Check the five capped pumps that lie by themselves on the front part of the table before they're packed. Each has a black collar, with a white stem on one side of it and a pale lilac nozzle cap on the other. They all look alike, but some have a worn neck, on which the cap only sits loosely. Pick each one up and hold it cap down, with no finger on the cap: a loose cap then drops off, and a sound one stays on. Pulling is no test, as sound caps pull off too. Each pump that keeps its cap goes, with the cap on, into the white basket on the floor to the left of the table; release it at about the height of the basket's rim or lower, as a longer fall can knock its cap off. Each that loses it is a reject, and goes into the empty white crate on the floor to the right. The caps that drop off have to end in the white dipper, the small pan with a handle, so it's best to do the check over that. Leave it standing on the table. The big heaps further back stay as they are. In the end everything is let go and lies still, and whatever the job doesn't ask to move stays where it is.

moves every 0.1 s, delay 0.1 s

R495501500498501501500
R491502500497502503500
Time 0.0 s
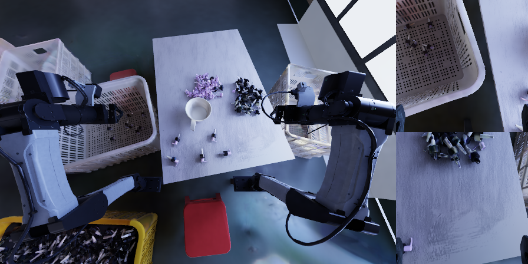C570 R587614312499590544600501500098 L410611312501586550600498501098

R479507500493503505492
R470510498490505508492
R463514497489507508491
R462517495489509507495
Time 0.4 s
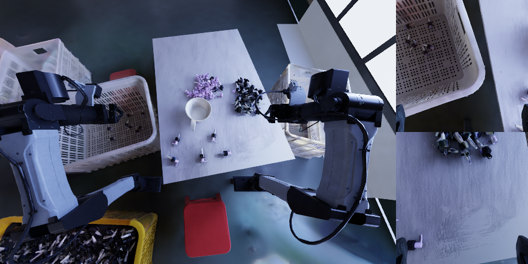C570 R580617313494592539600506500090 L410611312501586550600498501098

R463520494489510505494
R465526493489510503500
R467530495489510502494
R468531497491510501500
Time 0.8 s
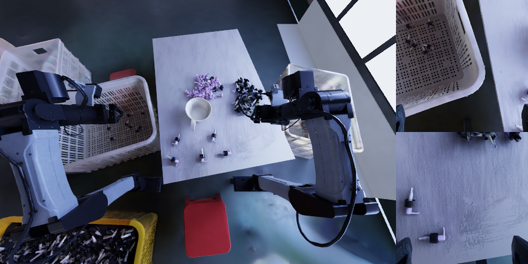C570 R566623312491595530599511495083 L410611312501586550600498501098

R469529500493510500495
R469529501494510499500
R470529502495509499495
R470531503496509499500
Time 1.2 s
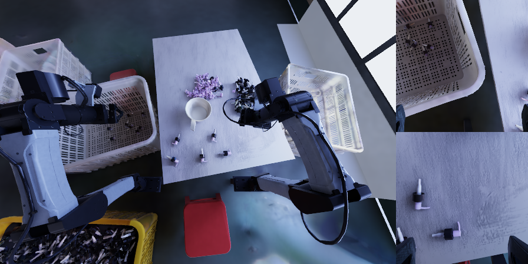C570 R555632310492597522599510490077 L410611312501586550600498501098

R471531503497509498500
R470531503497508498500
R470532503497508497495
R471533503497508497495
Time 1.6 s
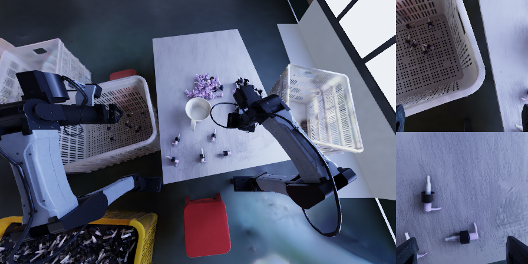C570 R544642310494598517599509485073 L410611312501586550600498501098

R472534502498508497495
R473534502498507497500
R475533502499507496500
R478530502499506496500
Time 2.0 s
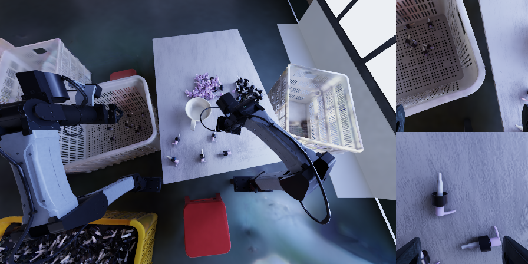C570 R534653310497599514598506481068 L410611312501586550600498501098

R484525501500505496500
R490522501500505497495
R493519500500504497495
R495518500499504496500
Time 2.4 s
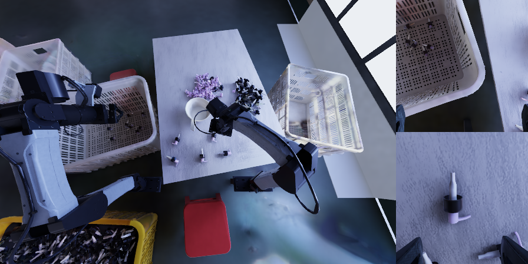C570 R527660311498599514597505478065 L410611312501586550600498501098

R496516499499503496500
R498514498499502496500
R499511497499502496500
R500512497499502496500
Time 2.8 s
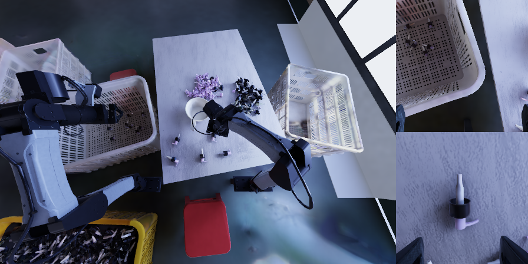C570 R525664311499599514597505476063 L410611312501586550600498501098

R500513497498501496500
R501514497498501496500
R502511496498501496500
R503508495499501496500
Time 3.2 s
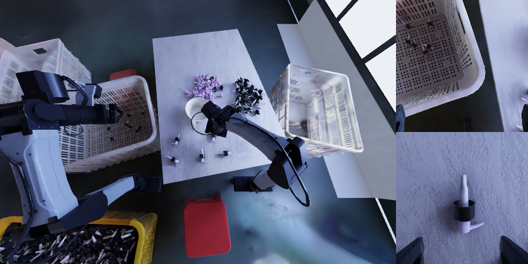C570 R523666312499599514597504475063 L410611312501586550600498501098

R504506495499501496500
R505506496499501496500
R506505496499500496500
R506505496498500496500
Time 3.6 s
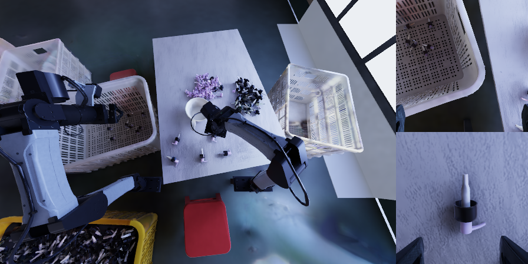C570 R523667312499599514597504474063 L410611312501586550600498501098

R505504496498500496500
R503503497
R503501497
R502500498
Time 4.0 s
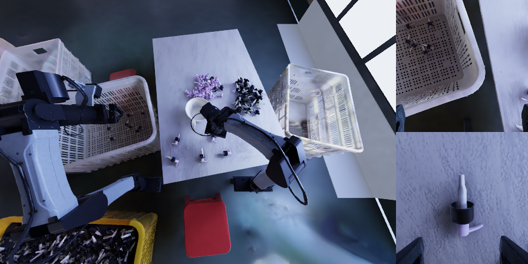C570 R523668311502599513597502474063 L410611312501586550600498501098

R502499499
hold
hold
hold
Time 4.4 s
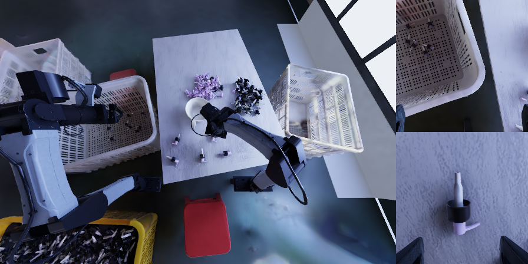C570 R524668311503599512597500474063 L410611312501586550600498501098

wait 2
R499499501
R499499501
R499499501
R499499501
R499499501
R499499501
R499499501
hold
R499504501
R499508501
R499520502501500501495
R499529501500500500495
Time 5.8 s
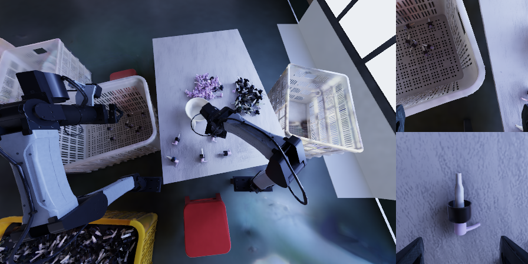C570 R524669311502599513597501474062 L410611312501586550600498501098

R501531500
R500528501
R499523502
R499521501
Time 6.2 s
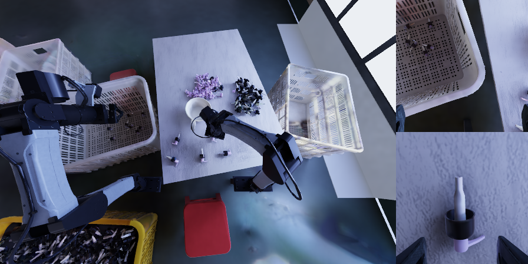C570 R524676311503599512597500474059 L410611312501586550600498501098

R501519500
R501517499
R501515499
R502515499500499500495
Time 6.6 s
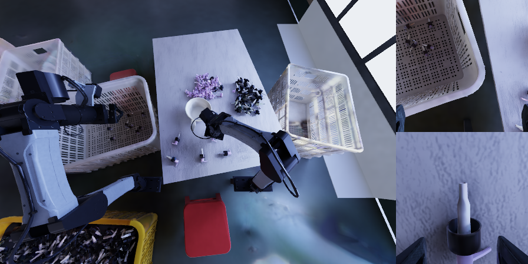C570 R523680312502599513597501474059 L410611312501586550600498501098

R503516498500499500495
R503516497
R502512497499499500489
R502509498499499499489
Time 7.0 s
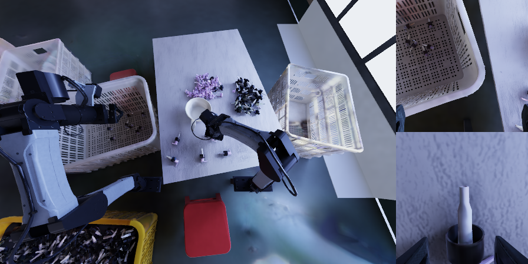C570 R523683312502599513597501474052 L410611312501586550600498501098

R502507498499499499494
R502507497
R502506497
R503505498
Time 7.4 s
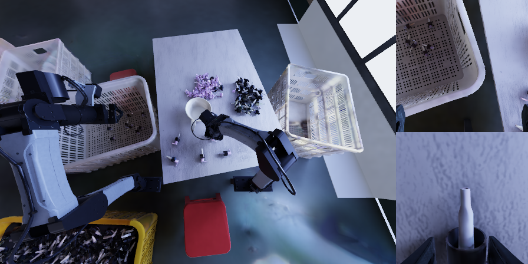C570 R523684312502599513597501474044 L410611312501586550600498501098

R503505497499499499460
R503504497499499499460
R502503498499499500473
R502503498499500500473
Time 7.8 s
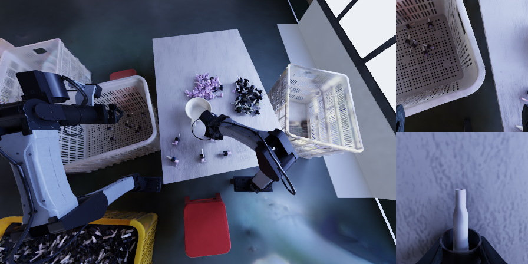C570 R523684312502599514597501475028 L410611312501586550600498501098

R502503497499500500473
R502503497
R502503497
R502503497
R502503497
R502503497
R502503497
R502503497
R502503497
R502498497496500501490
R502494497494500502490
R500481499489499507490
R498468500484499510490
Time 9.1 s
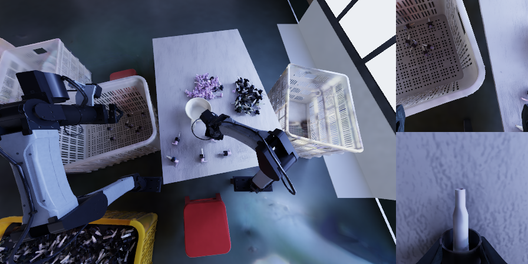C570 R523684312501599511597502475028 L410611312501586550600498501098

R493457505485498516490
R490452505486497520490
R488455505489496522490
R485456508493496522490
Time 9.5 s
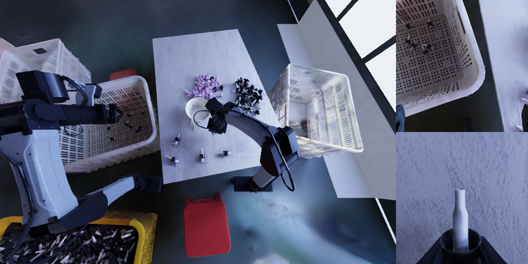C570 R523674317487599501596513474028 L410611312501586550600498501098

R481459515497497523490
R478461521499497524490
R476466527500497524490
R474471532501497524490
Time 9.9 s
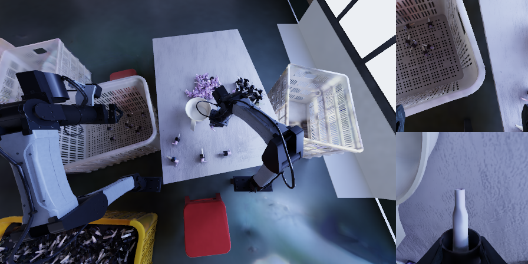C570 R519663323467594498591531475028 L410611312501586550600498501098

R473475534501497524490
R472476536502497525490
R471477539502498526490 L503500501501501499500
R470477541503498527490 L505501502502502499500
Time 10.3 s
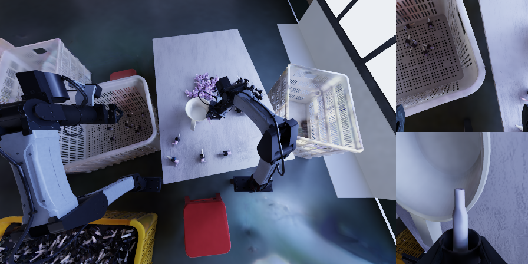C570 R513660334450586498584548475028 L410611312501586550600498501098

R469477542505498527490 L512502506504506497500
R470477543506497528490 L519503509507509495500
R470477544508497528490 L528503513511513492493
R470477546510497528490 L533502516513516491493
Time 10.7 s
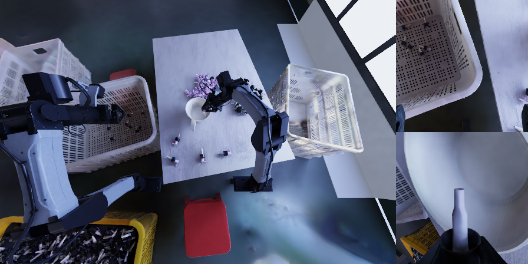C570 R506659347433574499572565475028 L412613313505586551600496497097

R473477541514497526490 L535501518515518490492
R475475536517496524490 L535501520516519490500
R481472526522496519490 L536502521517519490494
R487473517525495515490 L536501521518519490500
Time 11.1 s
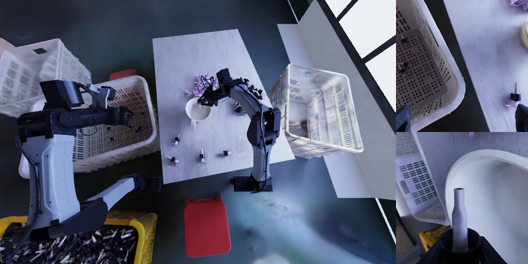C570 R500658358420559505558580484028 L421618317520580557598488482087

R492475509528495511490 L537500521518519490494
R493461508534495510490 L536499520519519490500
R493446510540494510490 L536499520519520489494
R493440513544494509490 L536499519519520489500
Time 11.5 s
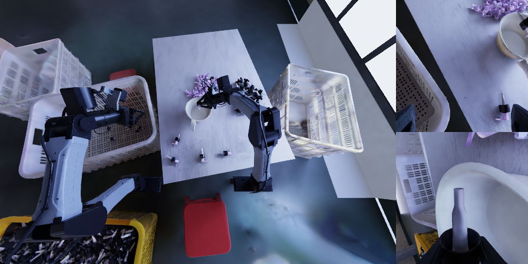C570 R500664358417554511554584497028 L430623322537570561592482465080

R494445512544495508490 L536499519519520489494
R495453508542495507490 L536498518520520489500
R495458504541495506490 L536499518520520489494
R494457502541495506490 L535500518519520489500
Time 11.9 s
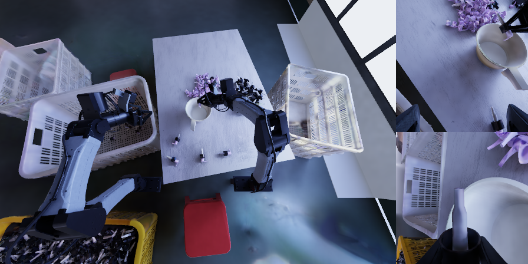C570 R500660358414546523551582525028 L439627326553558562583479449072

R493454501543495507490 L536501518519520489494
R493451501544494507490 L535501517519520489500
R493449501544494507490 L535501516519520489494
R494449501544495507490 L534500515519520489500
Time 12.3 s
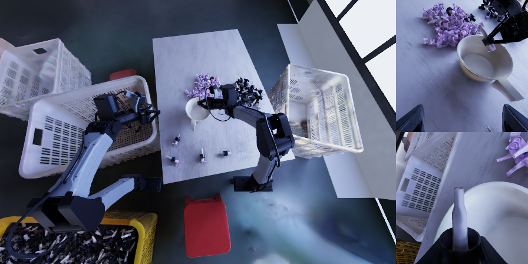C570 R501660356413538531548573548028 L448633331568545558571478433065

R494450498544495506490 L534500514519520489494
R494451496544495506490 L534500512519520489500
R495451495544495506490 L534499511519520488494
R495450495544495506490 L534499510519520488500
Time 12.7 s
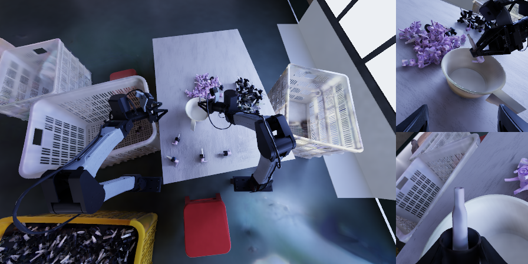C570 R501658355411526537545556569028 L458638336580531550557482420057

R495452497535495506490 L524494505515515491500
R495455497533496506490 L522493503514514491500
R495460495531495505490 L521492501514514492500
R496467492528495505490 L522497501512514492500
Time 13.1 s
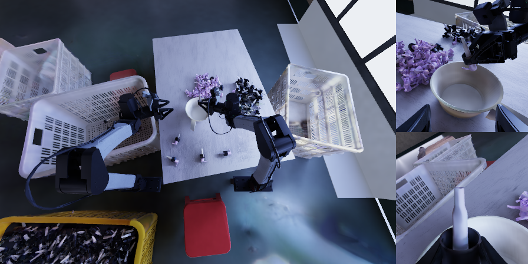C570 R501653354410514540543537583028 L465640340589519542545488411055

R496472493522496504490 L516498499508511494500
R496476493520496504490 L513494499508509495493
R496481493519496503490 L512492499508508495493
R496484493518496503490 L513495500507508496500
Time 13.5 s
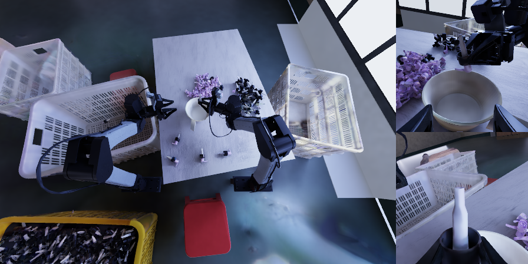C570 R501649353409506541541523588028 L469641341593512536537492407050

R496485493517496503490 L513496501506508496500
R496483493516496503490 L511494501507508496500
R496483493516496503490 L511493501507507496500
R497483493516496502490 L511494501506507496500
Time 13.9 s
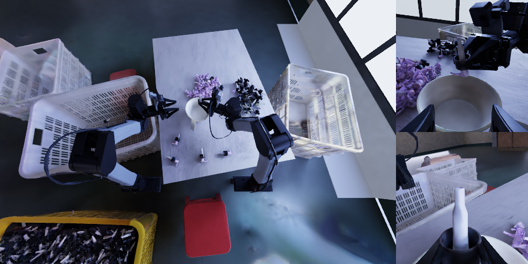C570 R501649352408501540540513591028 L472643342595508531532494405048

R497485493513496502490 L508494500505506497500
R497486494510496502490 L506494500504505498500
R497487495508497502490 L504494499503504498500
R497488496506497502490 L503495499502503499500
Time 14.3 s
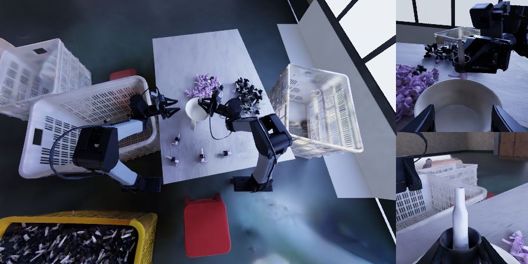C570 R501647351408498539539507592028 L474642342596505529529497404048

R497489497505497502490 L503496499502503499500
R497490497505497502490 L503497498
R498491497504498502490 L503498499
R498492499503499501490 L502499499
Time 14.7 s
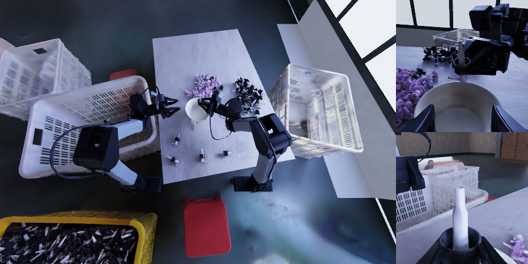C570 R501646351407496537537504593028 L474641342596504527527498404048

R499494500
R499495500
R499496500
R499496501
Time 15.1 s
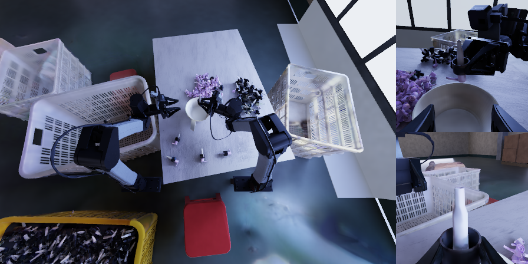C570 R501646350407495537536503593028 L474641342597504526526498403048

R499496501
R499496500
R499496500
R500497500
R500497500
R500497500
R500498500
R500498500
R500498500
R501498500
R500498500
R500498500
R500498500
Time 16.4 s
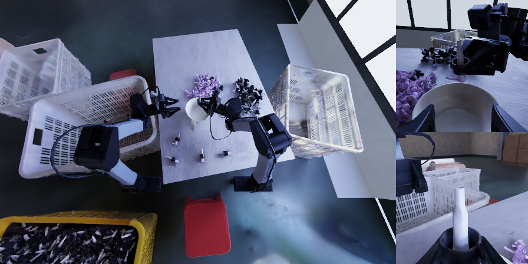C570 R500645350407495536536503593028 L474641342597504526526498403048

hold
hold
hold
hold
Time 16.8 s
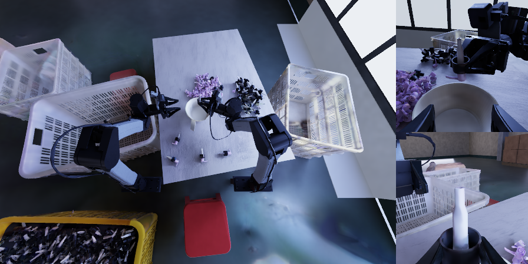C570 R500645350407495536536503593028 L475641342597504526526499403048

hold
L504499501
L509498502499500500500
L520495506498499500500
L529494510496499500500
L536495513494498501493
L537497515493497501493
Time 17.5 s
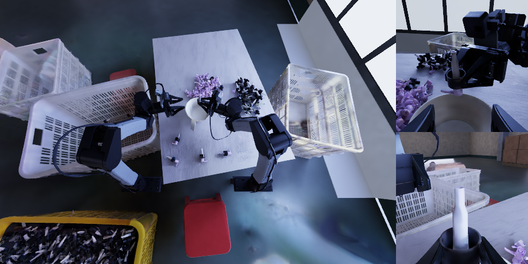C570 R500645350407495536536503593028 L482637343597503523523500403046

L536501516492496501494
L532506516492496501500
L523509514493495502500
L518510512494495502500
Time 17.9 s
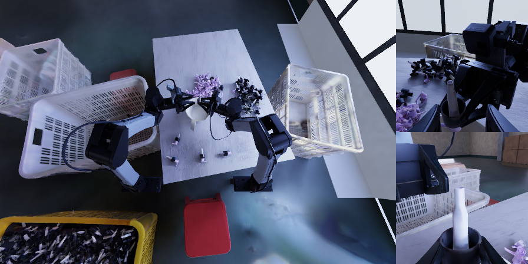C570 R500645350407495536536503593028 L495635346597504522522497403039

L515509511496496501500
L514508510497497501500
L512508509497497501500
L509506507497497501500
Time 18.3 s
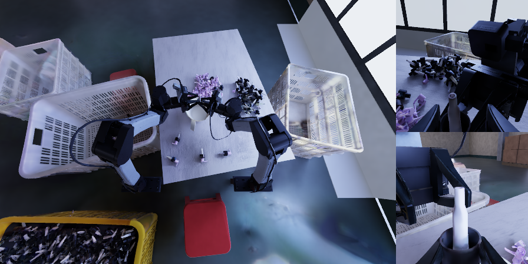C570 R500645350407495536536503593028 L501637348597505524524495403039

L507505506498498500500
L506505506
L507506506
L508505506
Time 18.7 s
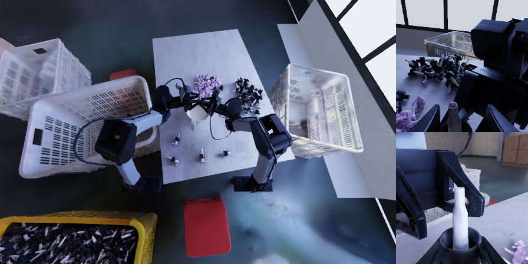C570 R500645350407495536536503593028 L504637349597505524524494403039

L506503505
L503503504499498501489
L500503503499498501489
L499504503499498501495
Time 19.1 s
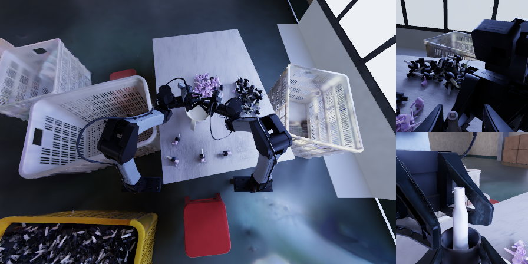C570 R500645350407495536536503593028 L506638350597505524525494403031

L499503503
L499503502
L499503502
L500502501499499500472
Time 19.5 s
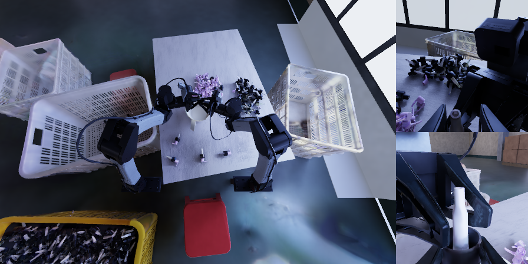C570 R500645350407495536536503593028 L506638350597506525526494404029

L500502501499500500472
L500502500499500500490
L501501498500501500493
L501502498500501500493
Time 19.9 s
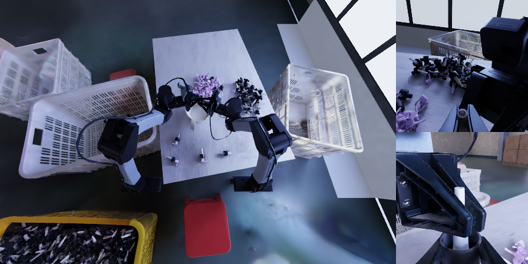C570 R500645350407495536536503593028 L505638351596506527527494404008

L501501498500501500493
L501501499
L501501499
L501501499
hold
hold
hold
hold
L500501498
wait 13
R501500500500499500532
R501500500500500500532
R501500500500500500527
L499498505
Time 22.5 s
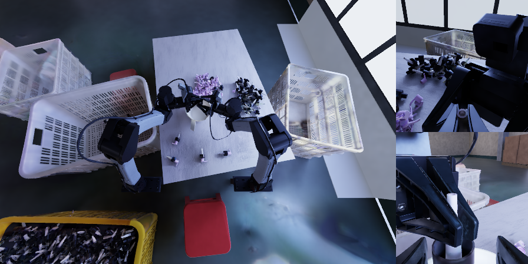C570 R500645350407495536536502593058 L506639350597506524524493403008

L498498507500497500493
L498498507500497500493
L498498507500497500493
R503500498 L498498507500497500493
R506500497 L499498506
R515501492500499500505 L494497504499496500493
R523501487499499499505 L490497502499495501493
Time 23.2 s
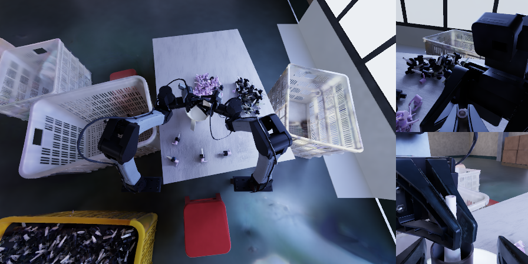C570 R501645350407494537536502593060 L506639350597506524525493403008

R527502482499498496500 L478496499497492502493
R526501479498497493500 L466494496495489503493
R518503475498496489500 L454490495495487503493
R513509474496495486500 L451484496496485503493
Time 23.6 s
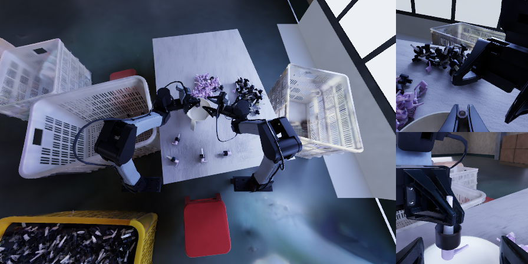C570 R509642346407497537537500593063 L500642350594511531533488406008

R510517473493495483500 L451488495496485503493
R510524473491495481500 L452495494495485504493
R511529472489495480500 L453501493493485504493
R511531471488495479500 L453504493493485504493
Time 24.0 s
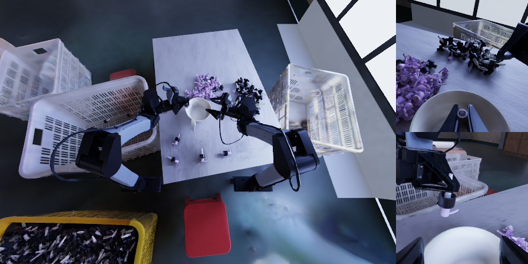C570 R512639340407509535535494594063 L485640349587517546548484414008

R511533470488495479500 L453506493494486504493
R512530470489495480500 L453507493494486505493
R512526472490496480500 L454510493494486505493
R513522473491496480500 L455511493494486505493
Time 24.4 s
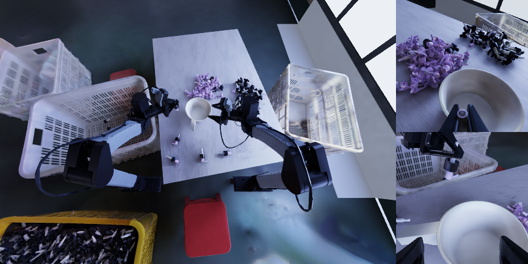C570 R515644332409528531530494595063 L470643349578525557562479424008

R513521472491496480500 L456513492494486505493
R513520471491496480500 L457515492494486506493
R513521469491496480500 L457516492494486506493
R513520469491496480500 L458516492494487506493
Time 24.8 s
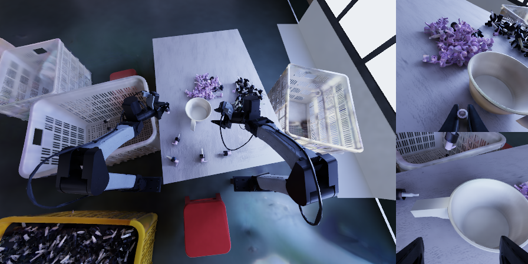C570 R519646327415545528527492596063 L456649348567534566574477437008

R512519468491495481500 L458518492494487506493
R511518467491495481500 L459519492494487506493
R512517467491495481500 L460521492494487506493
R512517467491495481500 L461521492494487506493
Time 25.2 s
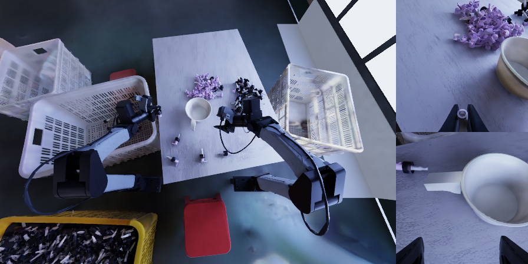C570 R522649320424560524524491597063 L443656347555543572584476451008

R512516468491495481500 L461522493494487506493
R513516468491495480500 L462524493494487506493
R513515467491495480500 L463527493494487506493
R514514467491496481500 L463531493492487506493
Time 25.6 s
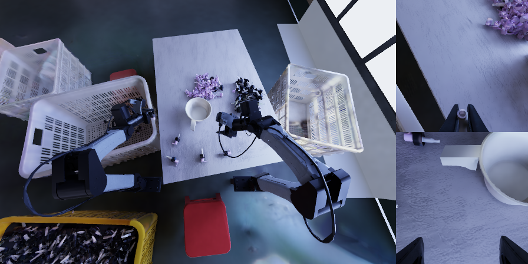C570 R525652313435574519519491598063 L430663346541551576591477466008

R515514467492496481500 L464534493492487506493
R515514467492496481500 L464534494492487506493
R515514468491496480500 L465535493492488507493
R515513469491496480500 L466534495493488507493
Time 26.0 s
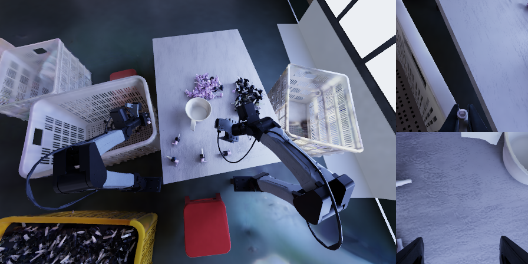C570 R528655306448584515515492599063 L419673344528561575596479481008

R516513469491496480500 L467533496493488507493
R517513468491497480500 L467533496494487507493
R518513468492497480500 L468533497494487507493
R518513469492497480500 L468532498495487507493
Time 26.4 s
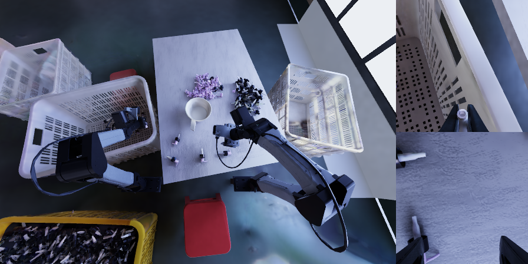C570 R531658299464593510509493599063 L410686342515570570599484496008

R518513469492498480500 L469532499495487507493
R519515469491499480500 L470531501495487507493
R519516470491499480500 L471529503496487506493
R519517472491500481500 L474524506497487506493
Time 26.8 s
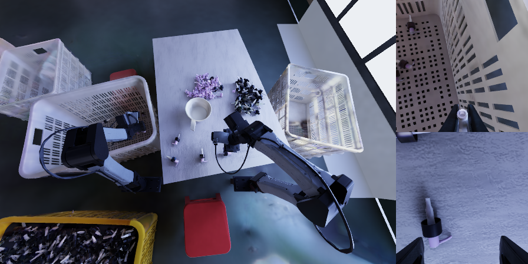C570 R533660293479597507504493600063 L402700340503578562599490508008

R518517475491500483500 L478517506499489505493
R517517477490500485500 L482512506500491504493
R517518479490500486500 L484510505500492504493
R515518479490500487500 L486509504500493503493
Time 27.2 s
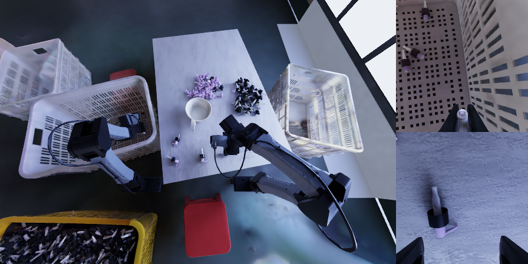C570 R535662290489599507503493600063 L397708340494582558598495517008

R514516479490500489500 L488508503500494503493
R513515480490500490500 L490506503500495502493
R513514481490500490500 L491504503501495502493
R513513481490500490500 L492503503501495502493
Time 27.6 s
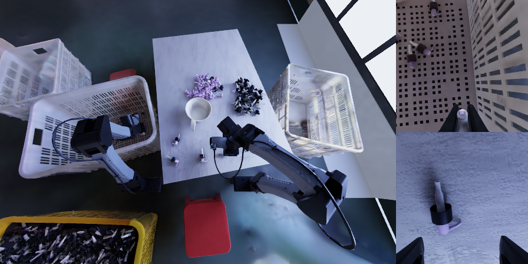C570 R536664289494600506502494600063 L395712340490583555598498522008

R513513481490500491500 L492504502501496501493
R513512481491500491500 L493505503500496501493
R512512481491500491500 L494503503501497501493
R512512482491500492500 L495500502501497501539
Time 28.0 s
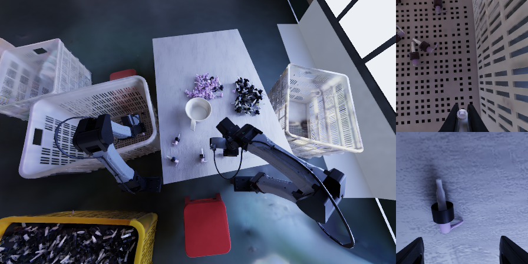C570 R537664288497600506502494600063 L394714340487584553597499524008

R512511482491500492500 L496498501502498501539
R512511483491500493500 L496498501502498500526
R511510483491500493500 L497498501
R510509485492500494500 L497498501
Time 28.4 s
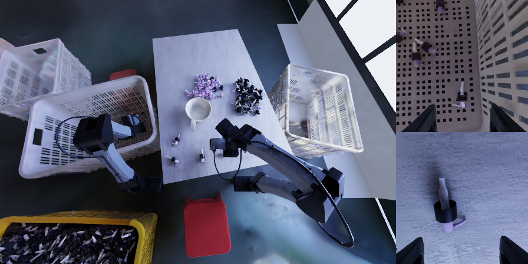C570 R537666287500600504502496600063 L393714341486583553597500525046

R506505489494500496500 L498499500
R503502494497500498500
R501500497
hold
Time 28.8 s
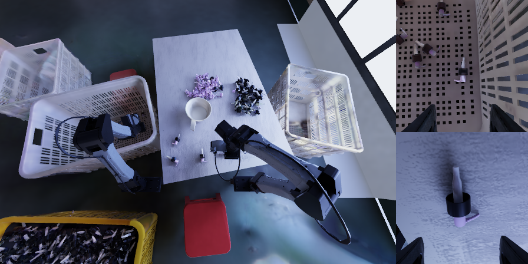C570 R540667284504600498502502600063 L393714341486583555596499526046

L500501498
L501501497
L501501498
L501501498
hold
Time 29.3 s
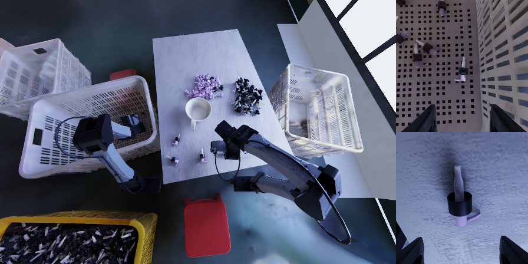C570 R540667284505600498502502600063 L392714341486583554596499527046

hold
R499504500
R499508500
R499520500500498501494
R498526502501498501494
R496524504501498502500
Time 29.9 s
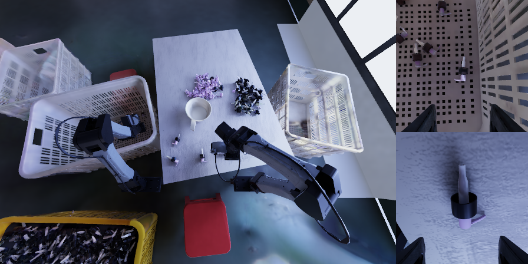C570 R541671282506600496502504600060 L392714341486583554596499527046

R494521506502497502500
R493517508503497503500
R494516506503497503500
R495514506503497502500
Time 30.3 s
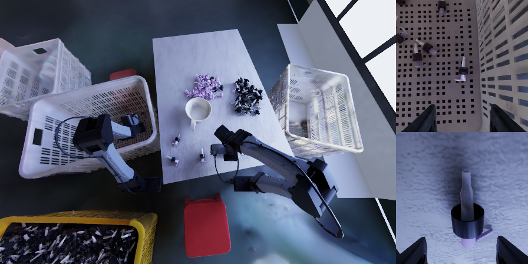C570 R541678282506600495502505600058 L392714341486583554596499527046

R495512506503497502500
R495510506502497502500
R496510505502497502500
R496510504502497501500
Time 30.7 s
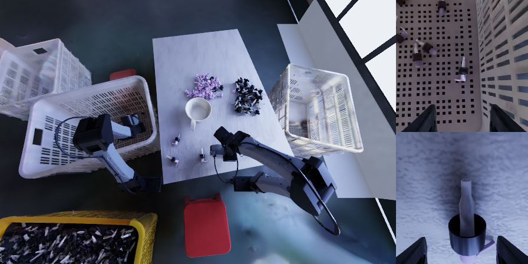C570 R540681282505600496500504600058 L392714341486583554596499527046

R497510504502497501500
R497507504502498501486
R497504504502498501486
R497502504502498501492
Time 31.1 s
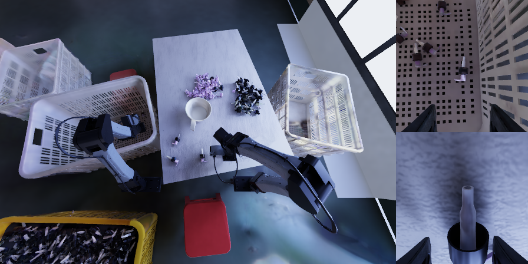C570 R540684282505600497500503600048 L392714341486583554596499527046

R498501504
R498501503
R499501503
R499501503501499500460
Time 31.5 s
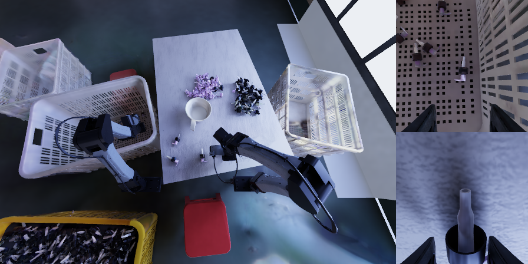C570 R540684283504600497499503600044 L392714341486583554596499527046

R500501502500499500460
R500501501500499500473
R500501501500500500473
R500501501500500500472
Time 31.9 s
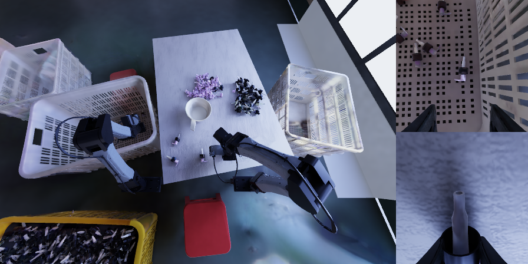C570 R540684283504600498498502600028 L392714341486583554596499527046

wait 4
R500497502500500498490
R500494502501500497490
R499484504502499493490
R498475505504497489490
R496463509507495486490
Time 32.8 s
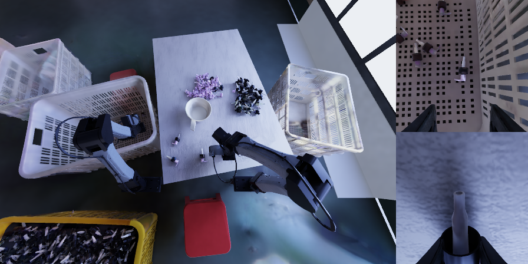C570 R539683283507600498496502600028 L392714341486583554596499527046

R497456510509494484490
R498456513510493485490
R499457515511492486490
R496462520512490489490 L500497500
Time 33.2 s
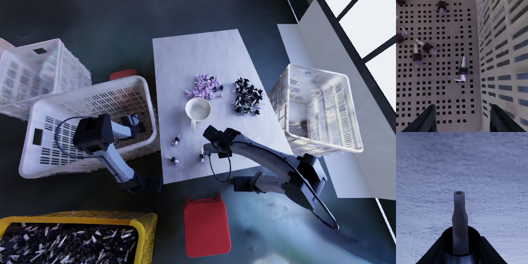C570 R533671288517598509486493599028 L392714341486583554596499527046

R493464524513488492490 L501494500501502499500
R488469528513486496490 L503486501504504498500
R484472532513485498490 L504477502506506497500
R479475535513484500490 L506467505509509496500
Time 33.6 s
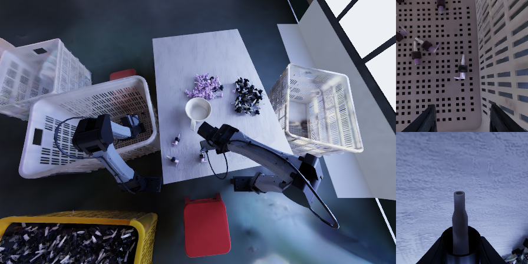C570 R529662296519595523474482595028 L393713339487583554597498526046

R474477538514483502490 L508461507511511495500
R471479540515483504490 L513461506512513494500
R470481542515483505490 L516462504511514493500
R468482544516483506490 L519464503511515493500
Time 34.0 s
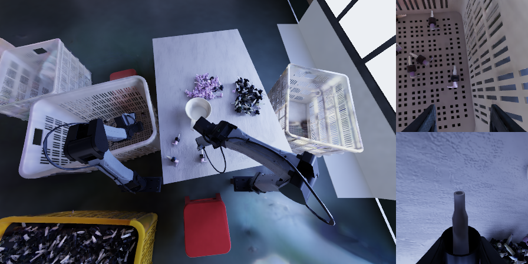C570 R522659304513593535458473587028 L394703340495577563598492518046

R467482547516484507490 L520464503511516493500
R466482548516484508490 L522465502511516493500
R464481548516484509490 L524465502511516493500
R463481548516484510490 L525466502511516493500
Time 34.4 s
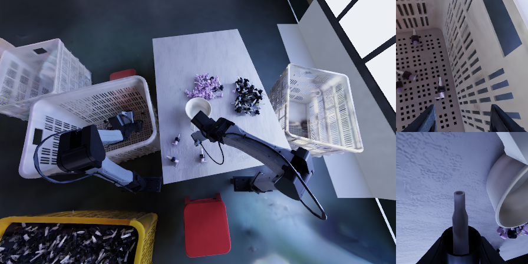C570 R514658316502589546446462575028 L399692341507570571599485504046

R461481547515483512490 L526466501511516493500
R459481547514483514490 L527467501511516493500
R458480547513483516490 L528467500511517493500
R458479545511483519490 L530467500511517493500
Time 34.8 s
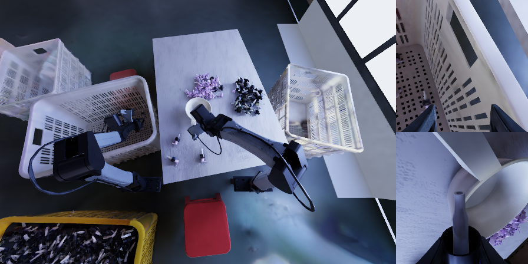C570 R505659327489584553438452562028 L405683342521562575597480490046

R458478543510484520490 L531468500511517493500
R462477537506487522490 L533468499511517493500
R466476531503490524490 L534469499511518494500
R473475521497494526490 L537469499511518494500
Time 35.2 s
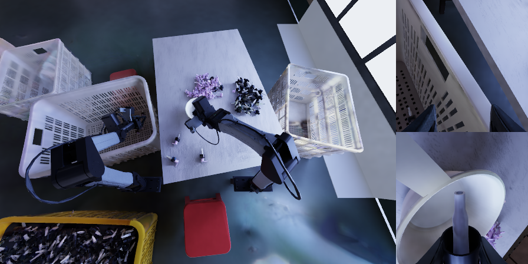C570 R497659338470579553438441552028 L411675342534554577594476476046

R480474514493497526490 L538470499511518494500
R484474509489500527490 L538470499512518494500
R486476506486502528490 L537470499512518494500
R488478505484504528490 L537468499513518495500
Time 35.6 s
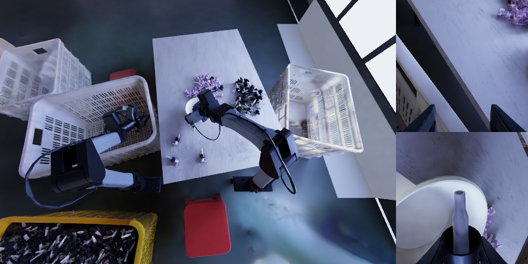C570 R494657342454576545450435557028 L421669342548546575588473461046

R489479504483504528490 L537467500514518495500
R491478505483504529490 L537466501515518495500
R492477506483504529490 L537466501515518495500
R494478507482504529490 L537466501515518495500
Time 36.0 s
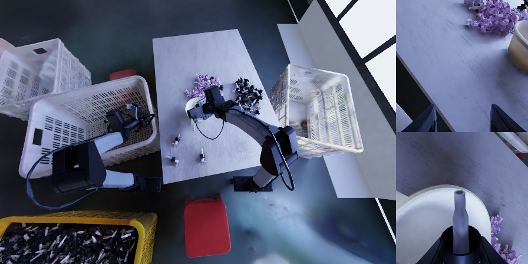C570 R494656342440572535467438571028 L431663341560537570580473446046

R495481506482503528490 L537466502515518495500
R496483505481503528490 L537466503515518495500
R497483504481503527490 L537467504515518495500
R498484503481503527490 L537470504515518495500
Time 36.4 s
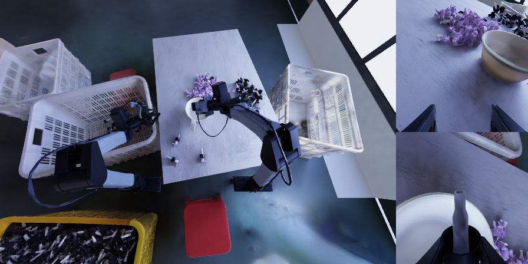C570 R495653345426562527485446583028 L442657341572528563569477432046

R499485503480502527490 L537474502514518494500
R499485503480502527490 L537476502513518495500
R500484504481502527490 L537475502513517495500
R501482504481502527490 L537474502514517495500
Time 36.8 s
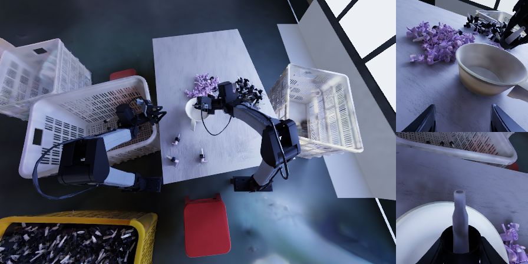C570 R497653346415549520500462593028 L453653341582519553557481420046

R501481505482502527490 L537476502514517495500
R500480504488501521490 L526482501511513496500
R500481504489500519490 L524483501510512497500
R500480503490500518490 L522484501510512497500
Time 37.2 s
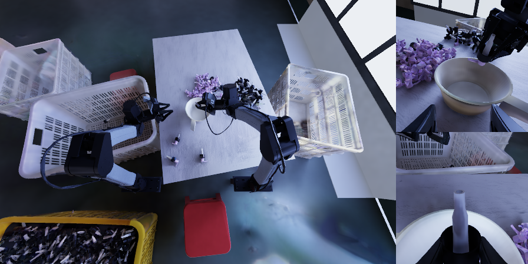C570 R498653348408534517510481598028 L462649342589512543545487412046

R502482504490500518490 L524485502510512497500
R502485503493500514490 L518489501507510498500
R502485503495500512490 L515490500506508498500
R501484502496500510490 L513490500506508498500
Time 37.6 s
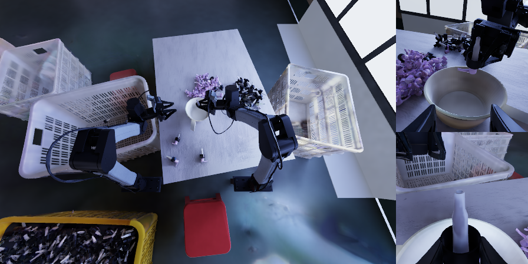C570 R499652349404524516514492599028 L468647342593509536537491408046

R501485502496500510490 L515491501506508498500
R502488503496500509490 L515492501506508498500
R503490503496500508490 L514492500506507498500
R503490503497500508490 L513492500505507498500
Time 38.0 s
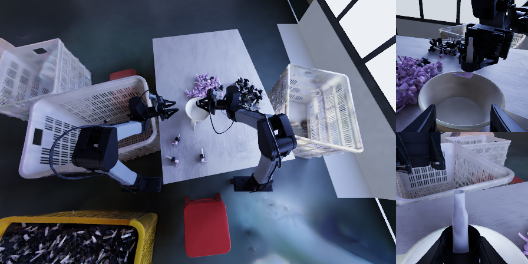C570 R499650349403518515515498599028 L471646343595507532532494406046

R503489503497500508490 L512493500505507499500
R503489502498500506490 L510493501505505499500
R502490501500500505490 L507494501504504499500
R502490501501500504490 L505496500503503499500
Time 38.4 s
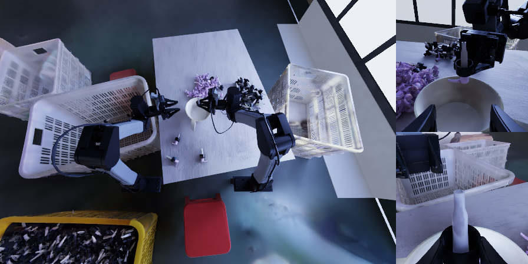C570 R499650350402514515516503599028 L473644343596505529529496404046

R502491501501500503490 L504497501503503499500
R502491501 L504497501503503499500
R501493501 L504497501503503499500
R501495501 L504496500502503499500
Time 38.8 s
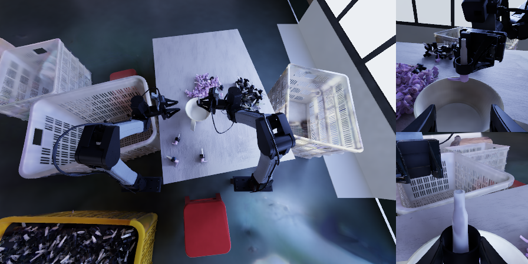C570 R500649350402512516516504599028 L474644343596505528528497404046

R500496500 L503496499
R500497500 L501497500
hold
hold
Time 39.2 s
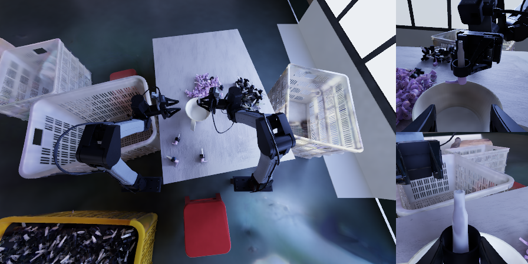C570 R500648350402511515516503599028 L475643343597503526526498403046

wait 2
L504500501
L508499503
L519497505498499501500
L528495509498498501500
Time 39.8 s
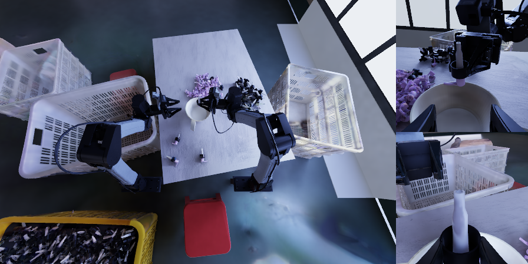C570 R500648350402511515516503599028 L476643343597503524524499403046

L535495512496497501495
L538497515495496501495
L536502517494495502495
L531505517494495502500
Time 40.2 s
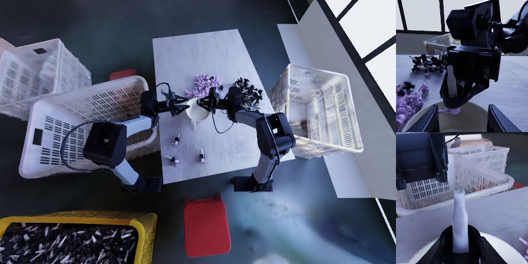C570 R500648350402511515516503599028 L489639344598503521521500402041

L524507515494494502500
L518508514495494502500
L515508512495495502500
L513507511496495501500
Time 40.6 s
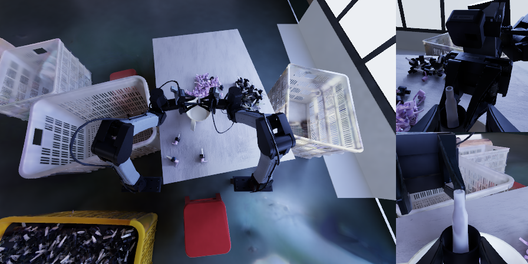C570 R500648350402511515516503599028 L498639347597504522522497403040

L511507509497496501500
L509506508497496501500
L507505508498496501500
L506503508498497501500
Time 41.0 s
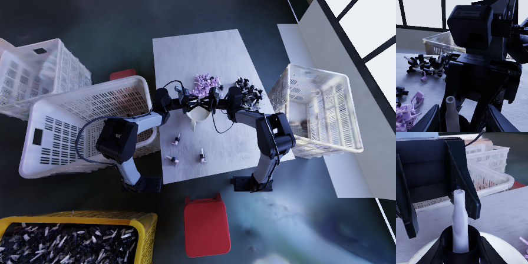C570 R500648350402511515516504599028 L502641349597505523523496403040

L507504507498497501500
L507505507498497501500
L505506505498497501489
L502505505498497501489
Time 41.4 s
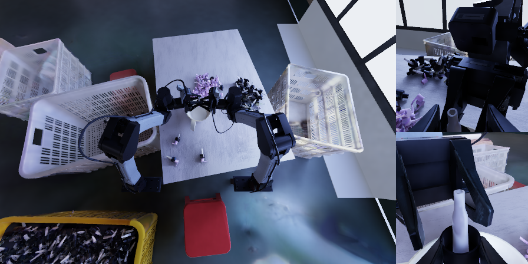C570 R500648350402511515516504599028 L504641350597505523523496403037

L500504505498497501494
L499503505499497501500
L499503504499497501500
L499503504498497501500
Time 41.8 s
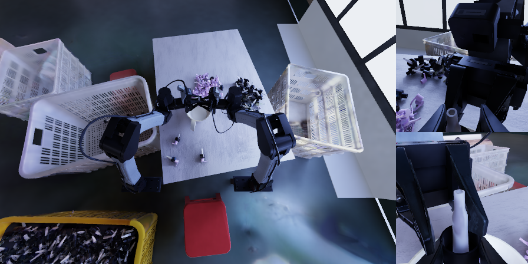C570 R500648350402511515516504599028 L505641350597505523524496403029

L500503504498497501472
L500502502499498501472
L500502501499499501490
L501501499499501501493
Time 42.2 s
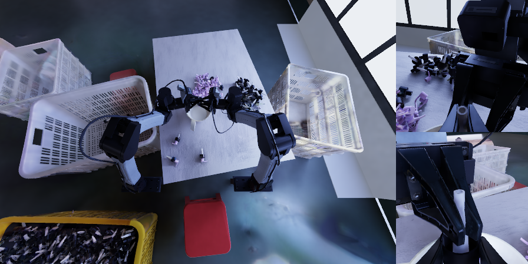C570 R500648349402511515515504599028 L504641351596506526526495404008

L501501499500501500493
L501501499500501500493
hold
hold
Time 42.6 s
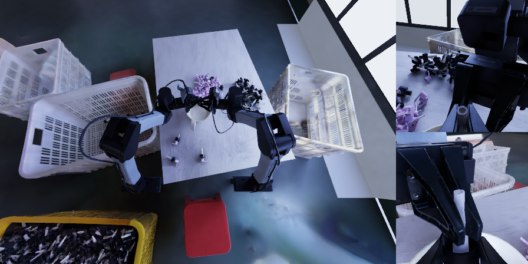C570 R500648350402511515515504599028 L504641351596506526526495404008

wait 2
R500500501501500500532
R500500501501500500532
R500500500501500500527
L499498500
L498496500
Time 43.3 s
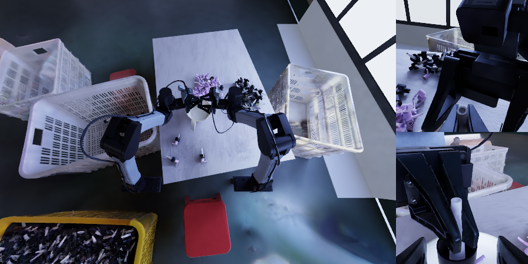C570 R500648350402511516517503599059 L505643351596507526526494404008

L498496500
L498496500
R503500498 L499496500
R507500498 L499496499
R516500495499499500505 L495497499500498500493
R524501493498500500505 L491497498500497500493
R526502487496501498500 L479499496498493502493
R523503483494502496500 L467497495496489502493
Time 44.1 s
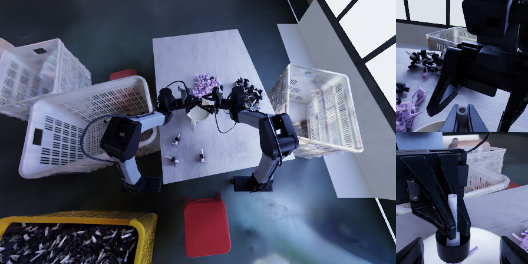C570 R505647350402511518518502598064 L504644350596508526526493404008

R512505478490504494500 L456494497496485503493
R505508475488506492500 L451493499496483503493
R501513476485509490500 L451500498494482504493
R499517476483510489500 L452506497492482504493
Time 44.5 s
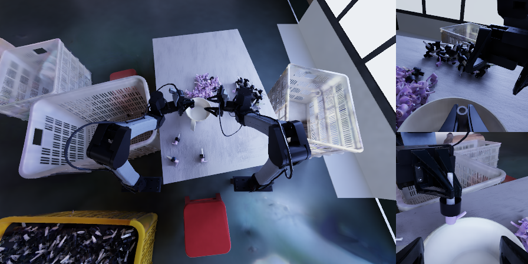C570 R510644344404516522523505597064 L492643348592511538539490408008

R497519476482511488500 L453510497491483505493
R499521476482512488500 L452511497491482505493
R500522477481512487500 L452513497491482505493
R501523477480513487500 L452514496491483505493
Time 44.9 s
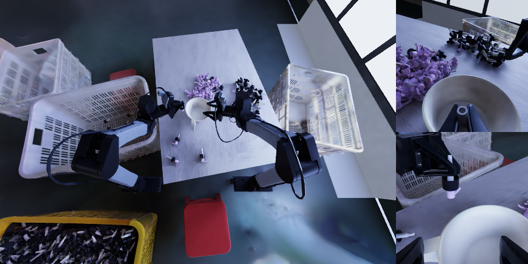C570 R508644337408528529533512594064 L477645347584518551554485417008

R501523477480513487500 L452516496491483505493
R502524475480513487500 L452518495491483505493
R503525475480514487500 L453519494491483505493
R504525475480514487500 L454520494491483505493
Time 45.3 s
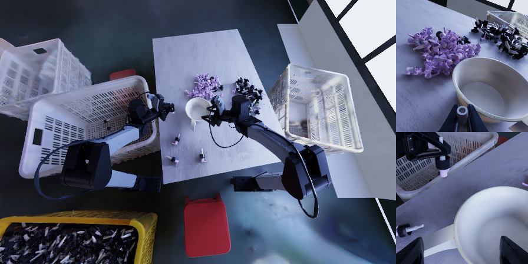C570 R507645331415541534544519588064 L463649346573526563568481429008

R505525474479514487500 L454520494491484505493
R505525475480514487500 L454521493491484506493
R505524474480514487500 L454522493491484506493
R505522475481515487500 L454523492490484506493
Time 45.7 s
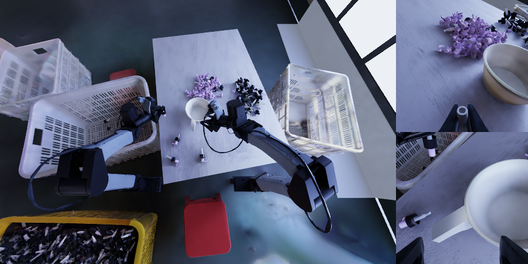C570 R506648323424554536555525580064 L449654346561534572579478443008

R506520475482515487500 L455525491490484506493
R506516477483515488500 L455526491490484506493
R505513479484515488500 L456527490490485506493
R504510479484515488500 L456527491490485505493
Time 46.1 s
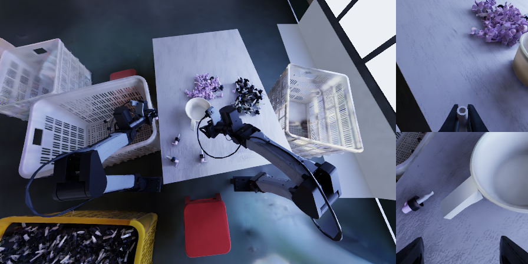C570 R506653315435568535567528569064 L435660344547543577588478459008

R504510478484515488500 L457528491490485505493
R506511477484515487500 L458530490490485505493
R507512477485515487500 L459534489489485506493
R507514477485515487500 L459537489488485505493
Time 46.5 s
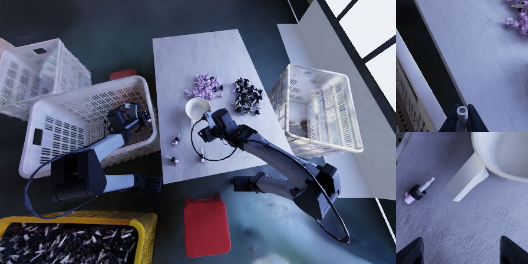C570 R505654309446577532576529558064 L422666343533550580594479474008

R507515476484515486500 L459539489487485505493
R507517476484515486500 L459539489487485505493
R507519476483515485500 L460539489487485505493
R508520476483515484500 L461537490488485505493
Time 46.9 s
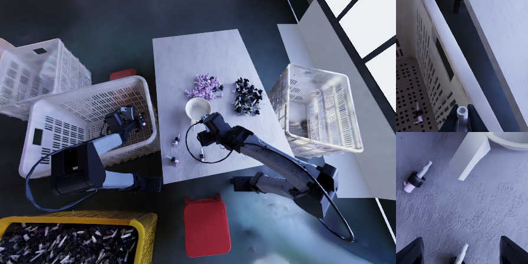C570 R504654302456585528584528546064 L410675342519559578598481491008

R508520475483515484500 L461536491488485505493
R508519475484515484500 L461534493489485506493
R509519474484515484500 L461533496490485506493
R510519474485515484500 L461533496491485506493
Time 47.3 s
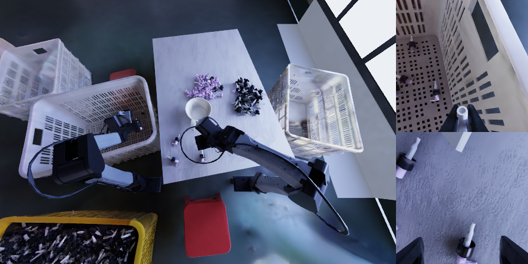C570 R504657295468593520591524533064 L399687339506569572598484507008

R510519474485515483500 L462534497491485506493
R511519474485515483500 L463533497492485506493
R510520477485514483500 L466532498492485506493
R511519479486513484500 L469529498493486505493
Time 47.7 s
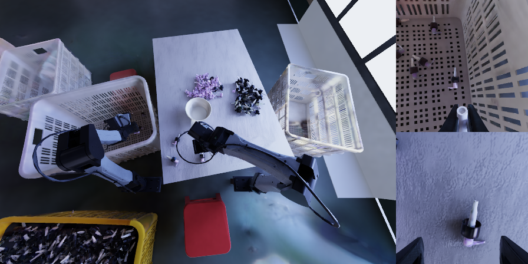C570 R503660288480597512596518520064 L390699337494577564597490521008

R511517481488511486500 L474524498494487504493
R511515483490509488500 L478520497495489504493
R510513484491507489500 L482517497496490503493
R508512487491506490500 L484516496496491503493
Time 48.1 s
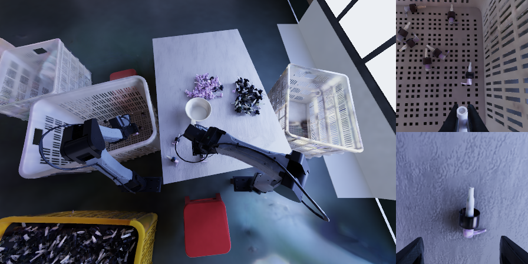C570 R504663285488599505599511510064 L384706337486580558595495530008

R507512488492505490500 L486514496497492502493
R508511489493504491500 L487512496497493502493
R508510489493503491500 L488510496497494502493
R509510489494503492500 L489510496497494502493
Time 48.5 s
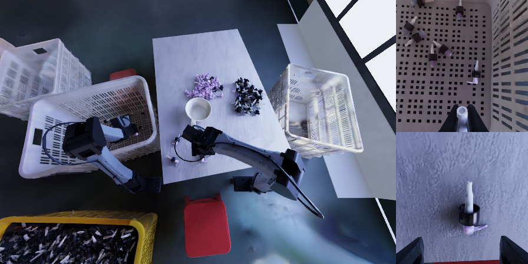C570 R504665284491600502599509505064 L381710337482581555594497535008

R508510489494503491500 L490511496497494501493
R508511489494503491500 L490512495497494501493
R509510490494502491500 L492510495498495501539
R509509491494502492500 L493507495498496501539
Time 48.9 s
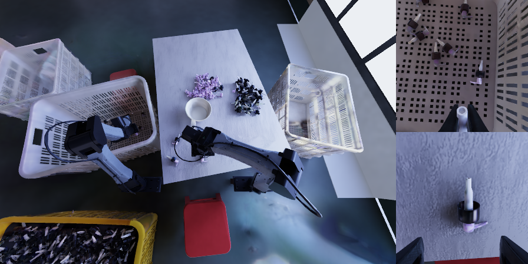C570 R504666283493600500600507503064 L380712337480582553593498537014

R508507492495501493500 L494504495499496501526
R508507493496501493500 L494504495498497501500
R508507493496501493500 L495504495498497501500
R508506494496501494500 L495504495498497500500
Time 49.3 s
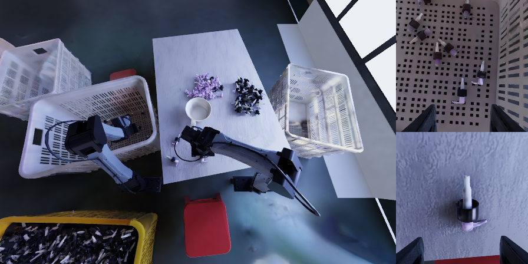C570 R504666282495600499600506503064 L379713337479582553593499538046

R506504495497501496500 L496504495498497500500
R503501497 L498504496
L499503497
L501502498
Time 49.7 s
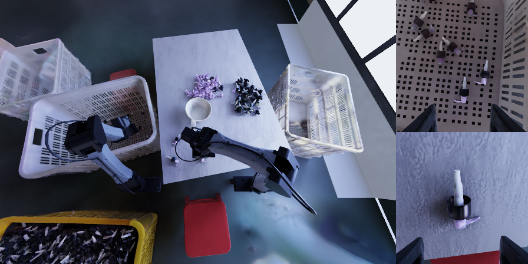C570 R506667281499600496600501502064 L378713336477582552592500540046

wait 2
R499505500
R499509500501499500500
R499520499501499500494
R499528499501498500494
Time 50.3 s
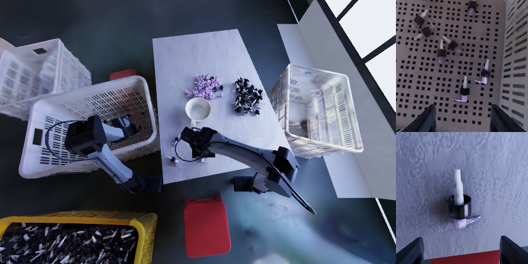C570 R505668280499600496600501502063 L378714336477583551591500541046

R500529499
R498526501
R496521502
R497519502
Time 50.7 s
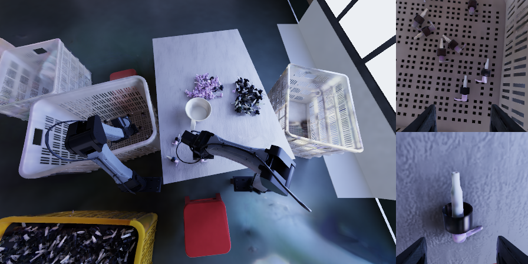C570 R506675279500600495600500503059 L378714336477583551591500541046

R498518501
R499516501501499501500
R500514501
R501514500
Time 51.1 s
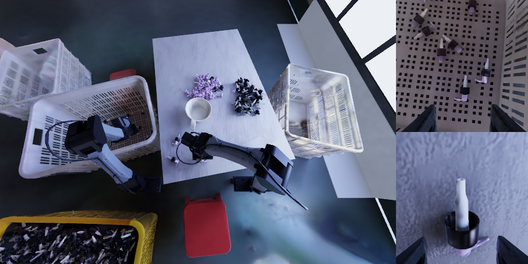C570 R505679279499600495600501503059 L378714336477583551591500541046

R501514500
R501514500
R501511500501499500486
R501508500501498500486
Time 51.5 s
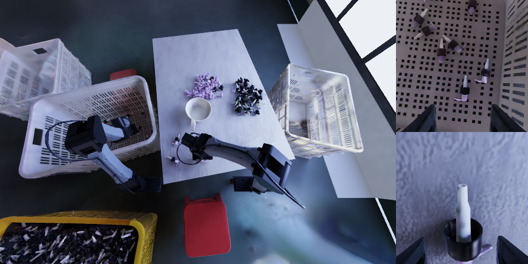C570 R505682279499600495600501503055 L378714336477583551591500541046

R502506500500499500492
R503506500
R503506500
R503506500
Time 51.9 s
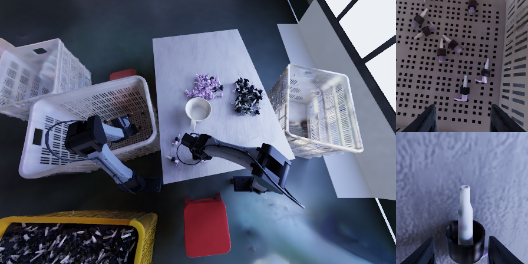C570 R504682279499600496600501503045 L378714336477583551591500541046

R503505500500499499460
R502503500500499500460
R501501501501499500472
R501501501501499500472
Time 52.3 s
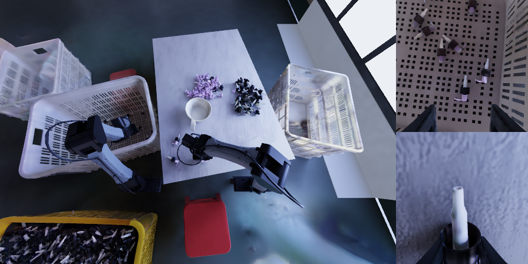C570 R505683279499600495600501504028 L378714336477583551591500541046

R501501501501500500472
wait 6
R501498501499500500490
R501494501497500500490
R500484503493501502490
R500475504489501503490
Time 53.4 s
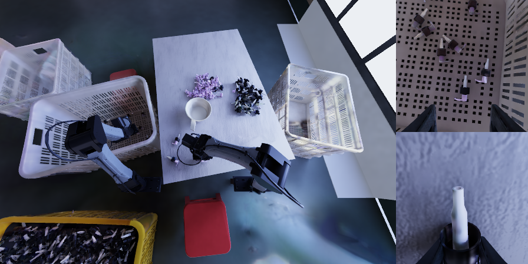C570 R505683279499600494600501505028 L378714336477583551591500541046

R499463509486502506490
R499456510484502507490
R501456512484503510490 L500497500501501500500
R502459514484504511490 L501494501502502500500
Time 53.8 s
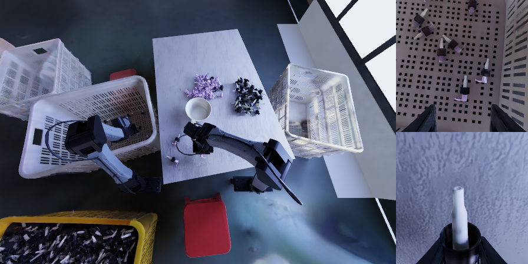C570 R504674285491598485600509500028 L378714336477583551591500541046

R502464517487504513490 L503486501504505499500
R500466522490504514490 L506478501506507498500
R497470526494504515490 L508467501509510497500
R496472530496505516490 L510462503511512496500
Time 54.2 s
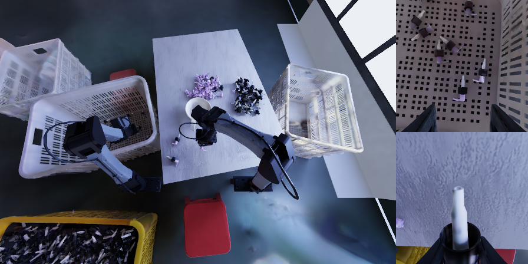C570 R504664294477594477597522492028 L379711336480582554592498538046

R495476533497505517490 L514461502511513496500
R494478536498505517490 L518464501510514495500
R493480539499505518490 L522467499509515495500
R491481541500505519490 L523467499509516494500
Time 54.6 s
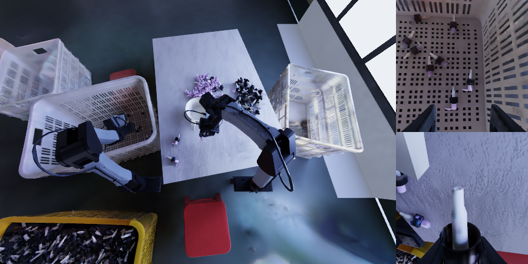C570 R505659306462590477592535483028 L381699337488576564596491528046

R490482542501505519490 L524468499509516494500
R489482544502505520490 L526469499509516494500
R488483545503506520490 L528470498510516494500
R489483547503506521490 L530471497509516494500
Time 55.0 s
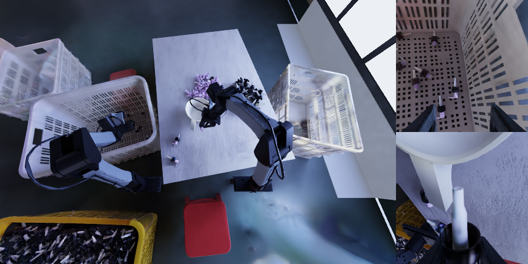C570 R504657319448583480585548476028 L387690338500569572598485514046

R489483548504506521490 L531471497510516495500
R489483549504506521490 L531471498510516495500
R489484549505506521490 L534472498510517495500
R489483549506506521490 L535472498510517495500
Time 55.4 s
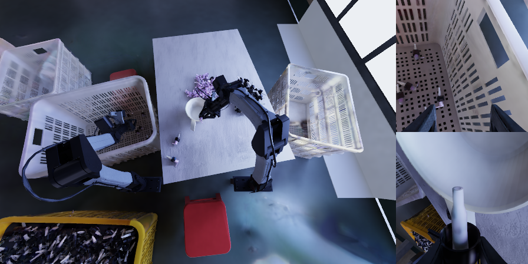C570 R503657334434574487574561471028 L393681338512562577598480501046

R489483550508506521490 L536473498510518495500
R489482551510507520490 L538474498510518495500
R490482550513506520490 L539475498510518495500
R490481549515505519490 L540475497510518495500
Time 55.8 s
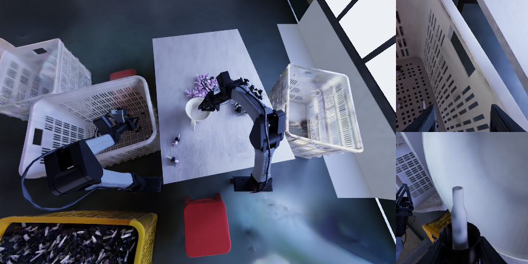C570 R502658348423563496561573469028 L401674339525554580596477486046

R491480541518502516490 L540474497510518495500
R492481533521500513490 L539474498511518496500
R493481522525497510490 L539474498511518496500
R494482513527495507490 L539475498512518496500
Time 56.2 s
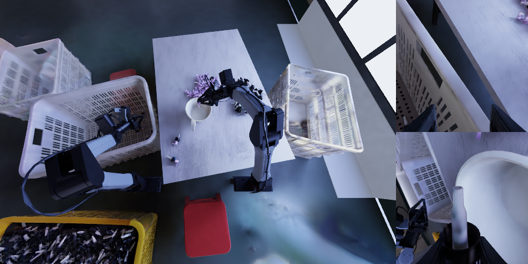C570 R501657358416554507552583478028 L412668340539547579592474471046

R496476509532494505490 L539474498512518496500
R496465509537493504490 L539473498513518496500
R496456509541493504490 L539473497513518496500
R496453510542493503490 L538472498514517496500
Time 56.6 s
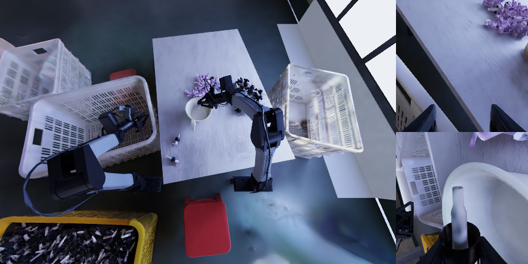C570 R501662358415552512551586496028 L422663340552539575585473455046

R496457508542493503490 L538473498514517496500
R495462505541493502490 L538473498513517496500
R494464502540493502490 L538475497513517496500
R493463501541493502490 L538477498512517496500
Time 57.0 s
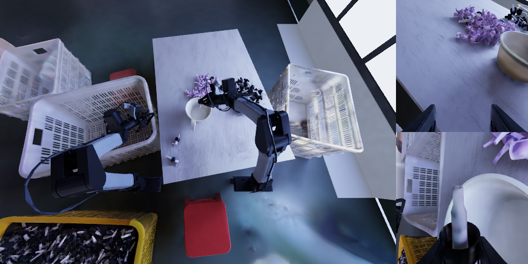C570 R502660358414547521551583524028 L433657340564530570576476440046

R493460502542493502490 L537477499512517496500
R493459502542493502490 L537479500512517496500
R493458502542493502490 L537478501512517496500
R494459501542493502490 L537478501512517496500
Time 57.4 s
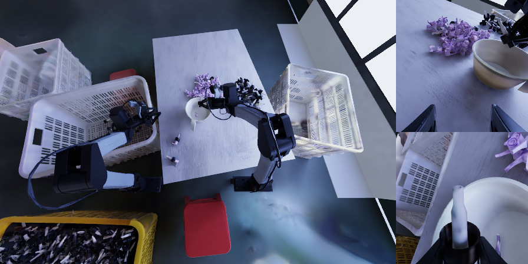C570 R502659356413541528550572549028 L444653340575523562566479427046

R494459500542493502490 L537478500512517496500
R494460499542493502490 L536479500512517496500
R494459498542493502490 L536481500512517496500
R494459497542493502490 L536482500512518496500
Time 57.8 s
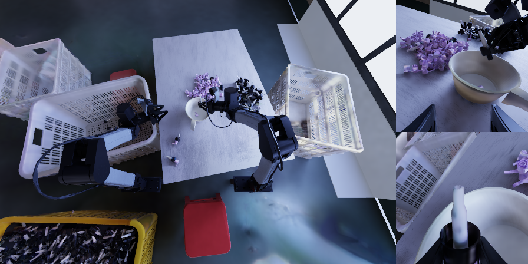C570 R502659354412534533547554570028 L455649341585516551553484417046

R494459499534494503490 L525486499510513497500
R494459499532495503490 L523487498509512498500
R494459499531495503490 L521488498509511498500
R495463496529495503490 L523489499508512498500
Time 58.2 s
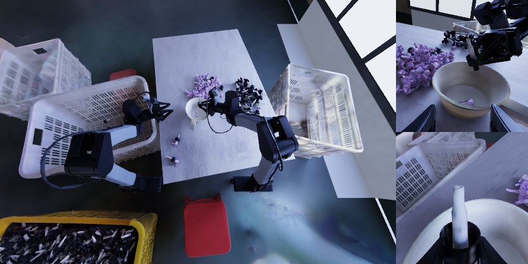C570 R502657353411527536544535583028 L463647342590510541542489410046

R495464497524495503490 L518492498507509498500
R495465497521495503490 L514493497506508498500
R494466497520495503490 L513493498505507498500
R495469496518496503490 L513493499505507499500
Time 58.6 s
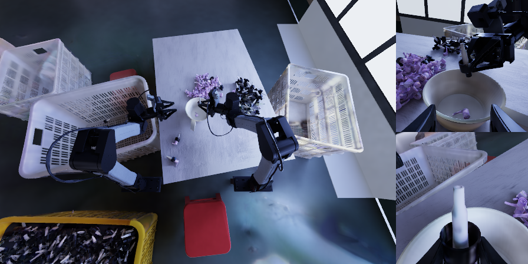C570 R502655352410522537541521588028 L468645342593507535536493407046

R495471495517496503490 L513493498505507499500
R495472495516496503490 L512494498505507499500
R495471495516496504490 L512496498505507499500
R495472495516496504490 L511497498504507499500
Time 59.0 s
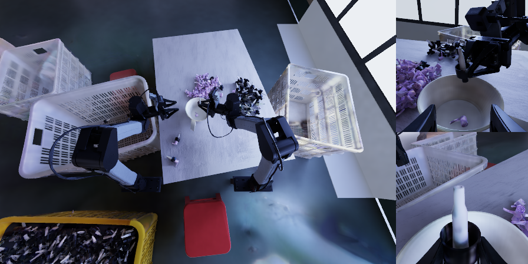C570 R502655351409519537540513591028 L472644342595506531531495405046

R495473496513496503490 L508497498504505499500
R495475497511496503490 L506496498504504499500
R495476497509497503490 L504497498503503499500
R495476498508497503490 L504497498503503499500
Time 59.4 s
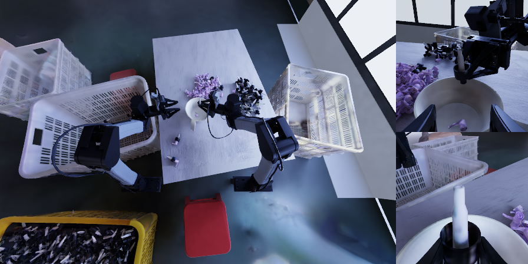C570 R502654351409517537539509592028 L473644343596505529529496404046

R496477498508498503490 L503497498502503499500
R496478498507498503490 L503497497502503499500
R497481499506498503490 L503498498
R498485499504499502490 L502499499
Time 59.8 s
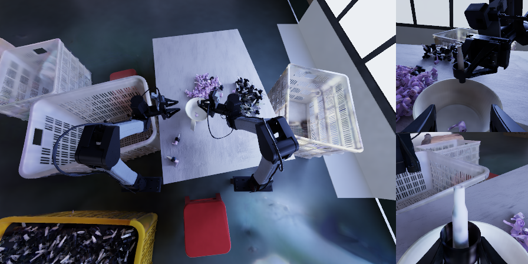C570 R501651350408514536537505593028 L474644342596504527527497404046

R499492501
R500497501
hold
hold
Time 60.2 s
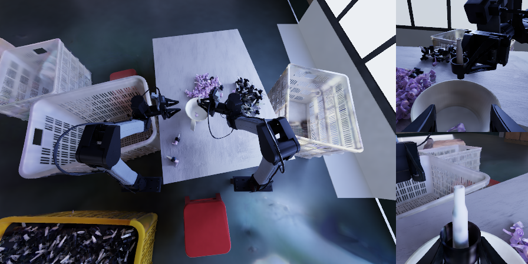C570 R500648350407512536536503593028 L474643342597503526526498403046

hold
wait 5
R504501500499502500490 L499500500499499501500
R509501500498503499490
R521502499497507499490 L499501498497497503500
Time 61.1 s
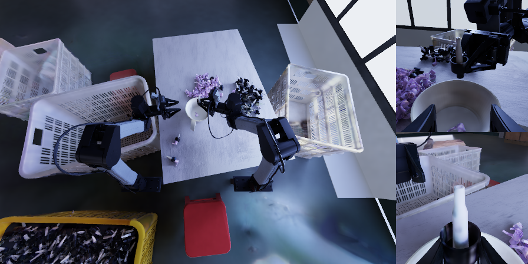C570 R500647350407511536536502593028 L474644342597504526526498403046

R533504497495510498490 L499500498496496505500
R544509496492513497490 L499498496495495507500
R550511498491515497490 L499496495495494508500
R550513498490516497490 L499498495495493509500
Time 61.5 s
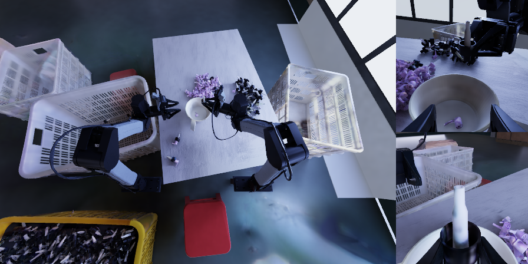C570 R509645349410512543543503590028 L474644341596509528528493404046

R550516496490516497490 L498501496494493509500
R549517496489516497490 L498502496493492509500
R550518496489516497490 L497502496493492509500
R549518496488515497490 L497501495493492510500
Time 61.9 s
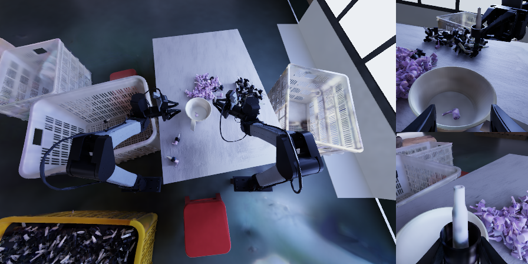C570 R524644348418516555557506582028 L474645340593518532534489407046

R550519495488515497490 L497500495493493510500
R549521494488515498490 L497501495494493510500
R549522493488515498490 L497502494493493510500
R548523492488515498490 L496503492493492510505
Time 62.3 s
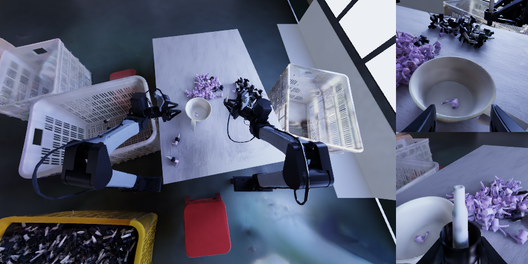C570 R539645348428521566569510571028 L474645339589528536541486410046

R548522492488515498490 L496502491493492510505
R548522492488515498490 L495501491494493510500
R548523492488515498490 L495500492494493510500
R548525492488514498490 L495501492494493510500
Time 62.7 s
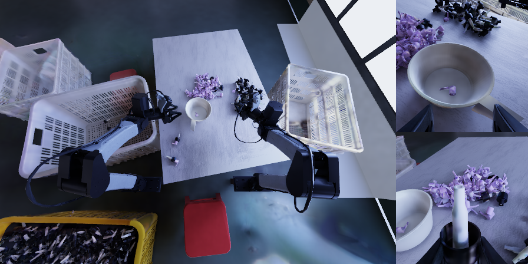C570 R555646348440527575580514559028 L474646336584539539548482414051

R547525491488514498490 L495501490494493510500
R546525490488514498490 L495501489494493509500
R546524490488514498490 L494501489494492509500
R546523490488513498490 L494501490493492509500
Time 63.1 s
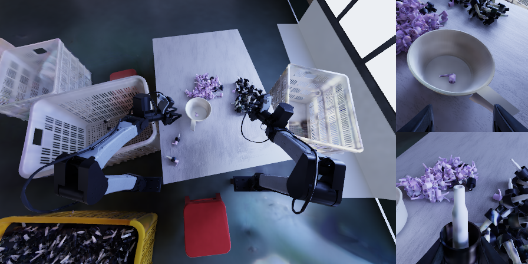C570 R570649347453533581588517544028 L473648333578548540554481418051

R546523491489513498490 L494501490493492509500
R546520493490513498490 L494501490493492509500
R546516495491513498490 L493501489493492509500
R547516495491513498490 L493501488493492509500
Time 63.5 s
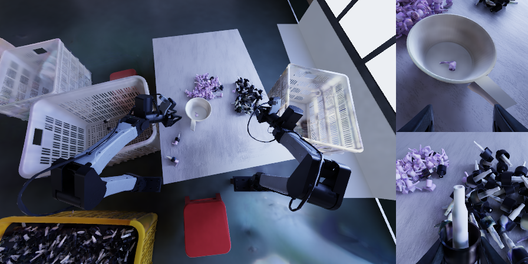C570 R584652345465541584594519530028 L473649331571558540560480423051

R548519495490514499490 L493501488493491509500
R547524494489514499490 L493501488493491509505
R546527494488513500490 L492502488493491509505
R546528494488513500490 L492502488493491509500
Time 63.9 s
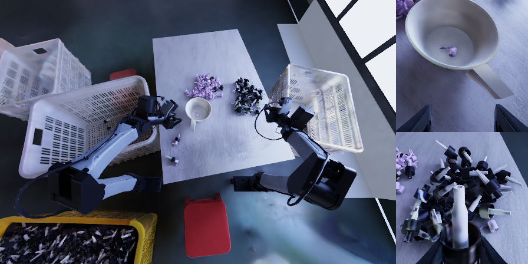C570 R599653345479546586597518514028 L473651327563566540566480428054

R547526494488513500490 L492502488493491509500
R547526494488514500490 L492502487493492509500
R546527493488514500490 L491501487493492509500
R546529493488514501490 L491501487493491509500
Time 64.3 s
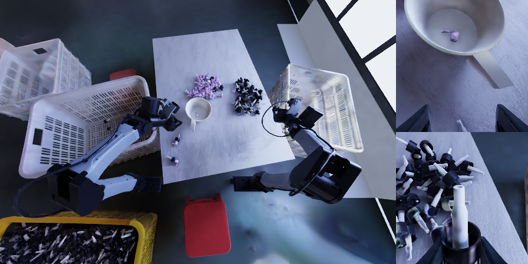C570 R614657345492552585598518499028 L472653324555574538572480433055

R546530492488513501490 L491502486493491509500
R547531492488514501490 L491502486493491509500
R546530491489514501490 L490503486493491509500
R545531491489514502490 L490503486494491509500
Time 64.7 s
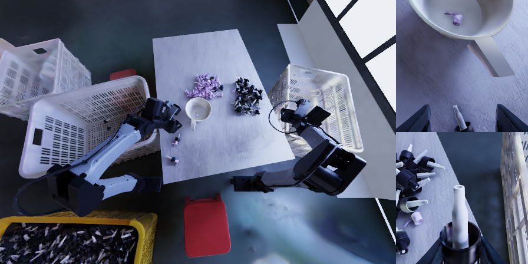C570 R629661344504558581597517484028 L471654320547581535577482439055

R545532491489514502490 L490504486493491510500
R545533491489514503490 L490505485493491510500
R544534490489514503490 L490505486493491510500
R543536490488515504490 L490508485492491510500
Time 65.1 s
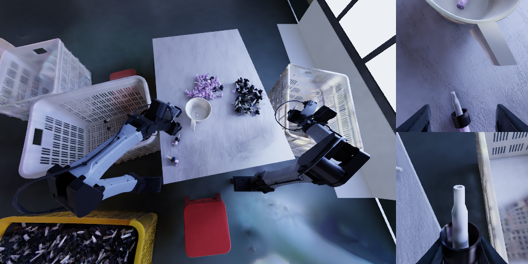C570 R643665344515564576594514470028 L471655317538587532582484445055

R543537489488515504490 L490511485492491510500
R542539489488515504490 L489512485491491511505
R542541488488515504490 L489513485491491511505
R540544487488515504490 L489512485491491511500
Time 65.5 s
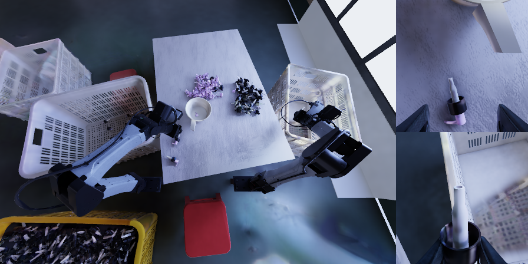C570 R657671344524569568589511457028 L470658313530591528586487451058

R539545487488516505490 L489512485492491511500
R537548486488516505490 L489513485492491511500
R536548486489516505490 L488513485492491511500
R531550485489515505490 L488513487492491511500
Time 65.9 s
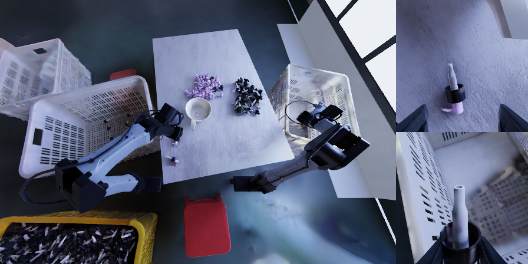C570 R670679343533574559583508444028 L470661309521595523590490458060

R525550485489514505490 L489512488492492511500
R519545486490512505490 L490510490494493510500
R514541486491510505490 L490508491495494508500
R512537487492509504490 L489507492496495507500
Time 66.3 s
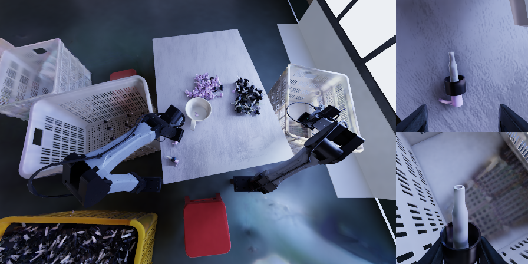C570 R678688343538578550576506435028 L469664306513598517593494463060

R510536486493508504490 L489506494496496507500
R508535486493507504490 L490505494497497507500
R506533486493506504490 L491505494497497506500
R505531487494506504490 L492503494497497506500
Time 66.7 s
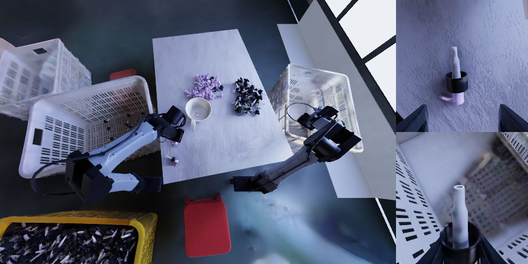C570 R681692342540579546572504431028 L469666306510598515594495466060

R505530488494505504490 L492504495497497506500
R505531488494505504490 L492504495497498506500
R504531487494505505490 L491504495498498506500
R502530486494504505532 L491503495498498505500
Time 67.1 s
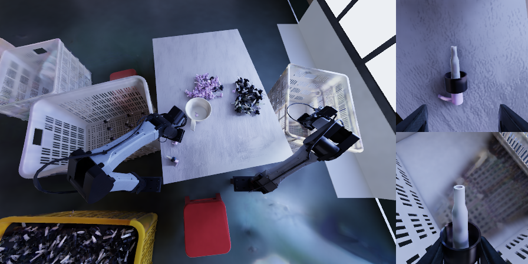C570 R683694342542580544570503429028 L469667306509599514594496467060

R500527486495504505532 L491502495498499505500
R499525487495503504527 L491502495498499505500
R499525488495503504500 L491502495498499505500
R499525488495502504500 L493502496499499504500
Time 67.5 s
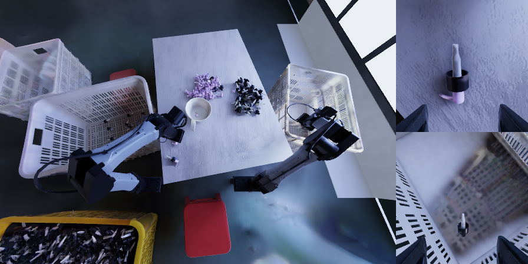C570 R684695342542580543569503428059 L468667305508599513595497468060

R498525488495502504500 L495501497499499503500
R498523489496502504500 L497500499
R498515491497502503500
R498506496
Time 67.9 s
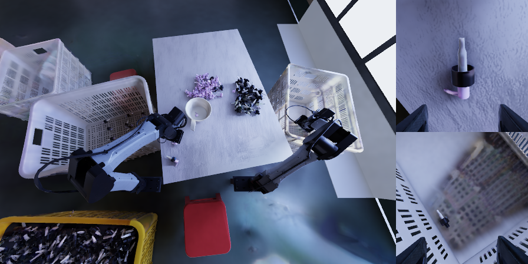C570 R684700340540583539568502426059 L467667304504599512595500469060

hold
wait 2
L501505501
L501509501
L502521501
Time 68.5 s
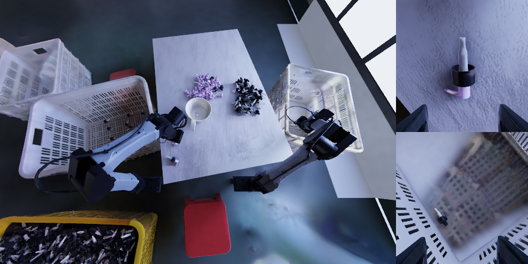C570 R684701339540583538567502426059 L467667304504599512595500469060

L502530501
L501530500
L502527502501499499496
L504522504502499498500
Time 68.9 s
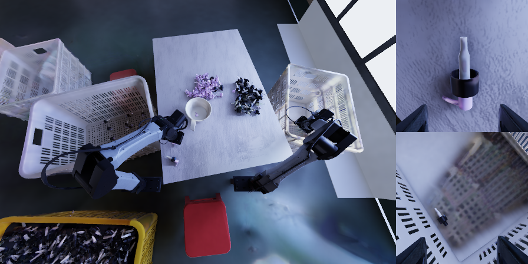C570 R684701339540583538567502426059 L466674304502599510595501469059

L504520503
L503519502
L502516501
L501514500
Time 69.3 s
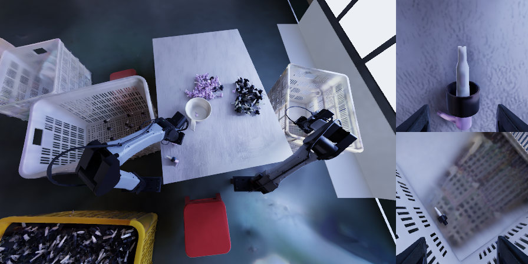C570 R683702339540583538567502426059 L467679305503599511595500470056

L501514500
L501514499
L500515499
L500512498
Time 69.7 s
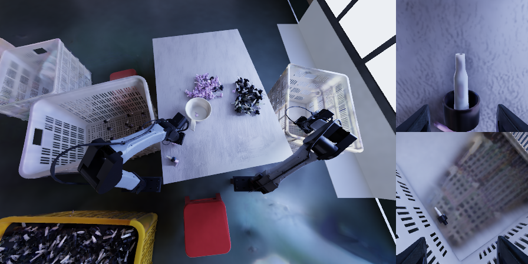C570 R683702339540583538567502426059 L468682306504599512595500470056

L499509498500500500488
L500506498500500500488
L499506497500500500494
L499506497
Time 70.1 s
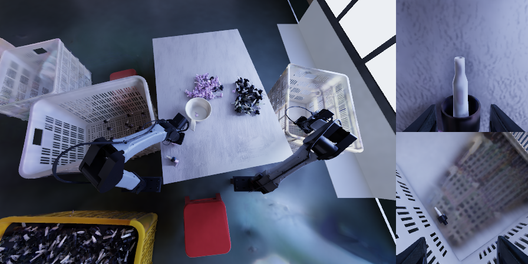C570 R683702339540583538567502426059 L468683306504599512596500470045

L499506497
L499504497
L499503499500500500460
L500501500500500500460
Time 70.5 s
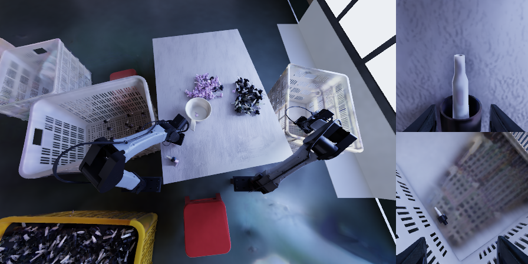C570 R683702339540583538567502426059 L468684305504599512595500470037

L500501500500500500473
L500501500500500500473
L500501500500500500473
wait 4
R498496500501498500500 L500496500498500500490
R496493500502497500500 L500491500495500500490
R490482501504494499500 L502478502488499500490
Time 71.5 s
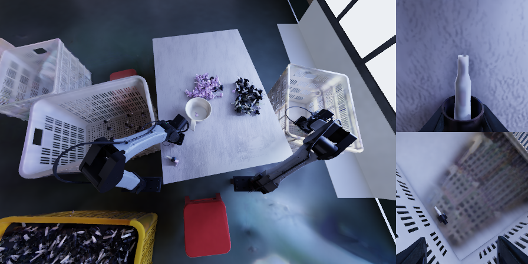C570 R683702338539584538567502426059 L468685305504599512595500470029

R487468505507491498500 L504465503483498498490
R484455508511487497500 L506454506480496494490
R482449512514485496500 L504452501477496491490
R476452511514484496500 L505457500478495488490
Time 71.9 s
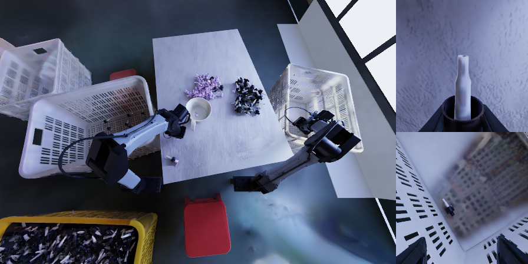C570 R676697337535583543572507430059 L471675311507600503597494475029

R472458510514483497500 L508460500479495485490
R468463510513482498500 L513464504483495482490
R466465511513482498500 L517465510486494480490
R463465511513481498500 L521469516488494479490
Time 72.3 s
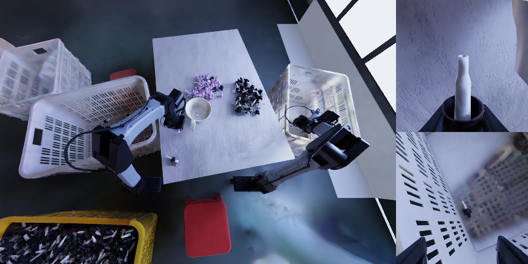C570 R667686337528578557580514442059 L474665318521597491596478484029

R462466510514481498500 L524471521490493479490
R459467512514481498500 L526475524491493478490
R457468513514480498500 L526477525491492478490
R455470514514480498500 L527478528491491477490
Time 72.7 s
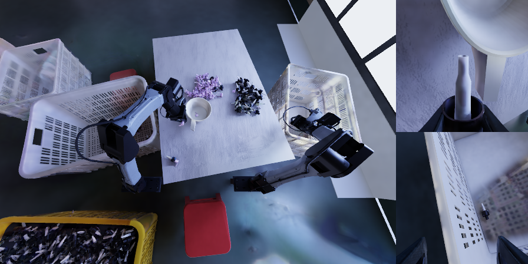C570 R656678337518571568587520455059 L480660327539591488591460492029

R455470513514480498500 L527479530492491477490
R454471512514480498496 L528480531493491476490
R454472511514480498500 L528480532494491476490
R453473510514479499500 L529480535496491475490
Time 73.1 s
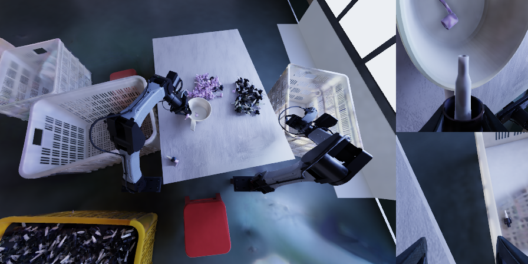C570 R642671338506564577593525472057 L487658338555582487583445504029

R452474509514479499500 L530480539499491474490
R452475509514479499500 L530480541502491474490
R451475508513479499500 L530480543504492473490
R450475508513479499500 L527478541509493474490
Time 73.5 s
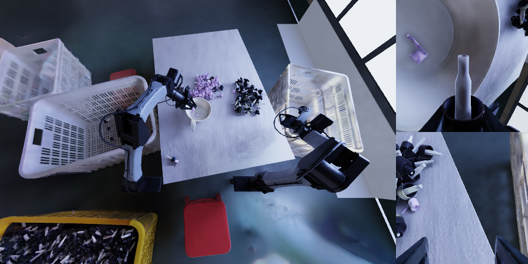C570 R628666339491555583595529491056 L495658349571570493571430513029

R450476507514480499500 L524476538513495476490
R450477506514480499500 L517475527519498480490
R450478505513480500500 L511471519524501484490
R451477506513480500500 L507464512529503487490
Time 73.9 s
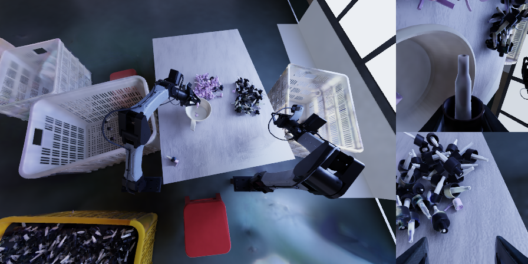C570 R613661340476547585595530510056 L501662358581559503559420512029

R451478505513479500500 L506450511536505488490
R450479504513479500500 L506443511540506489490
R450480503513480500500 L505445511542506491490
R450480502513480500495 L503452509542505492490
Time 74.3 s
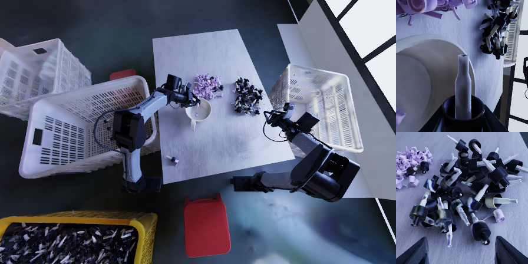C570 R599657341460539583591530529056 L501661358584552513554416493029

R450480502513480500495 L502458507541505493490
R451480502513480501500 L502460504541505493490
R451481501513480501500 L503457503543505493490
R451481500513481502500 L504455502544505493490
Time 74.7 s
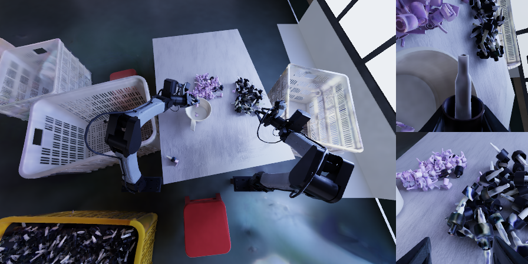C570 R584653341445530578583527548052 L500660358586545524551420469029

R451481500512481502500 L504452502544505493490
R451481500512481502500 L504450502545505493490
R452482500512481502500 L503451501545505494490
R452485500511481502500 L502452499545505494490
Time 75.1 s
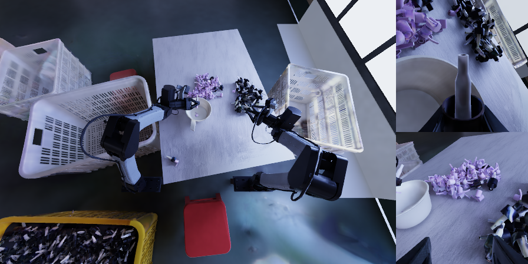C570 R569648341431522569573522565051 L499659356588535533548431446029

R453489500510481502500 L502452498544505494490
R453493500508481503500 L502453497544505494490
R453491501509481503500 L501452496545504494490
R454488503510481502500 L501453495545504494490
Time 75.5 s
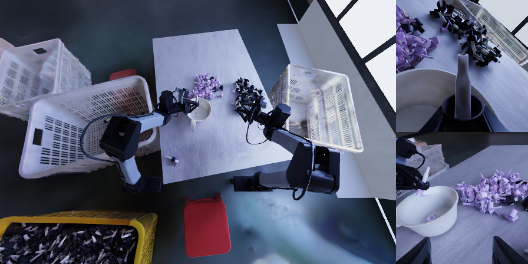C570 R553646341419515557559518579051 L499657354589524538545449427029

R454485504511481502500 L501456493544504494490
R457485505511483502495 L501459494541504494490
R462489504510485502495 L501464494537504495490
R468492503508487502500 L501472494532504496490
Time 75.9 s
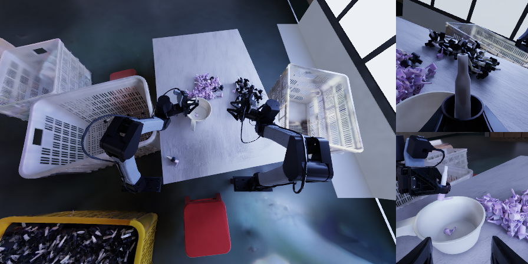C570 R539643341410509542543512590048 L498651352591508541542473413029

R481494503506491501500 L501479494523504497490
R484494503505492501500 L501482494518504498490
R485495503505493501500 L501483495515504498490
R483497504504492501500 L501485495513503499490
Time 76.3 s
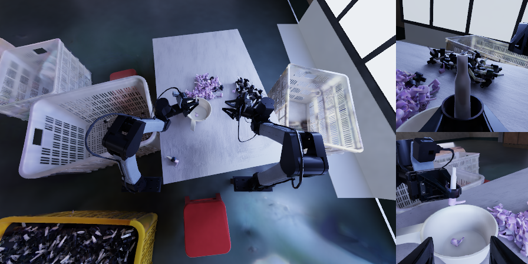C570 R533641341406506535535507593047 L498649352591500541541487410029

R483499503503493501500 L501488495512503499490
R486499503503494501500 L501489496510503499490
R488499503503495500500 L501489496510503499490
R489499503503495500500 L501490496508503499490
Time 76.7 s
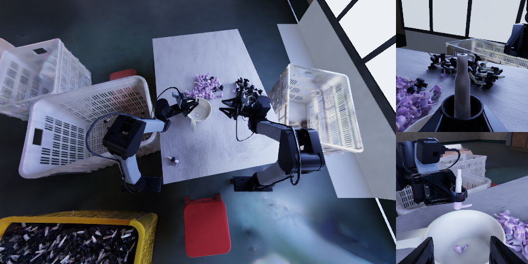C570 R529641341405505530530505595047 L498648352591497541540492409029

R488499504503495500500 L501490496508503500490
R489501503502495500500 L501492497506503500490
R491502503501496500500 L501494498504502500490
R494502503501497500500 L501495500
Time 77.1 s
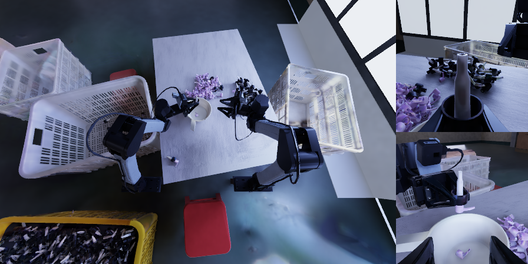C570 R526640341404504527527504596047 L499646350592495538538497408029

R496502503501497500500 L500496501
R496503503 L500497502
R496503503 L500497502
R496502503 L500497502
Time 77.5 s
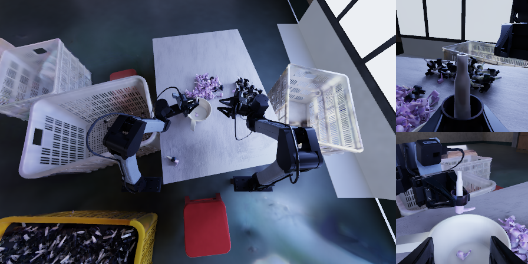C570 R526640341404504526526504596047 L499646350593495537537498407029

R497502502 L500497502
R498501500 L500498501
R499500500
hold
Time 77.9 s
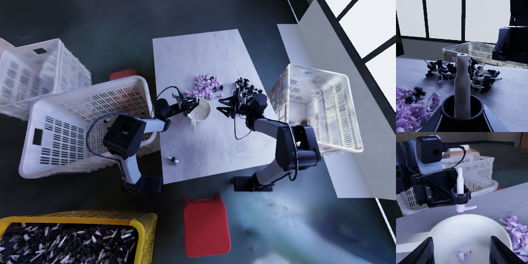C570 R525640342403504525525504597047 L499645350593494537537499407029

hold
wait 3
R498501499 L496500500499498500490
R497501497499501500500 L491500499498497500490
R493501493496501499500 L479501496496493501490
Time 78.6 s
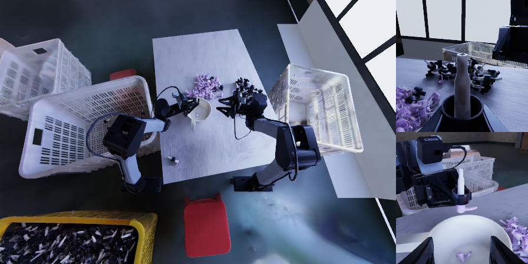C570 R525640342403504524524503597047 L499645350593494537537498407029

R490502489493501499500 L467502493494489502490
R487503483489502498500 L455498494494485502490
R486502479487503497500 L451496497494483502490
R486501478486503497500 L451500497493483503490
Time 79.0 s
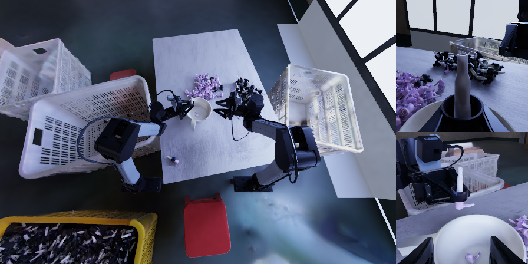C570 R520641339403506522523508597047 L490647347589498545545494411029

R487503479486504496500 L452505496491483503490
R487508479485504495500 L452509495491483503490
R487510479484504494500 L452511495491483504490
R487510479484504493500 L452512495490483504490
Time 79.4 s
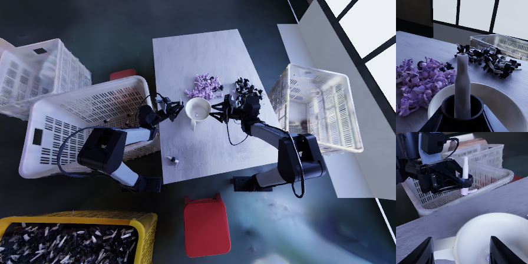C570 R514640332403512521523516596047 L475647346581504559559489420029

R488511479484505493500 L452513495490483504490
R489512478484505492500 L452514494490483504490
R489513478484505492500 L452517493490483504490
R490513478485504491504 L452519492489484504490
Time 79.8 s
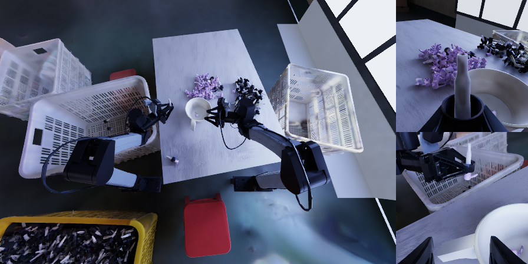C570 R508642326404520520524525594047 L461648345569511571572485432029

R490513478485504491500 L453519492489484504490
R490512478486504490500 L453520491489484504490
R490510479487505490500 L454521490489484504490
R490508480489505489500 L454523490489485504490
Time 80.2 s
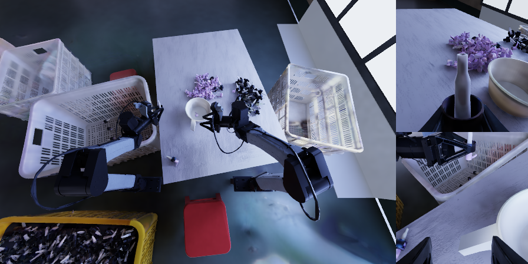C570 R502645319406530517527533590050 L446652343556519581583482447029

R490505482490505489500 L454524490488485503490
R489504483491504489500 L455524489488485503490
R490504483491504489500 L456525488488485503490
R490504483492504488500 L456525488489485503490
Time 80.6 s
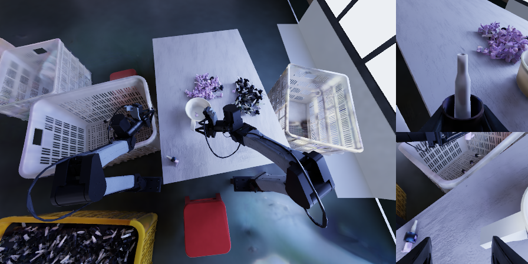C570 R497648312410542513530538587050 L431656342542528586591480463029

R491504482492504488500 L456526488488486503490
R491503482493504488500 L457526488488486503490
R492504482494505487500 L458526488488486503490
R492505483494505487505 L458525488489486504490
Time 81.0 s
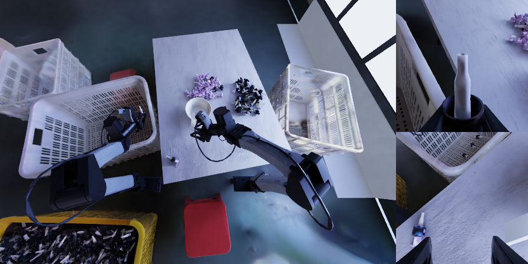C570 R491650306415552510534540585050 L417662339528538588595478480029

R492506483495504487505 L458525489489486504490
R492507484495504486500 L457526490489486503490
R492511484495504485500 L457528491488486503490
R493514484495504484500 L457528492488486502490
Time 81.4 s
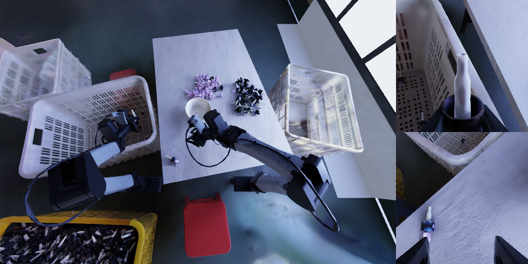C570 R485651299421561507537538585055 L404669337513547587598479496029

R494516484496504484500 L458527493488486503490
R495515485497504483500 L459528492488486503490
R494514485497504484500 L459529492488486503490
R494513485498503484500 L459530491488486502490
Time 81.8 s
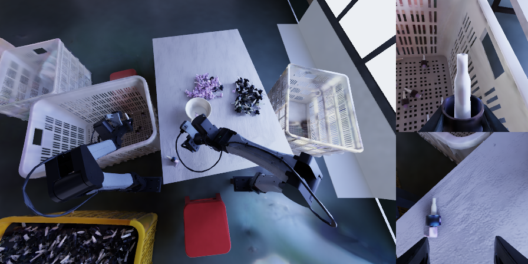C570 R480654293431572505541534585055 L391676335500556583598482512029

R495514485499503483500 L459531491488486502490
R495514485500503483500 L460531490488487502490
R495514485501503483500 L461532490488487502490
R497515485501502483505 L462534490488487502490
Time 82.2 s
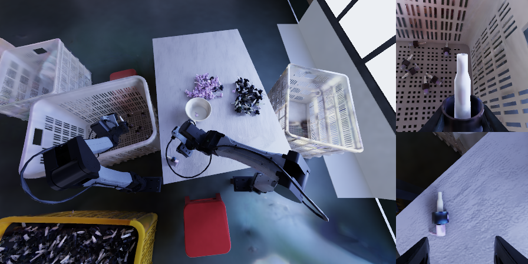C570 R474657287441580504543528586055 L378684334488564576595485528029

R497515486502502483505 L464536490487486501490
R498515486503502483500 L466537489487486501490
R498515486503502483500 L466538488487486501490
R499516488504502483500 L469538488488486500490
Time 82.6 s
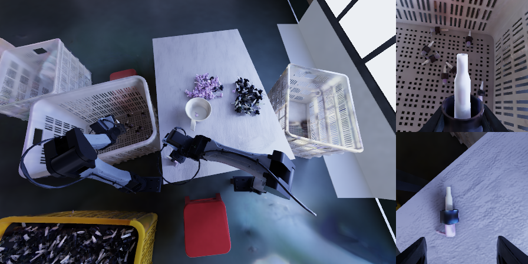C570 R469660281452587504544520588059 L368694333479572566591490540029

R501516491504502484500 L473537488488487500490
R505514494504502486500 L480531488490489499490
R508512496504502488500 L485527489491490499490
R508509498503503490500 L487524489492491499490
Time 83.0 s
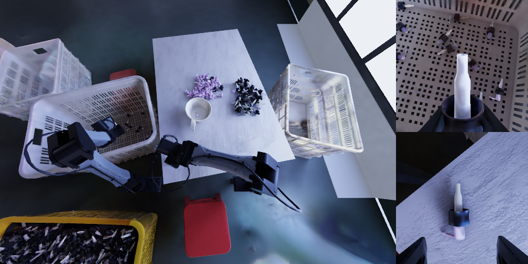C570 R465664276462592507543511590059 L360704332472577557587495550029

R507507500503503492500 L489522489493491499490
R506507500503503493500 L492521488493492498490
R507506500502502493500 L493518488494493498490
R507505500502502493500 L494516489494494498490
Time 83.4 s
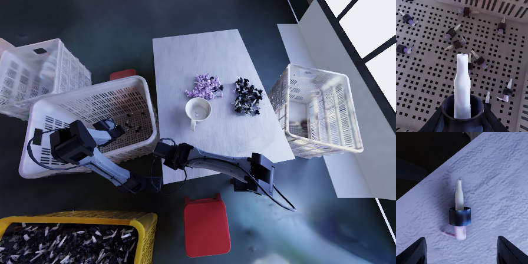C570 R465666275466594509543507590059 L357708331469579552584497554029

R507504501502502494500 L494516489495494498490
R507505501502502494500 L495517489494495498490
R507505500502502494500 L495518489494495498490
R507505501501502495500 L497515489495495498490
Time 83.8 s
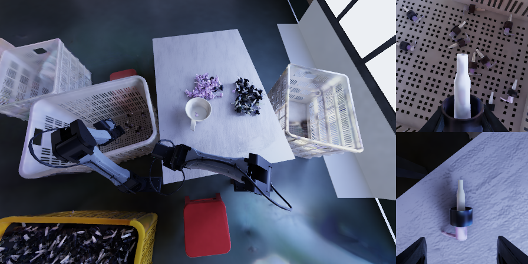C570 R464667274469594510542505590059 L355710331467580550582498557029

R508504501501503495500 L498512489496496498532
R508502502501503496500 L500510489496496498532
R508502502501503496500 L500510490496497498527
R508502502501503496500 L500510490496497498500
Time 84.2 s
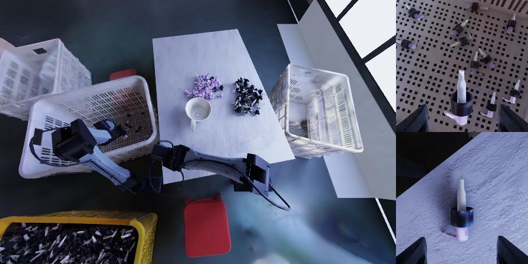C570 R464667274470595510542504590059 L355711331467581549582499558060

R508502502501503496500 L500510490496497498500
R507502502501502497500 L501509491497498498500
R505502501 L501506493498498499500
R503501501 L501503496
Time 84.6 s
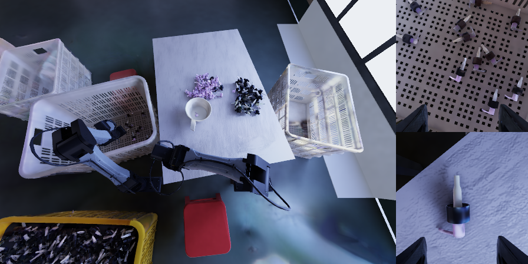C570 R465668274472595512544502590059 L354713329467582546580499559060

L501501498
L502501498
L502501498
L502501499
L502501499
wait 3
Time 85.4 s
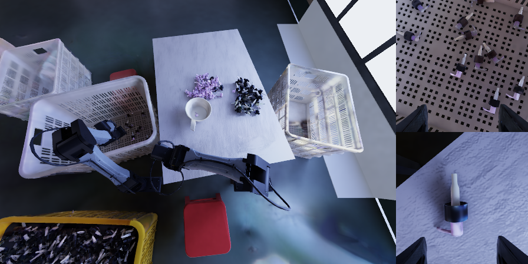C570 R466668275473596512545501590059 L355714328466583545580499560060

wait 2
R499504500
R498508499
R495519500
R493527500499499500500
R493527500
R492524499500498501496
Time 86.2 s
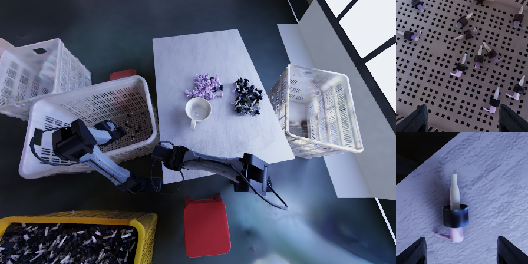C570 R466673275474596512545501590059 L355714328467583545580499560060

R491518499
R490515500500498502500
R491515499
R493514498
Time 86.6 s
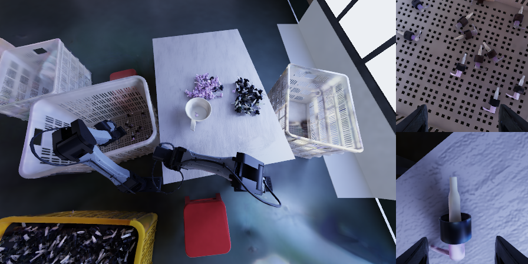C570 R464678275474596512545501590056 L355714328467583545580499560060

R494511498
R494510498
R495511498
R495512497
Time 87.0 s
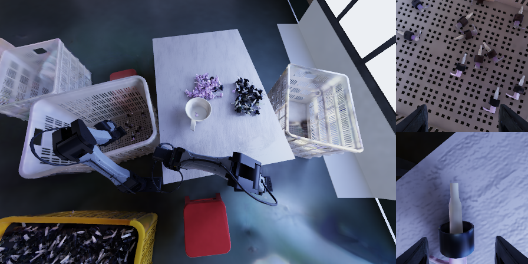C570 R463681275474596512544501590056 L355714328467583545580499560060

R497510497500497501488
R497507497500497501488
R498505497500498501494
R496502498
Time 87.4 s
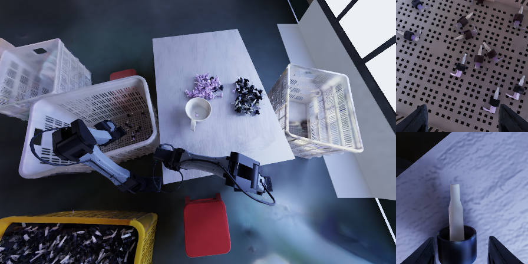C570 R463683275474596512544501590045 L355714328467583545580499560060

R497503498
R498503498
R498503498499498500460
R499502498499498500460
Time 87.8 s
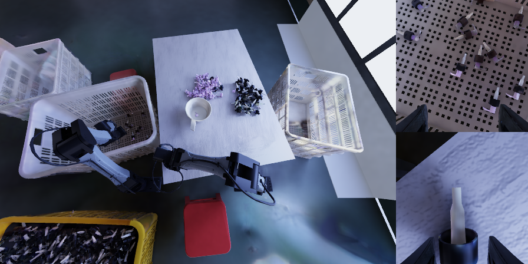C570 R462683275473595512543501590036 L355714328467583545580499560060

R499502498499499500472
R500501499500500500472
R500501499499500500472
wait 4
R501497500499500497490 L501497500500501500500
R501493501499499495490 L502494500501502500500
R502481503497498490490 L505485501504505499500
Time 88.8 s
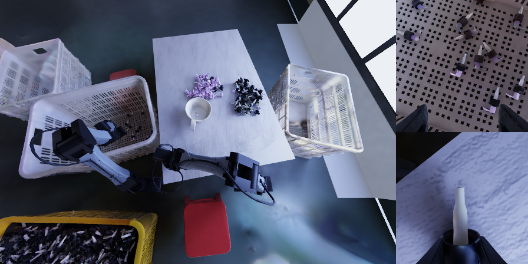C570 R462683275473596511542502591028 L355714328467583545580499560060

R505468506497496486490 L507475502506508499500
R510457512498494484490 L509462506509511500500
R519454514499491481490 L510453509512513500500
R529460521502489480490 L515454508512515499500
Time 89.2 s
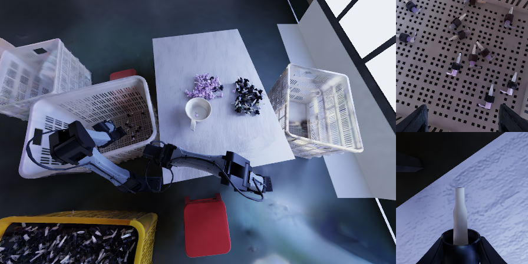C570 R457674276480598508537500593028 L357709328470581550583496556060

R535466526503488480490 L520458506511516497500
R540472531506486482490 L524461505510516497500
R538472535508485486490 L527463504510516496500
R536475540509484489490 L530464504510517496500
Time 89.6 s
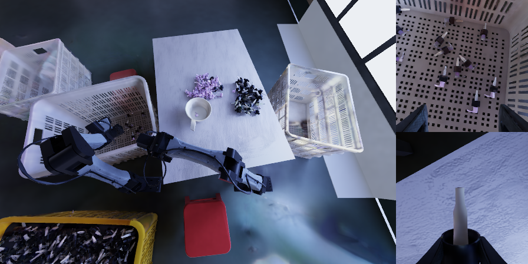C570 R461664284490599509526494596028 L362696329478575562589490544060

R531474543510484492490 L531464504510517496500
R527474545511484495490 L533465504510517496500
R525473546511484496490 L534466504510517497500
R524473547512483498490 L537467505510518496500
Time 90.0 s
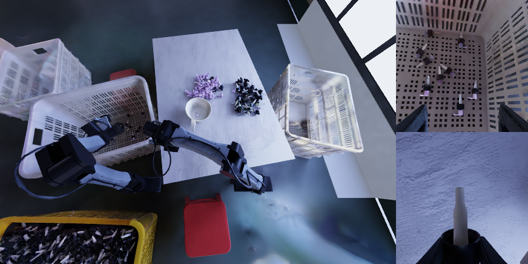C570 R468662296496599513511487599028 L369686331489569572594484530060

R523471548513483500490 L538468504510518496500
R522470548513483501490 L540469505510519496496
R521469549514483502490 L542470505511519496500
R519469549514482503490 L543471505511519496500
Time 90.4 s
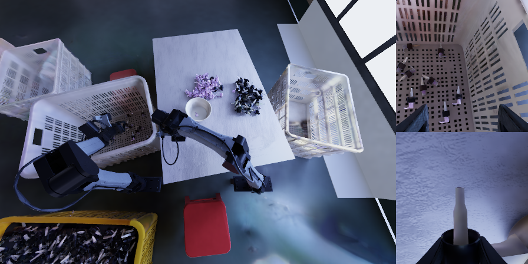C570 R475661309496598519495481598028 L378677332501562579597479515058

R519471548514482503490 L543471504510519496500
R518472549514483504490 L543470504511519497500
R518472548514483506490 L543470503511519497500
R517472548514483508490 L544472502511519497500
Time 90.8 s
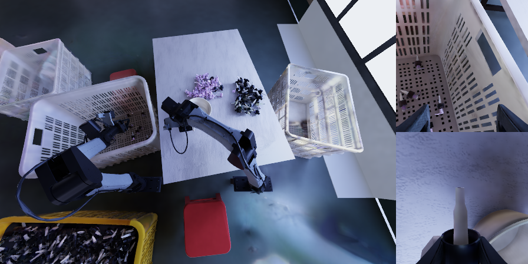C570 R480661323492596526480473594028 L388670334515554583597476498057

R515472548513483510490 L544472503511519497500
R512471547513483513490 L544472503511519497500
R510471546512483514490 L544472503511519497500
R507469536509486517490 L544471503512519497500
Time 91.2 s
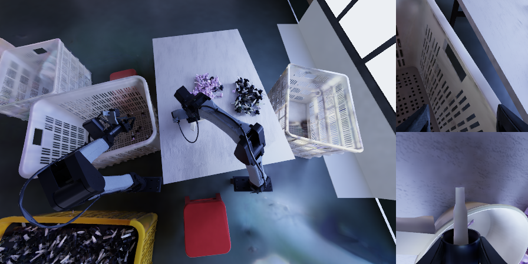C570 R487661337482594530469466589028 L400664335530547583595474481057

R503465529507488521490 L543471503512519497500
R499463516503492525490 L543471503513518497495
R496459507500495528490 L543471502513518497495
R493455503498498531490 L543470502513518497500
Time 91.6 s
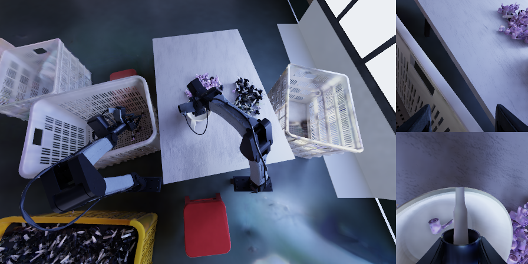C570 R490661346465589528468461586028 L413659336544539581589474464053

R492454501497499532490 L542470502513518497500
R494455501495501533490 L542470502513518497500
R496456501494502533490 L541470502513518497500
R499457502494502533490 L541470503513518497500
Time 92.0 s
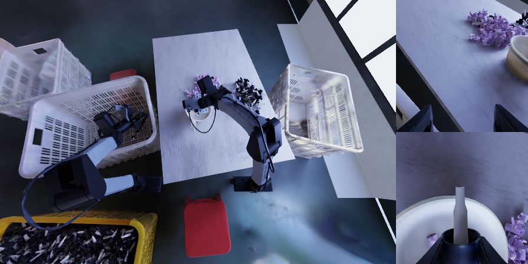C570 R490657346443580521479461589028 L425654337558531575581475447052

R500457502494502533490 L541471504513518497500
R502456503494502534490 L541472505512518496500
R502455503494502534490 L540472506512518496500
R503454503495501534490 L540472505512518497500
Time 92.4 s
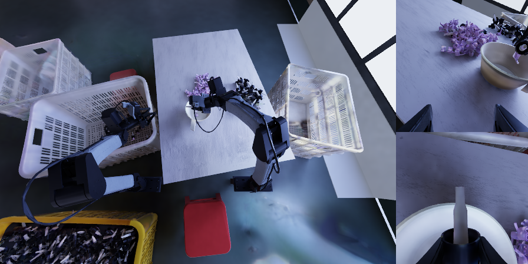C570 R492656347425564516492468594028 L438650338571524567571478433052

R503453503495501534490 L540472505513518497500
R504453503496501534490 L540473504513518497500
R505452504496501534490 L540475504512518497500
R507451504497501533490 L540476504512518497500
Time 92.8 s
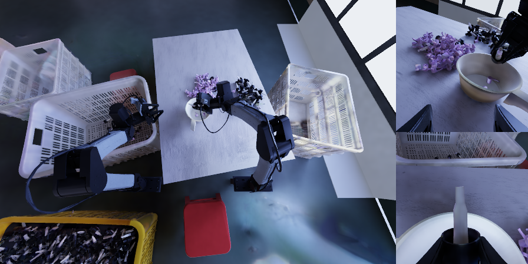C570 R494654347411543513504480598028 L450645340581517556558483420052

R508451505497501533490 L541476504512518497500
R509454505498501531490 L538478503512517497495
R508459505498500528490 L533480502510516497495
R507468505498500524490 L527483501509514497500
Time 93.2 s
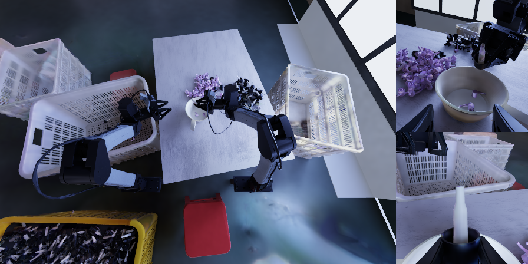C570 R496648348402517514512490599028 L462642341590511543544489411049

R506474503499500517490 L518485501507510498500
R507475502499501514490 L516487500506508498500
R508475503500501513490 L514488500506508498500
R509479504500502512490 L515489500506508498500
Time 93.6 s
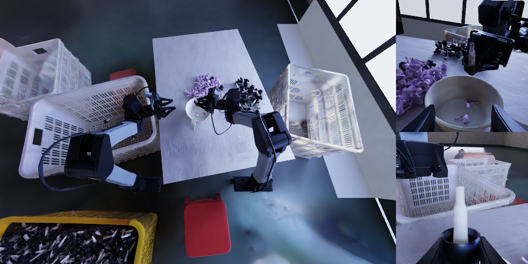C570 R497644349401502513513496599028 L468640342593507536536493407048

R509485504498502511490 L514490500505507498500
R509487504498502510490 L513489500505507499500
R508486504499502508490 L510489500504506499500
R508485504499503508490 L510490501504506499500
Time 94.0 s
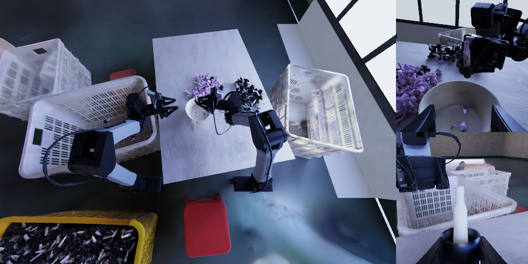C570 R498643349401493512513500599028 L472639342595506531532495405047

R509486504499503509490 L510492500504506499500
R508488504499503508490 L509494500503505499500
R508490505499504506490 L507493499503504499500
R507489506500504504490 L504492499503503499500
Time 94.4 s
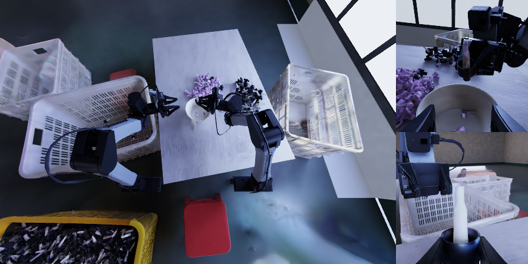C570 R498643348401488512511503599028 L474638343596505529529496404047

R507488507501504503490 L503492500503503499500
R507489508501504503490 L503493500503503499500
R507490508501504502490 L503493500503503499500
R505491507501504502490 L503494500502503500500
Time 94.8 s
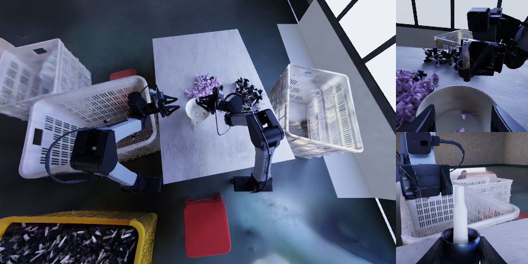C570 R499642348402487512512503599028 L474637343596504528528497404047

R503492505501503502490 L502496499
R501493502 L501499499
R500494500 L501502499
R500495500 L500503499
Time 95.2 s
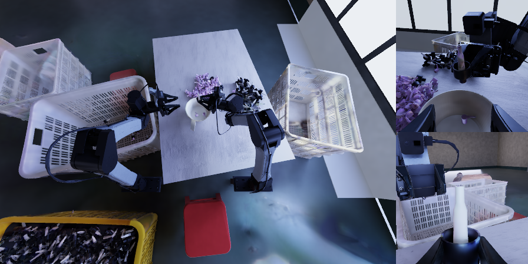C570 R500641350402485515515503599028 L474636343597503526526499403047

R500496500 L500503500
R500496499
R499497499
R500497499
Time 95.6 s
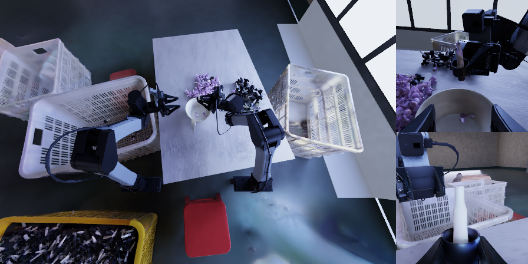C570 R500641350402485516515503599028 L475636343597504526526498403047

R500497500
R499497499
R499497499
R499497500
R500497500
R500497500
R500497499
R500498499
R500498499
hold
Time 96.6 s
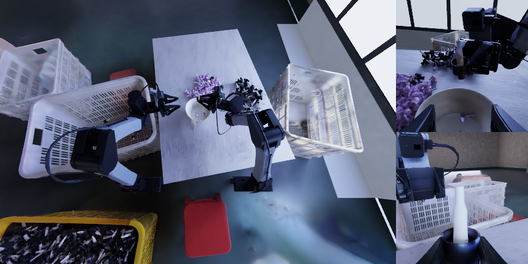C570 R500640350402485516515503599028 L475636343597504526526498403047

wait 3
R503501500499501499490
R506501499
R516502499497505499490
R525506499494508499490
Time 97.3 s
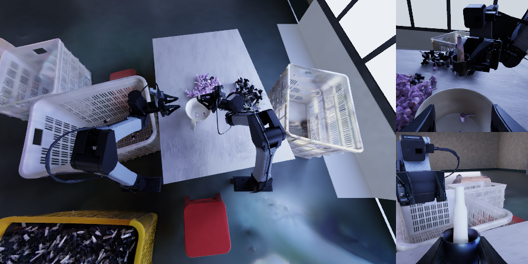C570 R501638350403484516516502599028 L475636343597504526526498403047

R536510499492512499490
R542509500492514499490
R545509500491516499490
R546509500492516498490
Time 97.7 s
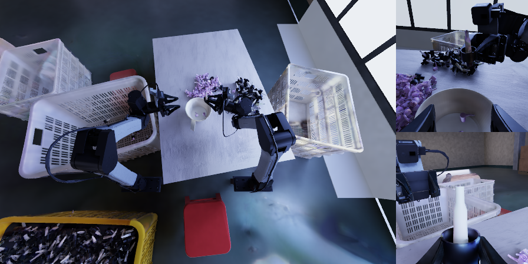C570 R512638349405486527526507596028 L475636343597504526526498403047

R545511499491516498490
R545513500490516498490
R545516499489516498490
R545517500489516498490
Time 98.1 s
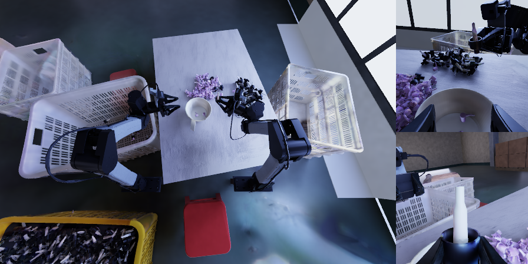C570 R527637348411489543542512590028 L475636343597504526526498403047

R546518499489516499490
R545519499489515499490
R545520498489515499490
R545520497488515498490
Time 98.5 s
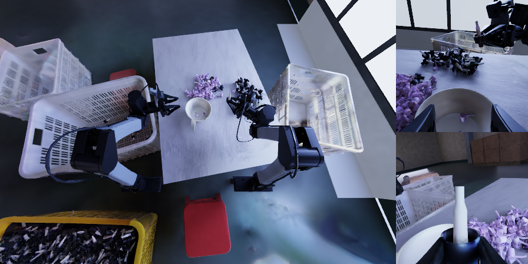C570 R542639348419493558557518580028 L475636343597504526526498403047

R545520497488515498490
R545520496488515498490
R544523496488515499490
R544525495487514499490
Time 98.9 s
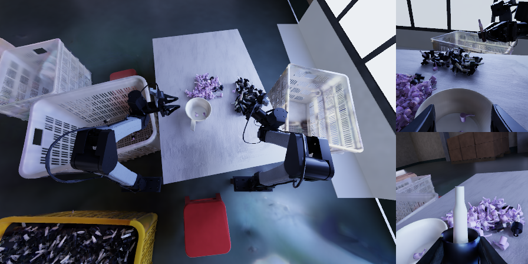C570 R557639347430498571569522569028 L475636343597504526526498403047

R543526495486514499490
R544525495486514499490
R543526494486514499490
R543528494486514500490
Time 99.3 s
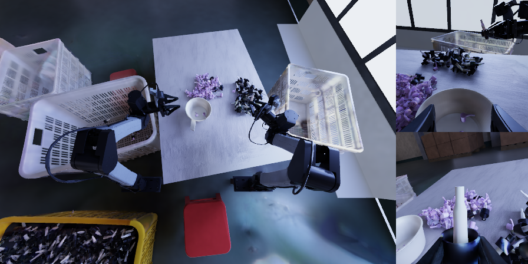C570 R572641347443505582580525554028 L475636343597504526526498403047

R542529494486514500490
R542528494486514500490
R542525494487513500490
R543523494488513499490
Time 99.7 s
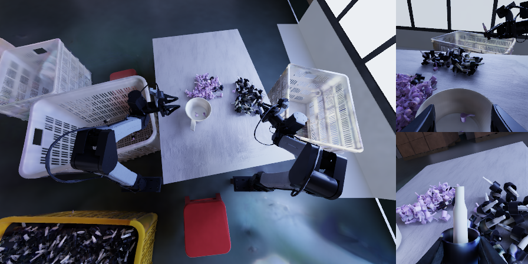C570 R587646346457514589588530537028 L475636343597504526526498403047

R544520496488513499490
R544519496489513499490
R543519496489513499490
R543521495488513499490
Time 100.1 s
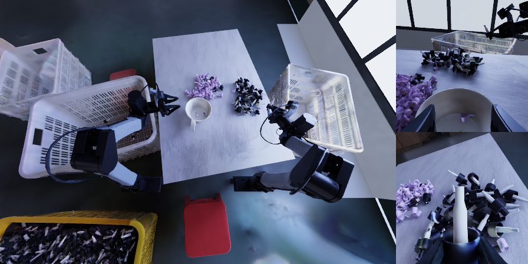C570 R602649345472523593593531520028 L475636343597504526526498403047

R543523495488512500490
R544525496487512500490
R544529496486513501490
R543533495485513502490
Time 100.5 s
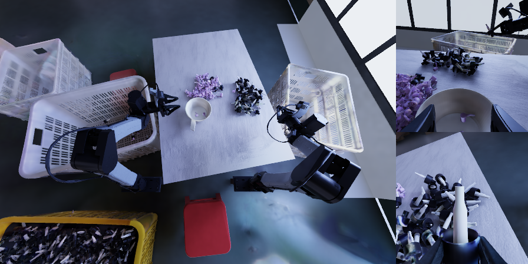C570 R617650344487530594595530504028 L475636343597504526526498403047

R543535494485513502490
R543535494486512502490
R543535494486512502490
R543534493486512502490
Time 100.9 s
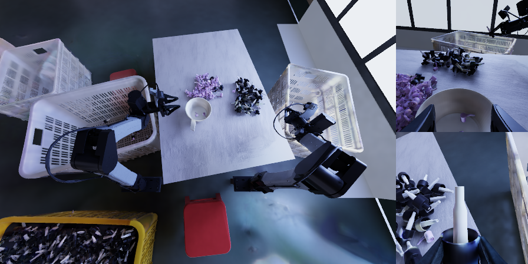C570 R631655343500540592595529487028 L475636343597504526526498403047

R543534493486512502490
R542535493486512502490
R542537493485512502490
R541539492485512503490
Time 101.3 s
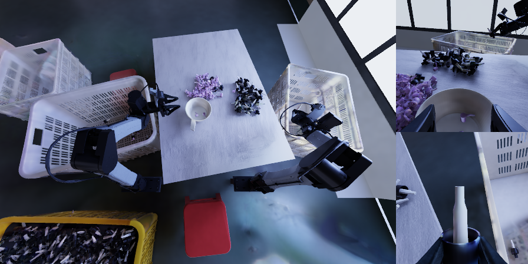C570 R646660342513548586592526471028 L475636343597504526526498403047

R541539492485512503490
R540540491485513504490
R539542491485512504490
R538544490485512504490
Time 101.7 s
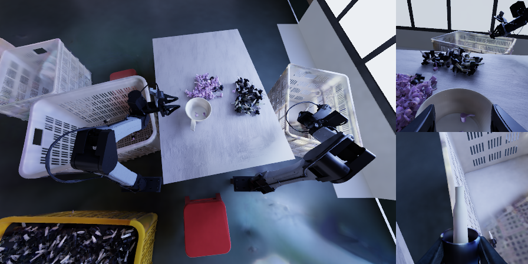C570 R659665341525557578588522457028 L475636343597504526526498403047

R538546489485512505490
R537547489485512505490
R536548489485512505490
R534550489485512506490
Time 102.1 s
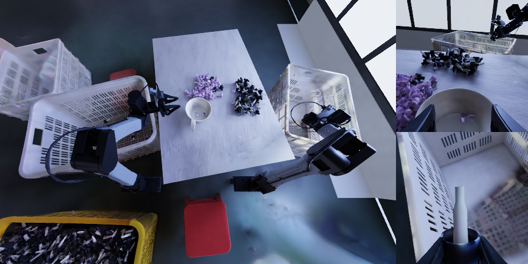C570 R673673340534565568581516444028 L475636343597504526526498403047

R531553488484512506490
R529555488484513507490
R526559487484513507490
R524561486485513508490
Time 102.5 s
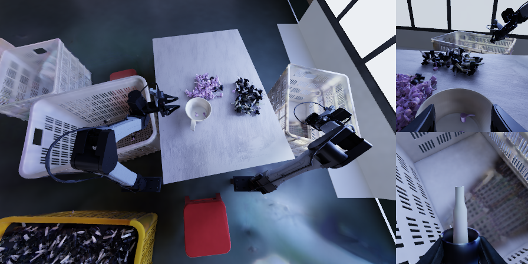C570 R685681340541572556574509434028 L475636343597504526526498403047

R519559486486512508490
R515556485487511508490
R509547486489508507490
R504540488491506506490
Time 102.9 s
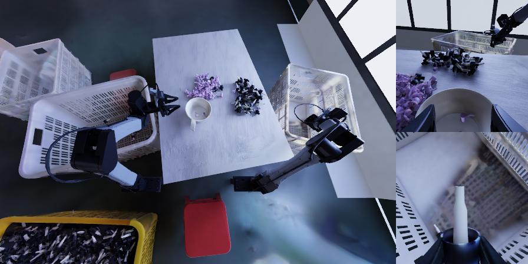C570 R693692339544578544567504426028 L475636343597504526526498403047

R499533489493504506532
R497529490495503505532
R495528491496502505527
R495528492496502505500
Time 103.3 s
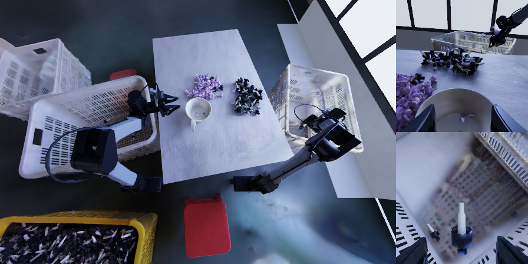C570 R694694338545580540564502423058 L475636343597504526526498403047

R495528493496501506500
R494528493496501506500
R495525493497501505500
R495512494498501504500
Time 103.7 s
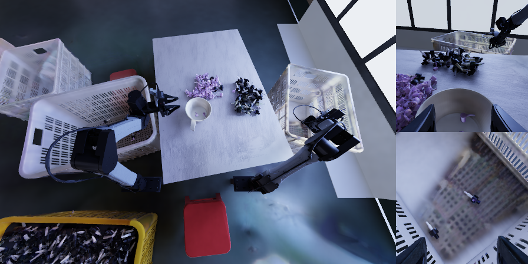C570 R694698337544582538564502423059 L475636343597504526526498403047

R497498496
R495481497
R494468497
R493453496
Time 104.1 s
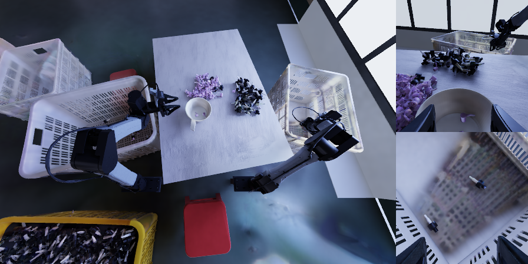C570 R693701335541584535563502422059 L475636343597504526526498403047

R493438496
R494432497502499497500
R493435496502499497500
R493451496
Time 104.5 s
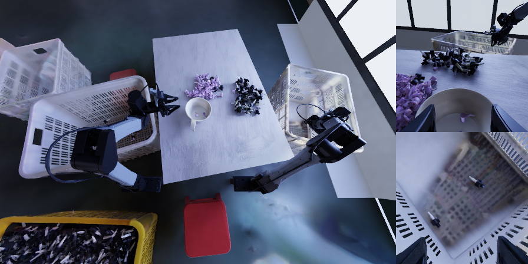C570 R691689334541584535563502422059 L475636343597504526526498403047

R493463496
R495473498
R498477500
R500476501502499497500
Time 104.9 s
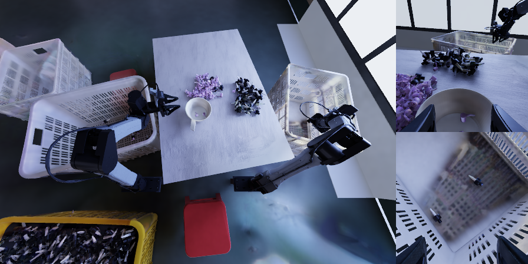C570 R689684333540585534563502422059 L475636343597504526526498403047

R501475502502499497500
R501474503503499496500
R502474503503499496500
R503475504503499496500
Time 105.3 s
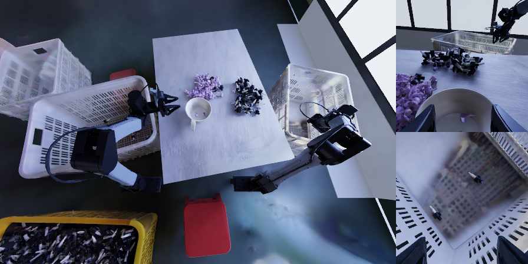C570 R689683332539585534563502422059 L475636343597504526526498403047

R502483503502499497500
R501493502
hold
R499503501
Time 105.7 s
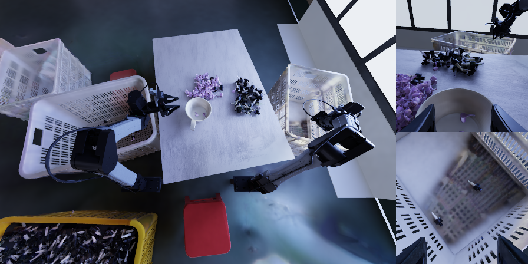C570 R690677333542583536563502422059 L475636343597504526526498403047

R499503501
R499503501
R500503501
R500503500
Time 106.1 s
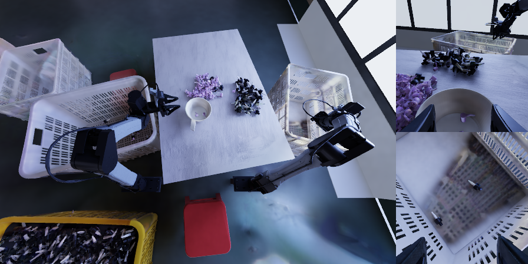C570 R690677333542583536563502422059 L475636343597504526526498403047

R500503500
R500503500
R500503500
R500503500
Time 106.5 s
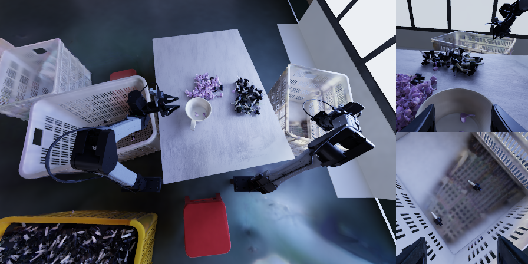C570 R690677333542583536563502422059 L475636343597504526526498403047

R500503500
R500502500
R500502500
R500503500
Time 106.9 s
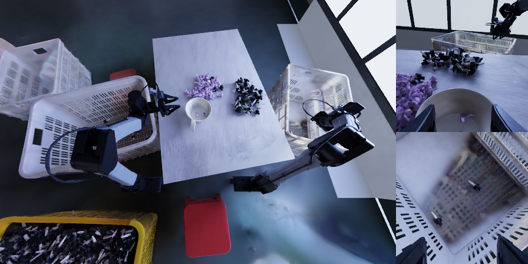C570 R690677333542583536563502422059 L475636343597504526526498403047

R500502500
R500502500
R500502500
R500502500
R500502500
R500502500
R500502500
R500502500
R500502500
R500502500
R500502500
R500502499
done
